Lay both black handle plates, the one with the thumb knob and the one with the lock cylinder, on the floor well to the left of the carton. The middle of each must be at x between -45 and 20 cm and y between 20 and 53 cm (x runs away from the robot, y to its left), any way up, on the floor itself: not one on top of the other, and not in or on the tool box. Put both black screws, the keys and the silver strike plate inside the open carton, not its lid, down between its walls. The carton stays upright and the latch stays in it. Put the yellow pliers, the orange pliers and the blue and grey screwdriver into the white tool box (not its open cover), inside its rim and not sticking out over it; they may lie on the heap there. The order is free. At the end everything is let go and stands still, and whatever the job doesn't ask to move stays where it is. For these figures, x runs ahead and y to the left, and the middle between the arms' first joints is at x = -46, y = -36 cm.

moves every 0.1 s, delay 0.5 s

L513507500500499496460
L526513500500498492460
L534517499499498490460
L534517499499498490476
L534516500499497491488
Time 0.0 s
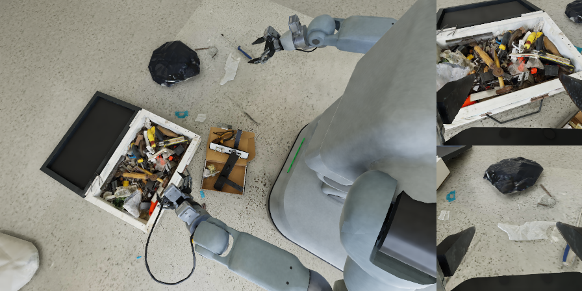C574 R530697415421559517522501598102e668626365 L448694273442558557569499572102e575636194

L535517500499497490495
L536517500500498490500e511489492
L534516499500498491500e509488490
L536518498498498490500
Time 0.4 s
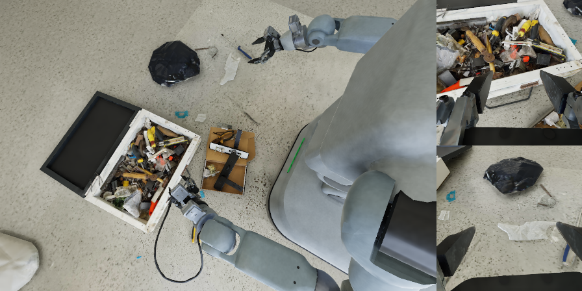C574 R530697415421559517522501598102e668626365 L457699272446564555567493574057e579635194

L535518500499498490500
L534516501500498490500
L535517499499498490500e506489491
L535516499499498490500e503487488
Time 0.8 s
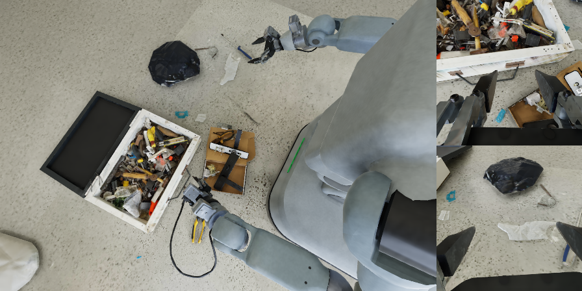C574 R530697415421559517522501598102e668626365 L469705272453570553563484576049e585632194

L536518498499498490500
L533516499499498491500
L528514499499498492500e500491491
L523511499499499494500e494489485
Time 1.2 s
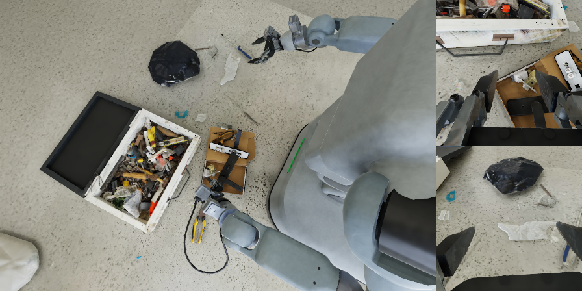C574 R530697415421559517522501598102e668626365 L482712272462577551557476579049e589630193

L514507498499500497500
L513506499500500497500
L512506499500499496500e491492488
L514507499499499496500e487490484
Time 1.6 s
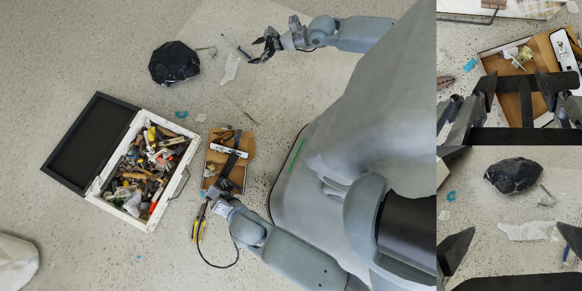C574 R530697415421559517522501598102e668626365 L495718272470582549551470581049e591627191

L512506497
L512505499500500497500
L510505499500499497500e488492488
L509505498e483490485
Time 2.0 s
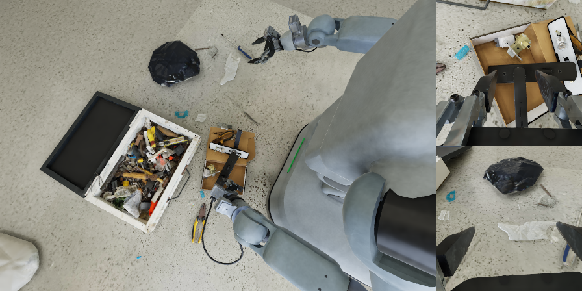C574 R530697415421559517522501598102e668626365 L500720273474583549549467581049e590624188

L510505497499501498500
L509504498
L504503498e496497496
L503502498e496498496
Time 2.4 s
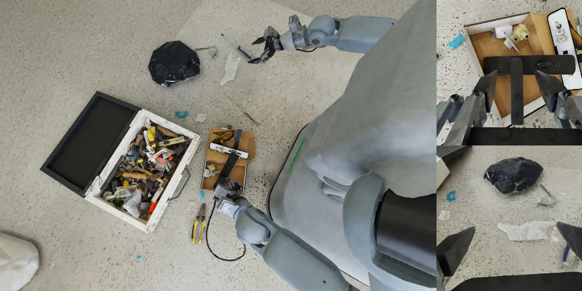C574 R530697415421559517522501598102e668626365 L503722273476584549547466582049e586622184

L502502498
L502501499
L502501499
L502501499
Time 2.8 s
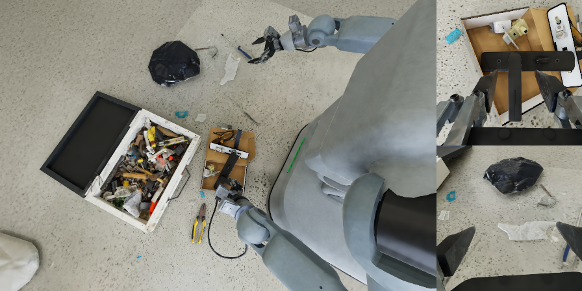C574 R530697415421559517522501598102e668626365 L505723273478584549546465582049e583620180

L502501499
L502501499
hold
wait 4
L497509504
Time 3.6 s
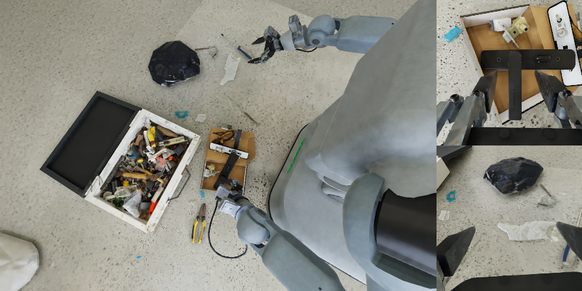C574 R530697415421559517522501598102e668626365 L506723272478585548546465582049e582619180

L495519509
L491521513e478514504
L490516513e474510500
L492513509
L494507507
L493506506e484503498
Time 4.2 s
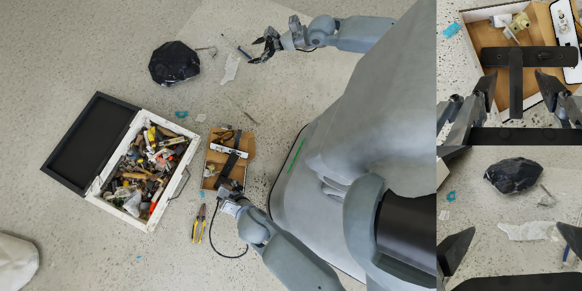C574 R530697415421559517522501598102e668626365 L506726273479585548546465582049e581620180

L493505507e480502497
L493506506
L494505507
L493505506
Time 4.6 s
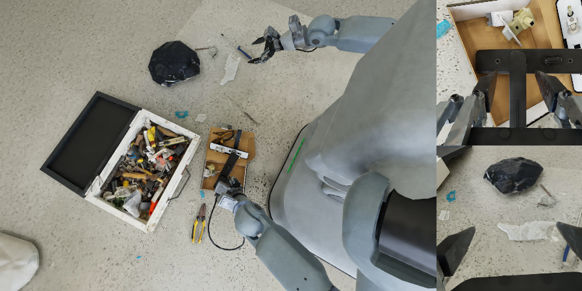C574 R530697415421559517522501598102e668626365 L505733276479585548546465582049e574624181

L493505507e484503500
L493504506e482501498
L494501504
L496499503
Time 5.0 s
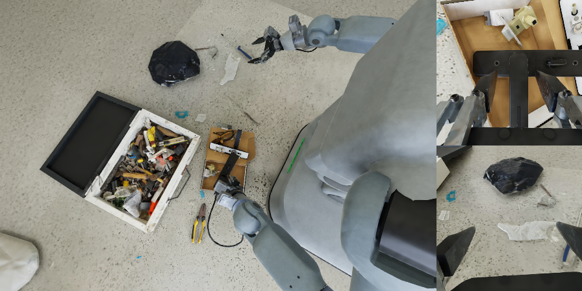C574 R530697415421559517522501598102e668626365 L504736277479585548546465582049e570624180

L495498503
L494498503
L494498503
L494498503
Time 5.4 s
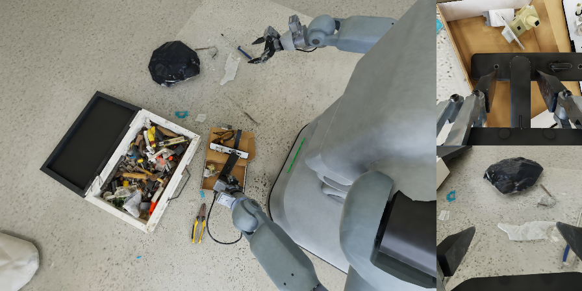C574 R530697415421559517522501598102e668626365 L504738279479585548546465582049e566625181

L495498502
L495498502
L496499502
L496499502
L496498502
L497498501
L497499501
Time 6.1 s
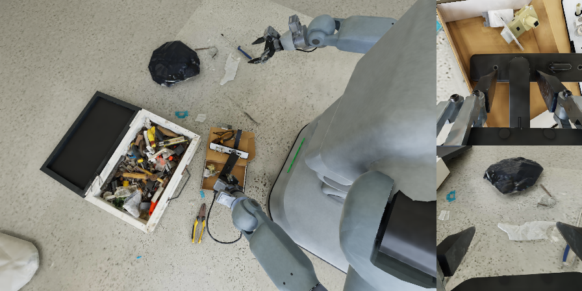C574 R530697415421559517522501598102e668626365 L503738279479585548546465582049e566625181

L497499501
L497498502
L497498502
L497499502
L497499501
L497498502500499500460
L497498502500499500460
L498498502500500500463
L496500499500500501479
L496499500500500501479
L496499500500500501479
L497497503
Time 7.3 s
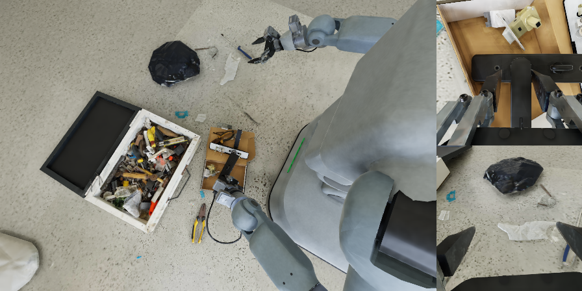C574 R530697415421559517522501598102e668626365 L503738279479585548545465582030e566625181

L499496505
L499494507
L500492510e491498497
L501484510e488494493
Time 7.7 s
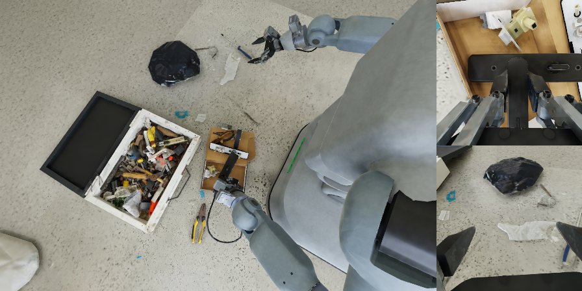C574 R530697415421559517522501598102e668626365 L503738279479585548545465582022e566626181

L498476509
L496462504
L498455496
L498469497e491480485
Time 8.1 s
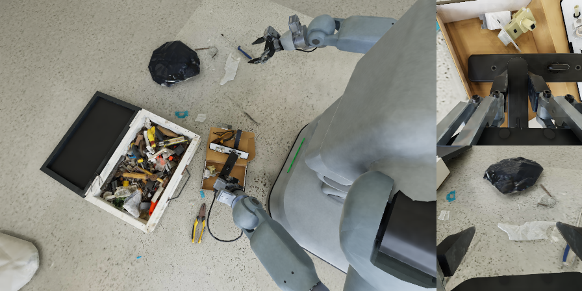C574 R530697415421559517522501598102e668626365 L504737280478586547545466583022e566625181

L499487501e491490493
L502498501
L501498502
L500498502
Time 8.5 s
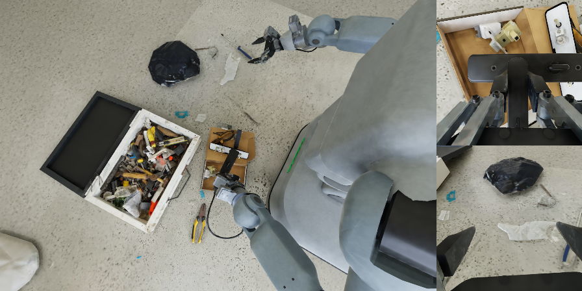C574 R530697415421559517522501598102e668626365 L503727281478585547545466583022e563622177

L500498502
L500498501
L500498501
L500498501
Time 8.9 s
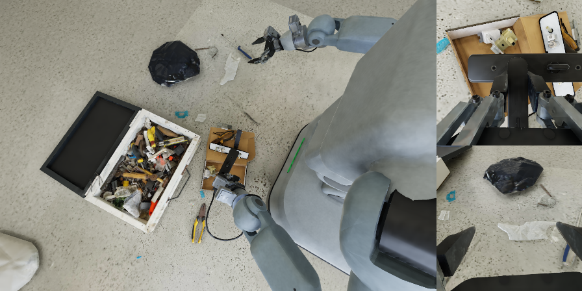C574 R530697415421559517522501598102e668626365 L503722280478585548545466582022e561617174

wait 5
L497501487499501501490
L494503473498502501490
L491505463497502502490
L491506461497502502490e484472484
L492506461496502502490e483472486
L492506461496503501490
L493505463497502501490
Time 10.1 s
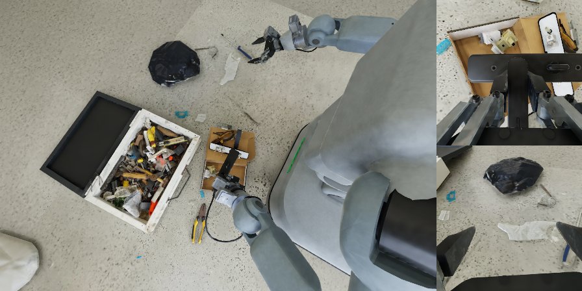C574 R530697415421559517522501598102e668626365 L502721278478585548546466582022e560615172

L490506461496502502490
L492506461496502502490
L491505461497502502490
L492506461497502502490
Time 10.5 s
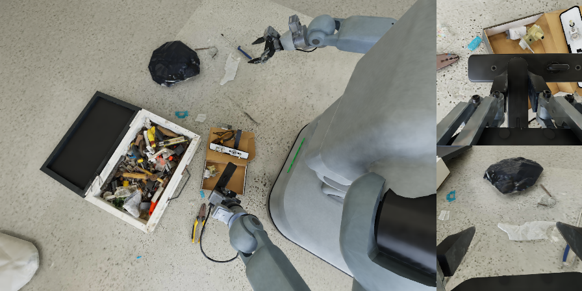C574 R530697415421559517522501598102e668626365 L499722264477586546550470581022e555604167

L491506460496502502490e500486496
L491505461496502501490e501488497
L490505461497502502490
L489505460497502502490
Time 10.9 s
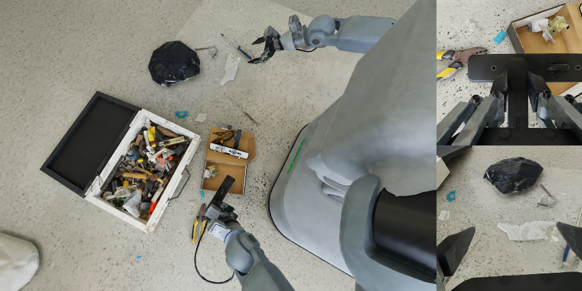C574 R530697415421559517522501598102e668626365 L495724250476587544553474580022e551596163

L492506459496501502490
L491505460496502502490
L492505461496502501490
L489505459496502502490
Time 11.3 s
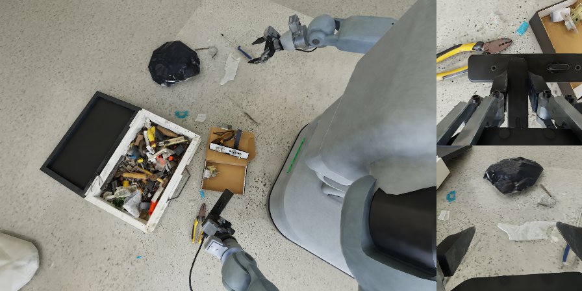C574 R530697415421559517522501598102e668626365 L492725237476588542557478579022e550589162

L490505460497502502490
L491505459496501502490
L491505459496501502490e503498499
L492504463497502502490
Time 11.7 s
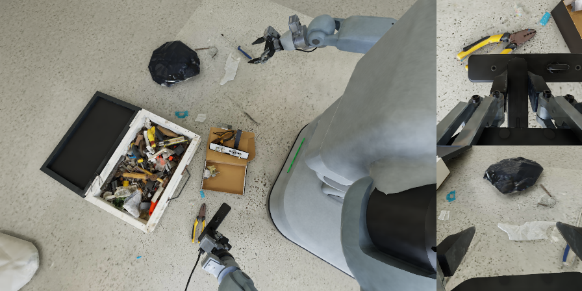C574 R530697415421559517522501598102e668626365 L489726222475588539560482578022e549585161

L492504467497501502490
L494503473
L496502484
L496502486498501501490
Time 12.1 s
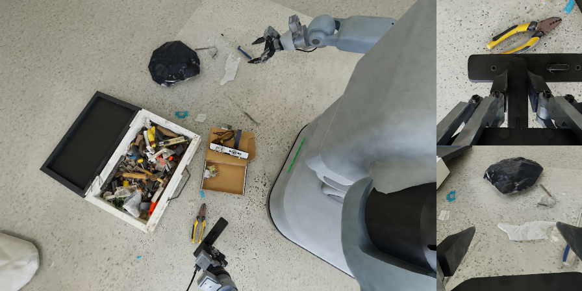C574 R530697415421559517522501598102e668626365 L486728208474589537563487577022e548582160

L496501486
L496501486
L497502488
L496501489499500501490
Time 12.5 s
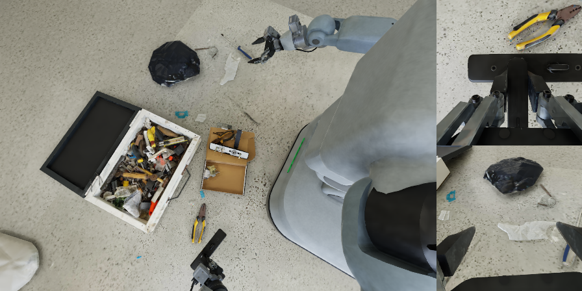C574 R530697415421559517522501598102e668626365 L483729198473590535564490576022e548582160

L495501490
L495501491499501501490
L494501492
L494500496
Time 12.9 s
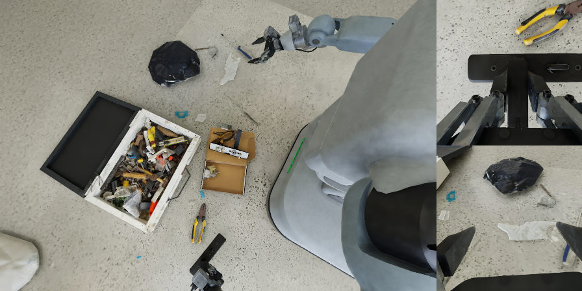C574 R530697415421559517522501598102e668626365 L483729194473590534565491575022e548582160

L494499498
L495499500
L495499500
L495499499
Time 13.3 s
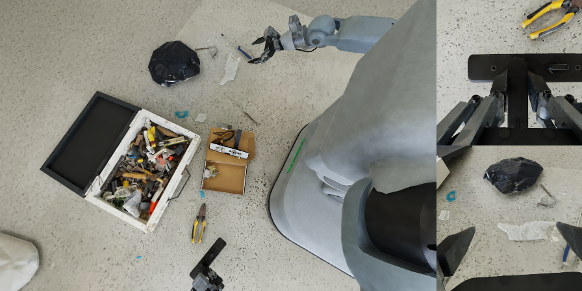C574 R530697415421559517522501598102e668626365 L483730190473590534566492575022e547582160

L495499499
L496500499
L496500499
L496500500
L496499500
L496499500
L496499500
L496500500
L496500500
L497500500
L497500500
L497500499
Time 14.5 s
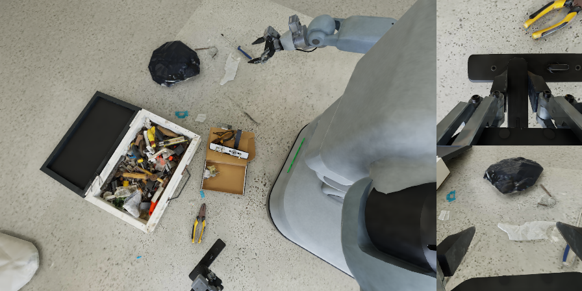C574 R530697415421559517522501598102e668626365 L482730189473590534566492575022e547582160

L493501485499501501490
L490502472498502502490
L487504462496501503490
L487504462496501503490
L491502477
L492506480498501501490
L491509482499502502490
L490510478498501502490
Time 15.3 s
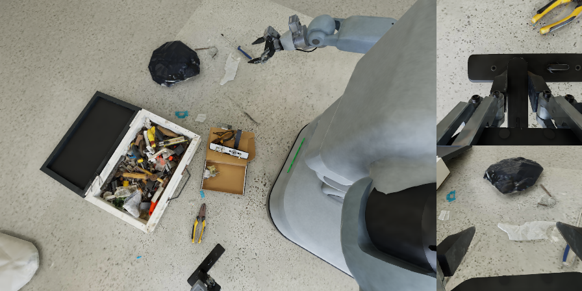C574 R530697415421559517522501598102e668626365 L481730183472590533567494574022e546583161

L494506487
L495507494
L496510497
L496511496
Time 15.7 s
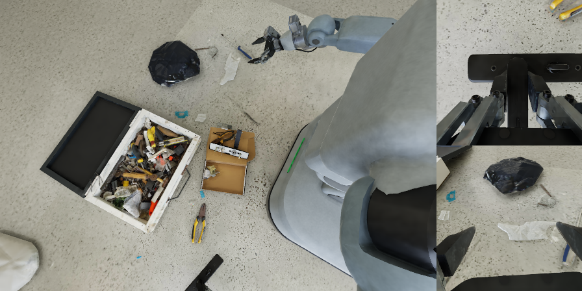C574 R530697415421559517522501598102e668626365 L478732174471591531569497572022e545585161

L496509496
L495507497
L496507498
L496507498
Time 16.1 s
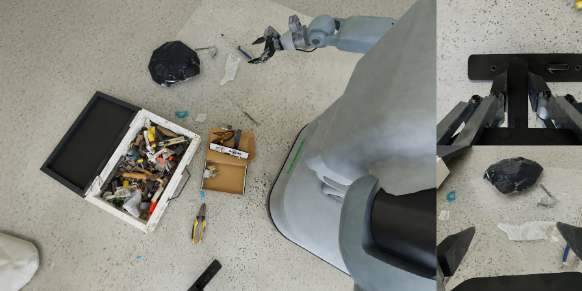C574 R530697415421559517522501598102e668626365 L477736169471591530570499571022e545590162

L496507498
L496504499
L496501499
L497500500
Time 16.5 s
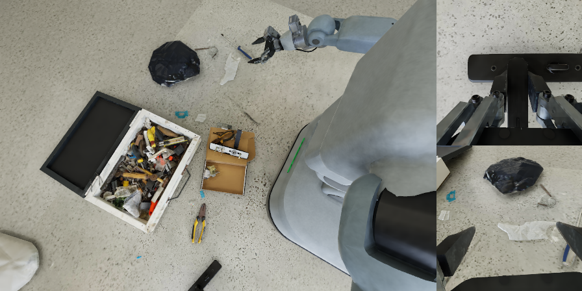C574 R530697415421559517522501598102e668626365 L477739168471591530570499571022e545594163

L497500500
L497500500
L497500500
L497500500
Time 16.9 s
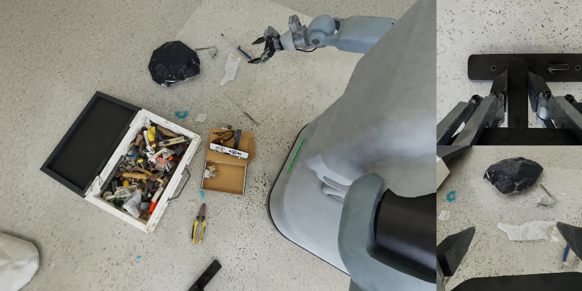C574 R530697415421559517522501598102e668626365 L477741167471591530570499572022e546597164

L498500500
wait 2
L500500500500500500519
L500499500500500500519
L500499500500500500517
L501499499500500500505
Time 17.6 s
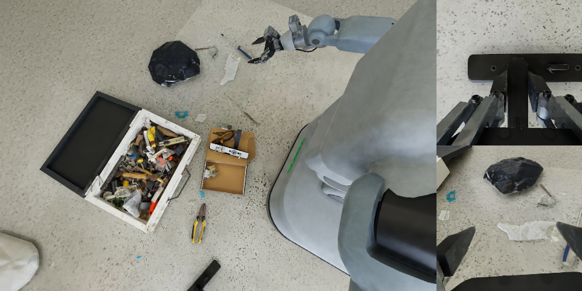C574 R530697415421559517522501598102e668626365 L476741167470591530570499572022e545597164

L506485504499502500500
L511472508499505499500
L513478521498511498519
L512491530497514498519
L509498536497514498513
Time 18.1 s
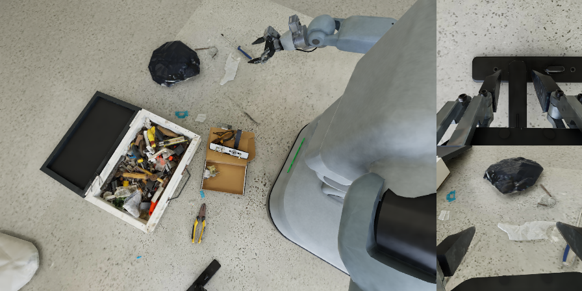C574 R530697415421559517522501598102e668626365 L476741167470590530570500572039e545595164

L507500535497513498500
L507501535498513498500
L506501535498513498500
L501500536497513499500
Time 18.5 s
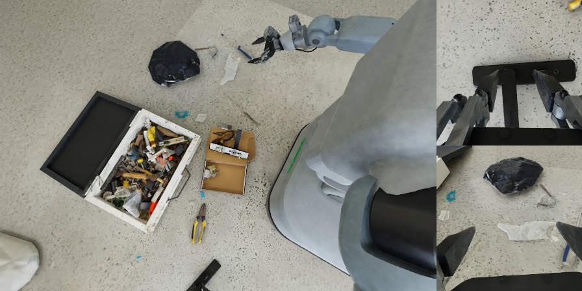C574 R530697415421559517522501598102e668626365 L477733173473591531577501564050e542586162

L499499538498513499500
L501499539498513499500
L501499538498513499500
L500498539498513499500
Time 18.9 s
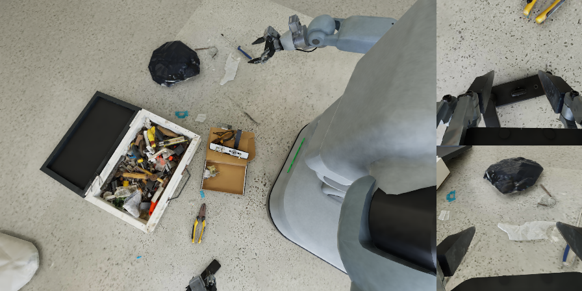C574 R530697415421559517522501598102e668626365 L479733187481593532587502548057e536583162

L500498538498513499500
L499498539498513499500e498514504
L499499539498512499500
L499499540499512500500
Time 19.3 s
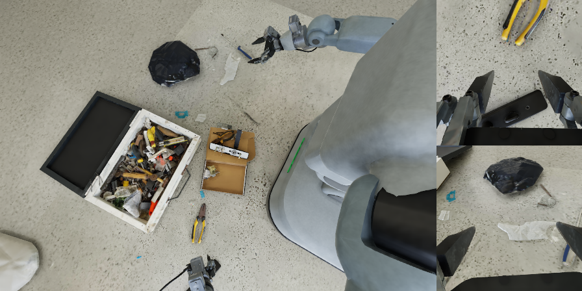C574 R530697415421559517522501598102e668626365 L479733200488594531595502531057e531583164

L499498539499512500500
L500498525500507500500
L499498522500506500500
L501501520498508499500
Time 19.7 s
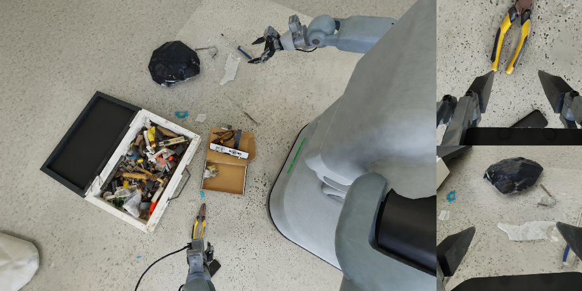C574 R530697415421559517522501598102e668626365 L479732214495596528599501513057e529586165

L500499525499507499500
L499499516500504500500
L500499512500503500500
L501500511499504499500
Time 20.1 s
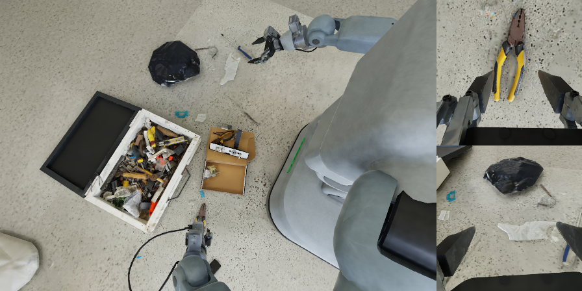C574 R530697415421559517522501598102e668626365 L478732226499596527600501499057e528593167

L501500513499504500500
L500500511499503500500
L502500509500503500500
L500499509500503500500
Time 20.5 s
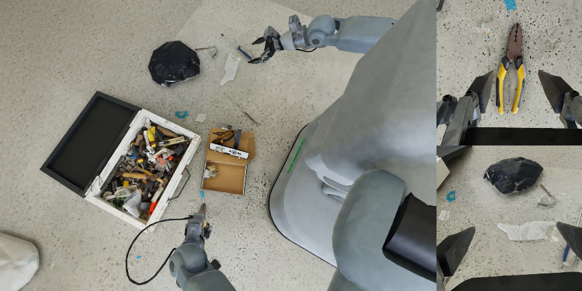C574 R530697415421559517522501598102e668626365 L478732233502597526600500490057e527597169

L501499508
L500500509500502500500
L501500505
L501500502
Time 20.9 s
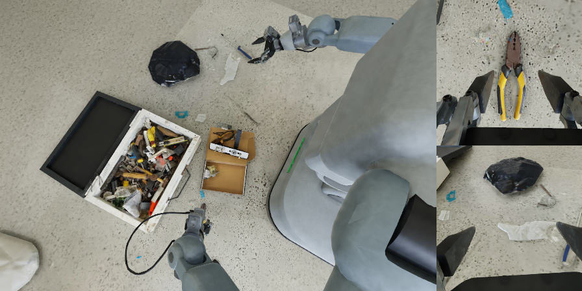C574 R530697415421559517522501598102e668626365 L478732237504597524599500485057e526600171

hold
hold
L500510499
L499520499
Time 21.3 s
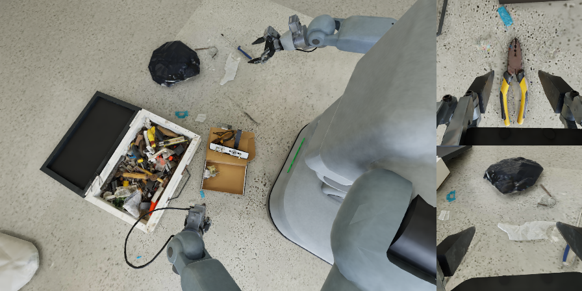C574 R530697415421559517522501598102e668626365 L478732240505597524598500482057e525601172

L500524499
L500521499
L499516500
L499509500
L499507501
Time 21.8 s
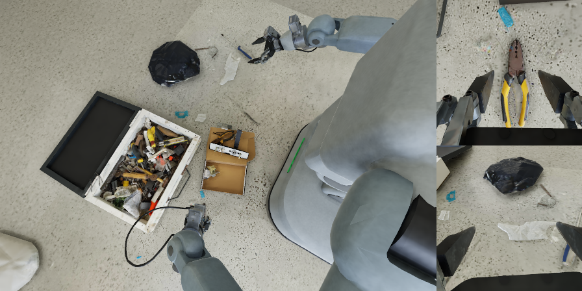C574 R530697415421559517522501598102e668626365 L478734240504597524598500481057e525603172

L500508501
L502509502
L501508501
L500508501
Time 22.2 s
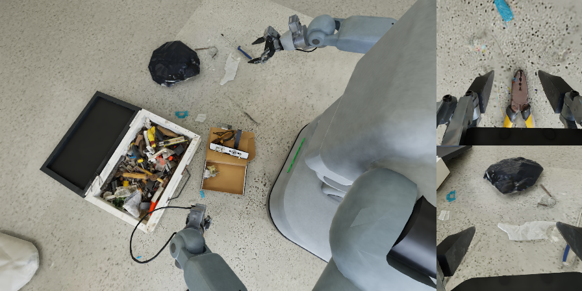C574 R530697415421559517522501598102e668626365 L478741240505597524598500481057e527610175

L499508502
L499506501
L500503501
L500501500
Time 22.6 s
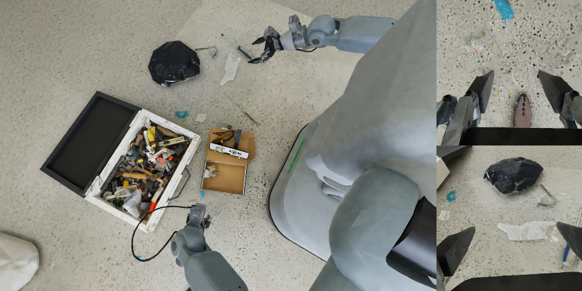C574 R530697415421559517522501598102e668626365 L478744241505597524598500481057e527612177

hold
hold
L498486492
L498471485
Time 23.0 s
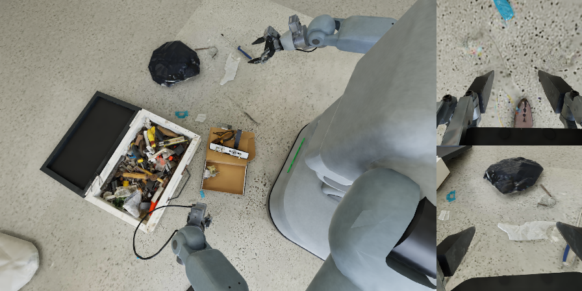C574 R530697415421559517522501598102e668626365 L479747241505597524598500481057e527613178

L498471474494501501500
L503480473488501501500
L506487477489501501500
L506491481492501501500
L506495481493500500500
L505498489496500500500
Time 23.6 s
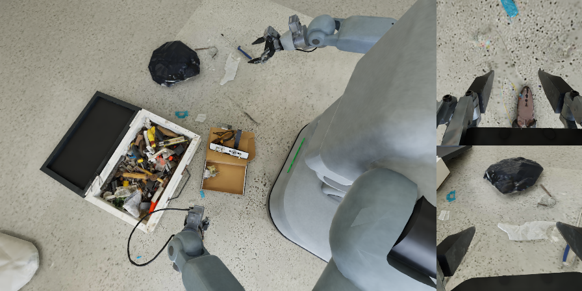C574 R530697415421559517522501598102e668626365 L476740237504597523598501482057e526608175

L505499490497500499500
L505499488497500499500
L504498487496500500500
L505499489496500500500
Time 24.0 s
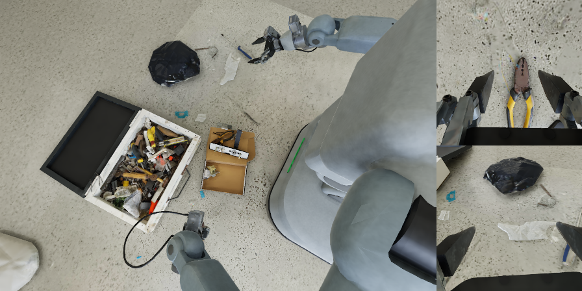C574 R530697415421559517522501598102e668626365 L476734229501600509598501481057e524600172

L505499491497500500500
L504499490497500500500
L504498490497500500500
L504499493
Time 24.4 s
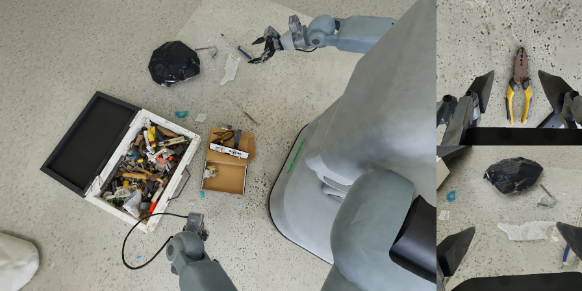C574 R530697415421559517522501598102e668626365 L476733225501600505598500481057e523598171

L505501496
L504502497
L504501497
L504501497
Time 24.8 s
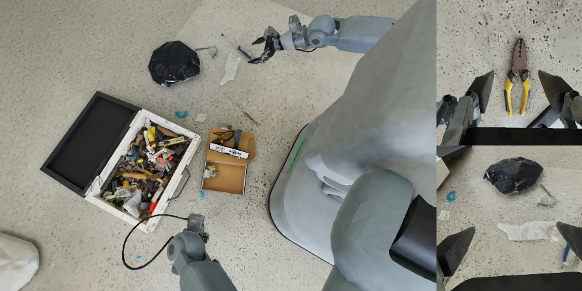C574 R530697415421559517522501598102e668626365 L476732222500600501598500482057e523597171

L504501497
L504501497
L504501497
L503501498
L502501499
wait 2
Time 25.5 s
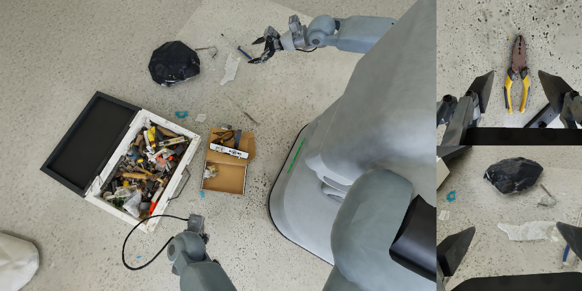C574 R530697415421559517522501598102e668626365 L476731221500600501598500481057e523596171

hold
L500510501
L500521501
L499524502
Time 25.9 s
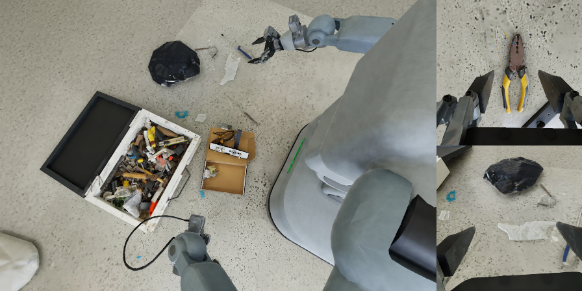C574 R530697415421559517522501598102e668626365 L477732221500600500598500481057e523597171

L495518502
L495514502
L495508502
L495506502
L494506502
L496507502
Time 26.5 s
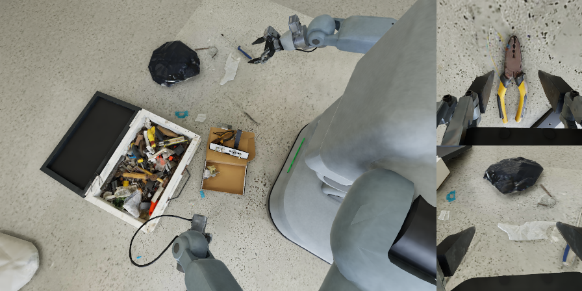C574 R530697415421559517522501598102e668626365 L478739221501600500598499481057e525602172

L495507502
L494506503
L495506503
L495504502
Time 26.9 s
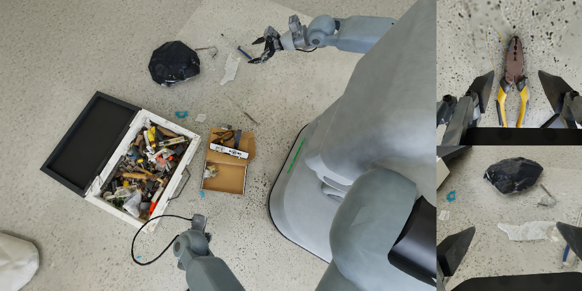C574 R530697415421559517522501598102e668626365 L478743220501600500598499481057e525606174

L495502502
L494500503
L494499503
L494499503
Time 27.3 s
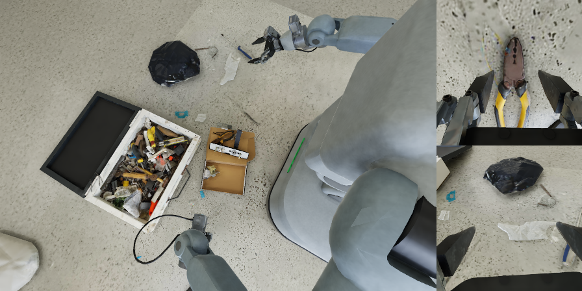C574 R530697415421559517522501598102e668626365 L478746220501600500598499482057e526609175

L494498503
L495498503
L495499503
L495499503
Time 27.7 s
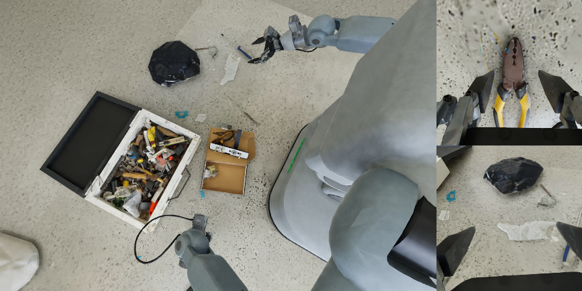C574 R530697415421559517522501598102e668626365 L478748220501600500598499482057e526610176

L495498503
L495498503
L495499503
L495499503
L495498503
L495501503500501500460
L495503503500501500460
L495502503501500501460
L496500502501500501472
L496494502501500501472
L498489501500500500472
L498474500
L499463501
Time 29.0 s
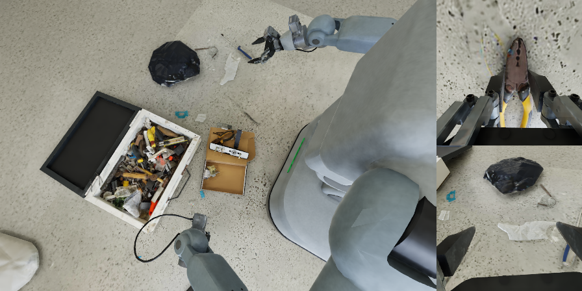C574 R530697415421559517522501598102e668626365 L478748220501600499598499481029e526610176

L498456501
L499455503
L500473502
L500491502
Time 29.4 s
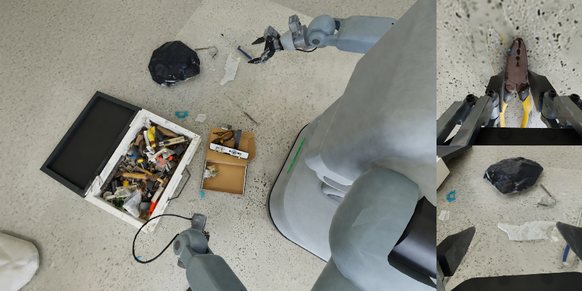C574 R530697415421559517522501598102e668626365 L477745221501600500598499481029e525607175

L502500500
hold
hold
hold
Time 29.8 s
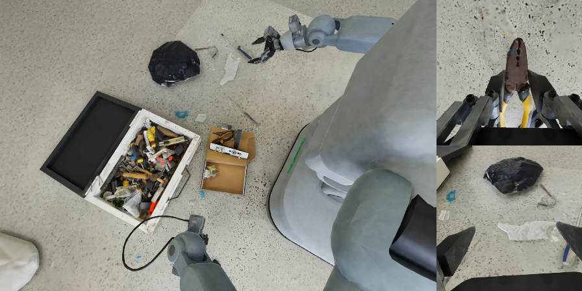C574 R530697415421559517522501598102e668626365 L476729221501600500598499482029e522595170

L490497512500501501490
L481494523501502501490
L473491533502502502490
L470490531501502503490
L471491532501502503490
L471491532502502503490
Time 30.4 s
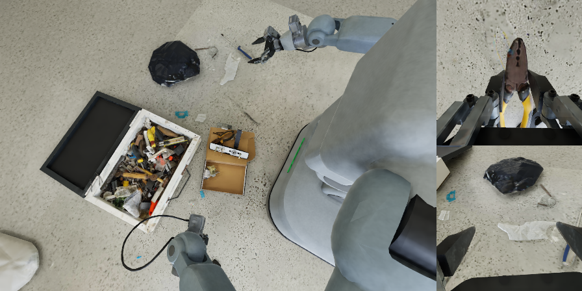C574 R530697415421559517522501598102e668626365 L477729221501600499598499481029e522594170

L471490531502501503490
L472490531501501503490
L472491531501502503490
L472490532501502503490
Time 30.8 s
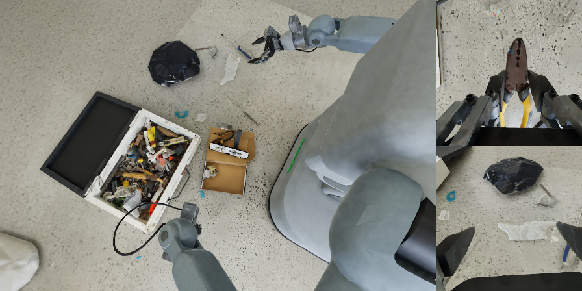C574 R530697415421559517522501598102e668626365 L469726231499600500597501477029e520601174

L471490531501502503490e490520522
L471490532502502502490e490520523
L472490532502502502490
L470489530501502503490
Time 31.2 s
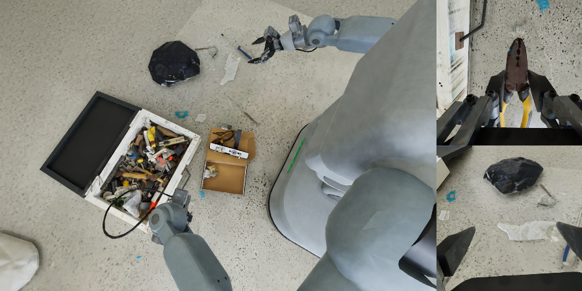C574 R530697415421559517522501598102e668626365 L460724243497600501597504475029e516609180

L472489531501502503490
L472489531501502503490
L472489531501502503490
L472489531501503503490
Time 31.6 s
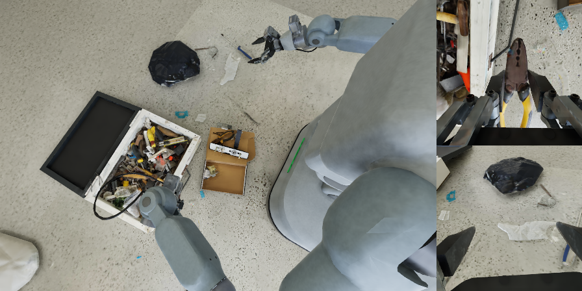C574 R530697415421559517522501598102e668626365 L450721255494600502596506471029e512617189

L472490531501503502490
L472491531
L471492530501501502490
L471493530501502503490
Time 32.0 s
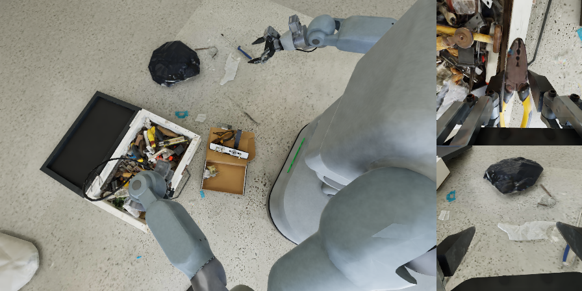C574 R530697415421559517522501598102e668626365 L441718267491600503594509469029e506621199

L472494530501502503490
L472494531501502503490
L471496530501502503490
L471497530501502503490
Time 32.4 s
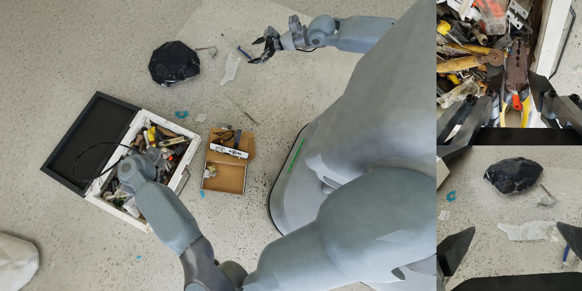C574 R530697415421559517522501598102e668626365 L432716278490599504593511466029e500623210

L481497518
L485503514
L484509512500501501490e492496519
L485510515e492496520
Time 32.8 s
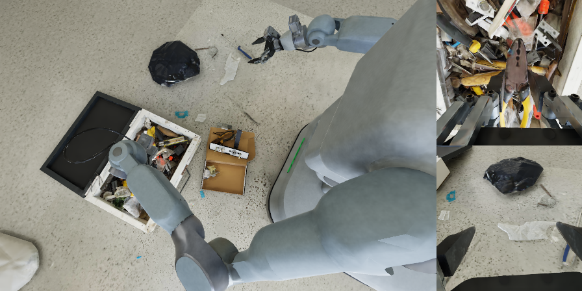C574 R530697415421559517522501598102e668626365 L424716288487599505592514463029e495624220

L488503508
L492503503
L494505503
L495506504
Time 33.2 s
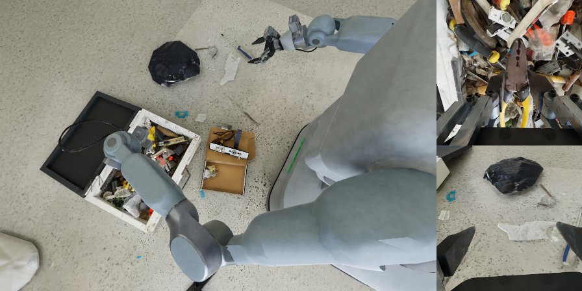C574 R530697415421559517522501598102e668626365 L418718295486599506591515462029e492625229

L495505504
L495504503
L495503503
L494502503
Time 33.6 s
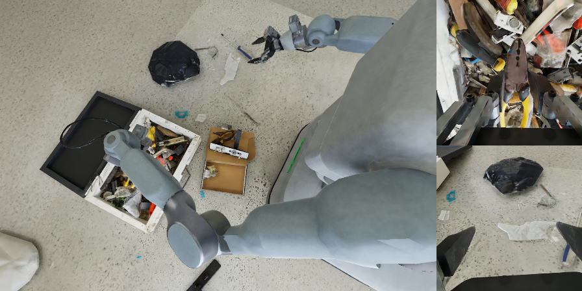C574 R530697415421559517522501598102e668626365 L416722298486599506591515461029e491624234

L495502503
L495499503
L495497503
L495496504
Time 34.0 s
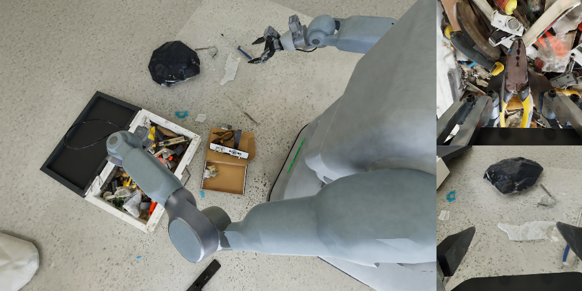C574 R530697415421559517522501598102e668626365 L416726298486599506591515461029e491625236

L495495504
L495495504
L494495503
L494495503
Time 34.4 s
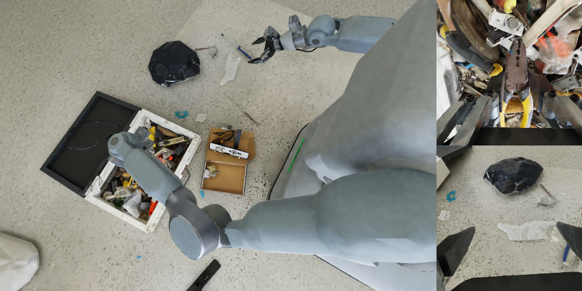C574 R530697415421559517522501598102e668626365 L416728298486599506591515461029e491625237

L494494504
L495494504
L495494504
L495494504
L495495504
L495495504
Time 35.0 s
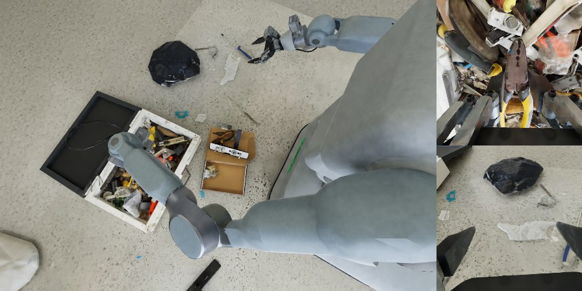C574 R530697415421559517522501598102e668626365 L416729298486599506591515461029e491626238

L496496503
L496496502
L496496502
L497497502
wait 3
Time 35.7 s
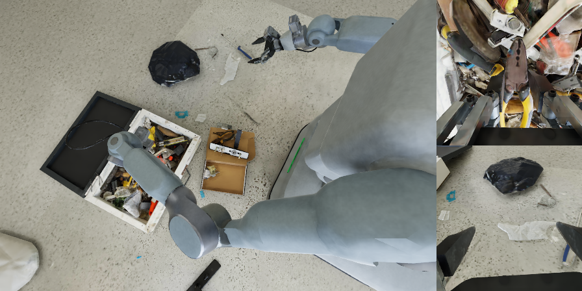C574 R530697415421559517522501598102e668626365 L415728298486599506591515461029e491625238

hold
L500500500501500501514
L500500500501500501514
L502500499500500500512
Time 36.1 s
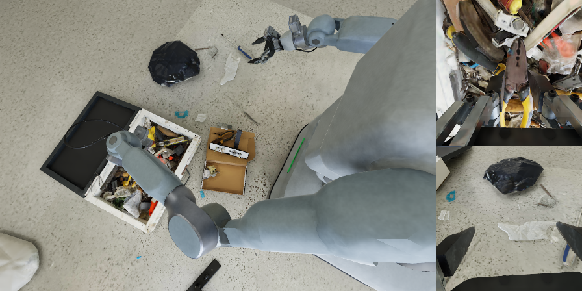C574 R530697415421559517522501598102e668626365 L414727299485599506591516461029e491625238

L505503497
L515490497
L524476497
L534482501501500497507
L540494506502500496507
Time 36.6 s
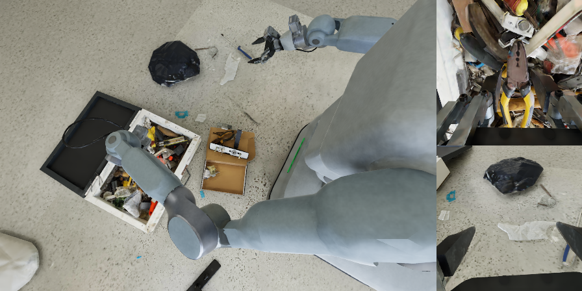C574 R530697415421559517522501598102e668626365 L413726300484598507590518461039e491625237

L543504505501500496505
L542506504501500496500
L542507504501499496500
L542506502501499497500
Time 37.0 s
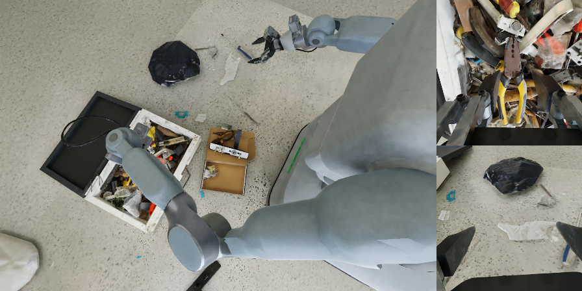C574 R530697415421559517522501598102e668626365 L417719299484598507591518462042e492625231

L543506503501499497500
L543506503501499496500
L543506504501500496500
L542506503501500496500
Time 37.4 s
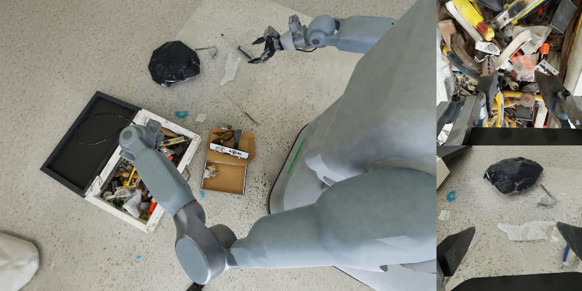C574 R530697415421559517522501598102e668626365 L431718302487599509592515463048e495627225

L543507503501499496500
L543507502501499496500e520513492
L542506502501499496500e521514493
L544506504501499496500
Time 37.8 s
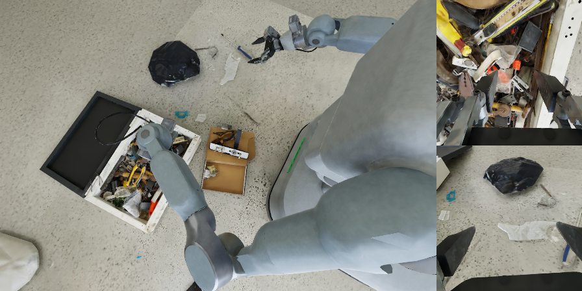C574 R530697415421559517522501598102e668626365 L445718305490599511593513465048e500629221

L543506504501499496500
L544506504501499496500
L544506504502499496500
L544506504502499495500
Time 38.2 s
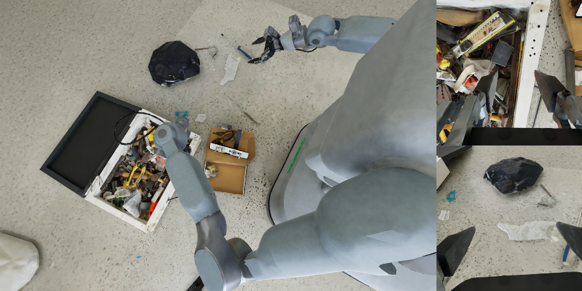C574 R530697415421559517522501598102e668626365 L459719307493599512593511466048e506633218

L543506502501498495500
L543506504501498496500e542519505
L544506504502498496500
L544506503502499495500
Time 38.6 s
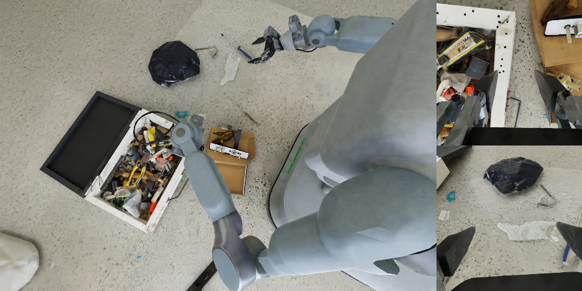C574 R530697415421559517522501598102e668626365 L473720310496599514594509467048e516640218

L543506502501499496500
L543505503501499496500e540510505
L542505503501499495500
L535505501500499496500
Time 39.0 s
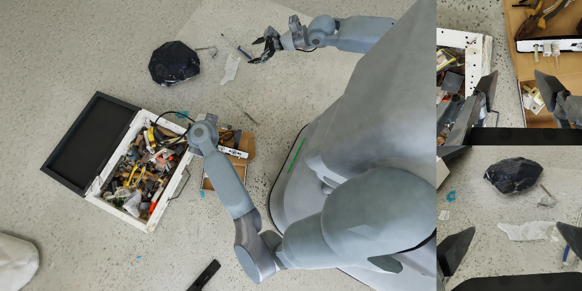C574 R530697415421559517522501598102e668626365 L487721312499599516595506469048e530647220

L528504500e526503502
L522503500501499497500
L518503498
L516503497
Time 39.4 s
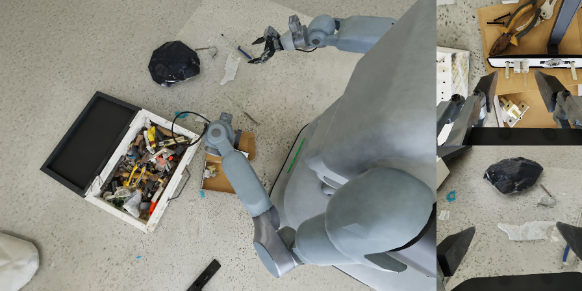C574 R530697415421559517522501598102e668626365 L501722315502598518595504470048e543651222

L517503499
L516503499e519502504
L515503499500499498500e519502505
L516503498500499497500
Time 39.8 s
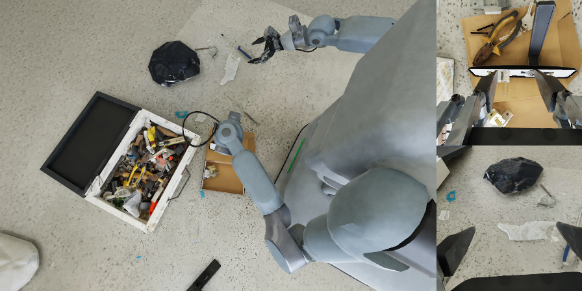C574 R530697415421559517522501598102e668626365 L509723316504598519596502471048e551652223

L514503497
L514503498
L512503498
L508503497e509500501
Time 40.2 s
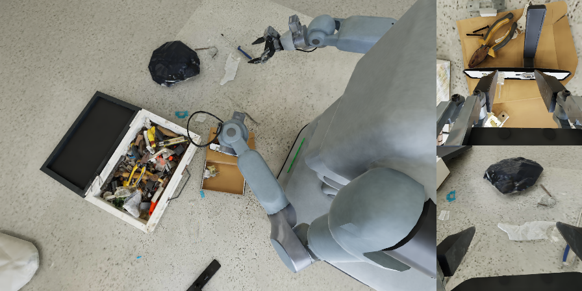C574 R530697415421559517522501598102e668626365 L512723317504598520596502471048e555653224

L506503497e508500501
L508502497
L507503496
L507503496
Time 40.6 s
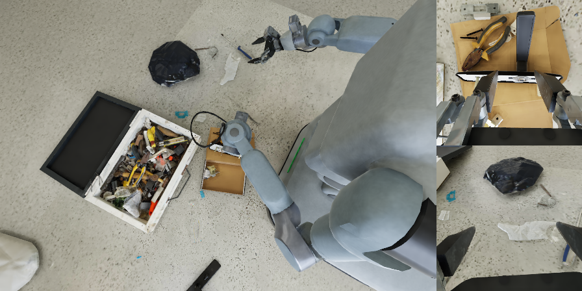C574 R530697415421559517522501598102e668626365 L515723317505598520596501472048e558653224

L507503496
L507503496
L507502497
L504501498
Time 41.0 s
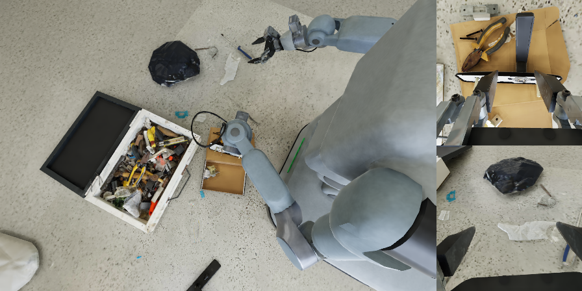C574 R530697415421559517522501598102e668626365 L515723317504598520596501472048e559653225

L502501499
L502501499
L502501499
L502501499
L502501499
L502501499
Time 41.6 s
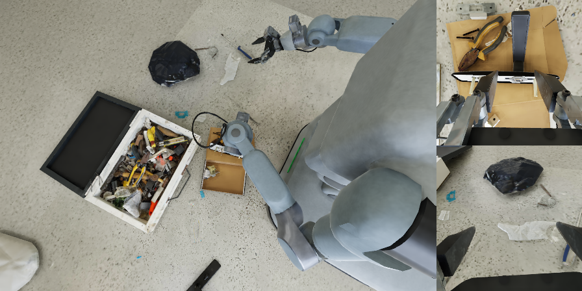C574 R530697415421559517522501598102e668626365 L516723317505598520596500472048e560653224

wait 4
L502512502
L503524504
L505529504500501499500
L504525503
L503520502
L502512501
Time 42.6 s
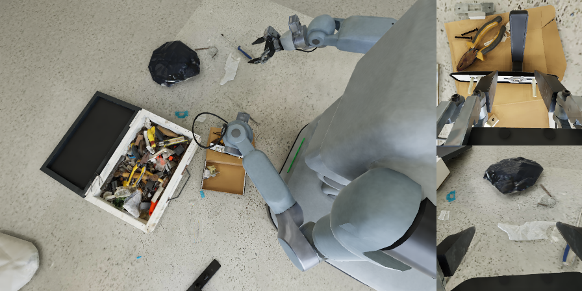C574 R530697415421559517522501598102e668626365 L516725317505598520596501472048e560653225

L501510500
L500510502
L501510502
L501508502
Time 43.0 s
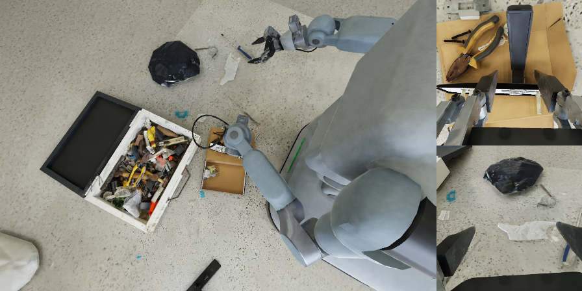C574 R530697415421559517522501598102e668626365 L518734319506598520596500471048e562653227

L500508502
L499508502
L499507502
L498505502
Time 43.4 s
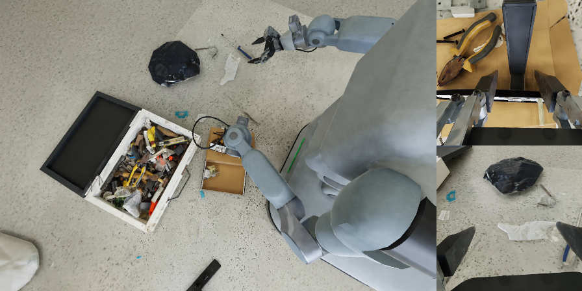C574 R530697415421559517522501598102e668626365 L519738319506598520596500471048e563653228

L498501502
L497499502
L497499502
L497499502
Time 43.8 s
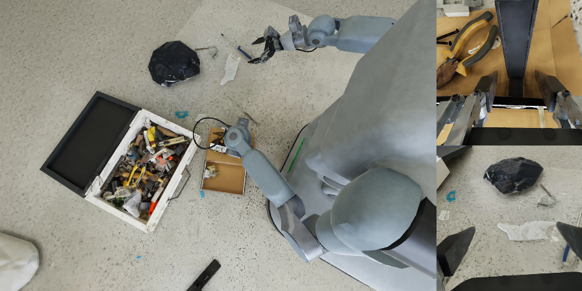C574 R530697415421559517522501598102e668626365 L519741319506598520596500471048e564654229

L497499502
L497499502
L497499502
L497499502
L497499502
L497499501
L497499502
L497499502
L497498502
L497498502500500500460
L497498502500500500460
L498499501500500500464
L498499501500500500479
L498499501500500500479
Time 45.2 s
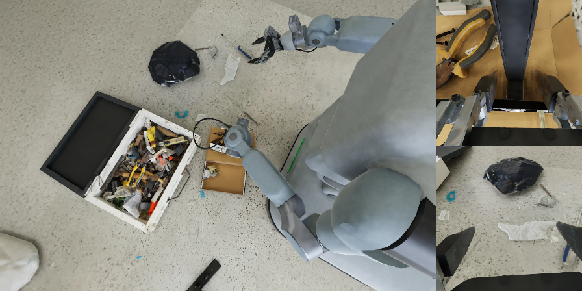C574 R530697415421559517522501598102e668626365 L520742319507598520596499471048e564654230

L498499501500500500479
L498493501
L498487501
L498476501
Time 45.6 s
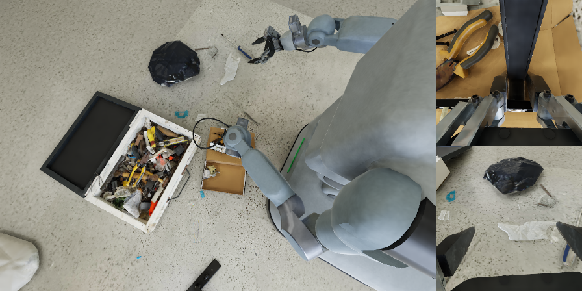C574 R530697415421559517522501598102e668626365 L519742320507598520596499471022e564654230

L497467503
L497459504
L496456504
L495471505
L495487505
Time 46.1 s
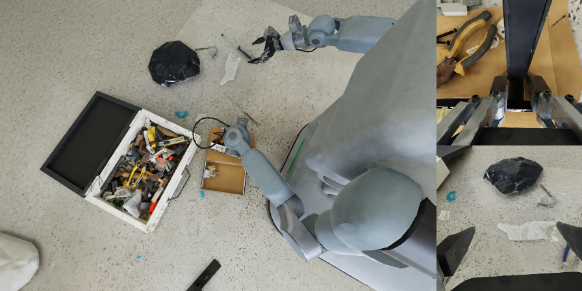C574 R530697415421559517522501598102e668626365 L520740319508598519596498471022e563654229

L498497502
L498497502
L498497502
L497497502
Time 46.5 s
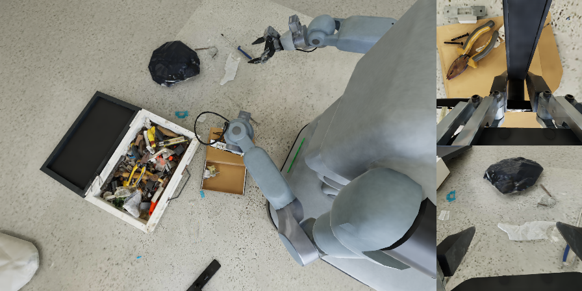C574 R530697415421559517522501598102e668626365 L520726319508598519596498471022e560653227

L497497502
L497497502
L498497501
L498497501
L498498501
L499499501
L499499501
L499499501
L499499501
L499499501
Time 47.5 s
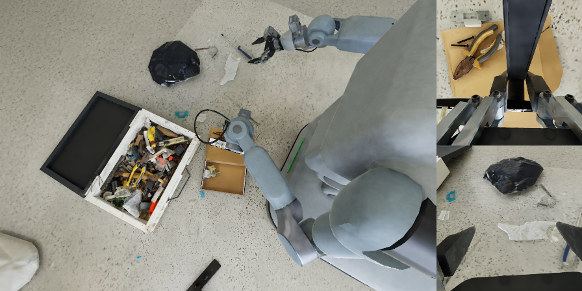C574 R530697415421559517522501598102e668626365 L519724320507598519596499471022e560653227

L499499501
L498499501
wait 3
L493501488501496501490
L486502475502493501490
L484505464501492500490
L486505464501492500490
L485504466501492501490
L487505466501492500490e521493486
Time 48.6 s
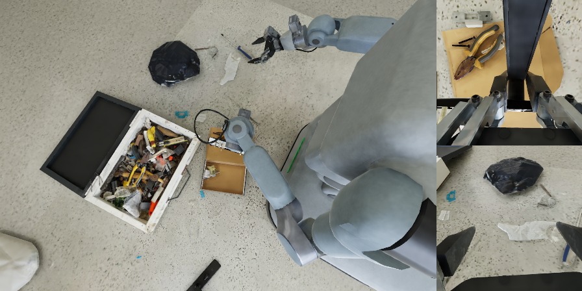C574 R530697415421559517522501598102e668626365 L518724320506598520596500472022e560653226

L486505466501492500490e521493488
L486505465501491500490
L486505465501491500490
L486506464501492501490
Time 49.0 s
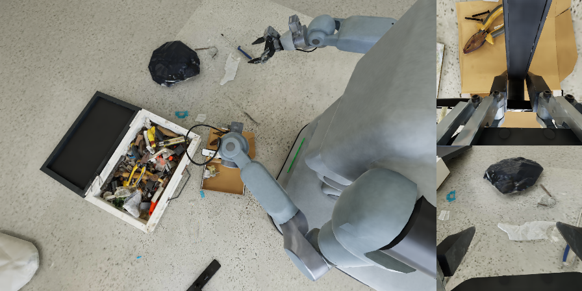C574 R530697415421559517522501598102e668626365 L510724309502597524598502482022e564651219

L486505465501492501490
L486505464501492500490
L485505464501492500490
L485506463501491500490
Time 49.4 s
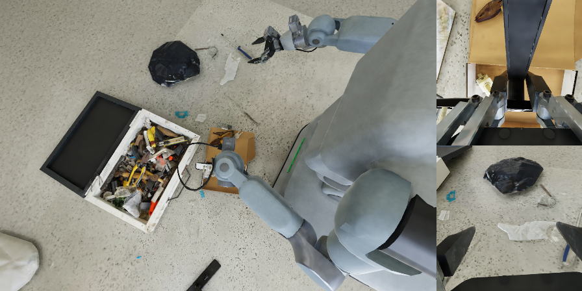C574 R530697415421559517522501598102e668626365 L503725297498597526600503494022e571649215

L486507463501491500490
L486507463501492500490
L487507464501492500490e505494490
L487507464500492500490e503494489
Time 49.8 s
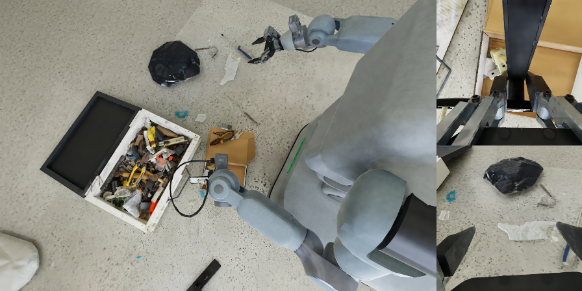C574 R530697415421559517522501598102e668626365 L496726285494596529600505505022e575646212

L486507462500492500490
L486506464501492500490
L486506462501491500490
L486506463501491500490
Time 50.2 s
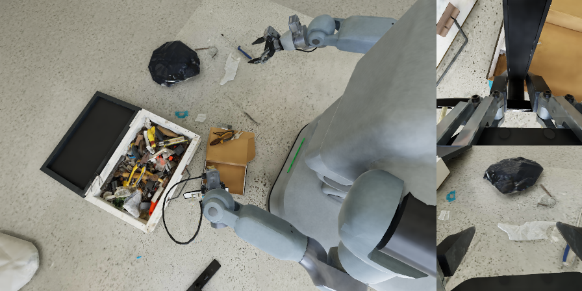C574 R530697415421559517522501598102e668626365 L488727272489595531598506517022e577645210

L486507463500492500490
L486507464501492500490
L485505464501491501490e497496491
L483504464501491501490e495496490
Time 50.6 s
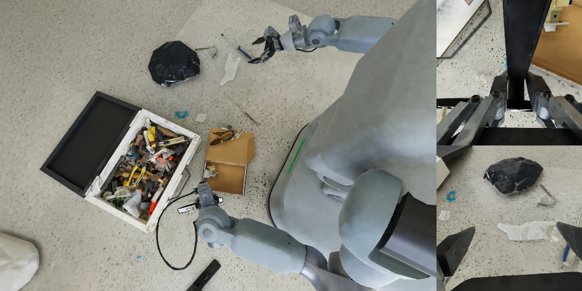C574 R530697415421559517522501598102e668626365 L481728260485594532596506529022e578644207

L485505463500492500490
L486507463501492500490
L483504466502492501490
L480503466501491501490
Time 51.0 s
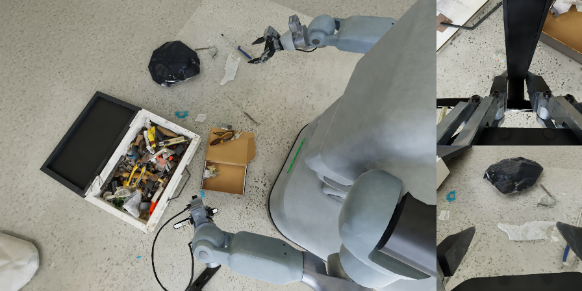C574 R530697415421559517522501598102e668626365 L475730248480593532592506540022e577643207

L480503466501491501490
L480503467502492501490
L481503466502492501490e488499493
L481503466501491501490
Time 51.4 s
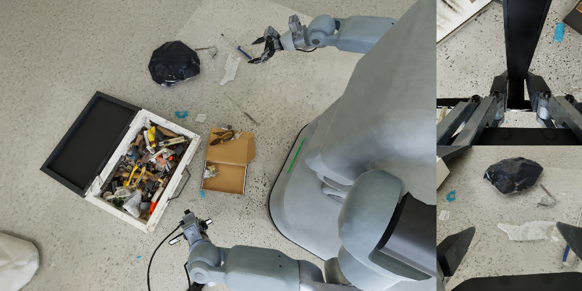C574 R530697415421559517522501598102e668626365 L468732234476592531586506550022e575643205

L481503466501492501490
L481503467502492501490
L480502466502491501490
L481503466501491501490
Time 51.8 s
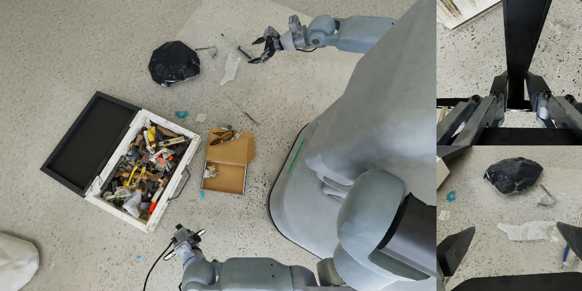C574 R530697415421559517522501598102e668626365 L461733222471591531580505560022e571643204

L488502479501495501490
L490506483501495501490
L490509483501495501490
L490509481501494501490
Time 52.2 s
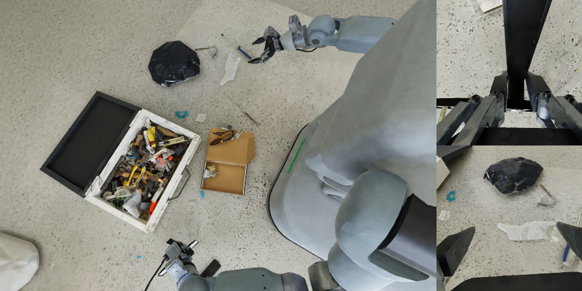C574 R530697415421559517522501598102e668626365 L454734209467590529572504569022e566643203

L493505488501496501490
L496507494
L497509496
L497509496
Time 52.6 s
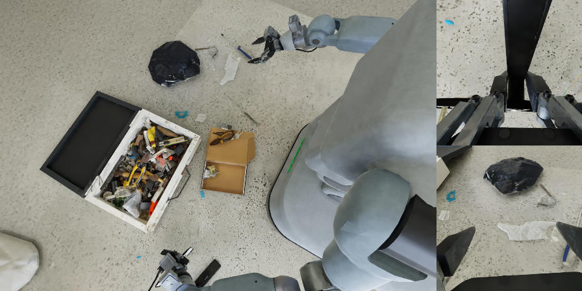C574 R530697415421559517522501598102e668626365 L449736201463589528566504575022e561644203

L498508496
L498507496
L498507496
L498507496
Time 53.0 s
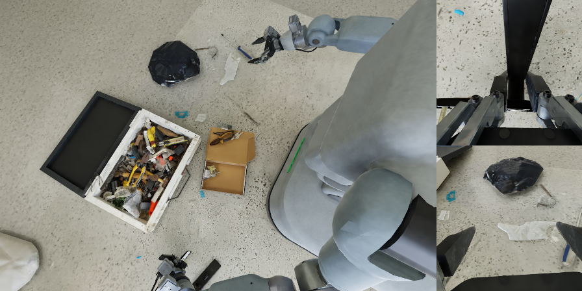C574 R530697415421559517522501598102e668626365 L447739197461588527563504578022e558644203

L498506496
L498503497
L499500498
L498499498
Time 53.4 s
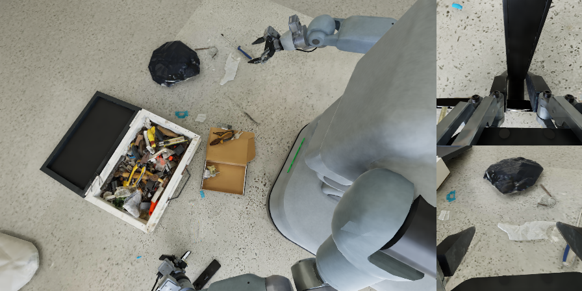C574 R530697415421559517522501598102e668626365 L446743197461588527563504578022e556645204

L498499498
L498499498
L499498498
L499499498
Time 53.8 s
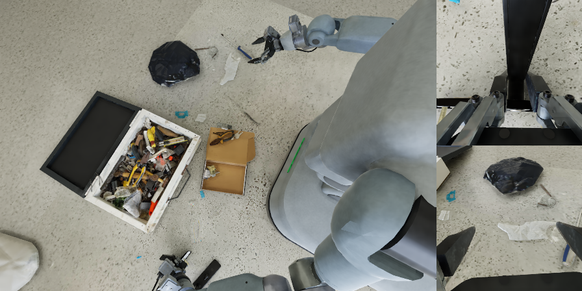C574 R530697415421559517522501598102e668626365 L446745196462588527563503578022e555645204

L499499498
L499499498
L499499498
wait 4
L500500500500500500519
L501500500500500500519
L501499500500500500517
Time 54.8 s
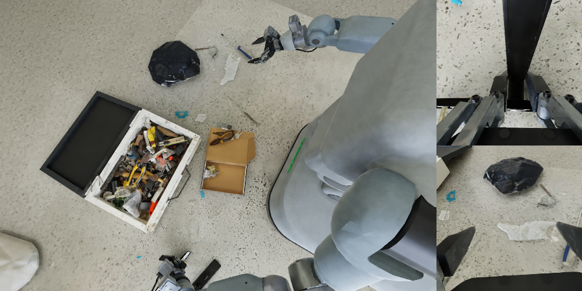C574 R530697415421559517522501598102e668626365 L446744196461588527563504578022e555645204

L502500500500500499505
L511483495
L519466490
L518456488
L514454493
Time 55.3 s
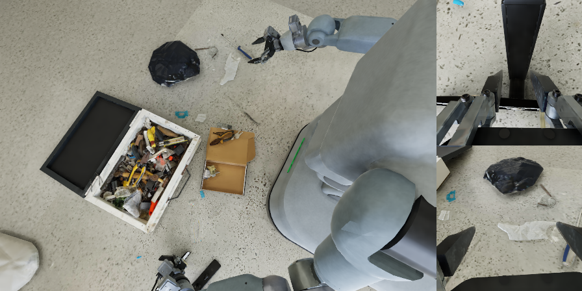C574 R530697415421559517522501598102e668626365 L445744195461588527563504578037e555644204

L510458506499504500500
L511464514498507499500
L514482524498509498505
L516497530497509498505
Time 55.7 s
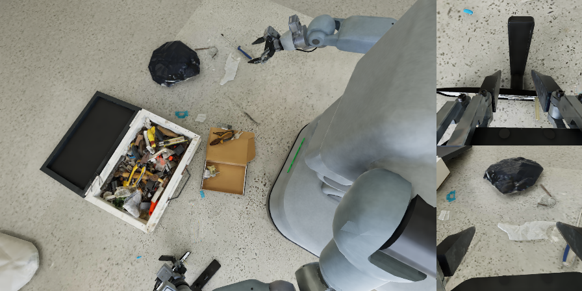C574 R530697415421559517522501598102e668626365 L448734194461588527563504578040e560643201

L519506535497512497500
L519507535497516496500
L518506533497517496500
L518507533496516496500
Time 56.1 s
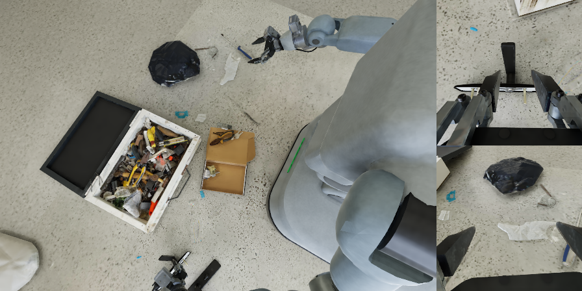C574 R530697415421559517522501598102e668626365 L450718197462588528567505574040e566640197

L519508534496514496500
L518507535497514497500e496492489
L517506535498514497500e493492489
L519507532497514497500
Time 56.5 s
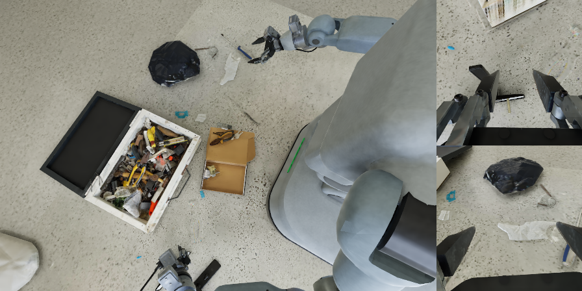C574 R530697415421559517522501598102e668626365 L454718210470590531580506560044e567638195

L519508533497514497500
L516506536497514497500
L513503537497514497500
L513503537498514497500e480496495
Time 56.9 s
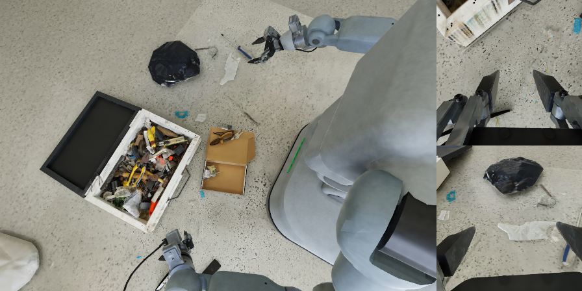C574 R530697415421559517522501598102e668626365 L459719224479592532590506543044e564637192

L513504536498513498500e479495495
L513505535497513498500
L514505536497514498500
L513503536497514498500
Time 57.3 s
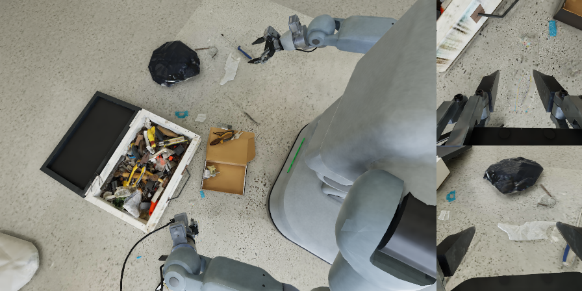C574 R530697415421559517522501598102e668626365 L465722237489594531597504524044e560635190

L514504536498514497500
L513504537498513497500e471499506
L513504535497513498500e469498507
L513504533497514498500
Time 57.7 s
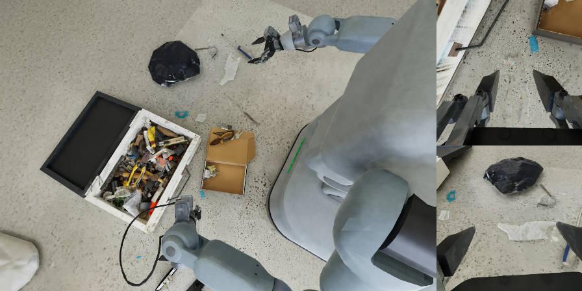C574 R530697415421559517522501598102e668626365 L469723251497596528600502505044e551634189

L514505535497514497500
L512505535497513497500
L513505536497514498500e469502519
L513504535497514498500e468499519
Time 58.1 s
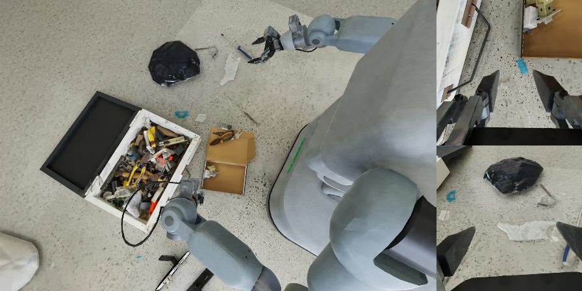C574 R530697415421559517522501598102e668626365 L474724265505597525599499486044e541635192

L512504533497513498500
L513505534497513497500
L514505535497514497500e472501529
L512504535497514498500e469497529
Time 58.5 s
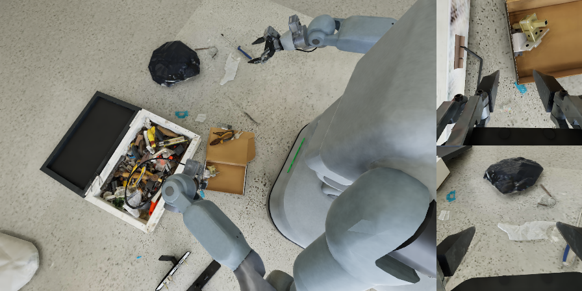C574 R530697415421559517522501598102e668626365 L478725278512597519594495468044e531637199

L510504533497514499500
L513505533497514498500
L513505533497513497500
L512504533496513498500e473492539
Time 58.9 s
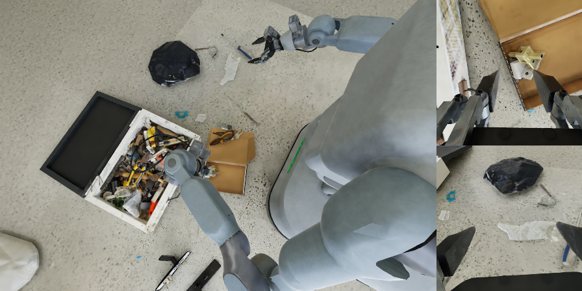C574 R530697415421559517522501598102e668626365 L483727292518598513586491450044e520638209

L510504530497512498500e471488536
L505504524497511500500
L505504519497508499500
L505502511498504499500
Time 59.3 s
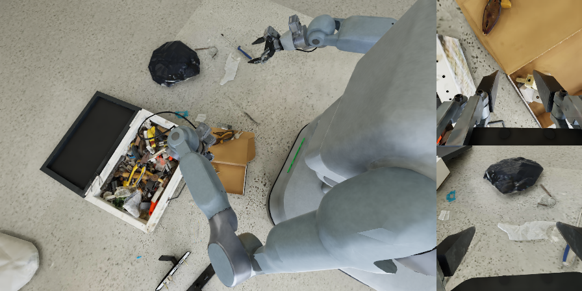C574 R530697415421559517522501598102e668626365 L487728305522597506575487435044e511638222

L503502508498504500500e484488512
L504503508498504500500e481485513
L501502508498505501500
L502502506499504500500
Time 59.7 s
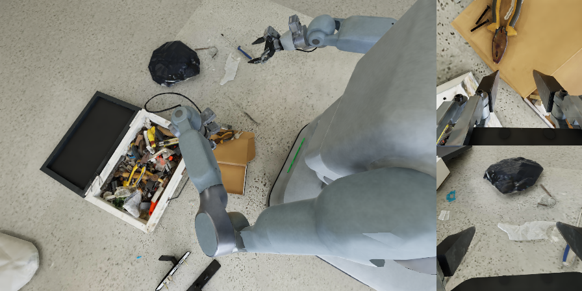C574 R530697415421559517522501598102e668626365 L491729317525597499563483424044e502635235

L504502507499503499500
L503501506498502499500e488488513
L504501507499503499500e485485513
L499502505499504501500
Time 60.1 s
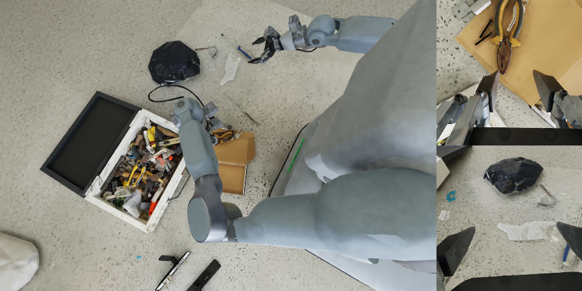C574 R530697415421559517522501598102e668626365 L492730322525597495558481421044e497632241

L500502502
L502501501
hold
hold
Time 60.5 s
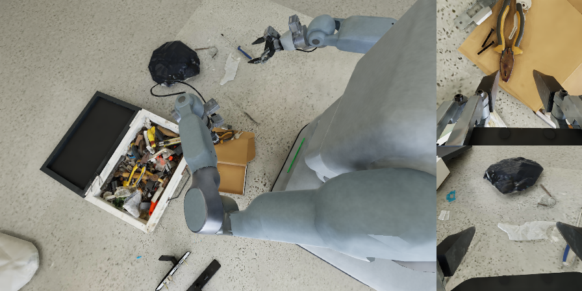C574 R530697415421559517522501598102e668626365 L494730325527596494555480419044e495630245

hold
L502511500
L502520501499499500500
L503523500
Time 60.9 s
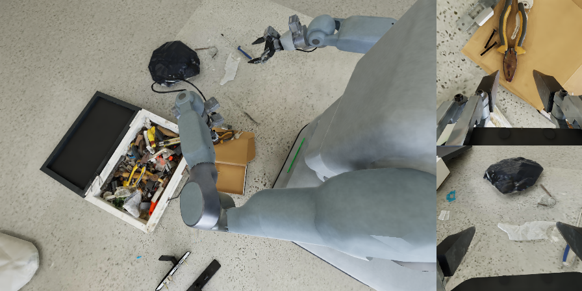C574 R530697415421559517522501598102e668626365 L494730326526596493553480418044e494628248

L506516497e498498505
L507514496e496496503
L501511497
L500510499
L503509500
L505510498
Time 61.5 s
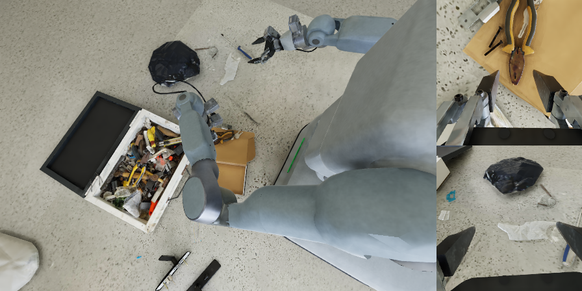C574 R530697415421559517522501598102e668626365 L494736327526596493554480418044e494629250

L506510497e498498502
L508511497e498497502
L502508497
L499503500
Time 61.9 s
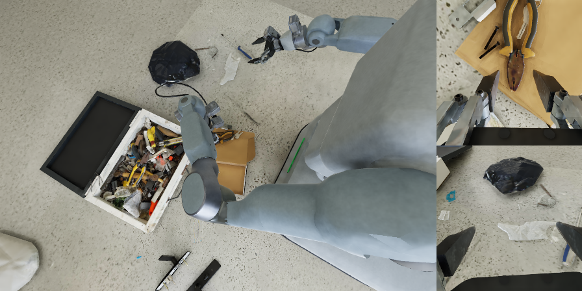C574 R530697415421559517522501598102e668626365 L494740326526596493554480418044e494629252

hold
hold
hold
hold
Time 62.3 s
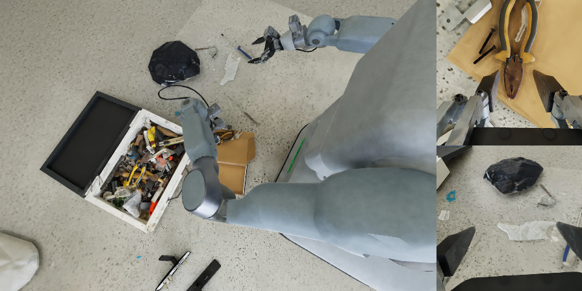C574 R530697415421559517522501598102e668626365 L496743326526596492554479418044e494628253

hold
L501502500500500500460
L501504500500500500460
L501504500500500500468
L501503499500500500476
L501497499500500500475
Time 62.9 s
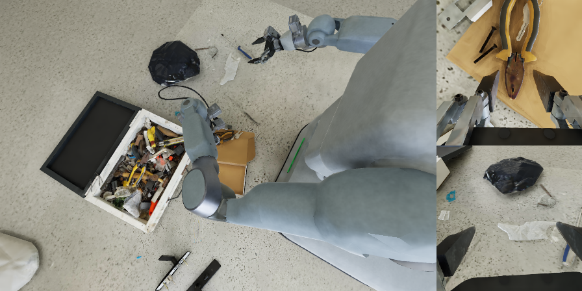C574 R530697415421559517522501598102e668626365 L496744326526596492554479418044e494628253

L501491499500500500475
L501476499
L500462501
L500454504e479477487
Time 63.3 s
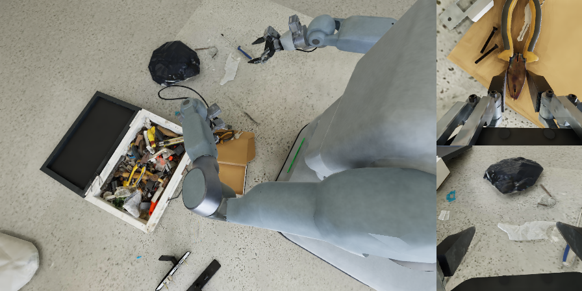C574 R530697415421559517522501598102e668626365 L496744326526596493554479418026e494628253

L501453505e479474488
L499471502
L500489501
L502499498
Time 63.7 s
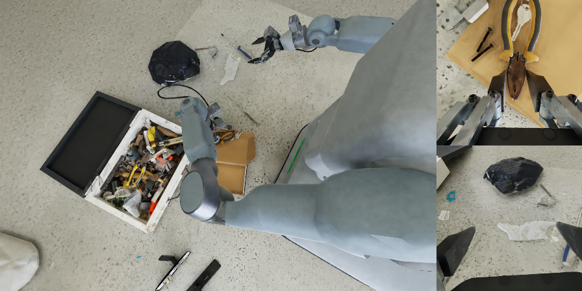C574 R530697415421559517522501598102e668626365 L496739324526596492554478419026e492626251

hold
hold
L488496495501496501490
L475492491502494501490
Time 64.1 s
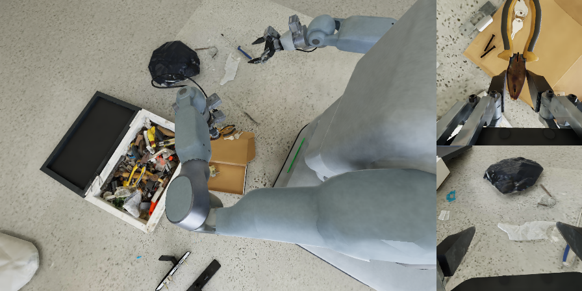C574 R530697415421559517522501598102e668626365 L496725326526596493554480418026e486620247

L466490489503492502490
L466490492503492502490
L467491492503493502490e491484486
L466492493503493502490e491484488
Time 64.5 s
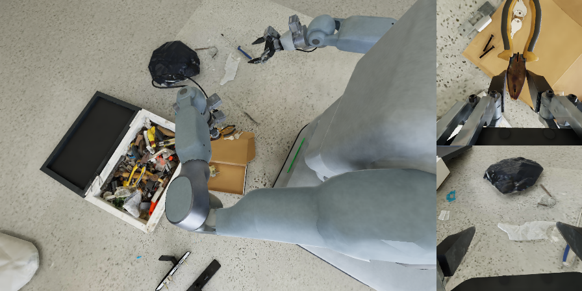C574 R530697415421559517522501598102e668626365 L495725326526596493554480418026e486619246

L462493489502493503490
L464495489503492502490
L465496490503492502490
L465496490503492502490
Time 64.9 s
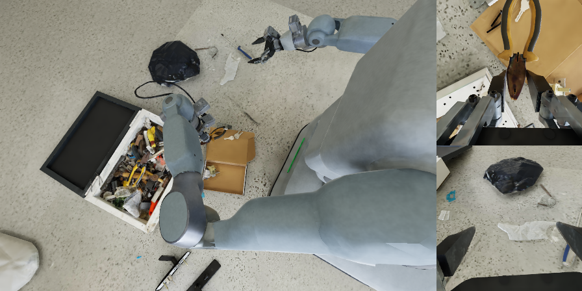C574 R530697415421559517522501598102e668626365 L484721321525597499563483424026e484616239

L466497490503492501490
L464498490503492502490
L463499489502492502490
L465498489503492502490
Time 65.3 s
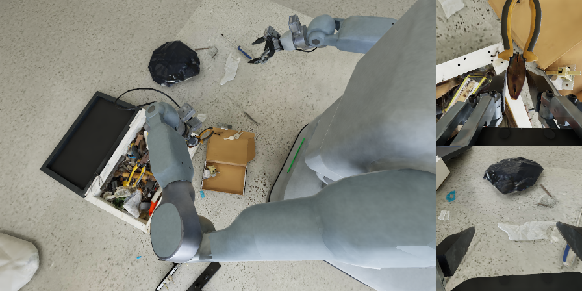C574 R530697415421559517522501598102e668626365 L469719316521598505572488431026e482612234

L463498490503492502490
L463498489503492502490
L464499489503492502490
L464498489503491502490
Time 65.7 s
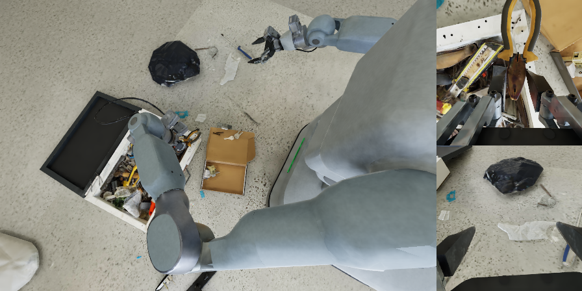C574 R530697415421559517522501598102e668626365 L458719313519598510578491438026e482611230

L476498492501494501490
L480502494501495501490
L481506496502495501490
L480508495502494502490
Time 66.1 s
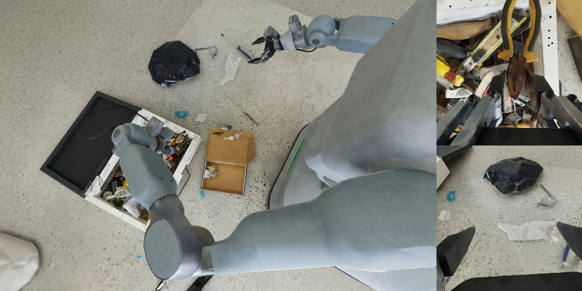C574 R530697415421559517522501598102e668626365 L445718309516597516584495446026e482610229

L489506495501497501490
L497509498
L500513499
L500514498
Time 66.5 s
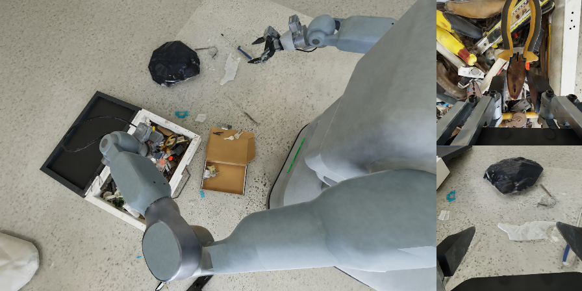C574 R530697415421559517522501598102e668626365 L435719305513597520588498453026e482610229

L500513495
L501512496
L501512497
L501512497
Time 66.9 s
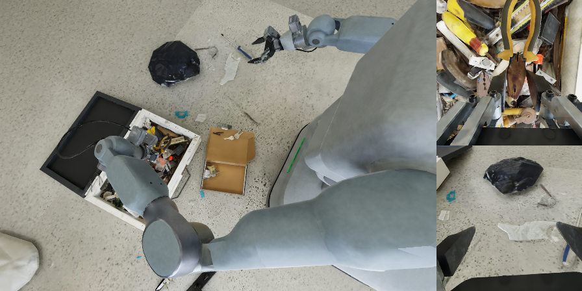C574 R530697415421559517522501598102e668626365 L430720305510597522590500456026e482610231

L501511496
L502508496
L503506498
L503505499
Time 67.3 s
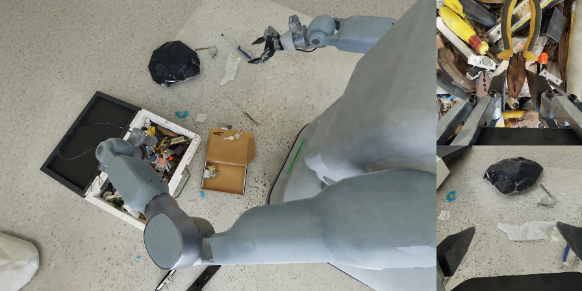C574 R530697415421559517522501598102e668626365 L429724304510597522590500456026e482612233

L503504498
L503504498
L503504498
L503504498
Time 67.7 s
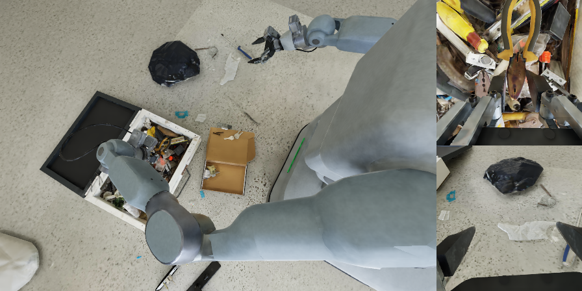C574 R530697415421559517522501598102e668626365 L428726304510597522590500457026e482612235

L503504498
L503504498
L502503498
L501502499
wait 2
R502508510496503498460 L500500499500500500514
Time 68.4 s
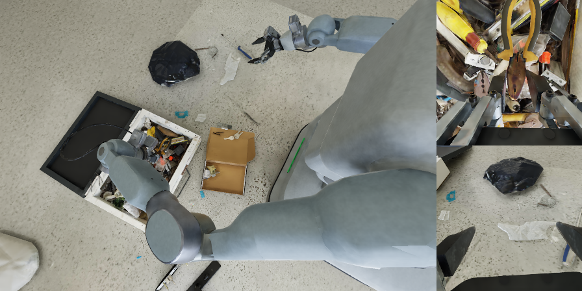C574 R530697415421559517522501598102e668626365 L429726304511597522590500457026e482613235

R504517521493506496460 L500500499500500500513
R505520529492508495462 L500500499500500500512
R505520529492508495481 L500499499
R504517526493507496493 L498485494
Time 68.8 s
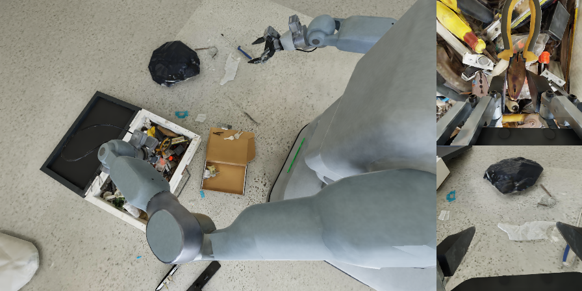C574 R530697415421559517522501598102e667626365 L429727304511597522590500456026e483613235

R504515523494507496500e489501517 L497472490
R503512519495505497500e492497519 L494469491
R504515519495504496500 L491468491
R504518520493506496500 L491469485
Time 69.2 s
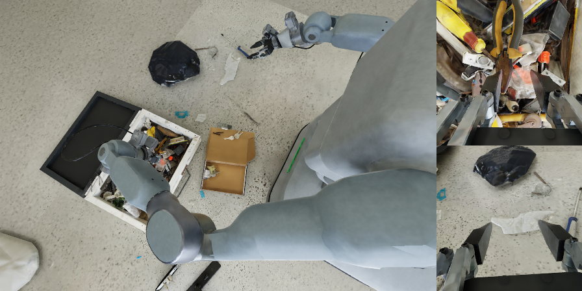C574 R532703422427566517530509595059e664629367 L429727304511597522590500456037e483612234

R503513517495505497500 L489474483
R503514519494505496500e489495521 L490479483
R504519522492507495500e486493527 L491481480
R506521529493508494500 L488481473
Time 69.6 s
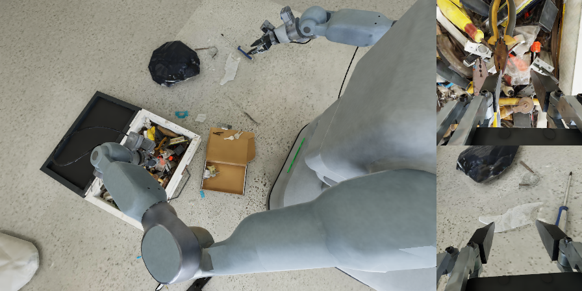C574 R533709431432571517539516591055e659630373 L429719299511597521590499456038e482609227

R506522526492507495500 L487480473
R505522527491508495500e478497524 L488481474
R505521528491508495500e477494527 L488481474
R507520527493507494500 L489483476
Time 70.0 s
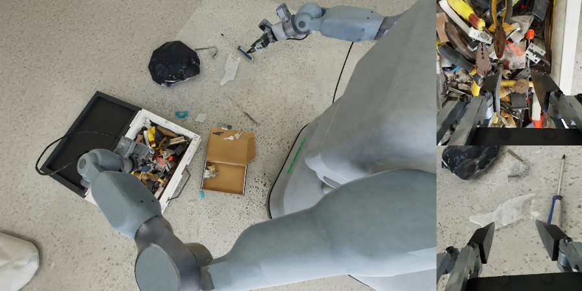C574 R535715438437576515547522585055e654631378 L426711291511597521590499456038e482605220

R506517521494506495500 L490484480
R502513516495505497500e483494518 L492487484
R501508510497502498500e491490517 L494490492
R503504506 L494492495
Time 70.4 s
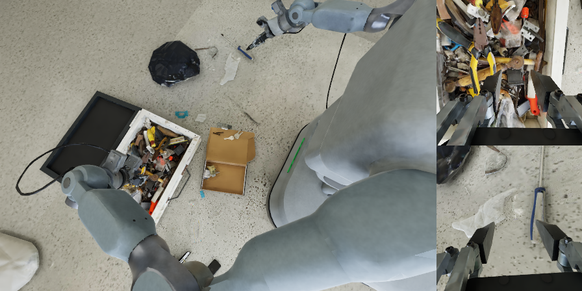C574 R537723448444582512558529576055e646630387 L423705278511597521590499456038e483601213

R501501501 L494491495
L493491492
Re502486512 L494492492
Re503483515 L495492494
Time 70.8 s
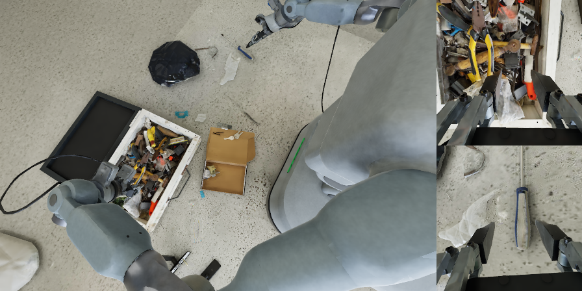C574 R538729456449586509565531569055e639629393 L420701270511597521590499457038e484598208

R503502501 L495492495e497490498
R501502499 L494492496e497489498
L494494494
Re500490508 L495495497
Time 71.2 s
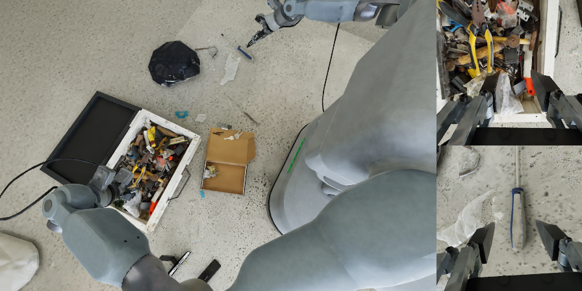C574 R538730456449586509565531569055e638627396 L419700267511597521590499456038e484597207

Re500490508 L496496500
R502501501 L496496501
L497496501
L497496502
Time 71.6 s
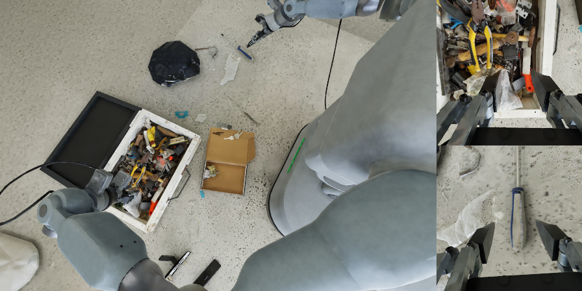C574 R539730457450586509565531569055e638623399 L419698265512597521590499456038e484595206

L496496501
L497496502
L497496502
L497496502
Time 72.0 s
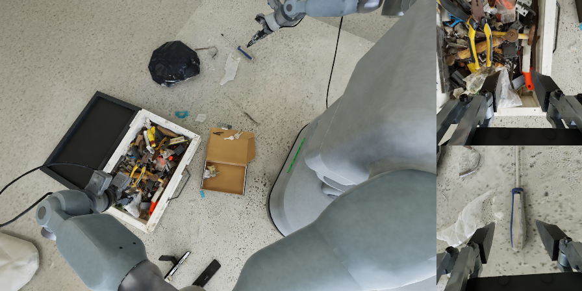C574 R539730457450586509565531569055e638621401 L419698264511597521590499456038e484594206

L497496502
L497496502
L498497501
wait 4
R500510498500502500500
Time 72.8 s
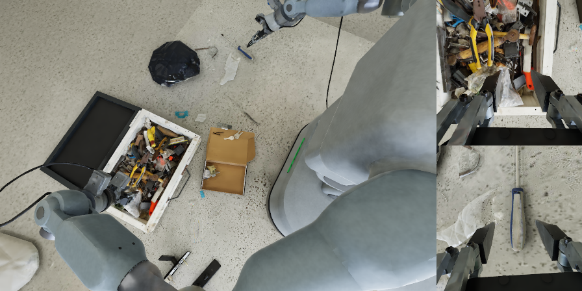C574 R539730457450586509565531569055e638621401 L418697264511597521590499456038e484594206

R499520497500504500500
R500516496
R500514499e493499504
R498514502e490498506
R499516500500501499500
R499509500
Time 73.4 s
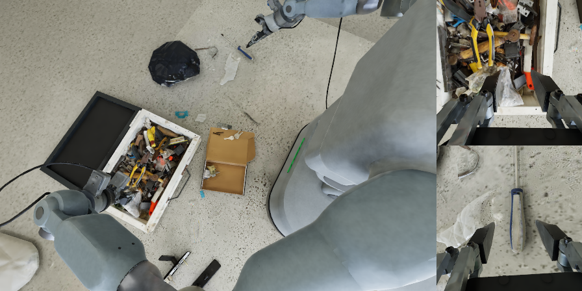C574 R538732457450586510566531568055e638622401 L418697264511597522590500456038e484594205

R498507501
R498507503
R497508500e492498506
R497507500e492496507
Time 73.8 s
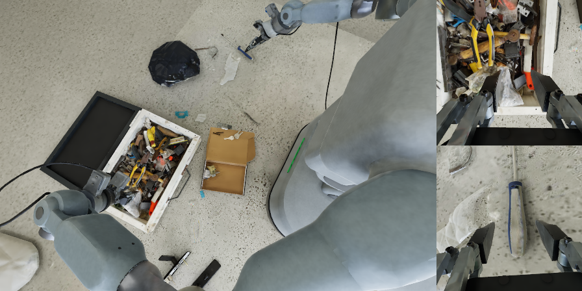C574 R537738456450586511568531567055e634624401 L418697264511597522590500456038e484594206

R499507502
R498506503
R498505501
R499502500
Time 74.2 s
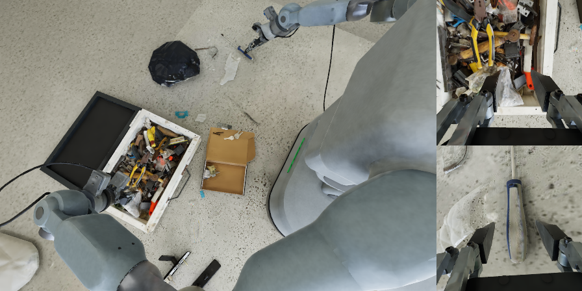C574 R536742456450586511568531566055e631625400 L418697264511597522590500456038e484594206

hold
hold
hold
R500501501500500500460
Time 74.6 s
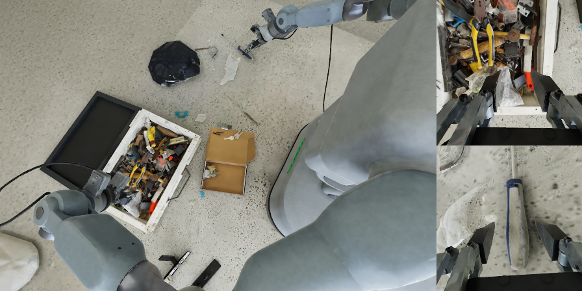C574 R535744456450586511568531566055e628625401 L418697264511597522590500456038e484594206

R499501501500500500460
R499501500500500500460
R499501499500500500474
R500495499500500500474
R500490499500500500474
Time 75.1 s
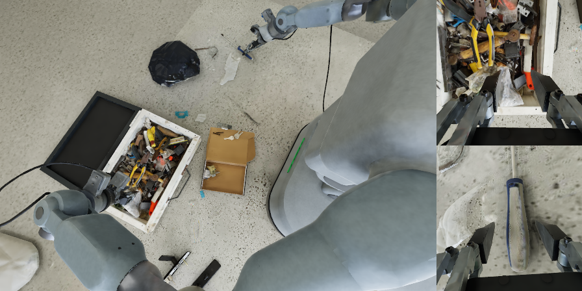C574 R535744456450586511568531566050e628625401 L418697264511597522590500456038e484594206

R500474501
R500462502e521475513
R498454502e522469516
R499456498
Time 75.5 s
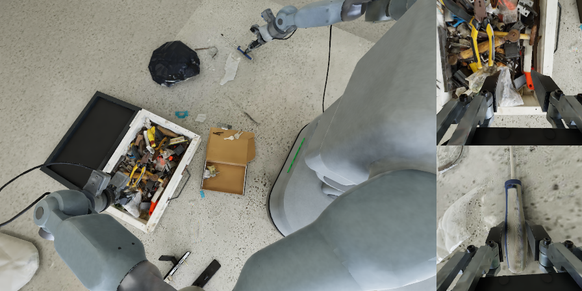C574 R534744456451586511569531566027e628625402 L418697264511597522590500456038e484594206

R500475495
R499491497
hold
hold
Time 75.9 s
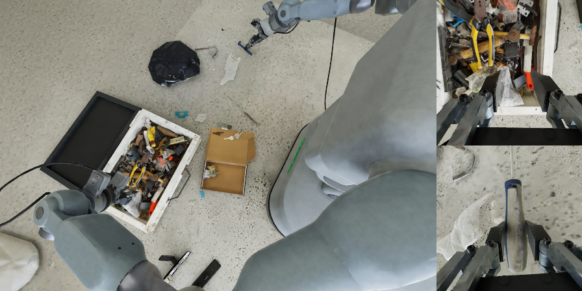C574 R534733457451586512569531565027e633619404 L418697264511597522590500456038e484594206

R493499487501496501490
R485498475502492501490
R480497467503490502490
R479497467503491502490
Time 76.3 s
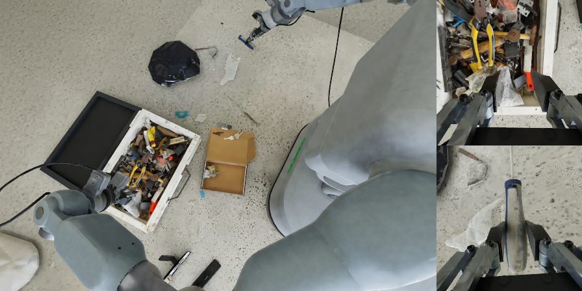C574 R534725456450586511568531566027e638613407 L418697264511597522590500456038e484594206

R480498466502491502490
R480498466503490502490e496497504
R480498466503490502490e495497504
R480497467503490502490
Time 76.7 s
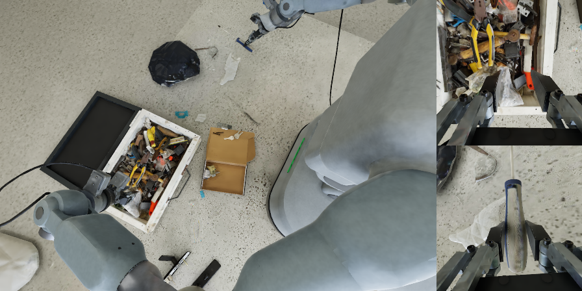C574 R531724451449585510564530571027e638613407 L418697264511597522590500456038e484594206

R479496469503491502490
R479496467503491502490
R478496467503491503490
R478496468503490503490
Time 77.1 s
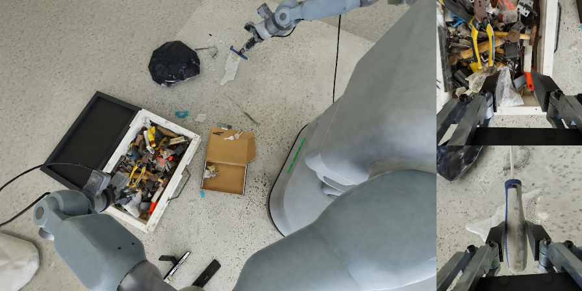C574 R523724438446584507553528580027e637614407 L418697264511597522590500456038e484594206

R479496468502490502490
R479495468502491502490
R479496467503491502490
R479497466503490502490e487504502
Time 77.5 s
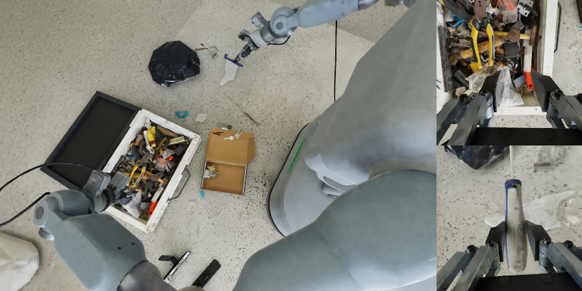C574 R516723425443582504541525588027e635615407 L418697264511597522590500456038e484594206

R479496467502490502490e486503502
R479496469503491502490
R479496468503491502490
R479496466503490502490
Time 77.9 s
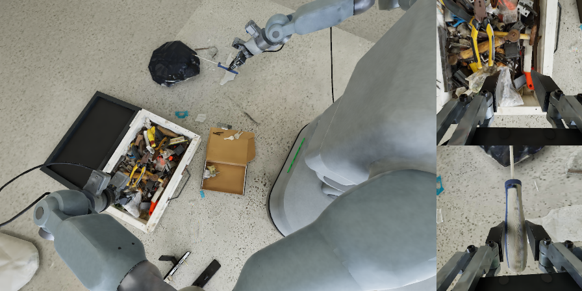C574 R508722413441580499529522593027e632617406 L418697264511597522590500456038e484594206

R479496468503490502490
R479496467502491502490
R480496467502491502490
R479496467503490503490
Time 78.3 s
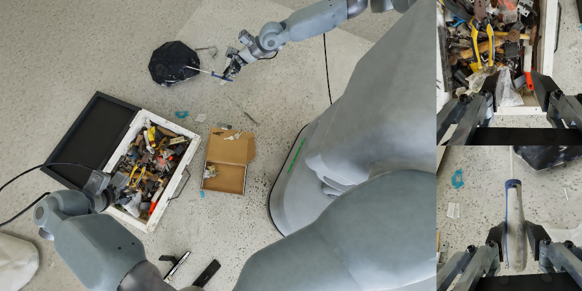C574 R500721400439579495516518597027e627620406 L418697264511597522590500456038e484594206

R479496468503490502490e479502501
R480497468502491502490e478502501
R480496470503491502490
R480497469503491502490
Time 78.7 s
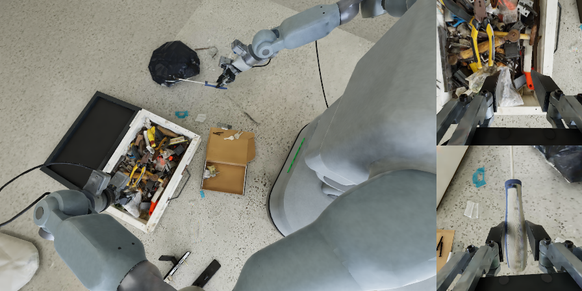C574 R493720388438578490503514599027e621623405 L418697264511597522590500456038e484594206

R480497468503491502490
R480497469503491502490
R481498469503490502490
R480497469503490502490e473499499
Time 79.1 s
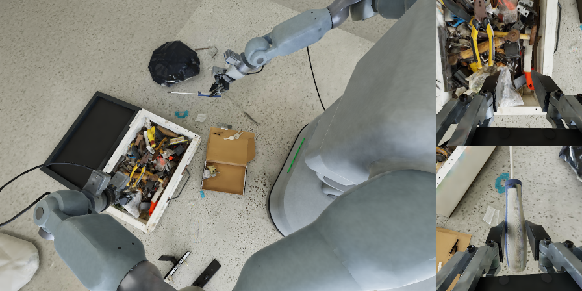C574 R485719375438577485489510599027e613625404 L418697264511597522590500456038e484594206

R480497470503491501490e471498498
R480497470503491502490
R480497470503491502490
R481498470503491502490
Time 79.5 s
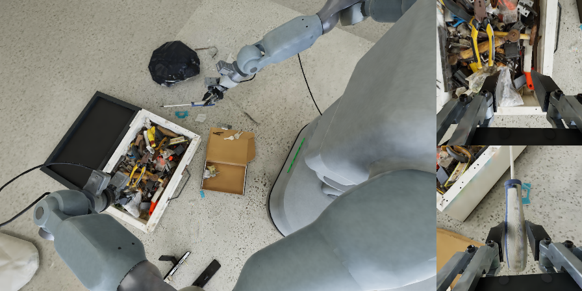C574 R477718362438576480476505597027e605628402 L418697264511597522590500456038e484594206

R480497470504490502490
R480497470504490502490
R480497471503491502490
R481498471503491502490e468494492
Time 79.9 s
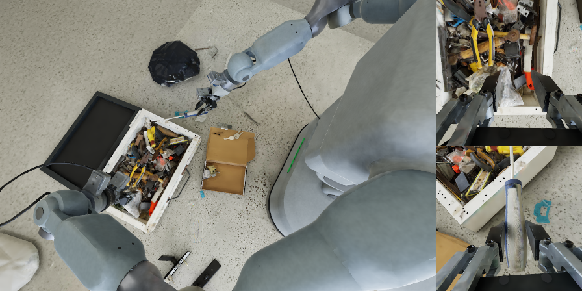C574 R470717349439575475464501593027e594628400 L418697264511597522590500456038e484594206

R481499471504490502490e466492492
R480498471504489502490
R479498471504490502490
R479498472504492502490
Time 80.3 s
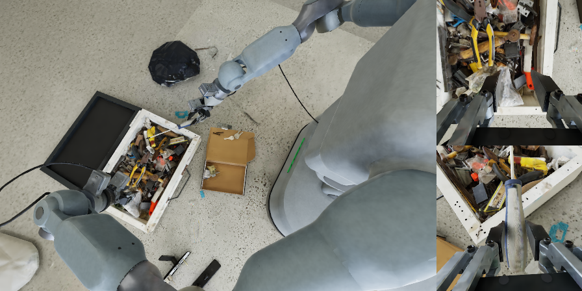C574 R462715337440575471451495587027e583628397 L418697264511597522590500456038e484594206

R480499471503492501490
R481500471503492501490
R487500485502495501490
R490507488502495501490
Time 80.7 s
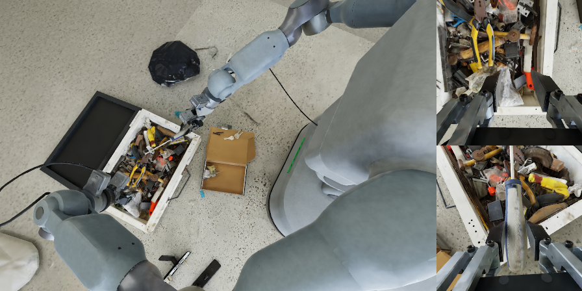C574 R455715324443574466440490579027e571626392 L418697264511597522590500456038e484594206

R490513490503495501490
R490512485502495501490
R494507493501497501490
R497509501
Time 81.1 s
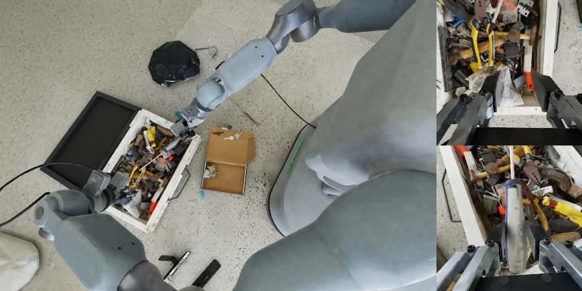C574 R448714312445575462432486572027e561625385 L418697264511597522590500456038e484594206

R499511502
R500512498
R501511497
R500509498
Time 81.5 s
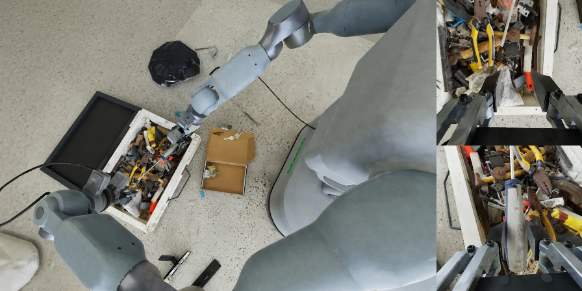C574 R444718306447575460427483567027e556625379 L418697264511597522590500456038e484594206

R500509499
R500509498
R501509499
R501505499
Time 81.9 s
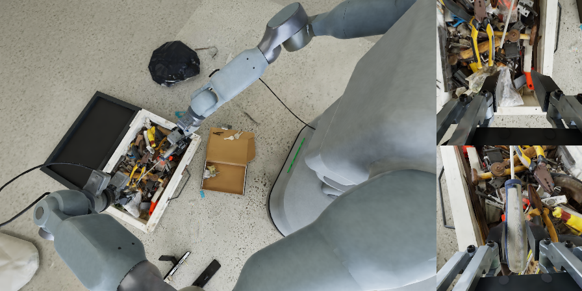C574 R443722306446575461427483567027e555626376 L418697264511597522590500456038e484594206

R501503499
hold
hold
hold
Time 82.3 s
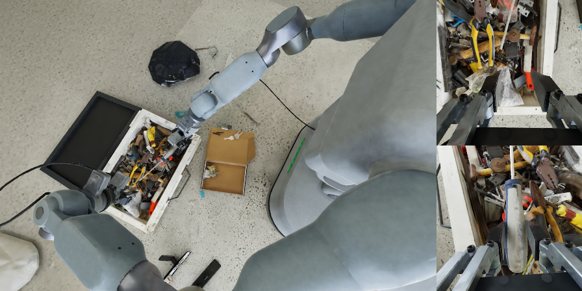C574 R443725306446575461427483567027e554627374 L418697264511597522590500456038e484594206

hold
R501500499500500500516
R500500500500500500516
R501499500500500500514
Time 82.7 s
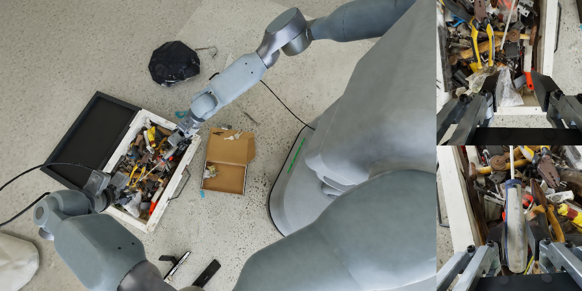C574 R443725306446575461427483567027e554627374 L418697264511597522590500456038e484594206

R501499501500500500505
R511490508
R522482516
R528483517501502496500
R528485511502504492500
R529489507503504492500
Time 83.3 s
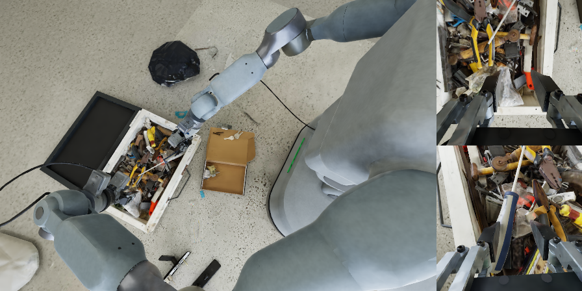C574 R443725305446575460427483566041e555627375 L418697264511597522590500456038e484594206

R529493509503504492500
R532498511502504492500
R532499510502504492500
R533501511503504491500e500484517
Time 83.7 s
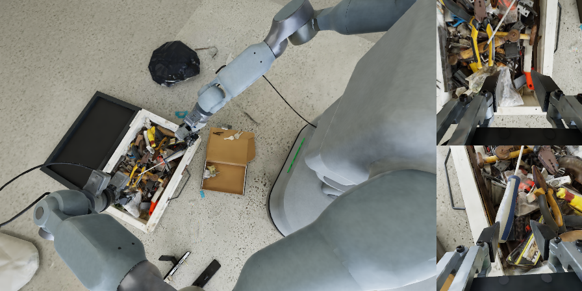C574 R453722311450578463428485568042e561626384 L418697264511597522590500456038e484594206

R531500509503504491500e486468520
R531502514505503492500
R532504516505503492500
R533506515505503492500e486470512
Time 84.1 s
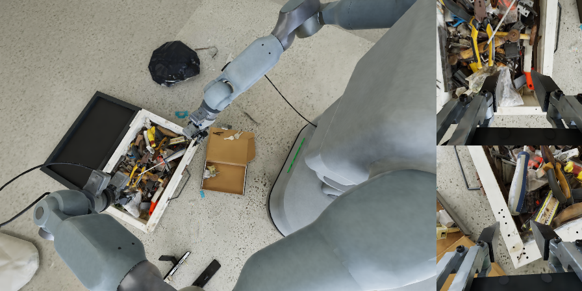C574 R466720316458585470431491571042e565624390 L418697264511597522590500456038e484594206

R532506515505503492500e487472509
R532507515504503492500
R531507513504503492500
R532509514504504491500e491483503
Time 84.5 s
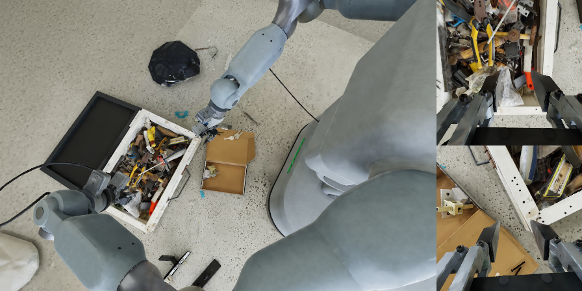C574 R479721319468591475435498576042e562615396 L418697264511597522590500456038e484594206

R531509513504503491500e490483502
R530509513504503492500
R531510513504504492500
R530509512503503492500e494490500
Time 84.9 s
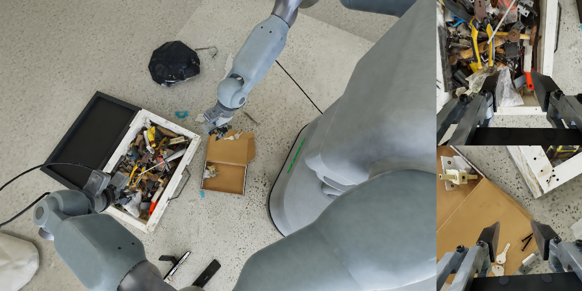C574 R494725325479596482440502580042e558606399 L418697264511597522590500456038e484594206

R524508511503502494500e492489499
R517506509503502496500
R511503505502501497500
R509502505501501497500e488487496
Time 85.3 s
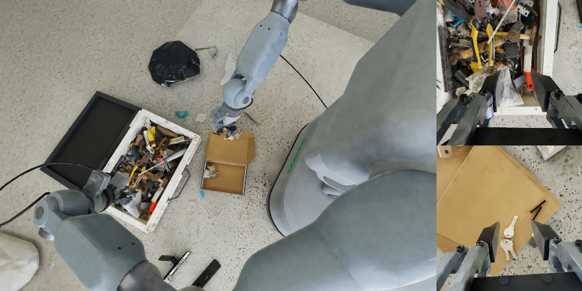C574 R505728328489599487445505583042e556602400 L418697264511597522590500456038e484594206

R510503505501501497500e485483494
R508503508502500498500
R508503507502501498500
R507502504e488487494
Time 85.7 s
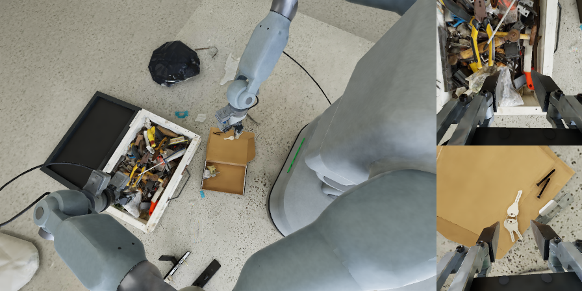C574 R514731332497599490448507585042e553599399 L418697264511597522590500456038e484594206

R508502504501501498500e484484491
R507501506
R506502506501501498500
R504501503e494494496
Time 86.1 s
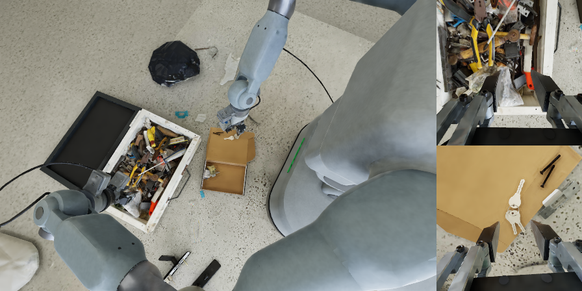C574 R517732333500600491450507586042e550595398 L418697264511597522590500456038e484594206

R501500502e494494496
R499499503
R499500502
hold
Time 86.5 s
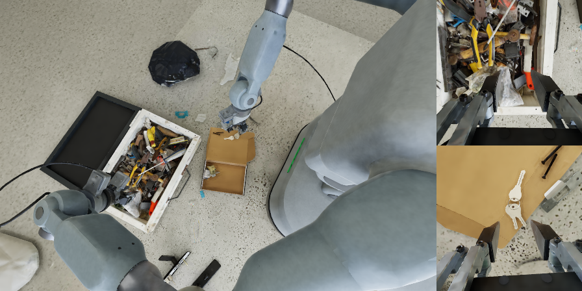C574 R520733334502600492451508587042e546592396 L418697264511597522590500456038e484594206

hold
hold
hold
R498509499499500499500
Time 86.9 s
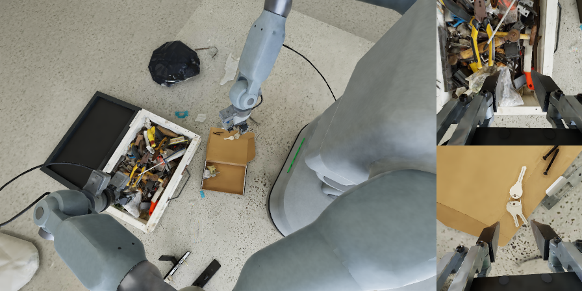C574 R521733334503600492452508587042e545591394 L418697264511597522590500456038e484594206

R496517497
R496519497499500499500
R499512498
R500510500e495502493
R501510500e495502492
R501510500
R500509501
R501508499
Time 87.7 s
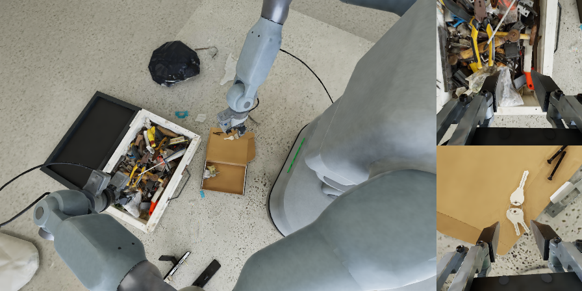C574 R519738333504599491452510587042e544594392 L418697264511597522590500456038e484594206

R501508499
R501508499
R501506499
R501503499
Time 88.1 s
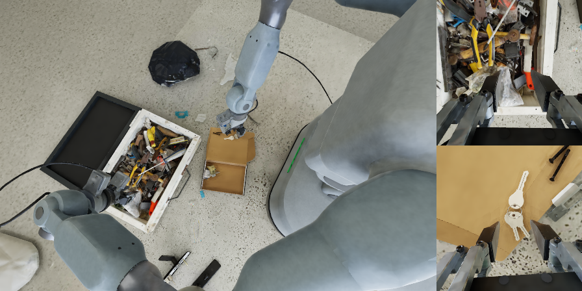C574 R519742333505599491452510587042e543596389 L418697264511597522590500456038e484594206

R501502500
hold
hold
hold
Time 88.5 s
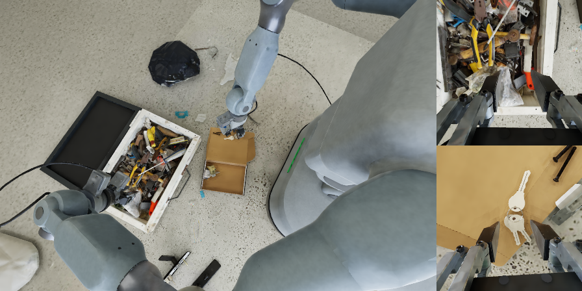C574 R519745333505599491452510587042e543598388 L418697264511597522590500456038e484594206

R501501499
R501501499
R501501499
hold
R500503500500500500460
R500504500500500500460
R501503499499500500470
R502502497499500500475
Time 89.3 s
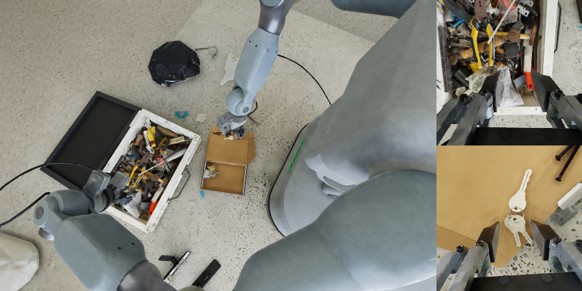C574 R519746332505599491452510587042e543599388 L418697264511597522590500456038e484594206

R502495497499500500475
R502488497499500500475
R501470497
R498454501
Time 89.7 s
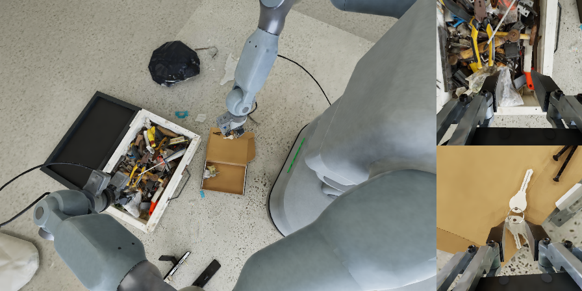C574 R519746333504600491452510587026e543599388 L418697264511597522590500456038e484594206

R496467499
R498487498
R500498499
hold
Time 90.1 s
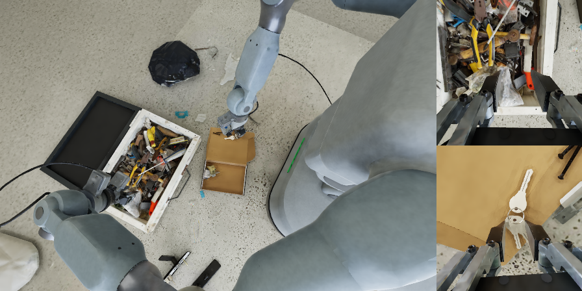C574 R520743332505599490452511587026e543597389 L418697264511597522590500456038e484594206

hold
hold
hold
hold
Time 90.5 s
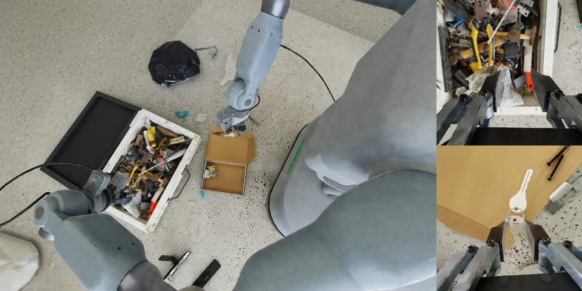C574 R520734332504599490452511587026e543590392 L418697264511597522590500456038e484594206

hold
R498499487500506500490
R497499474499512500490
R498500463497514500490
R499500463497514499490
R499500464497514500490
R497500464497514500490
R499500465498514499490e509528494
R497500464498514500490e512533493
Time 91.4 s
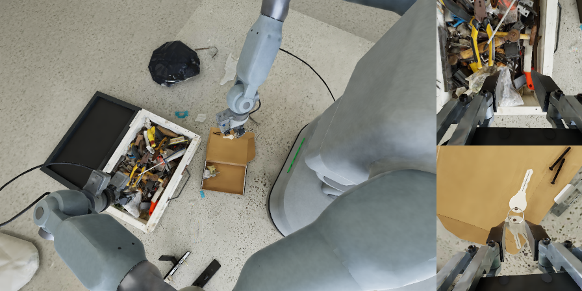C574 R518733327503599490462511592026e543593391 L418697264511597522590500456038e484594206

R498500463497515500490
R498500465497515500490
R497500464497514500490e513532487
R498500465497514500490e517536486
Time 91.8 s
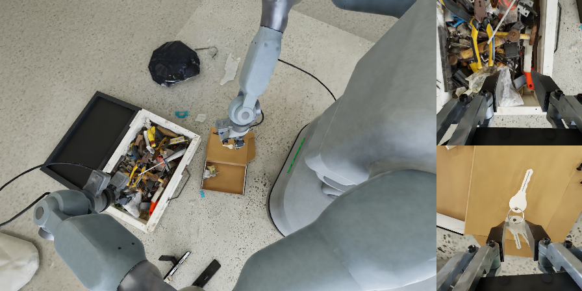C574 R517733314501599486482514597026e543600388 L418697264511597522590500456038e484594206

R499502464497516499490
R499504465497516499490
R499503477498509500490e513523487
R501509486499506499490e516524489
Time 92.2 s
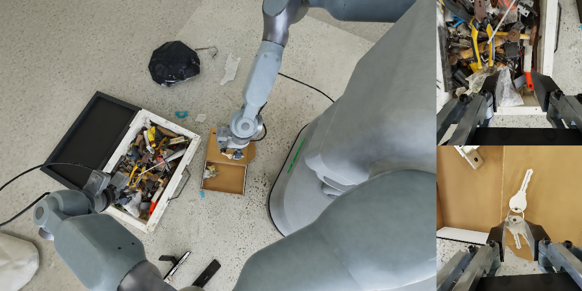C574 R516732300498599484503516599026e547610384 L418697264511597522590500456038e484594206

R500514487499507499490
R500515486499506500490
R500513490499503500490
R501512496e512515492
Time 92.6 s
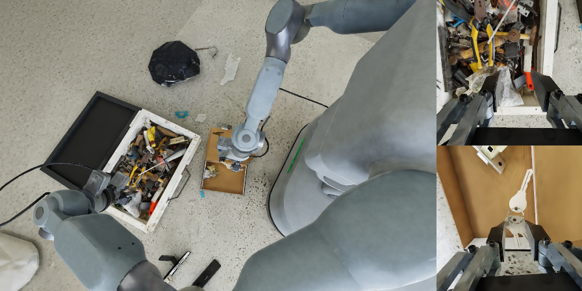C574 R515733288494598482522519596026e551621378 L418697264511597522590500456038e484594206

R500511499e514515494
R503510498
R501509499
R500509498
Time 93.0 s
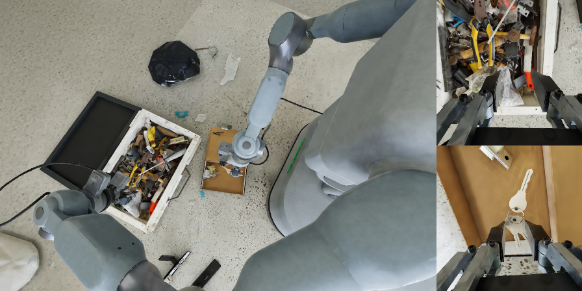C574 R515737283493598481529520593026e555629373 L418697264511597522590500456038e484594206

R501509497e509510493
R502507498e511511494
R503504498
R501502500
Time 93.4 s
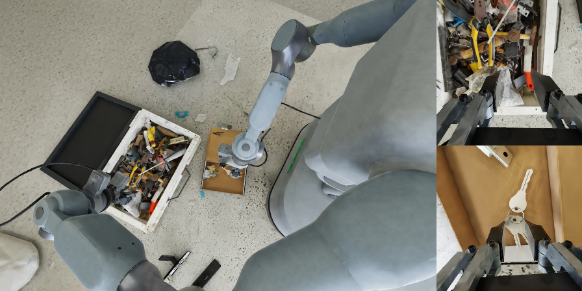C574 R515741283493598481530520593026e559633371 L418697264511597522590500456038e484594206

hold
hold
hold
hold
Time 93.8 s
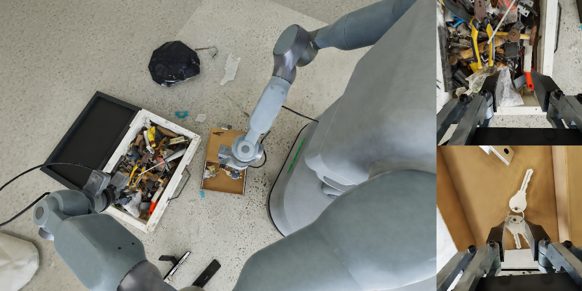C574 R515744282493598480530521593026e561635369 L418697264511597522590500456038e484594206

R500500500500500500514
R500500500500500500512
R500499500500500500510
hold
R501480504e510502509
R503460507e512500517
R498465514499500500508
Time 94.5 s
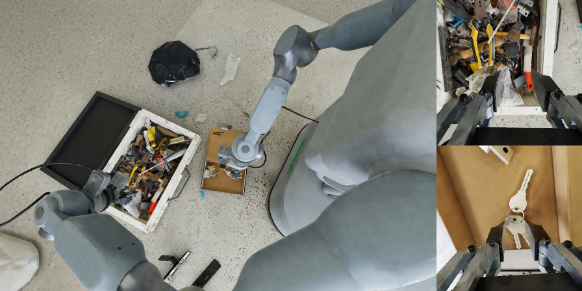C574 R515744282493598481530521593031e562635369 L418697264511597522590500456038e484594206

R495480521500499500508
R492494535502500500506
R493497535502499500500e509495518
R492498534502499500500e510496516
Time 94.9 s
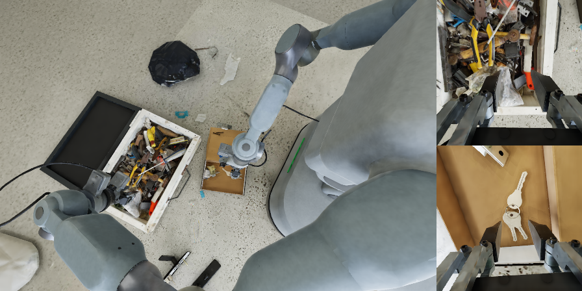C574 R515740284494598482530519593036e563635371 L418697264511597522590500456038e484594206

R493499533
R494500534502500500500
R492499536503500500500
R492498534502499500500
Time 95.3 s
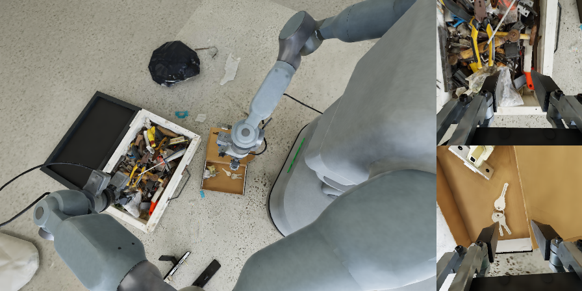C574 R514733294495598483529518594044e566633380 L418697264511597522590500456038e484594206

R492499535502499500500
R492500536
R492500535502500499500
R492500536502500499500
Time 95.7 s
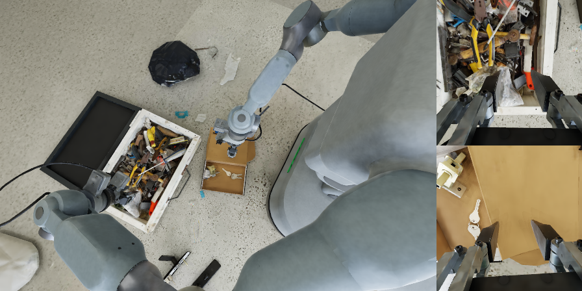C574 R512733308495599486529515595044e569630386 L418697264511597522590500456038e484594206

R491499536502499500500
R492499534502499500500e495482514
R493500529502500500500e492481512
R495500524
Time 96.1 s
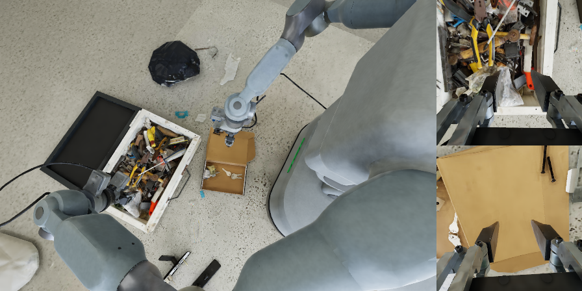C574 R510733322496599488527512595044e571626392 L418697264511597522590500456038e484594206

R498501514
R499500511501500500500
R499500510e490487504
R498500512501499500500e488484505
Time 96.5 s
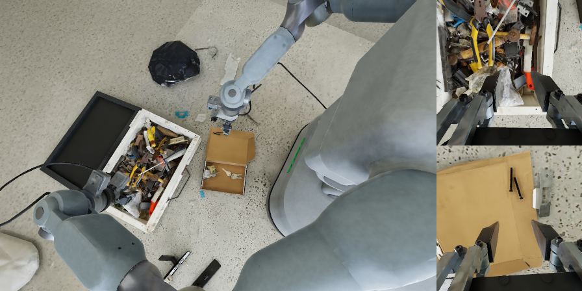C574 R507733335497600491527510596044e571621397 L418697264511597522590500456038e484594206

R497500512
R498500508
R499500507501500499500
R499500509e491488502
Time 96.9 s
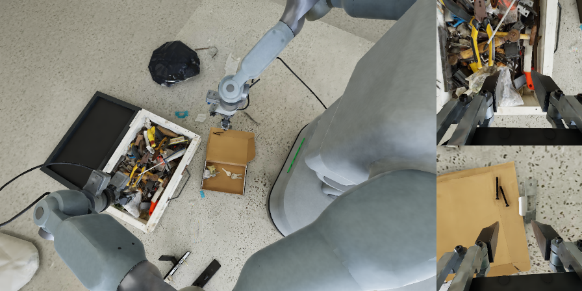C574 R506733341497600492527509596044e570618399 L418697264511597522590500456038e484594206

R498500509e489486503
R498500506
R499500502
hold
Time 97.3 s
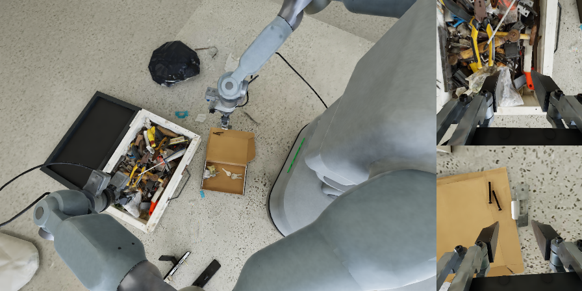C574 R505733344497600493526508596044e567613401 L418697264511597522590500456038e484594206

hold
hold
hold
hold
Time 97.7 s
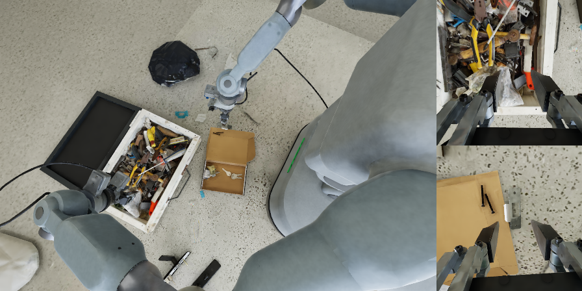C574 R505733347498600494526506596044e565610402 L418697264511597522590500456038e484594206

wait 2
R501510498
R501518498
R504521498
R504513500
R503511500e493498496
R501511500e491497496
R500510502
R500508503
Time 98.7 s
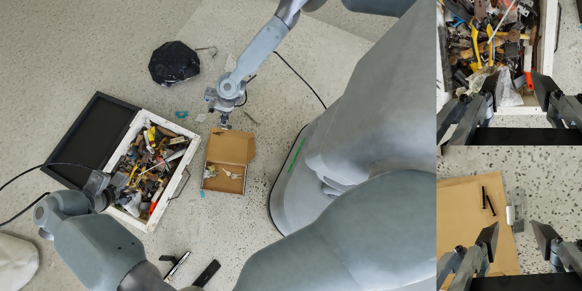C574 R504738346498600494526507596044e564612400 L418697264511597522590500456038e484594206

R500508501
R502510499
R502510499
R502507500e494498497
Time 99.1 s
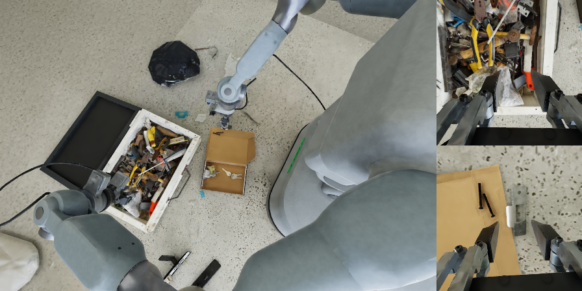C574 R505742345498600493526507596044e562612398 L418697264511597522590500456038e484594206

R502504501e494496499
R500501502
R500500502
hold
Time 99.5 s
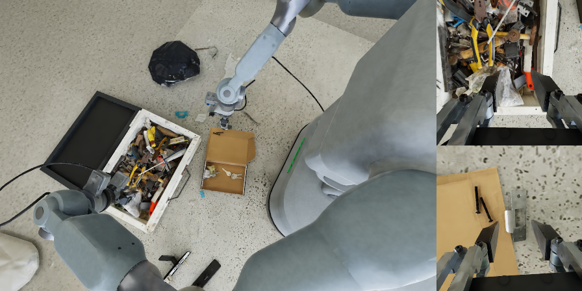C574 R505744346498600494526507596044e561613397 L418697264511597522590500456038e484594206

hold
R500502500
R500503500
R500503500
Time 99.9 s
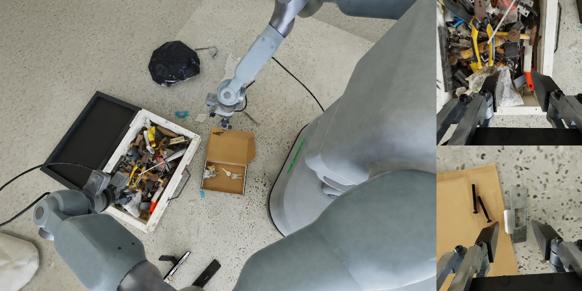C574 R505746346498600494526507596044e560613396 L418697264511597522590500456038e484594206

R501503500
R502503500500500500460
R502503500500500500460
R502503500500500500468e496497499
R502503500500500500472e496497499
R502496500500500500472
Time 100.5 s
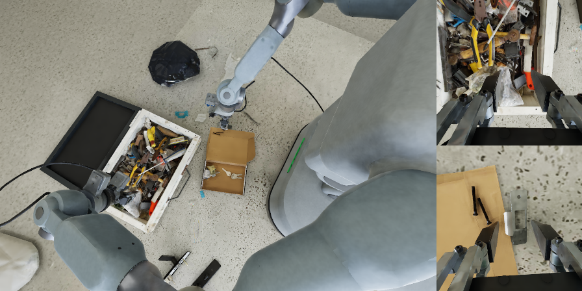C574 R505746346498600494526507596044e559613396 L418697264511597522590500456038e484594206

R502489500500500500472
R501470500
R499455501
R496467499
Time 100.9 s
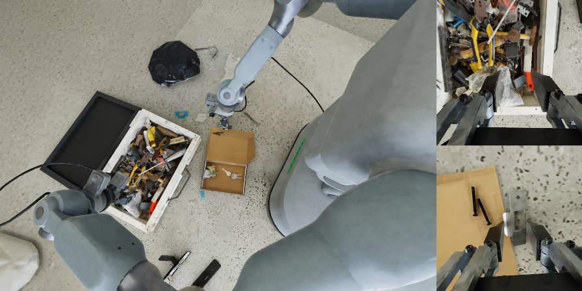C574 R504747346498600494526507596030e559612396 L418697264511597522590500456038e484594206

R497488498
hold
hold
R503500486497498500490
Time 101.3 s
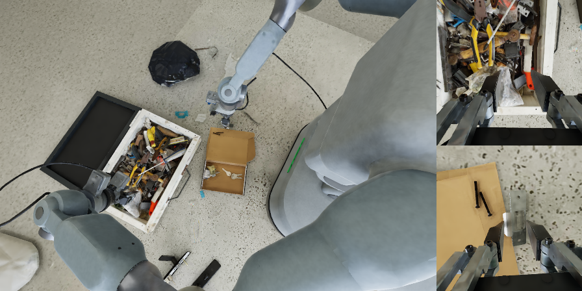C574 R506739346498600494527506596030e559609398 L418697264511597522590500456038e484594206

R505499472494496500490
R507499462493495500490
R506499461492495501490
R506499461492496501490
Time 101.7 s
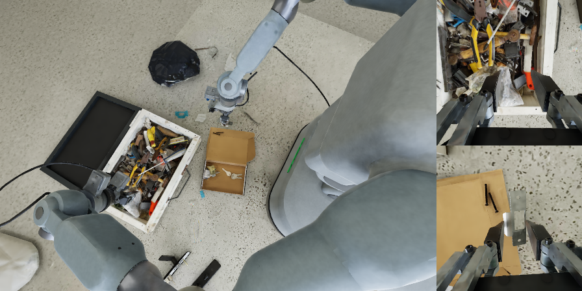C574 R505734345497600493526507596030e560605401 L418697264511597522590500456038e484594206

R506499463493496501490
R505498461492495501490
R506498461492495501490
R506498463492495501490
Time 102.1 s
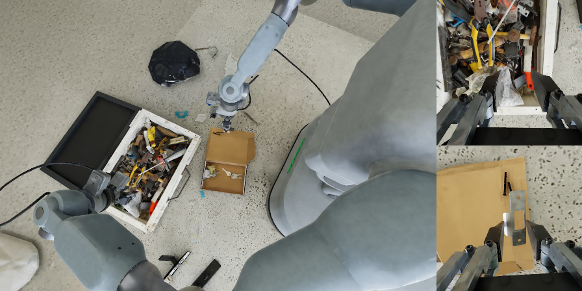C574 R506734335497599486521514597030e559606400 L418697264511597522590500456038e484594206

R506498462492495501490
R506499463492496500490
R506499462492496500490
R505499464493495501490
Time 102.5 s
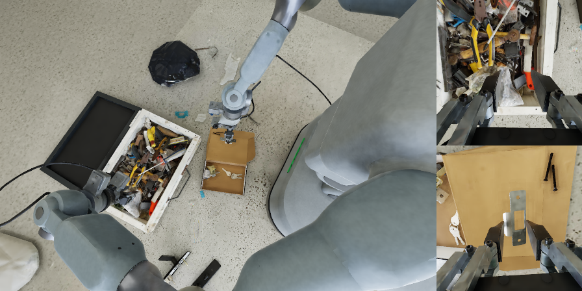C574 R509733321497597476515525596030e558609397 L418697264511597522590500456038e484594206

R506499464493495501490
R506499463492496501490
R506500464492496501490
R504500479496497500490
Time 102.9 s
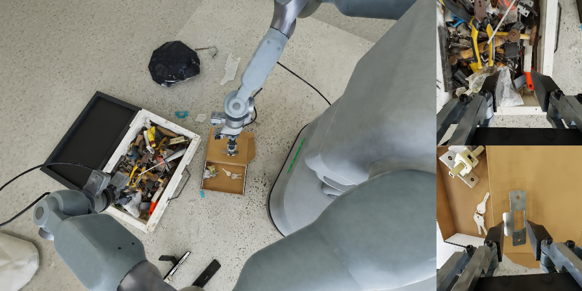C574 R511732306498594465509535593030e557612394 L418697264511597522590500456038e484594206

R504504483496497500490
R503508481495497500490
R505510480495497500490
R503506489497498500490
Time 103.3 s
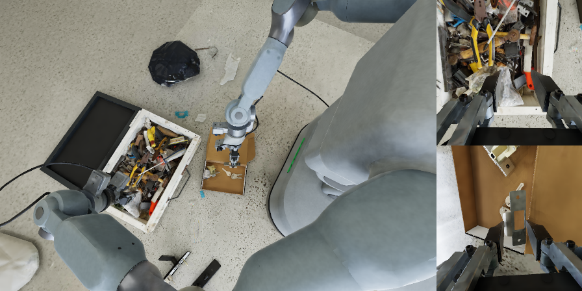C574 R514732290499589453501547589030e556616389 L418697264511597522590500456038e484594206

R502509496
R501511497
R503512496
R502510498
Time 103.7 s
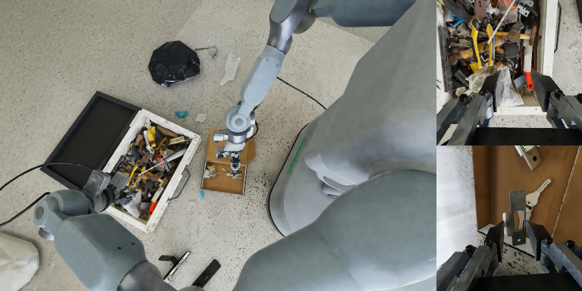C574 R514733283501586449498551586030e555619386 L418697264511597522590500456038e484594206

R501508498
R501508498
R501508497
R501508498
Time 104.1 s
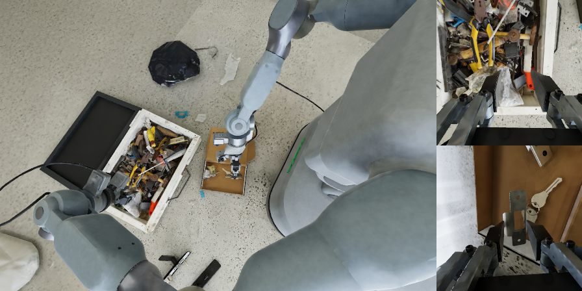C574 R515737280501585447497553585030e555621383 L418697264511597522590500456038e484594206

R501505498
R501502499
hold
hold
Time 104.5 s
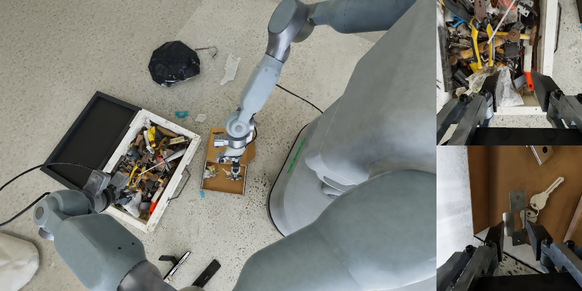C574 R515740280501585447497553585030e555623381 L418697264511597522590500456038e484594206

R501500499500500500514
R501500499500500500512
R501500500500500500510
hold
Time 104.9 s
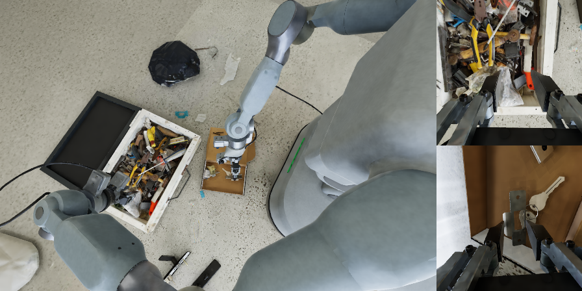C574 R515741279501585447497553585030e555623380 L418697264511597522590500456038e484594206

R501483509
R500466518
R492470527503501500490
R488483528506502500489
R488494530508503500492
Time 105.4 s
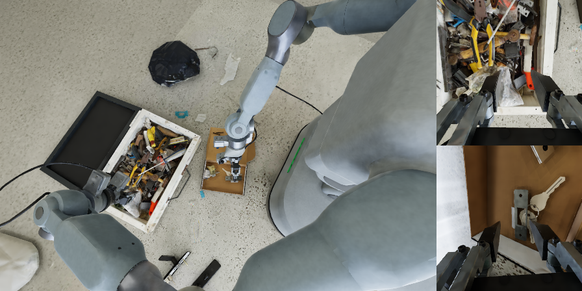C574 R515741279501585447497553585040e555623381 L418697264511597522590500456038e484594206

R487498532508504500500
R486499533508504500500
R485500534508504500500
R485500533508504500500
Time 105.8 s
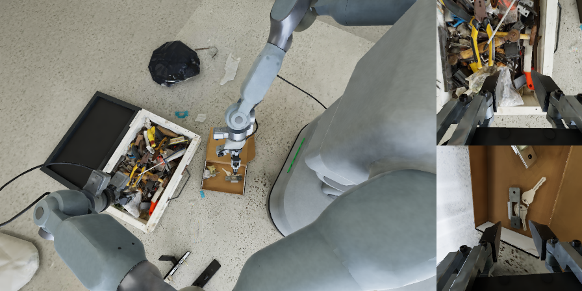C574 R514732287501587450498550587035e556617388 L418697264511597522590500456038e484594206

R486500534508504500500e493486504
R485500535508504500500e493486504
R486502537509503500500
R487502535509503499500
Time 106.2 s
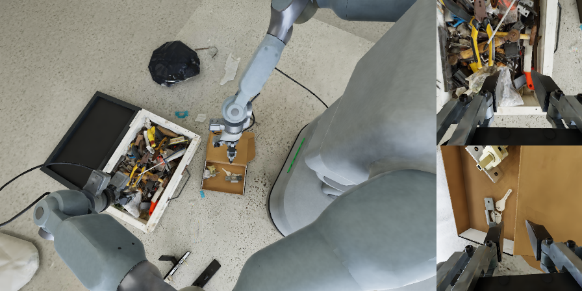C574 R509732301500592461504539592030e555613391 L418697264511597522590500456038e484594206

R488502535509503499500
R487501532508503500500
R490501526507503500500
R492501521505503500500
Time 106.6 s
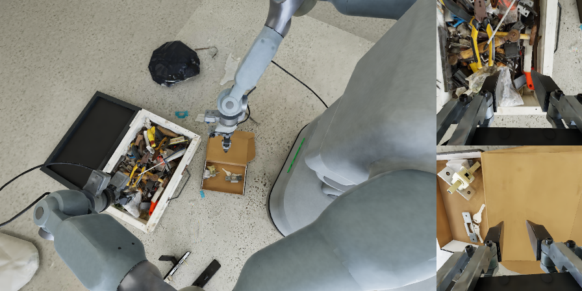C574 R505732313498596471508529595030e553609393 L418697264511597522590500456038e484594206

R495500512503501500500
R495500511503501499500
R496500512503501499500
R495500512
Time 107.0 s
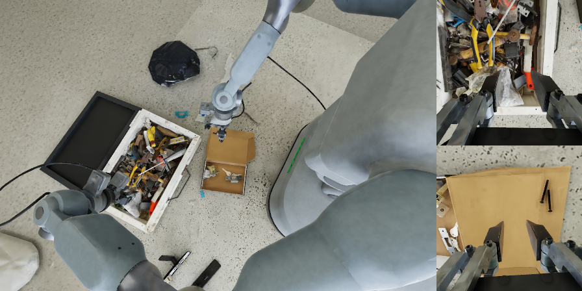C574 R500733326498598482513518598030e552606394 L418697264511597522590500456038e484594206

R496500510502501500500e495493499
R496501510503501500500e494493499
R496500509
R497500508502501500500
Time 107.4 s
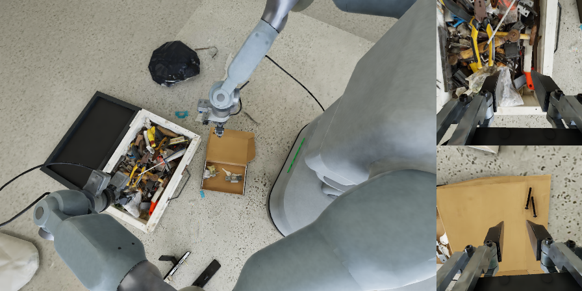C574 R498733331498599487515514598030e551605393 L418697264511597522590500456038e484594206

R497500509
R498500506
R499500504
R500500502
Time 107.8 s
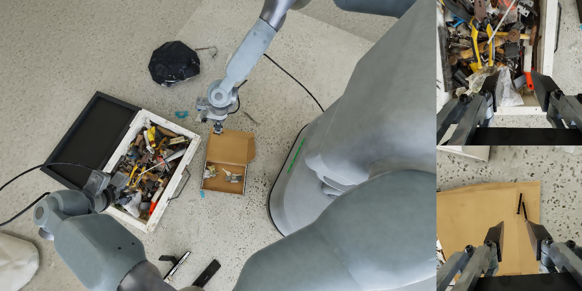C574 R497733334498599489516511598030e550604393 L418697264511597522590500456038e484594206

hold
hold
hold
hold
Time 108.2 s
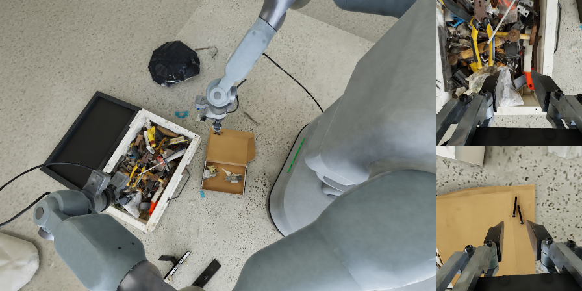C574 R496733336498600491517509598030e549604393 L418697264511597522590500456038e484594206

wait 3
R500510501502500500500
R500518501
R503520498502499499500
R503512498
R501510498
R501510498
R502511497
R502509497
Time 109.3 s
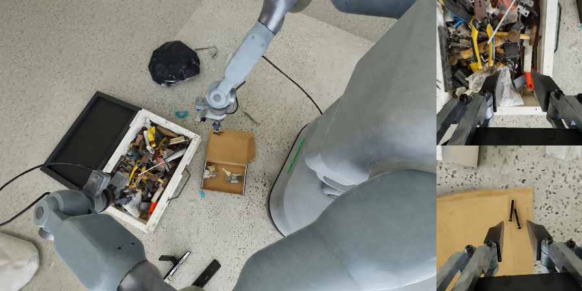C574 R496737337498600493517507598030e549605391 L418697264511597522590500456038e484594206

R501509497
R501509497
R502508497
R502506497
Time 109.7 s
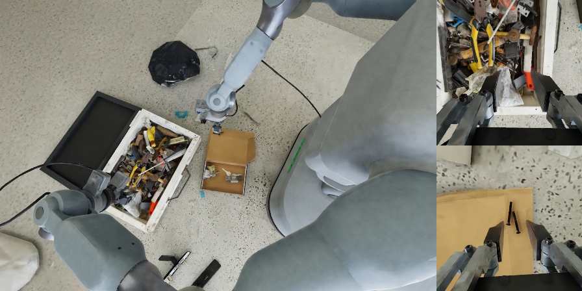C574 R496741337498600494516506598030e548608389 L418697264511597522590500456038e484594206

R502503498
R501501497
R501501497
R501501497
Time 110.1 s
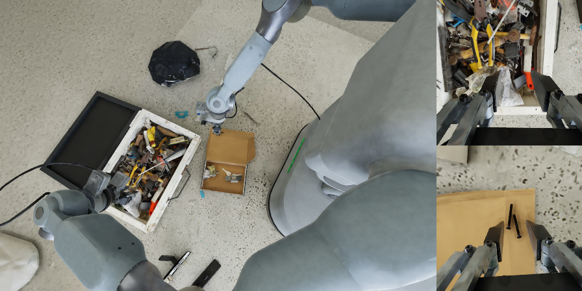C574 R496744337498600494516506598030e548609387 L418697264511597522590500456038e484594206

R501501497
R501501496
R502501496
R501500498
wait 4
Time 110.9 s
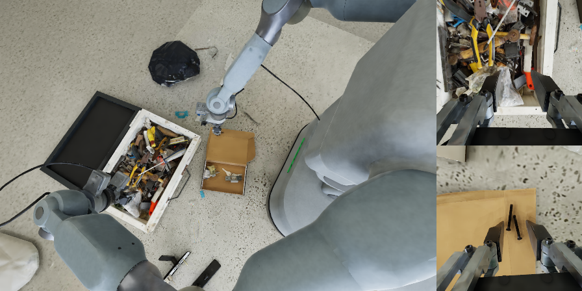C574 R496746337499600494516506598030e548610386 L418697264511597522590500456038e484594206

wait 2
R501501499
R501502499
R500502499
R500502499
R500503500500500500485
R500503500500500500485
R500503501500500500475
R500503503501501500482
R501503502501501500491
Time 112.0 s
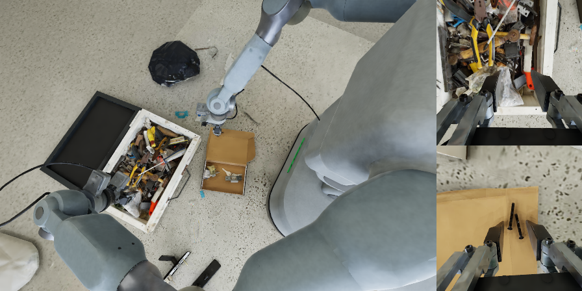C574 R496746336499600494516506598030e548611386 L418697264511597522590500456038e484594206

R501502502501500500495
R501495502500500500495
R501489502500500500495
R499470501
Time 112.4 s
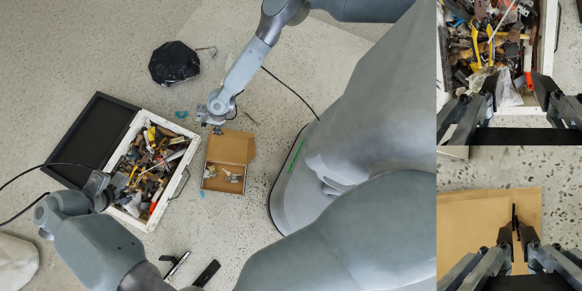C574 R496747336499600493516507598008e548611385 L418697264511597522590500456038e484594206

R497453500
R494465499
R495487498e504498506
R500499500e504505501
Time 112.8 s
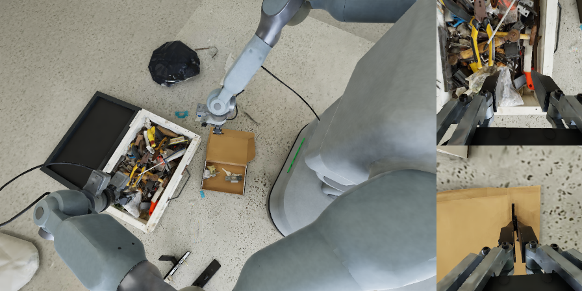C574 R497746336499600494516506598006e548610386 L418697264511597522590500456038e484594206

hold
hold
hold
hold
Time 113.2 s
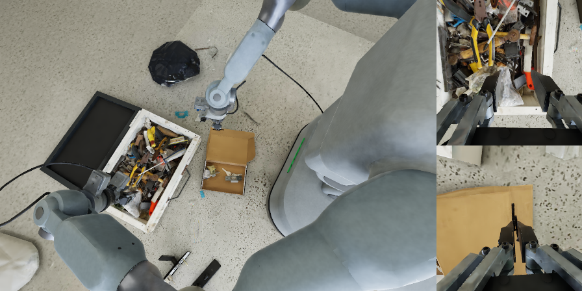C574 R496734336499600494516506598006e549604392 L418697264511597522590500456038e484594206

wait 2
R502499486498501501495
R504497473495502501495
R507497465493502501495
R505496465493502502495
R506496464493502502495
R507496465494503501495
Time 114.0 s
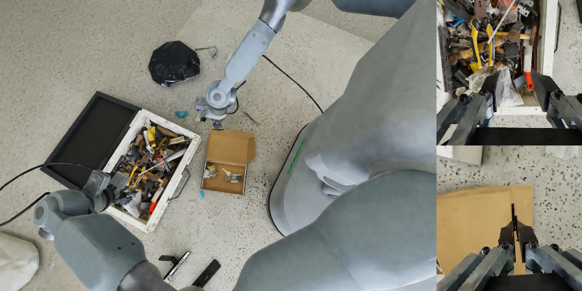C574 R496733336498600493517507598006e550605392 L418697264511597522590500456038e484594206

R507497465494503501495e508516496
R506496464493502501495e510518496
R507496464492502501495
R505497467493503502495
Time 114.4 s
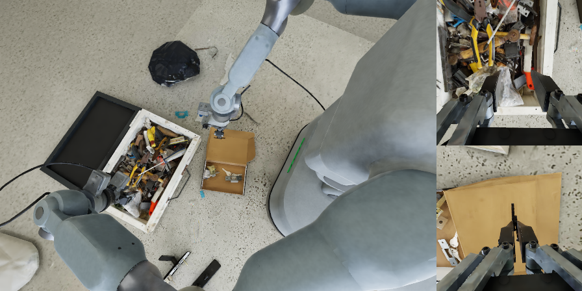C574 R498732324496599486519515597006e551608392 L418697264511597522590500456038e484594206

R506497466493503502495
R507497465492502502495
R506497464493502502495e512521492
R506499465494502501495e512523489
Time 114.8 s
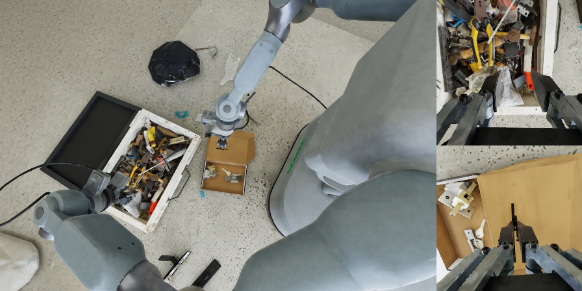C574 R501731310494597477522524594006e554613390 L418697264511597522590500456038e484594206

R507501463494502500495
R506503465494502501495
R503502479496502501495
R503510488498501501495e510515491
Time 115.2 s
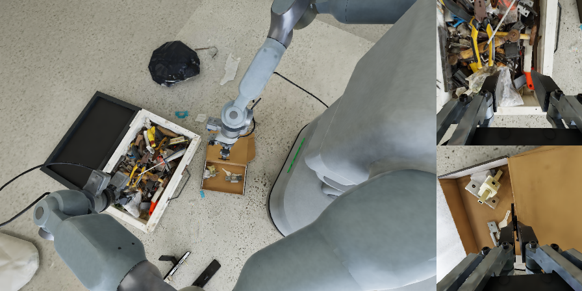C574 R503730298490594468525533591006e556617388 L418697264511597522590500456038e484594206

R500516489498501501495e511517489
R504518487497501499495
R501510493
R499508498
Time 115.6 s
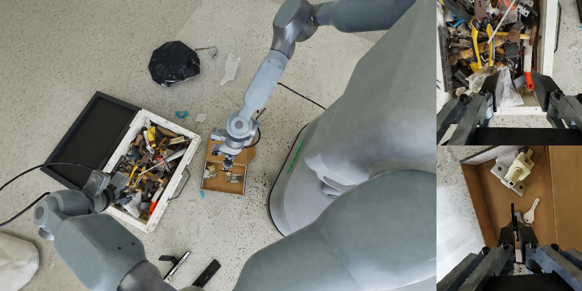C574 R505730285488591461527541587006e559625384 L418697264511597522590500456038e484594206

R499509498
R500511498e507510493
R501510499e509510494
R501508498
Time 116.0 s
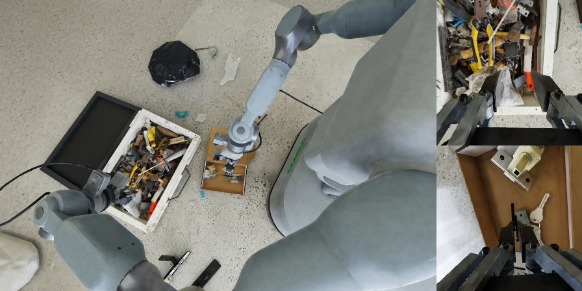C574 R506735281487590459528543586006e562630380 L418697264511597522590500456038e484594206

R500508499
R499507498
R500506499
R501504499
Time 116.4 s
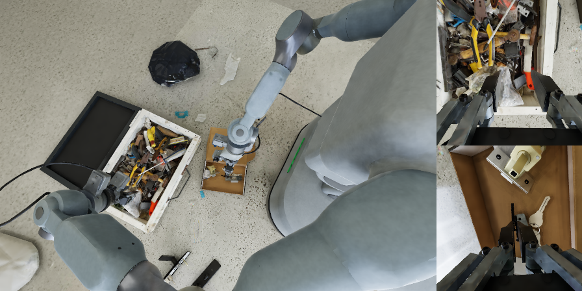C574 R506739280487590459527543586006e563632378 L418697264511597522590500456038e484594206

R501502498e504504498
R501501498e504504498
hold
hold
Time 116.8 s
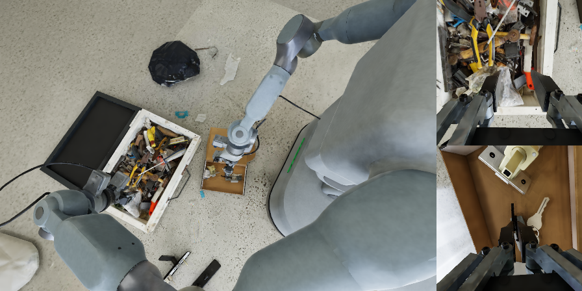C574 R506742280486590459528543586006e565634377 L418697264511597522590500456038e484594206

hold
R499500500500501500514
R499500500500501500512
R500499500500500500510
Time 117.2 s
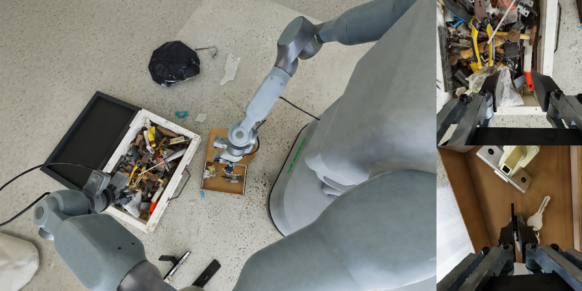C574 R506742280487590459528543586006e565635376 L418697264511597522590500456038e484594206

R500498501
R502483508
R504467515e514494523
R502456515e516493526
R502453509
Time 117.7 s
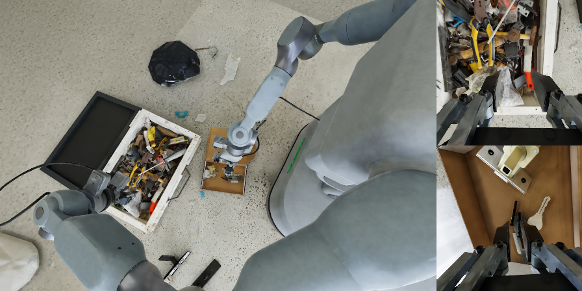C574 R506742280486590459528543586017e566634377 L418697264511597522590500456038e484594206

R502453504498500501538
R498453504499500502538
R498470501500499501528
R498487498499499501509e502500501
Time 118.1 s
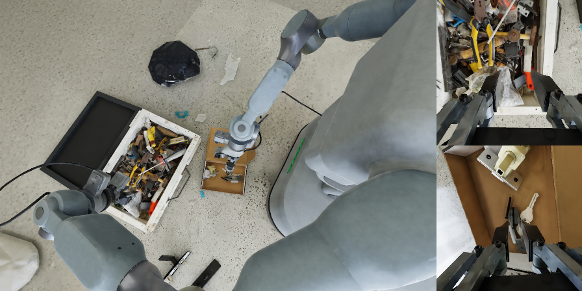C574 R508735285487591460528542586017e568633382 L418697264511597522590500456038e484594206

R499498499e504503499
hold
hold
hold
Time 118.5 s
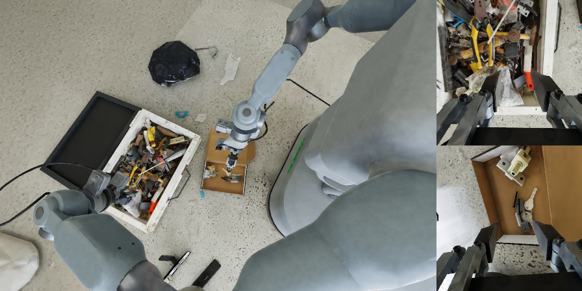C574 R509719288487590459528543586050e571629389 L418697264511597522590500456038e484594206

hold
hold
hold
hold
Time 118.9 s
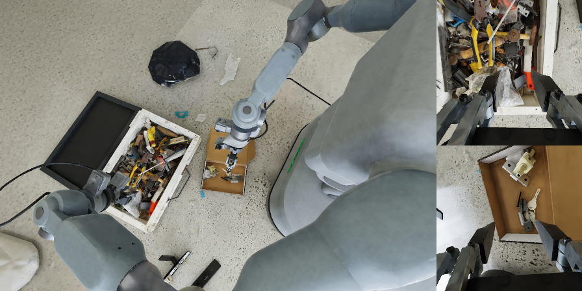C574 R508717287486590458528544586055e572629389 L418697264511597522590500456038e484594206

hold
hold
hold
hold
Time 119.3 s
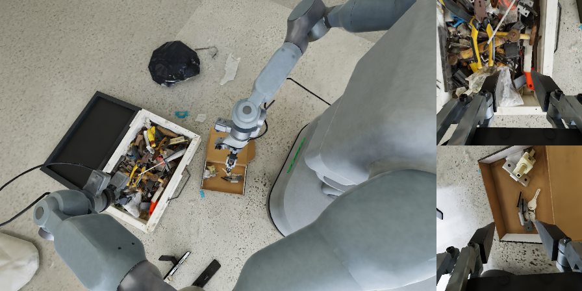C574 R508717287486590458528544586055e572629389 L418697264511597522590500456038e484594206

hold
hold
hold
hold
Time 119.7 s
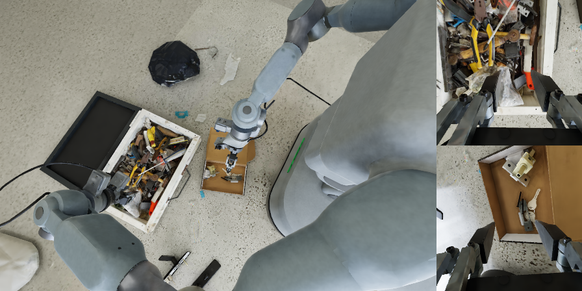C574 R508717287486590458528544586055e572629389 L418697264511597522590500456038e484594206

done
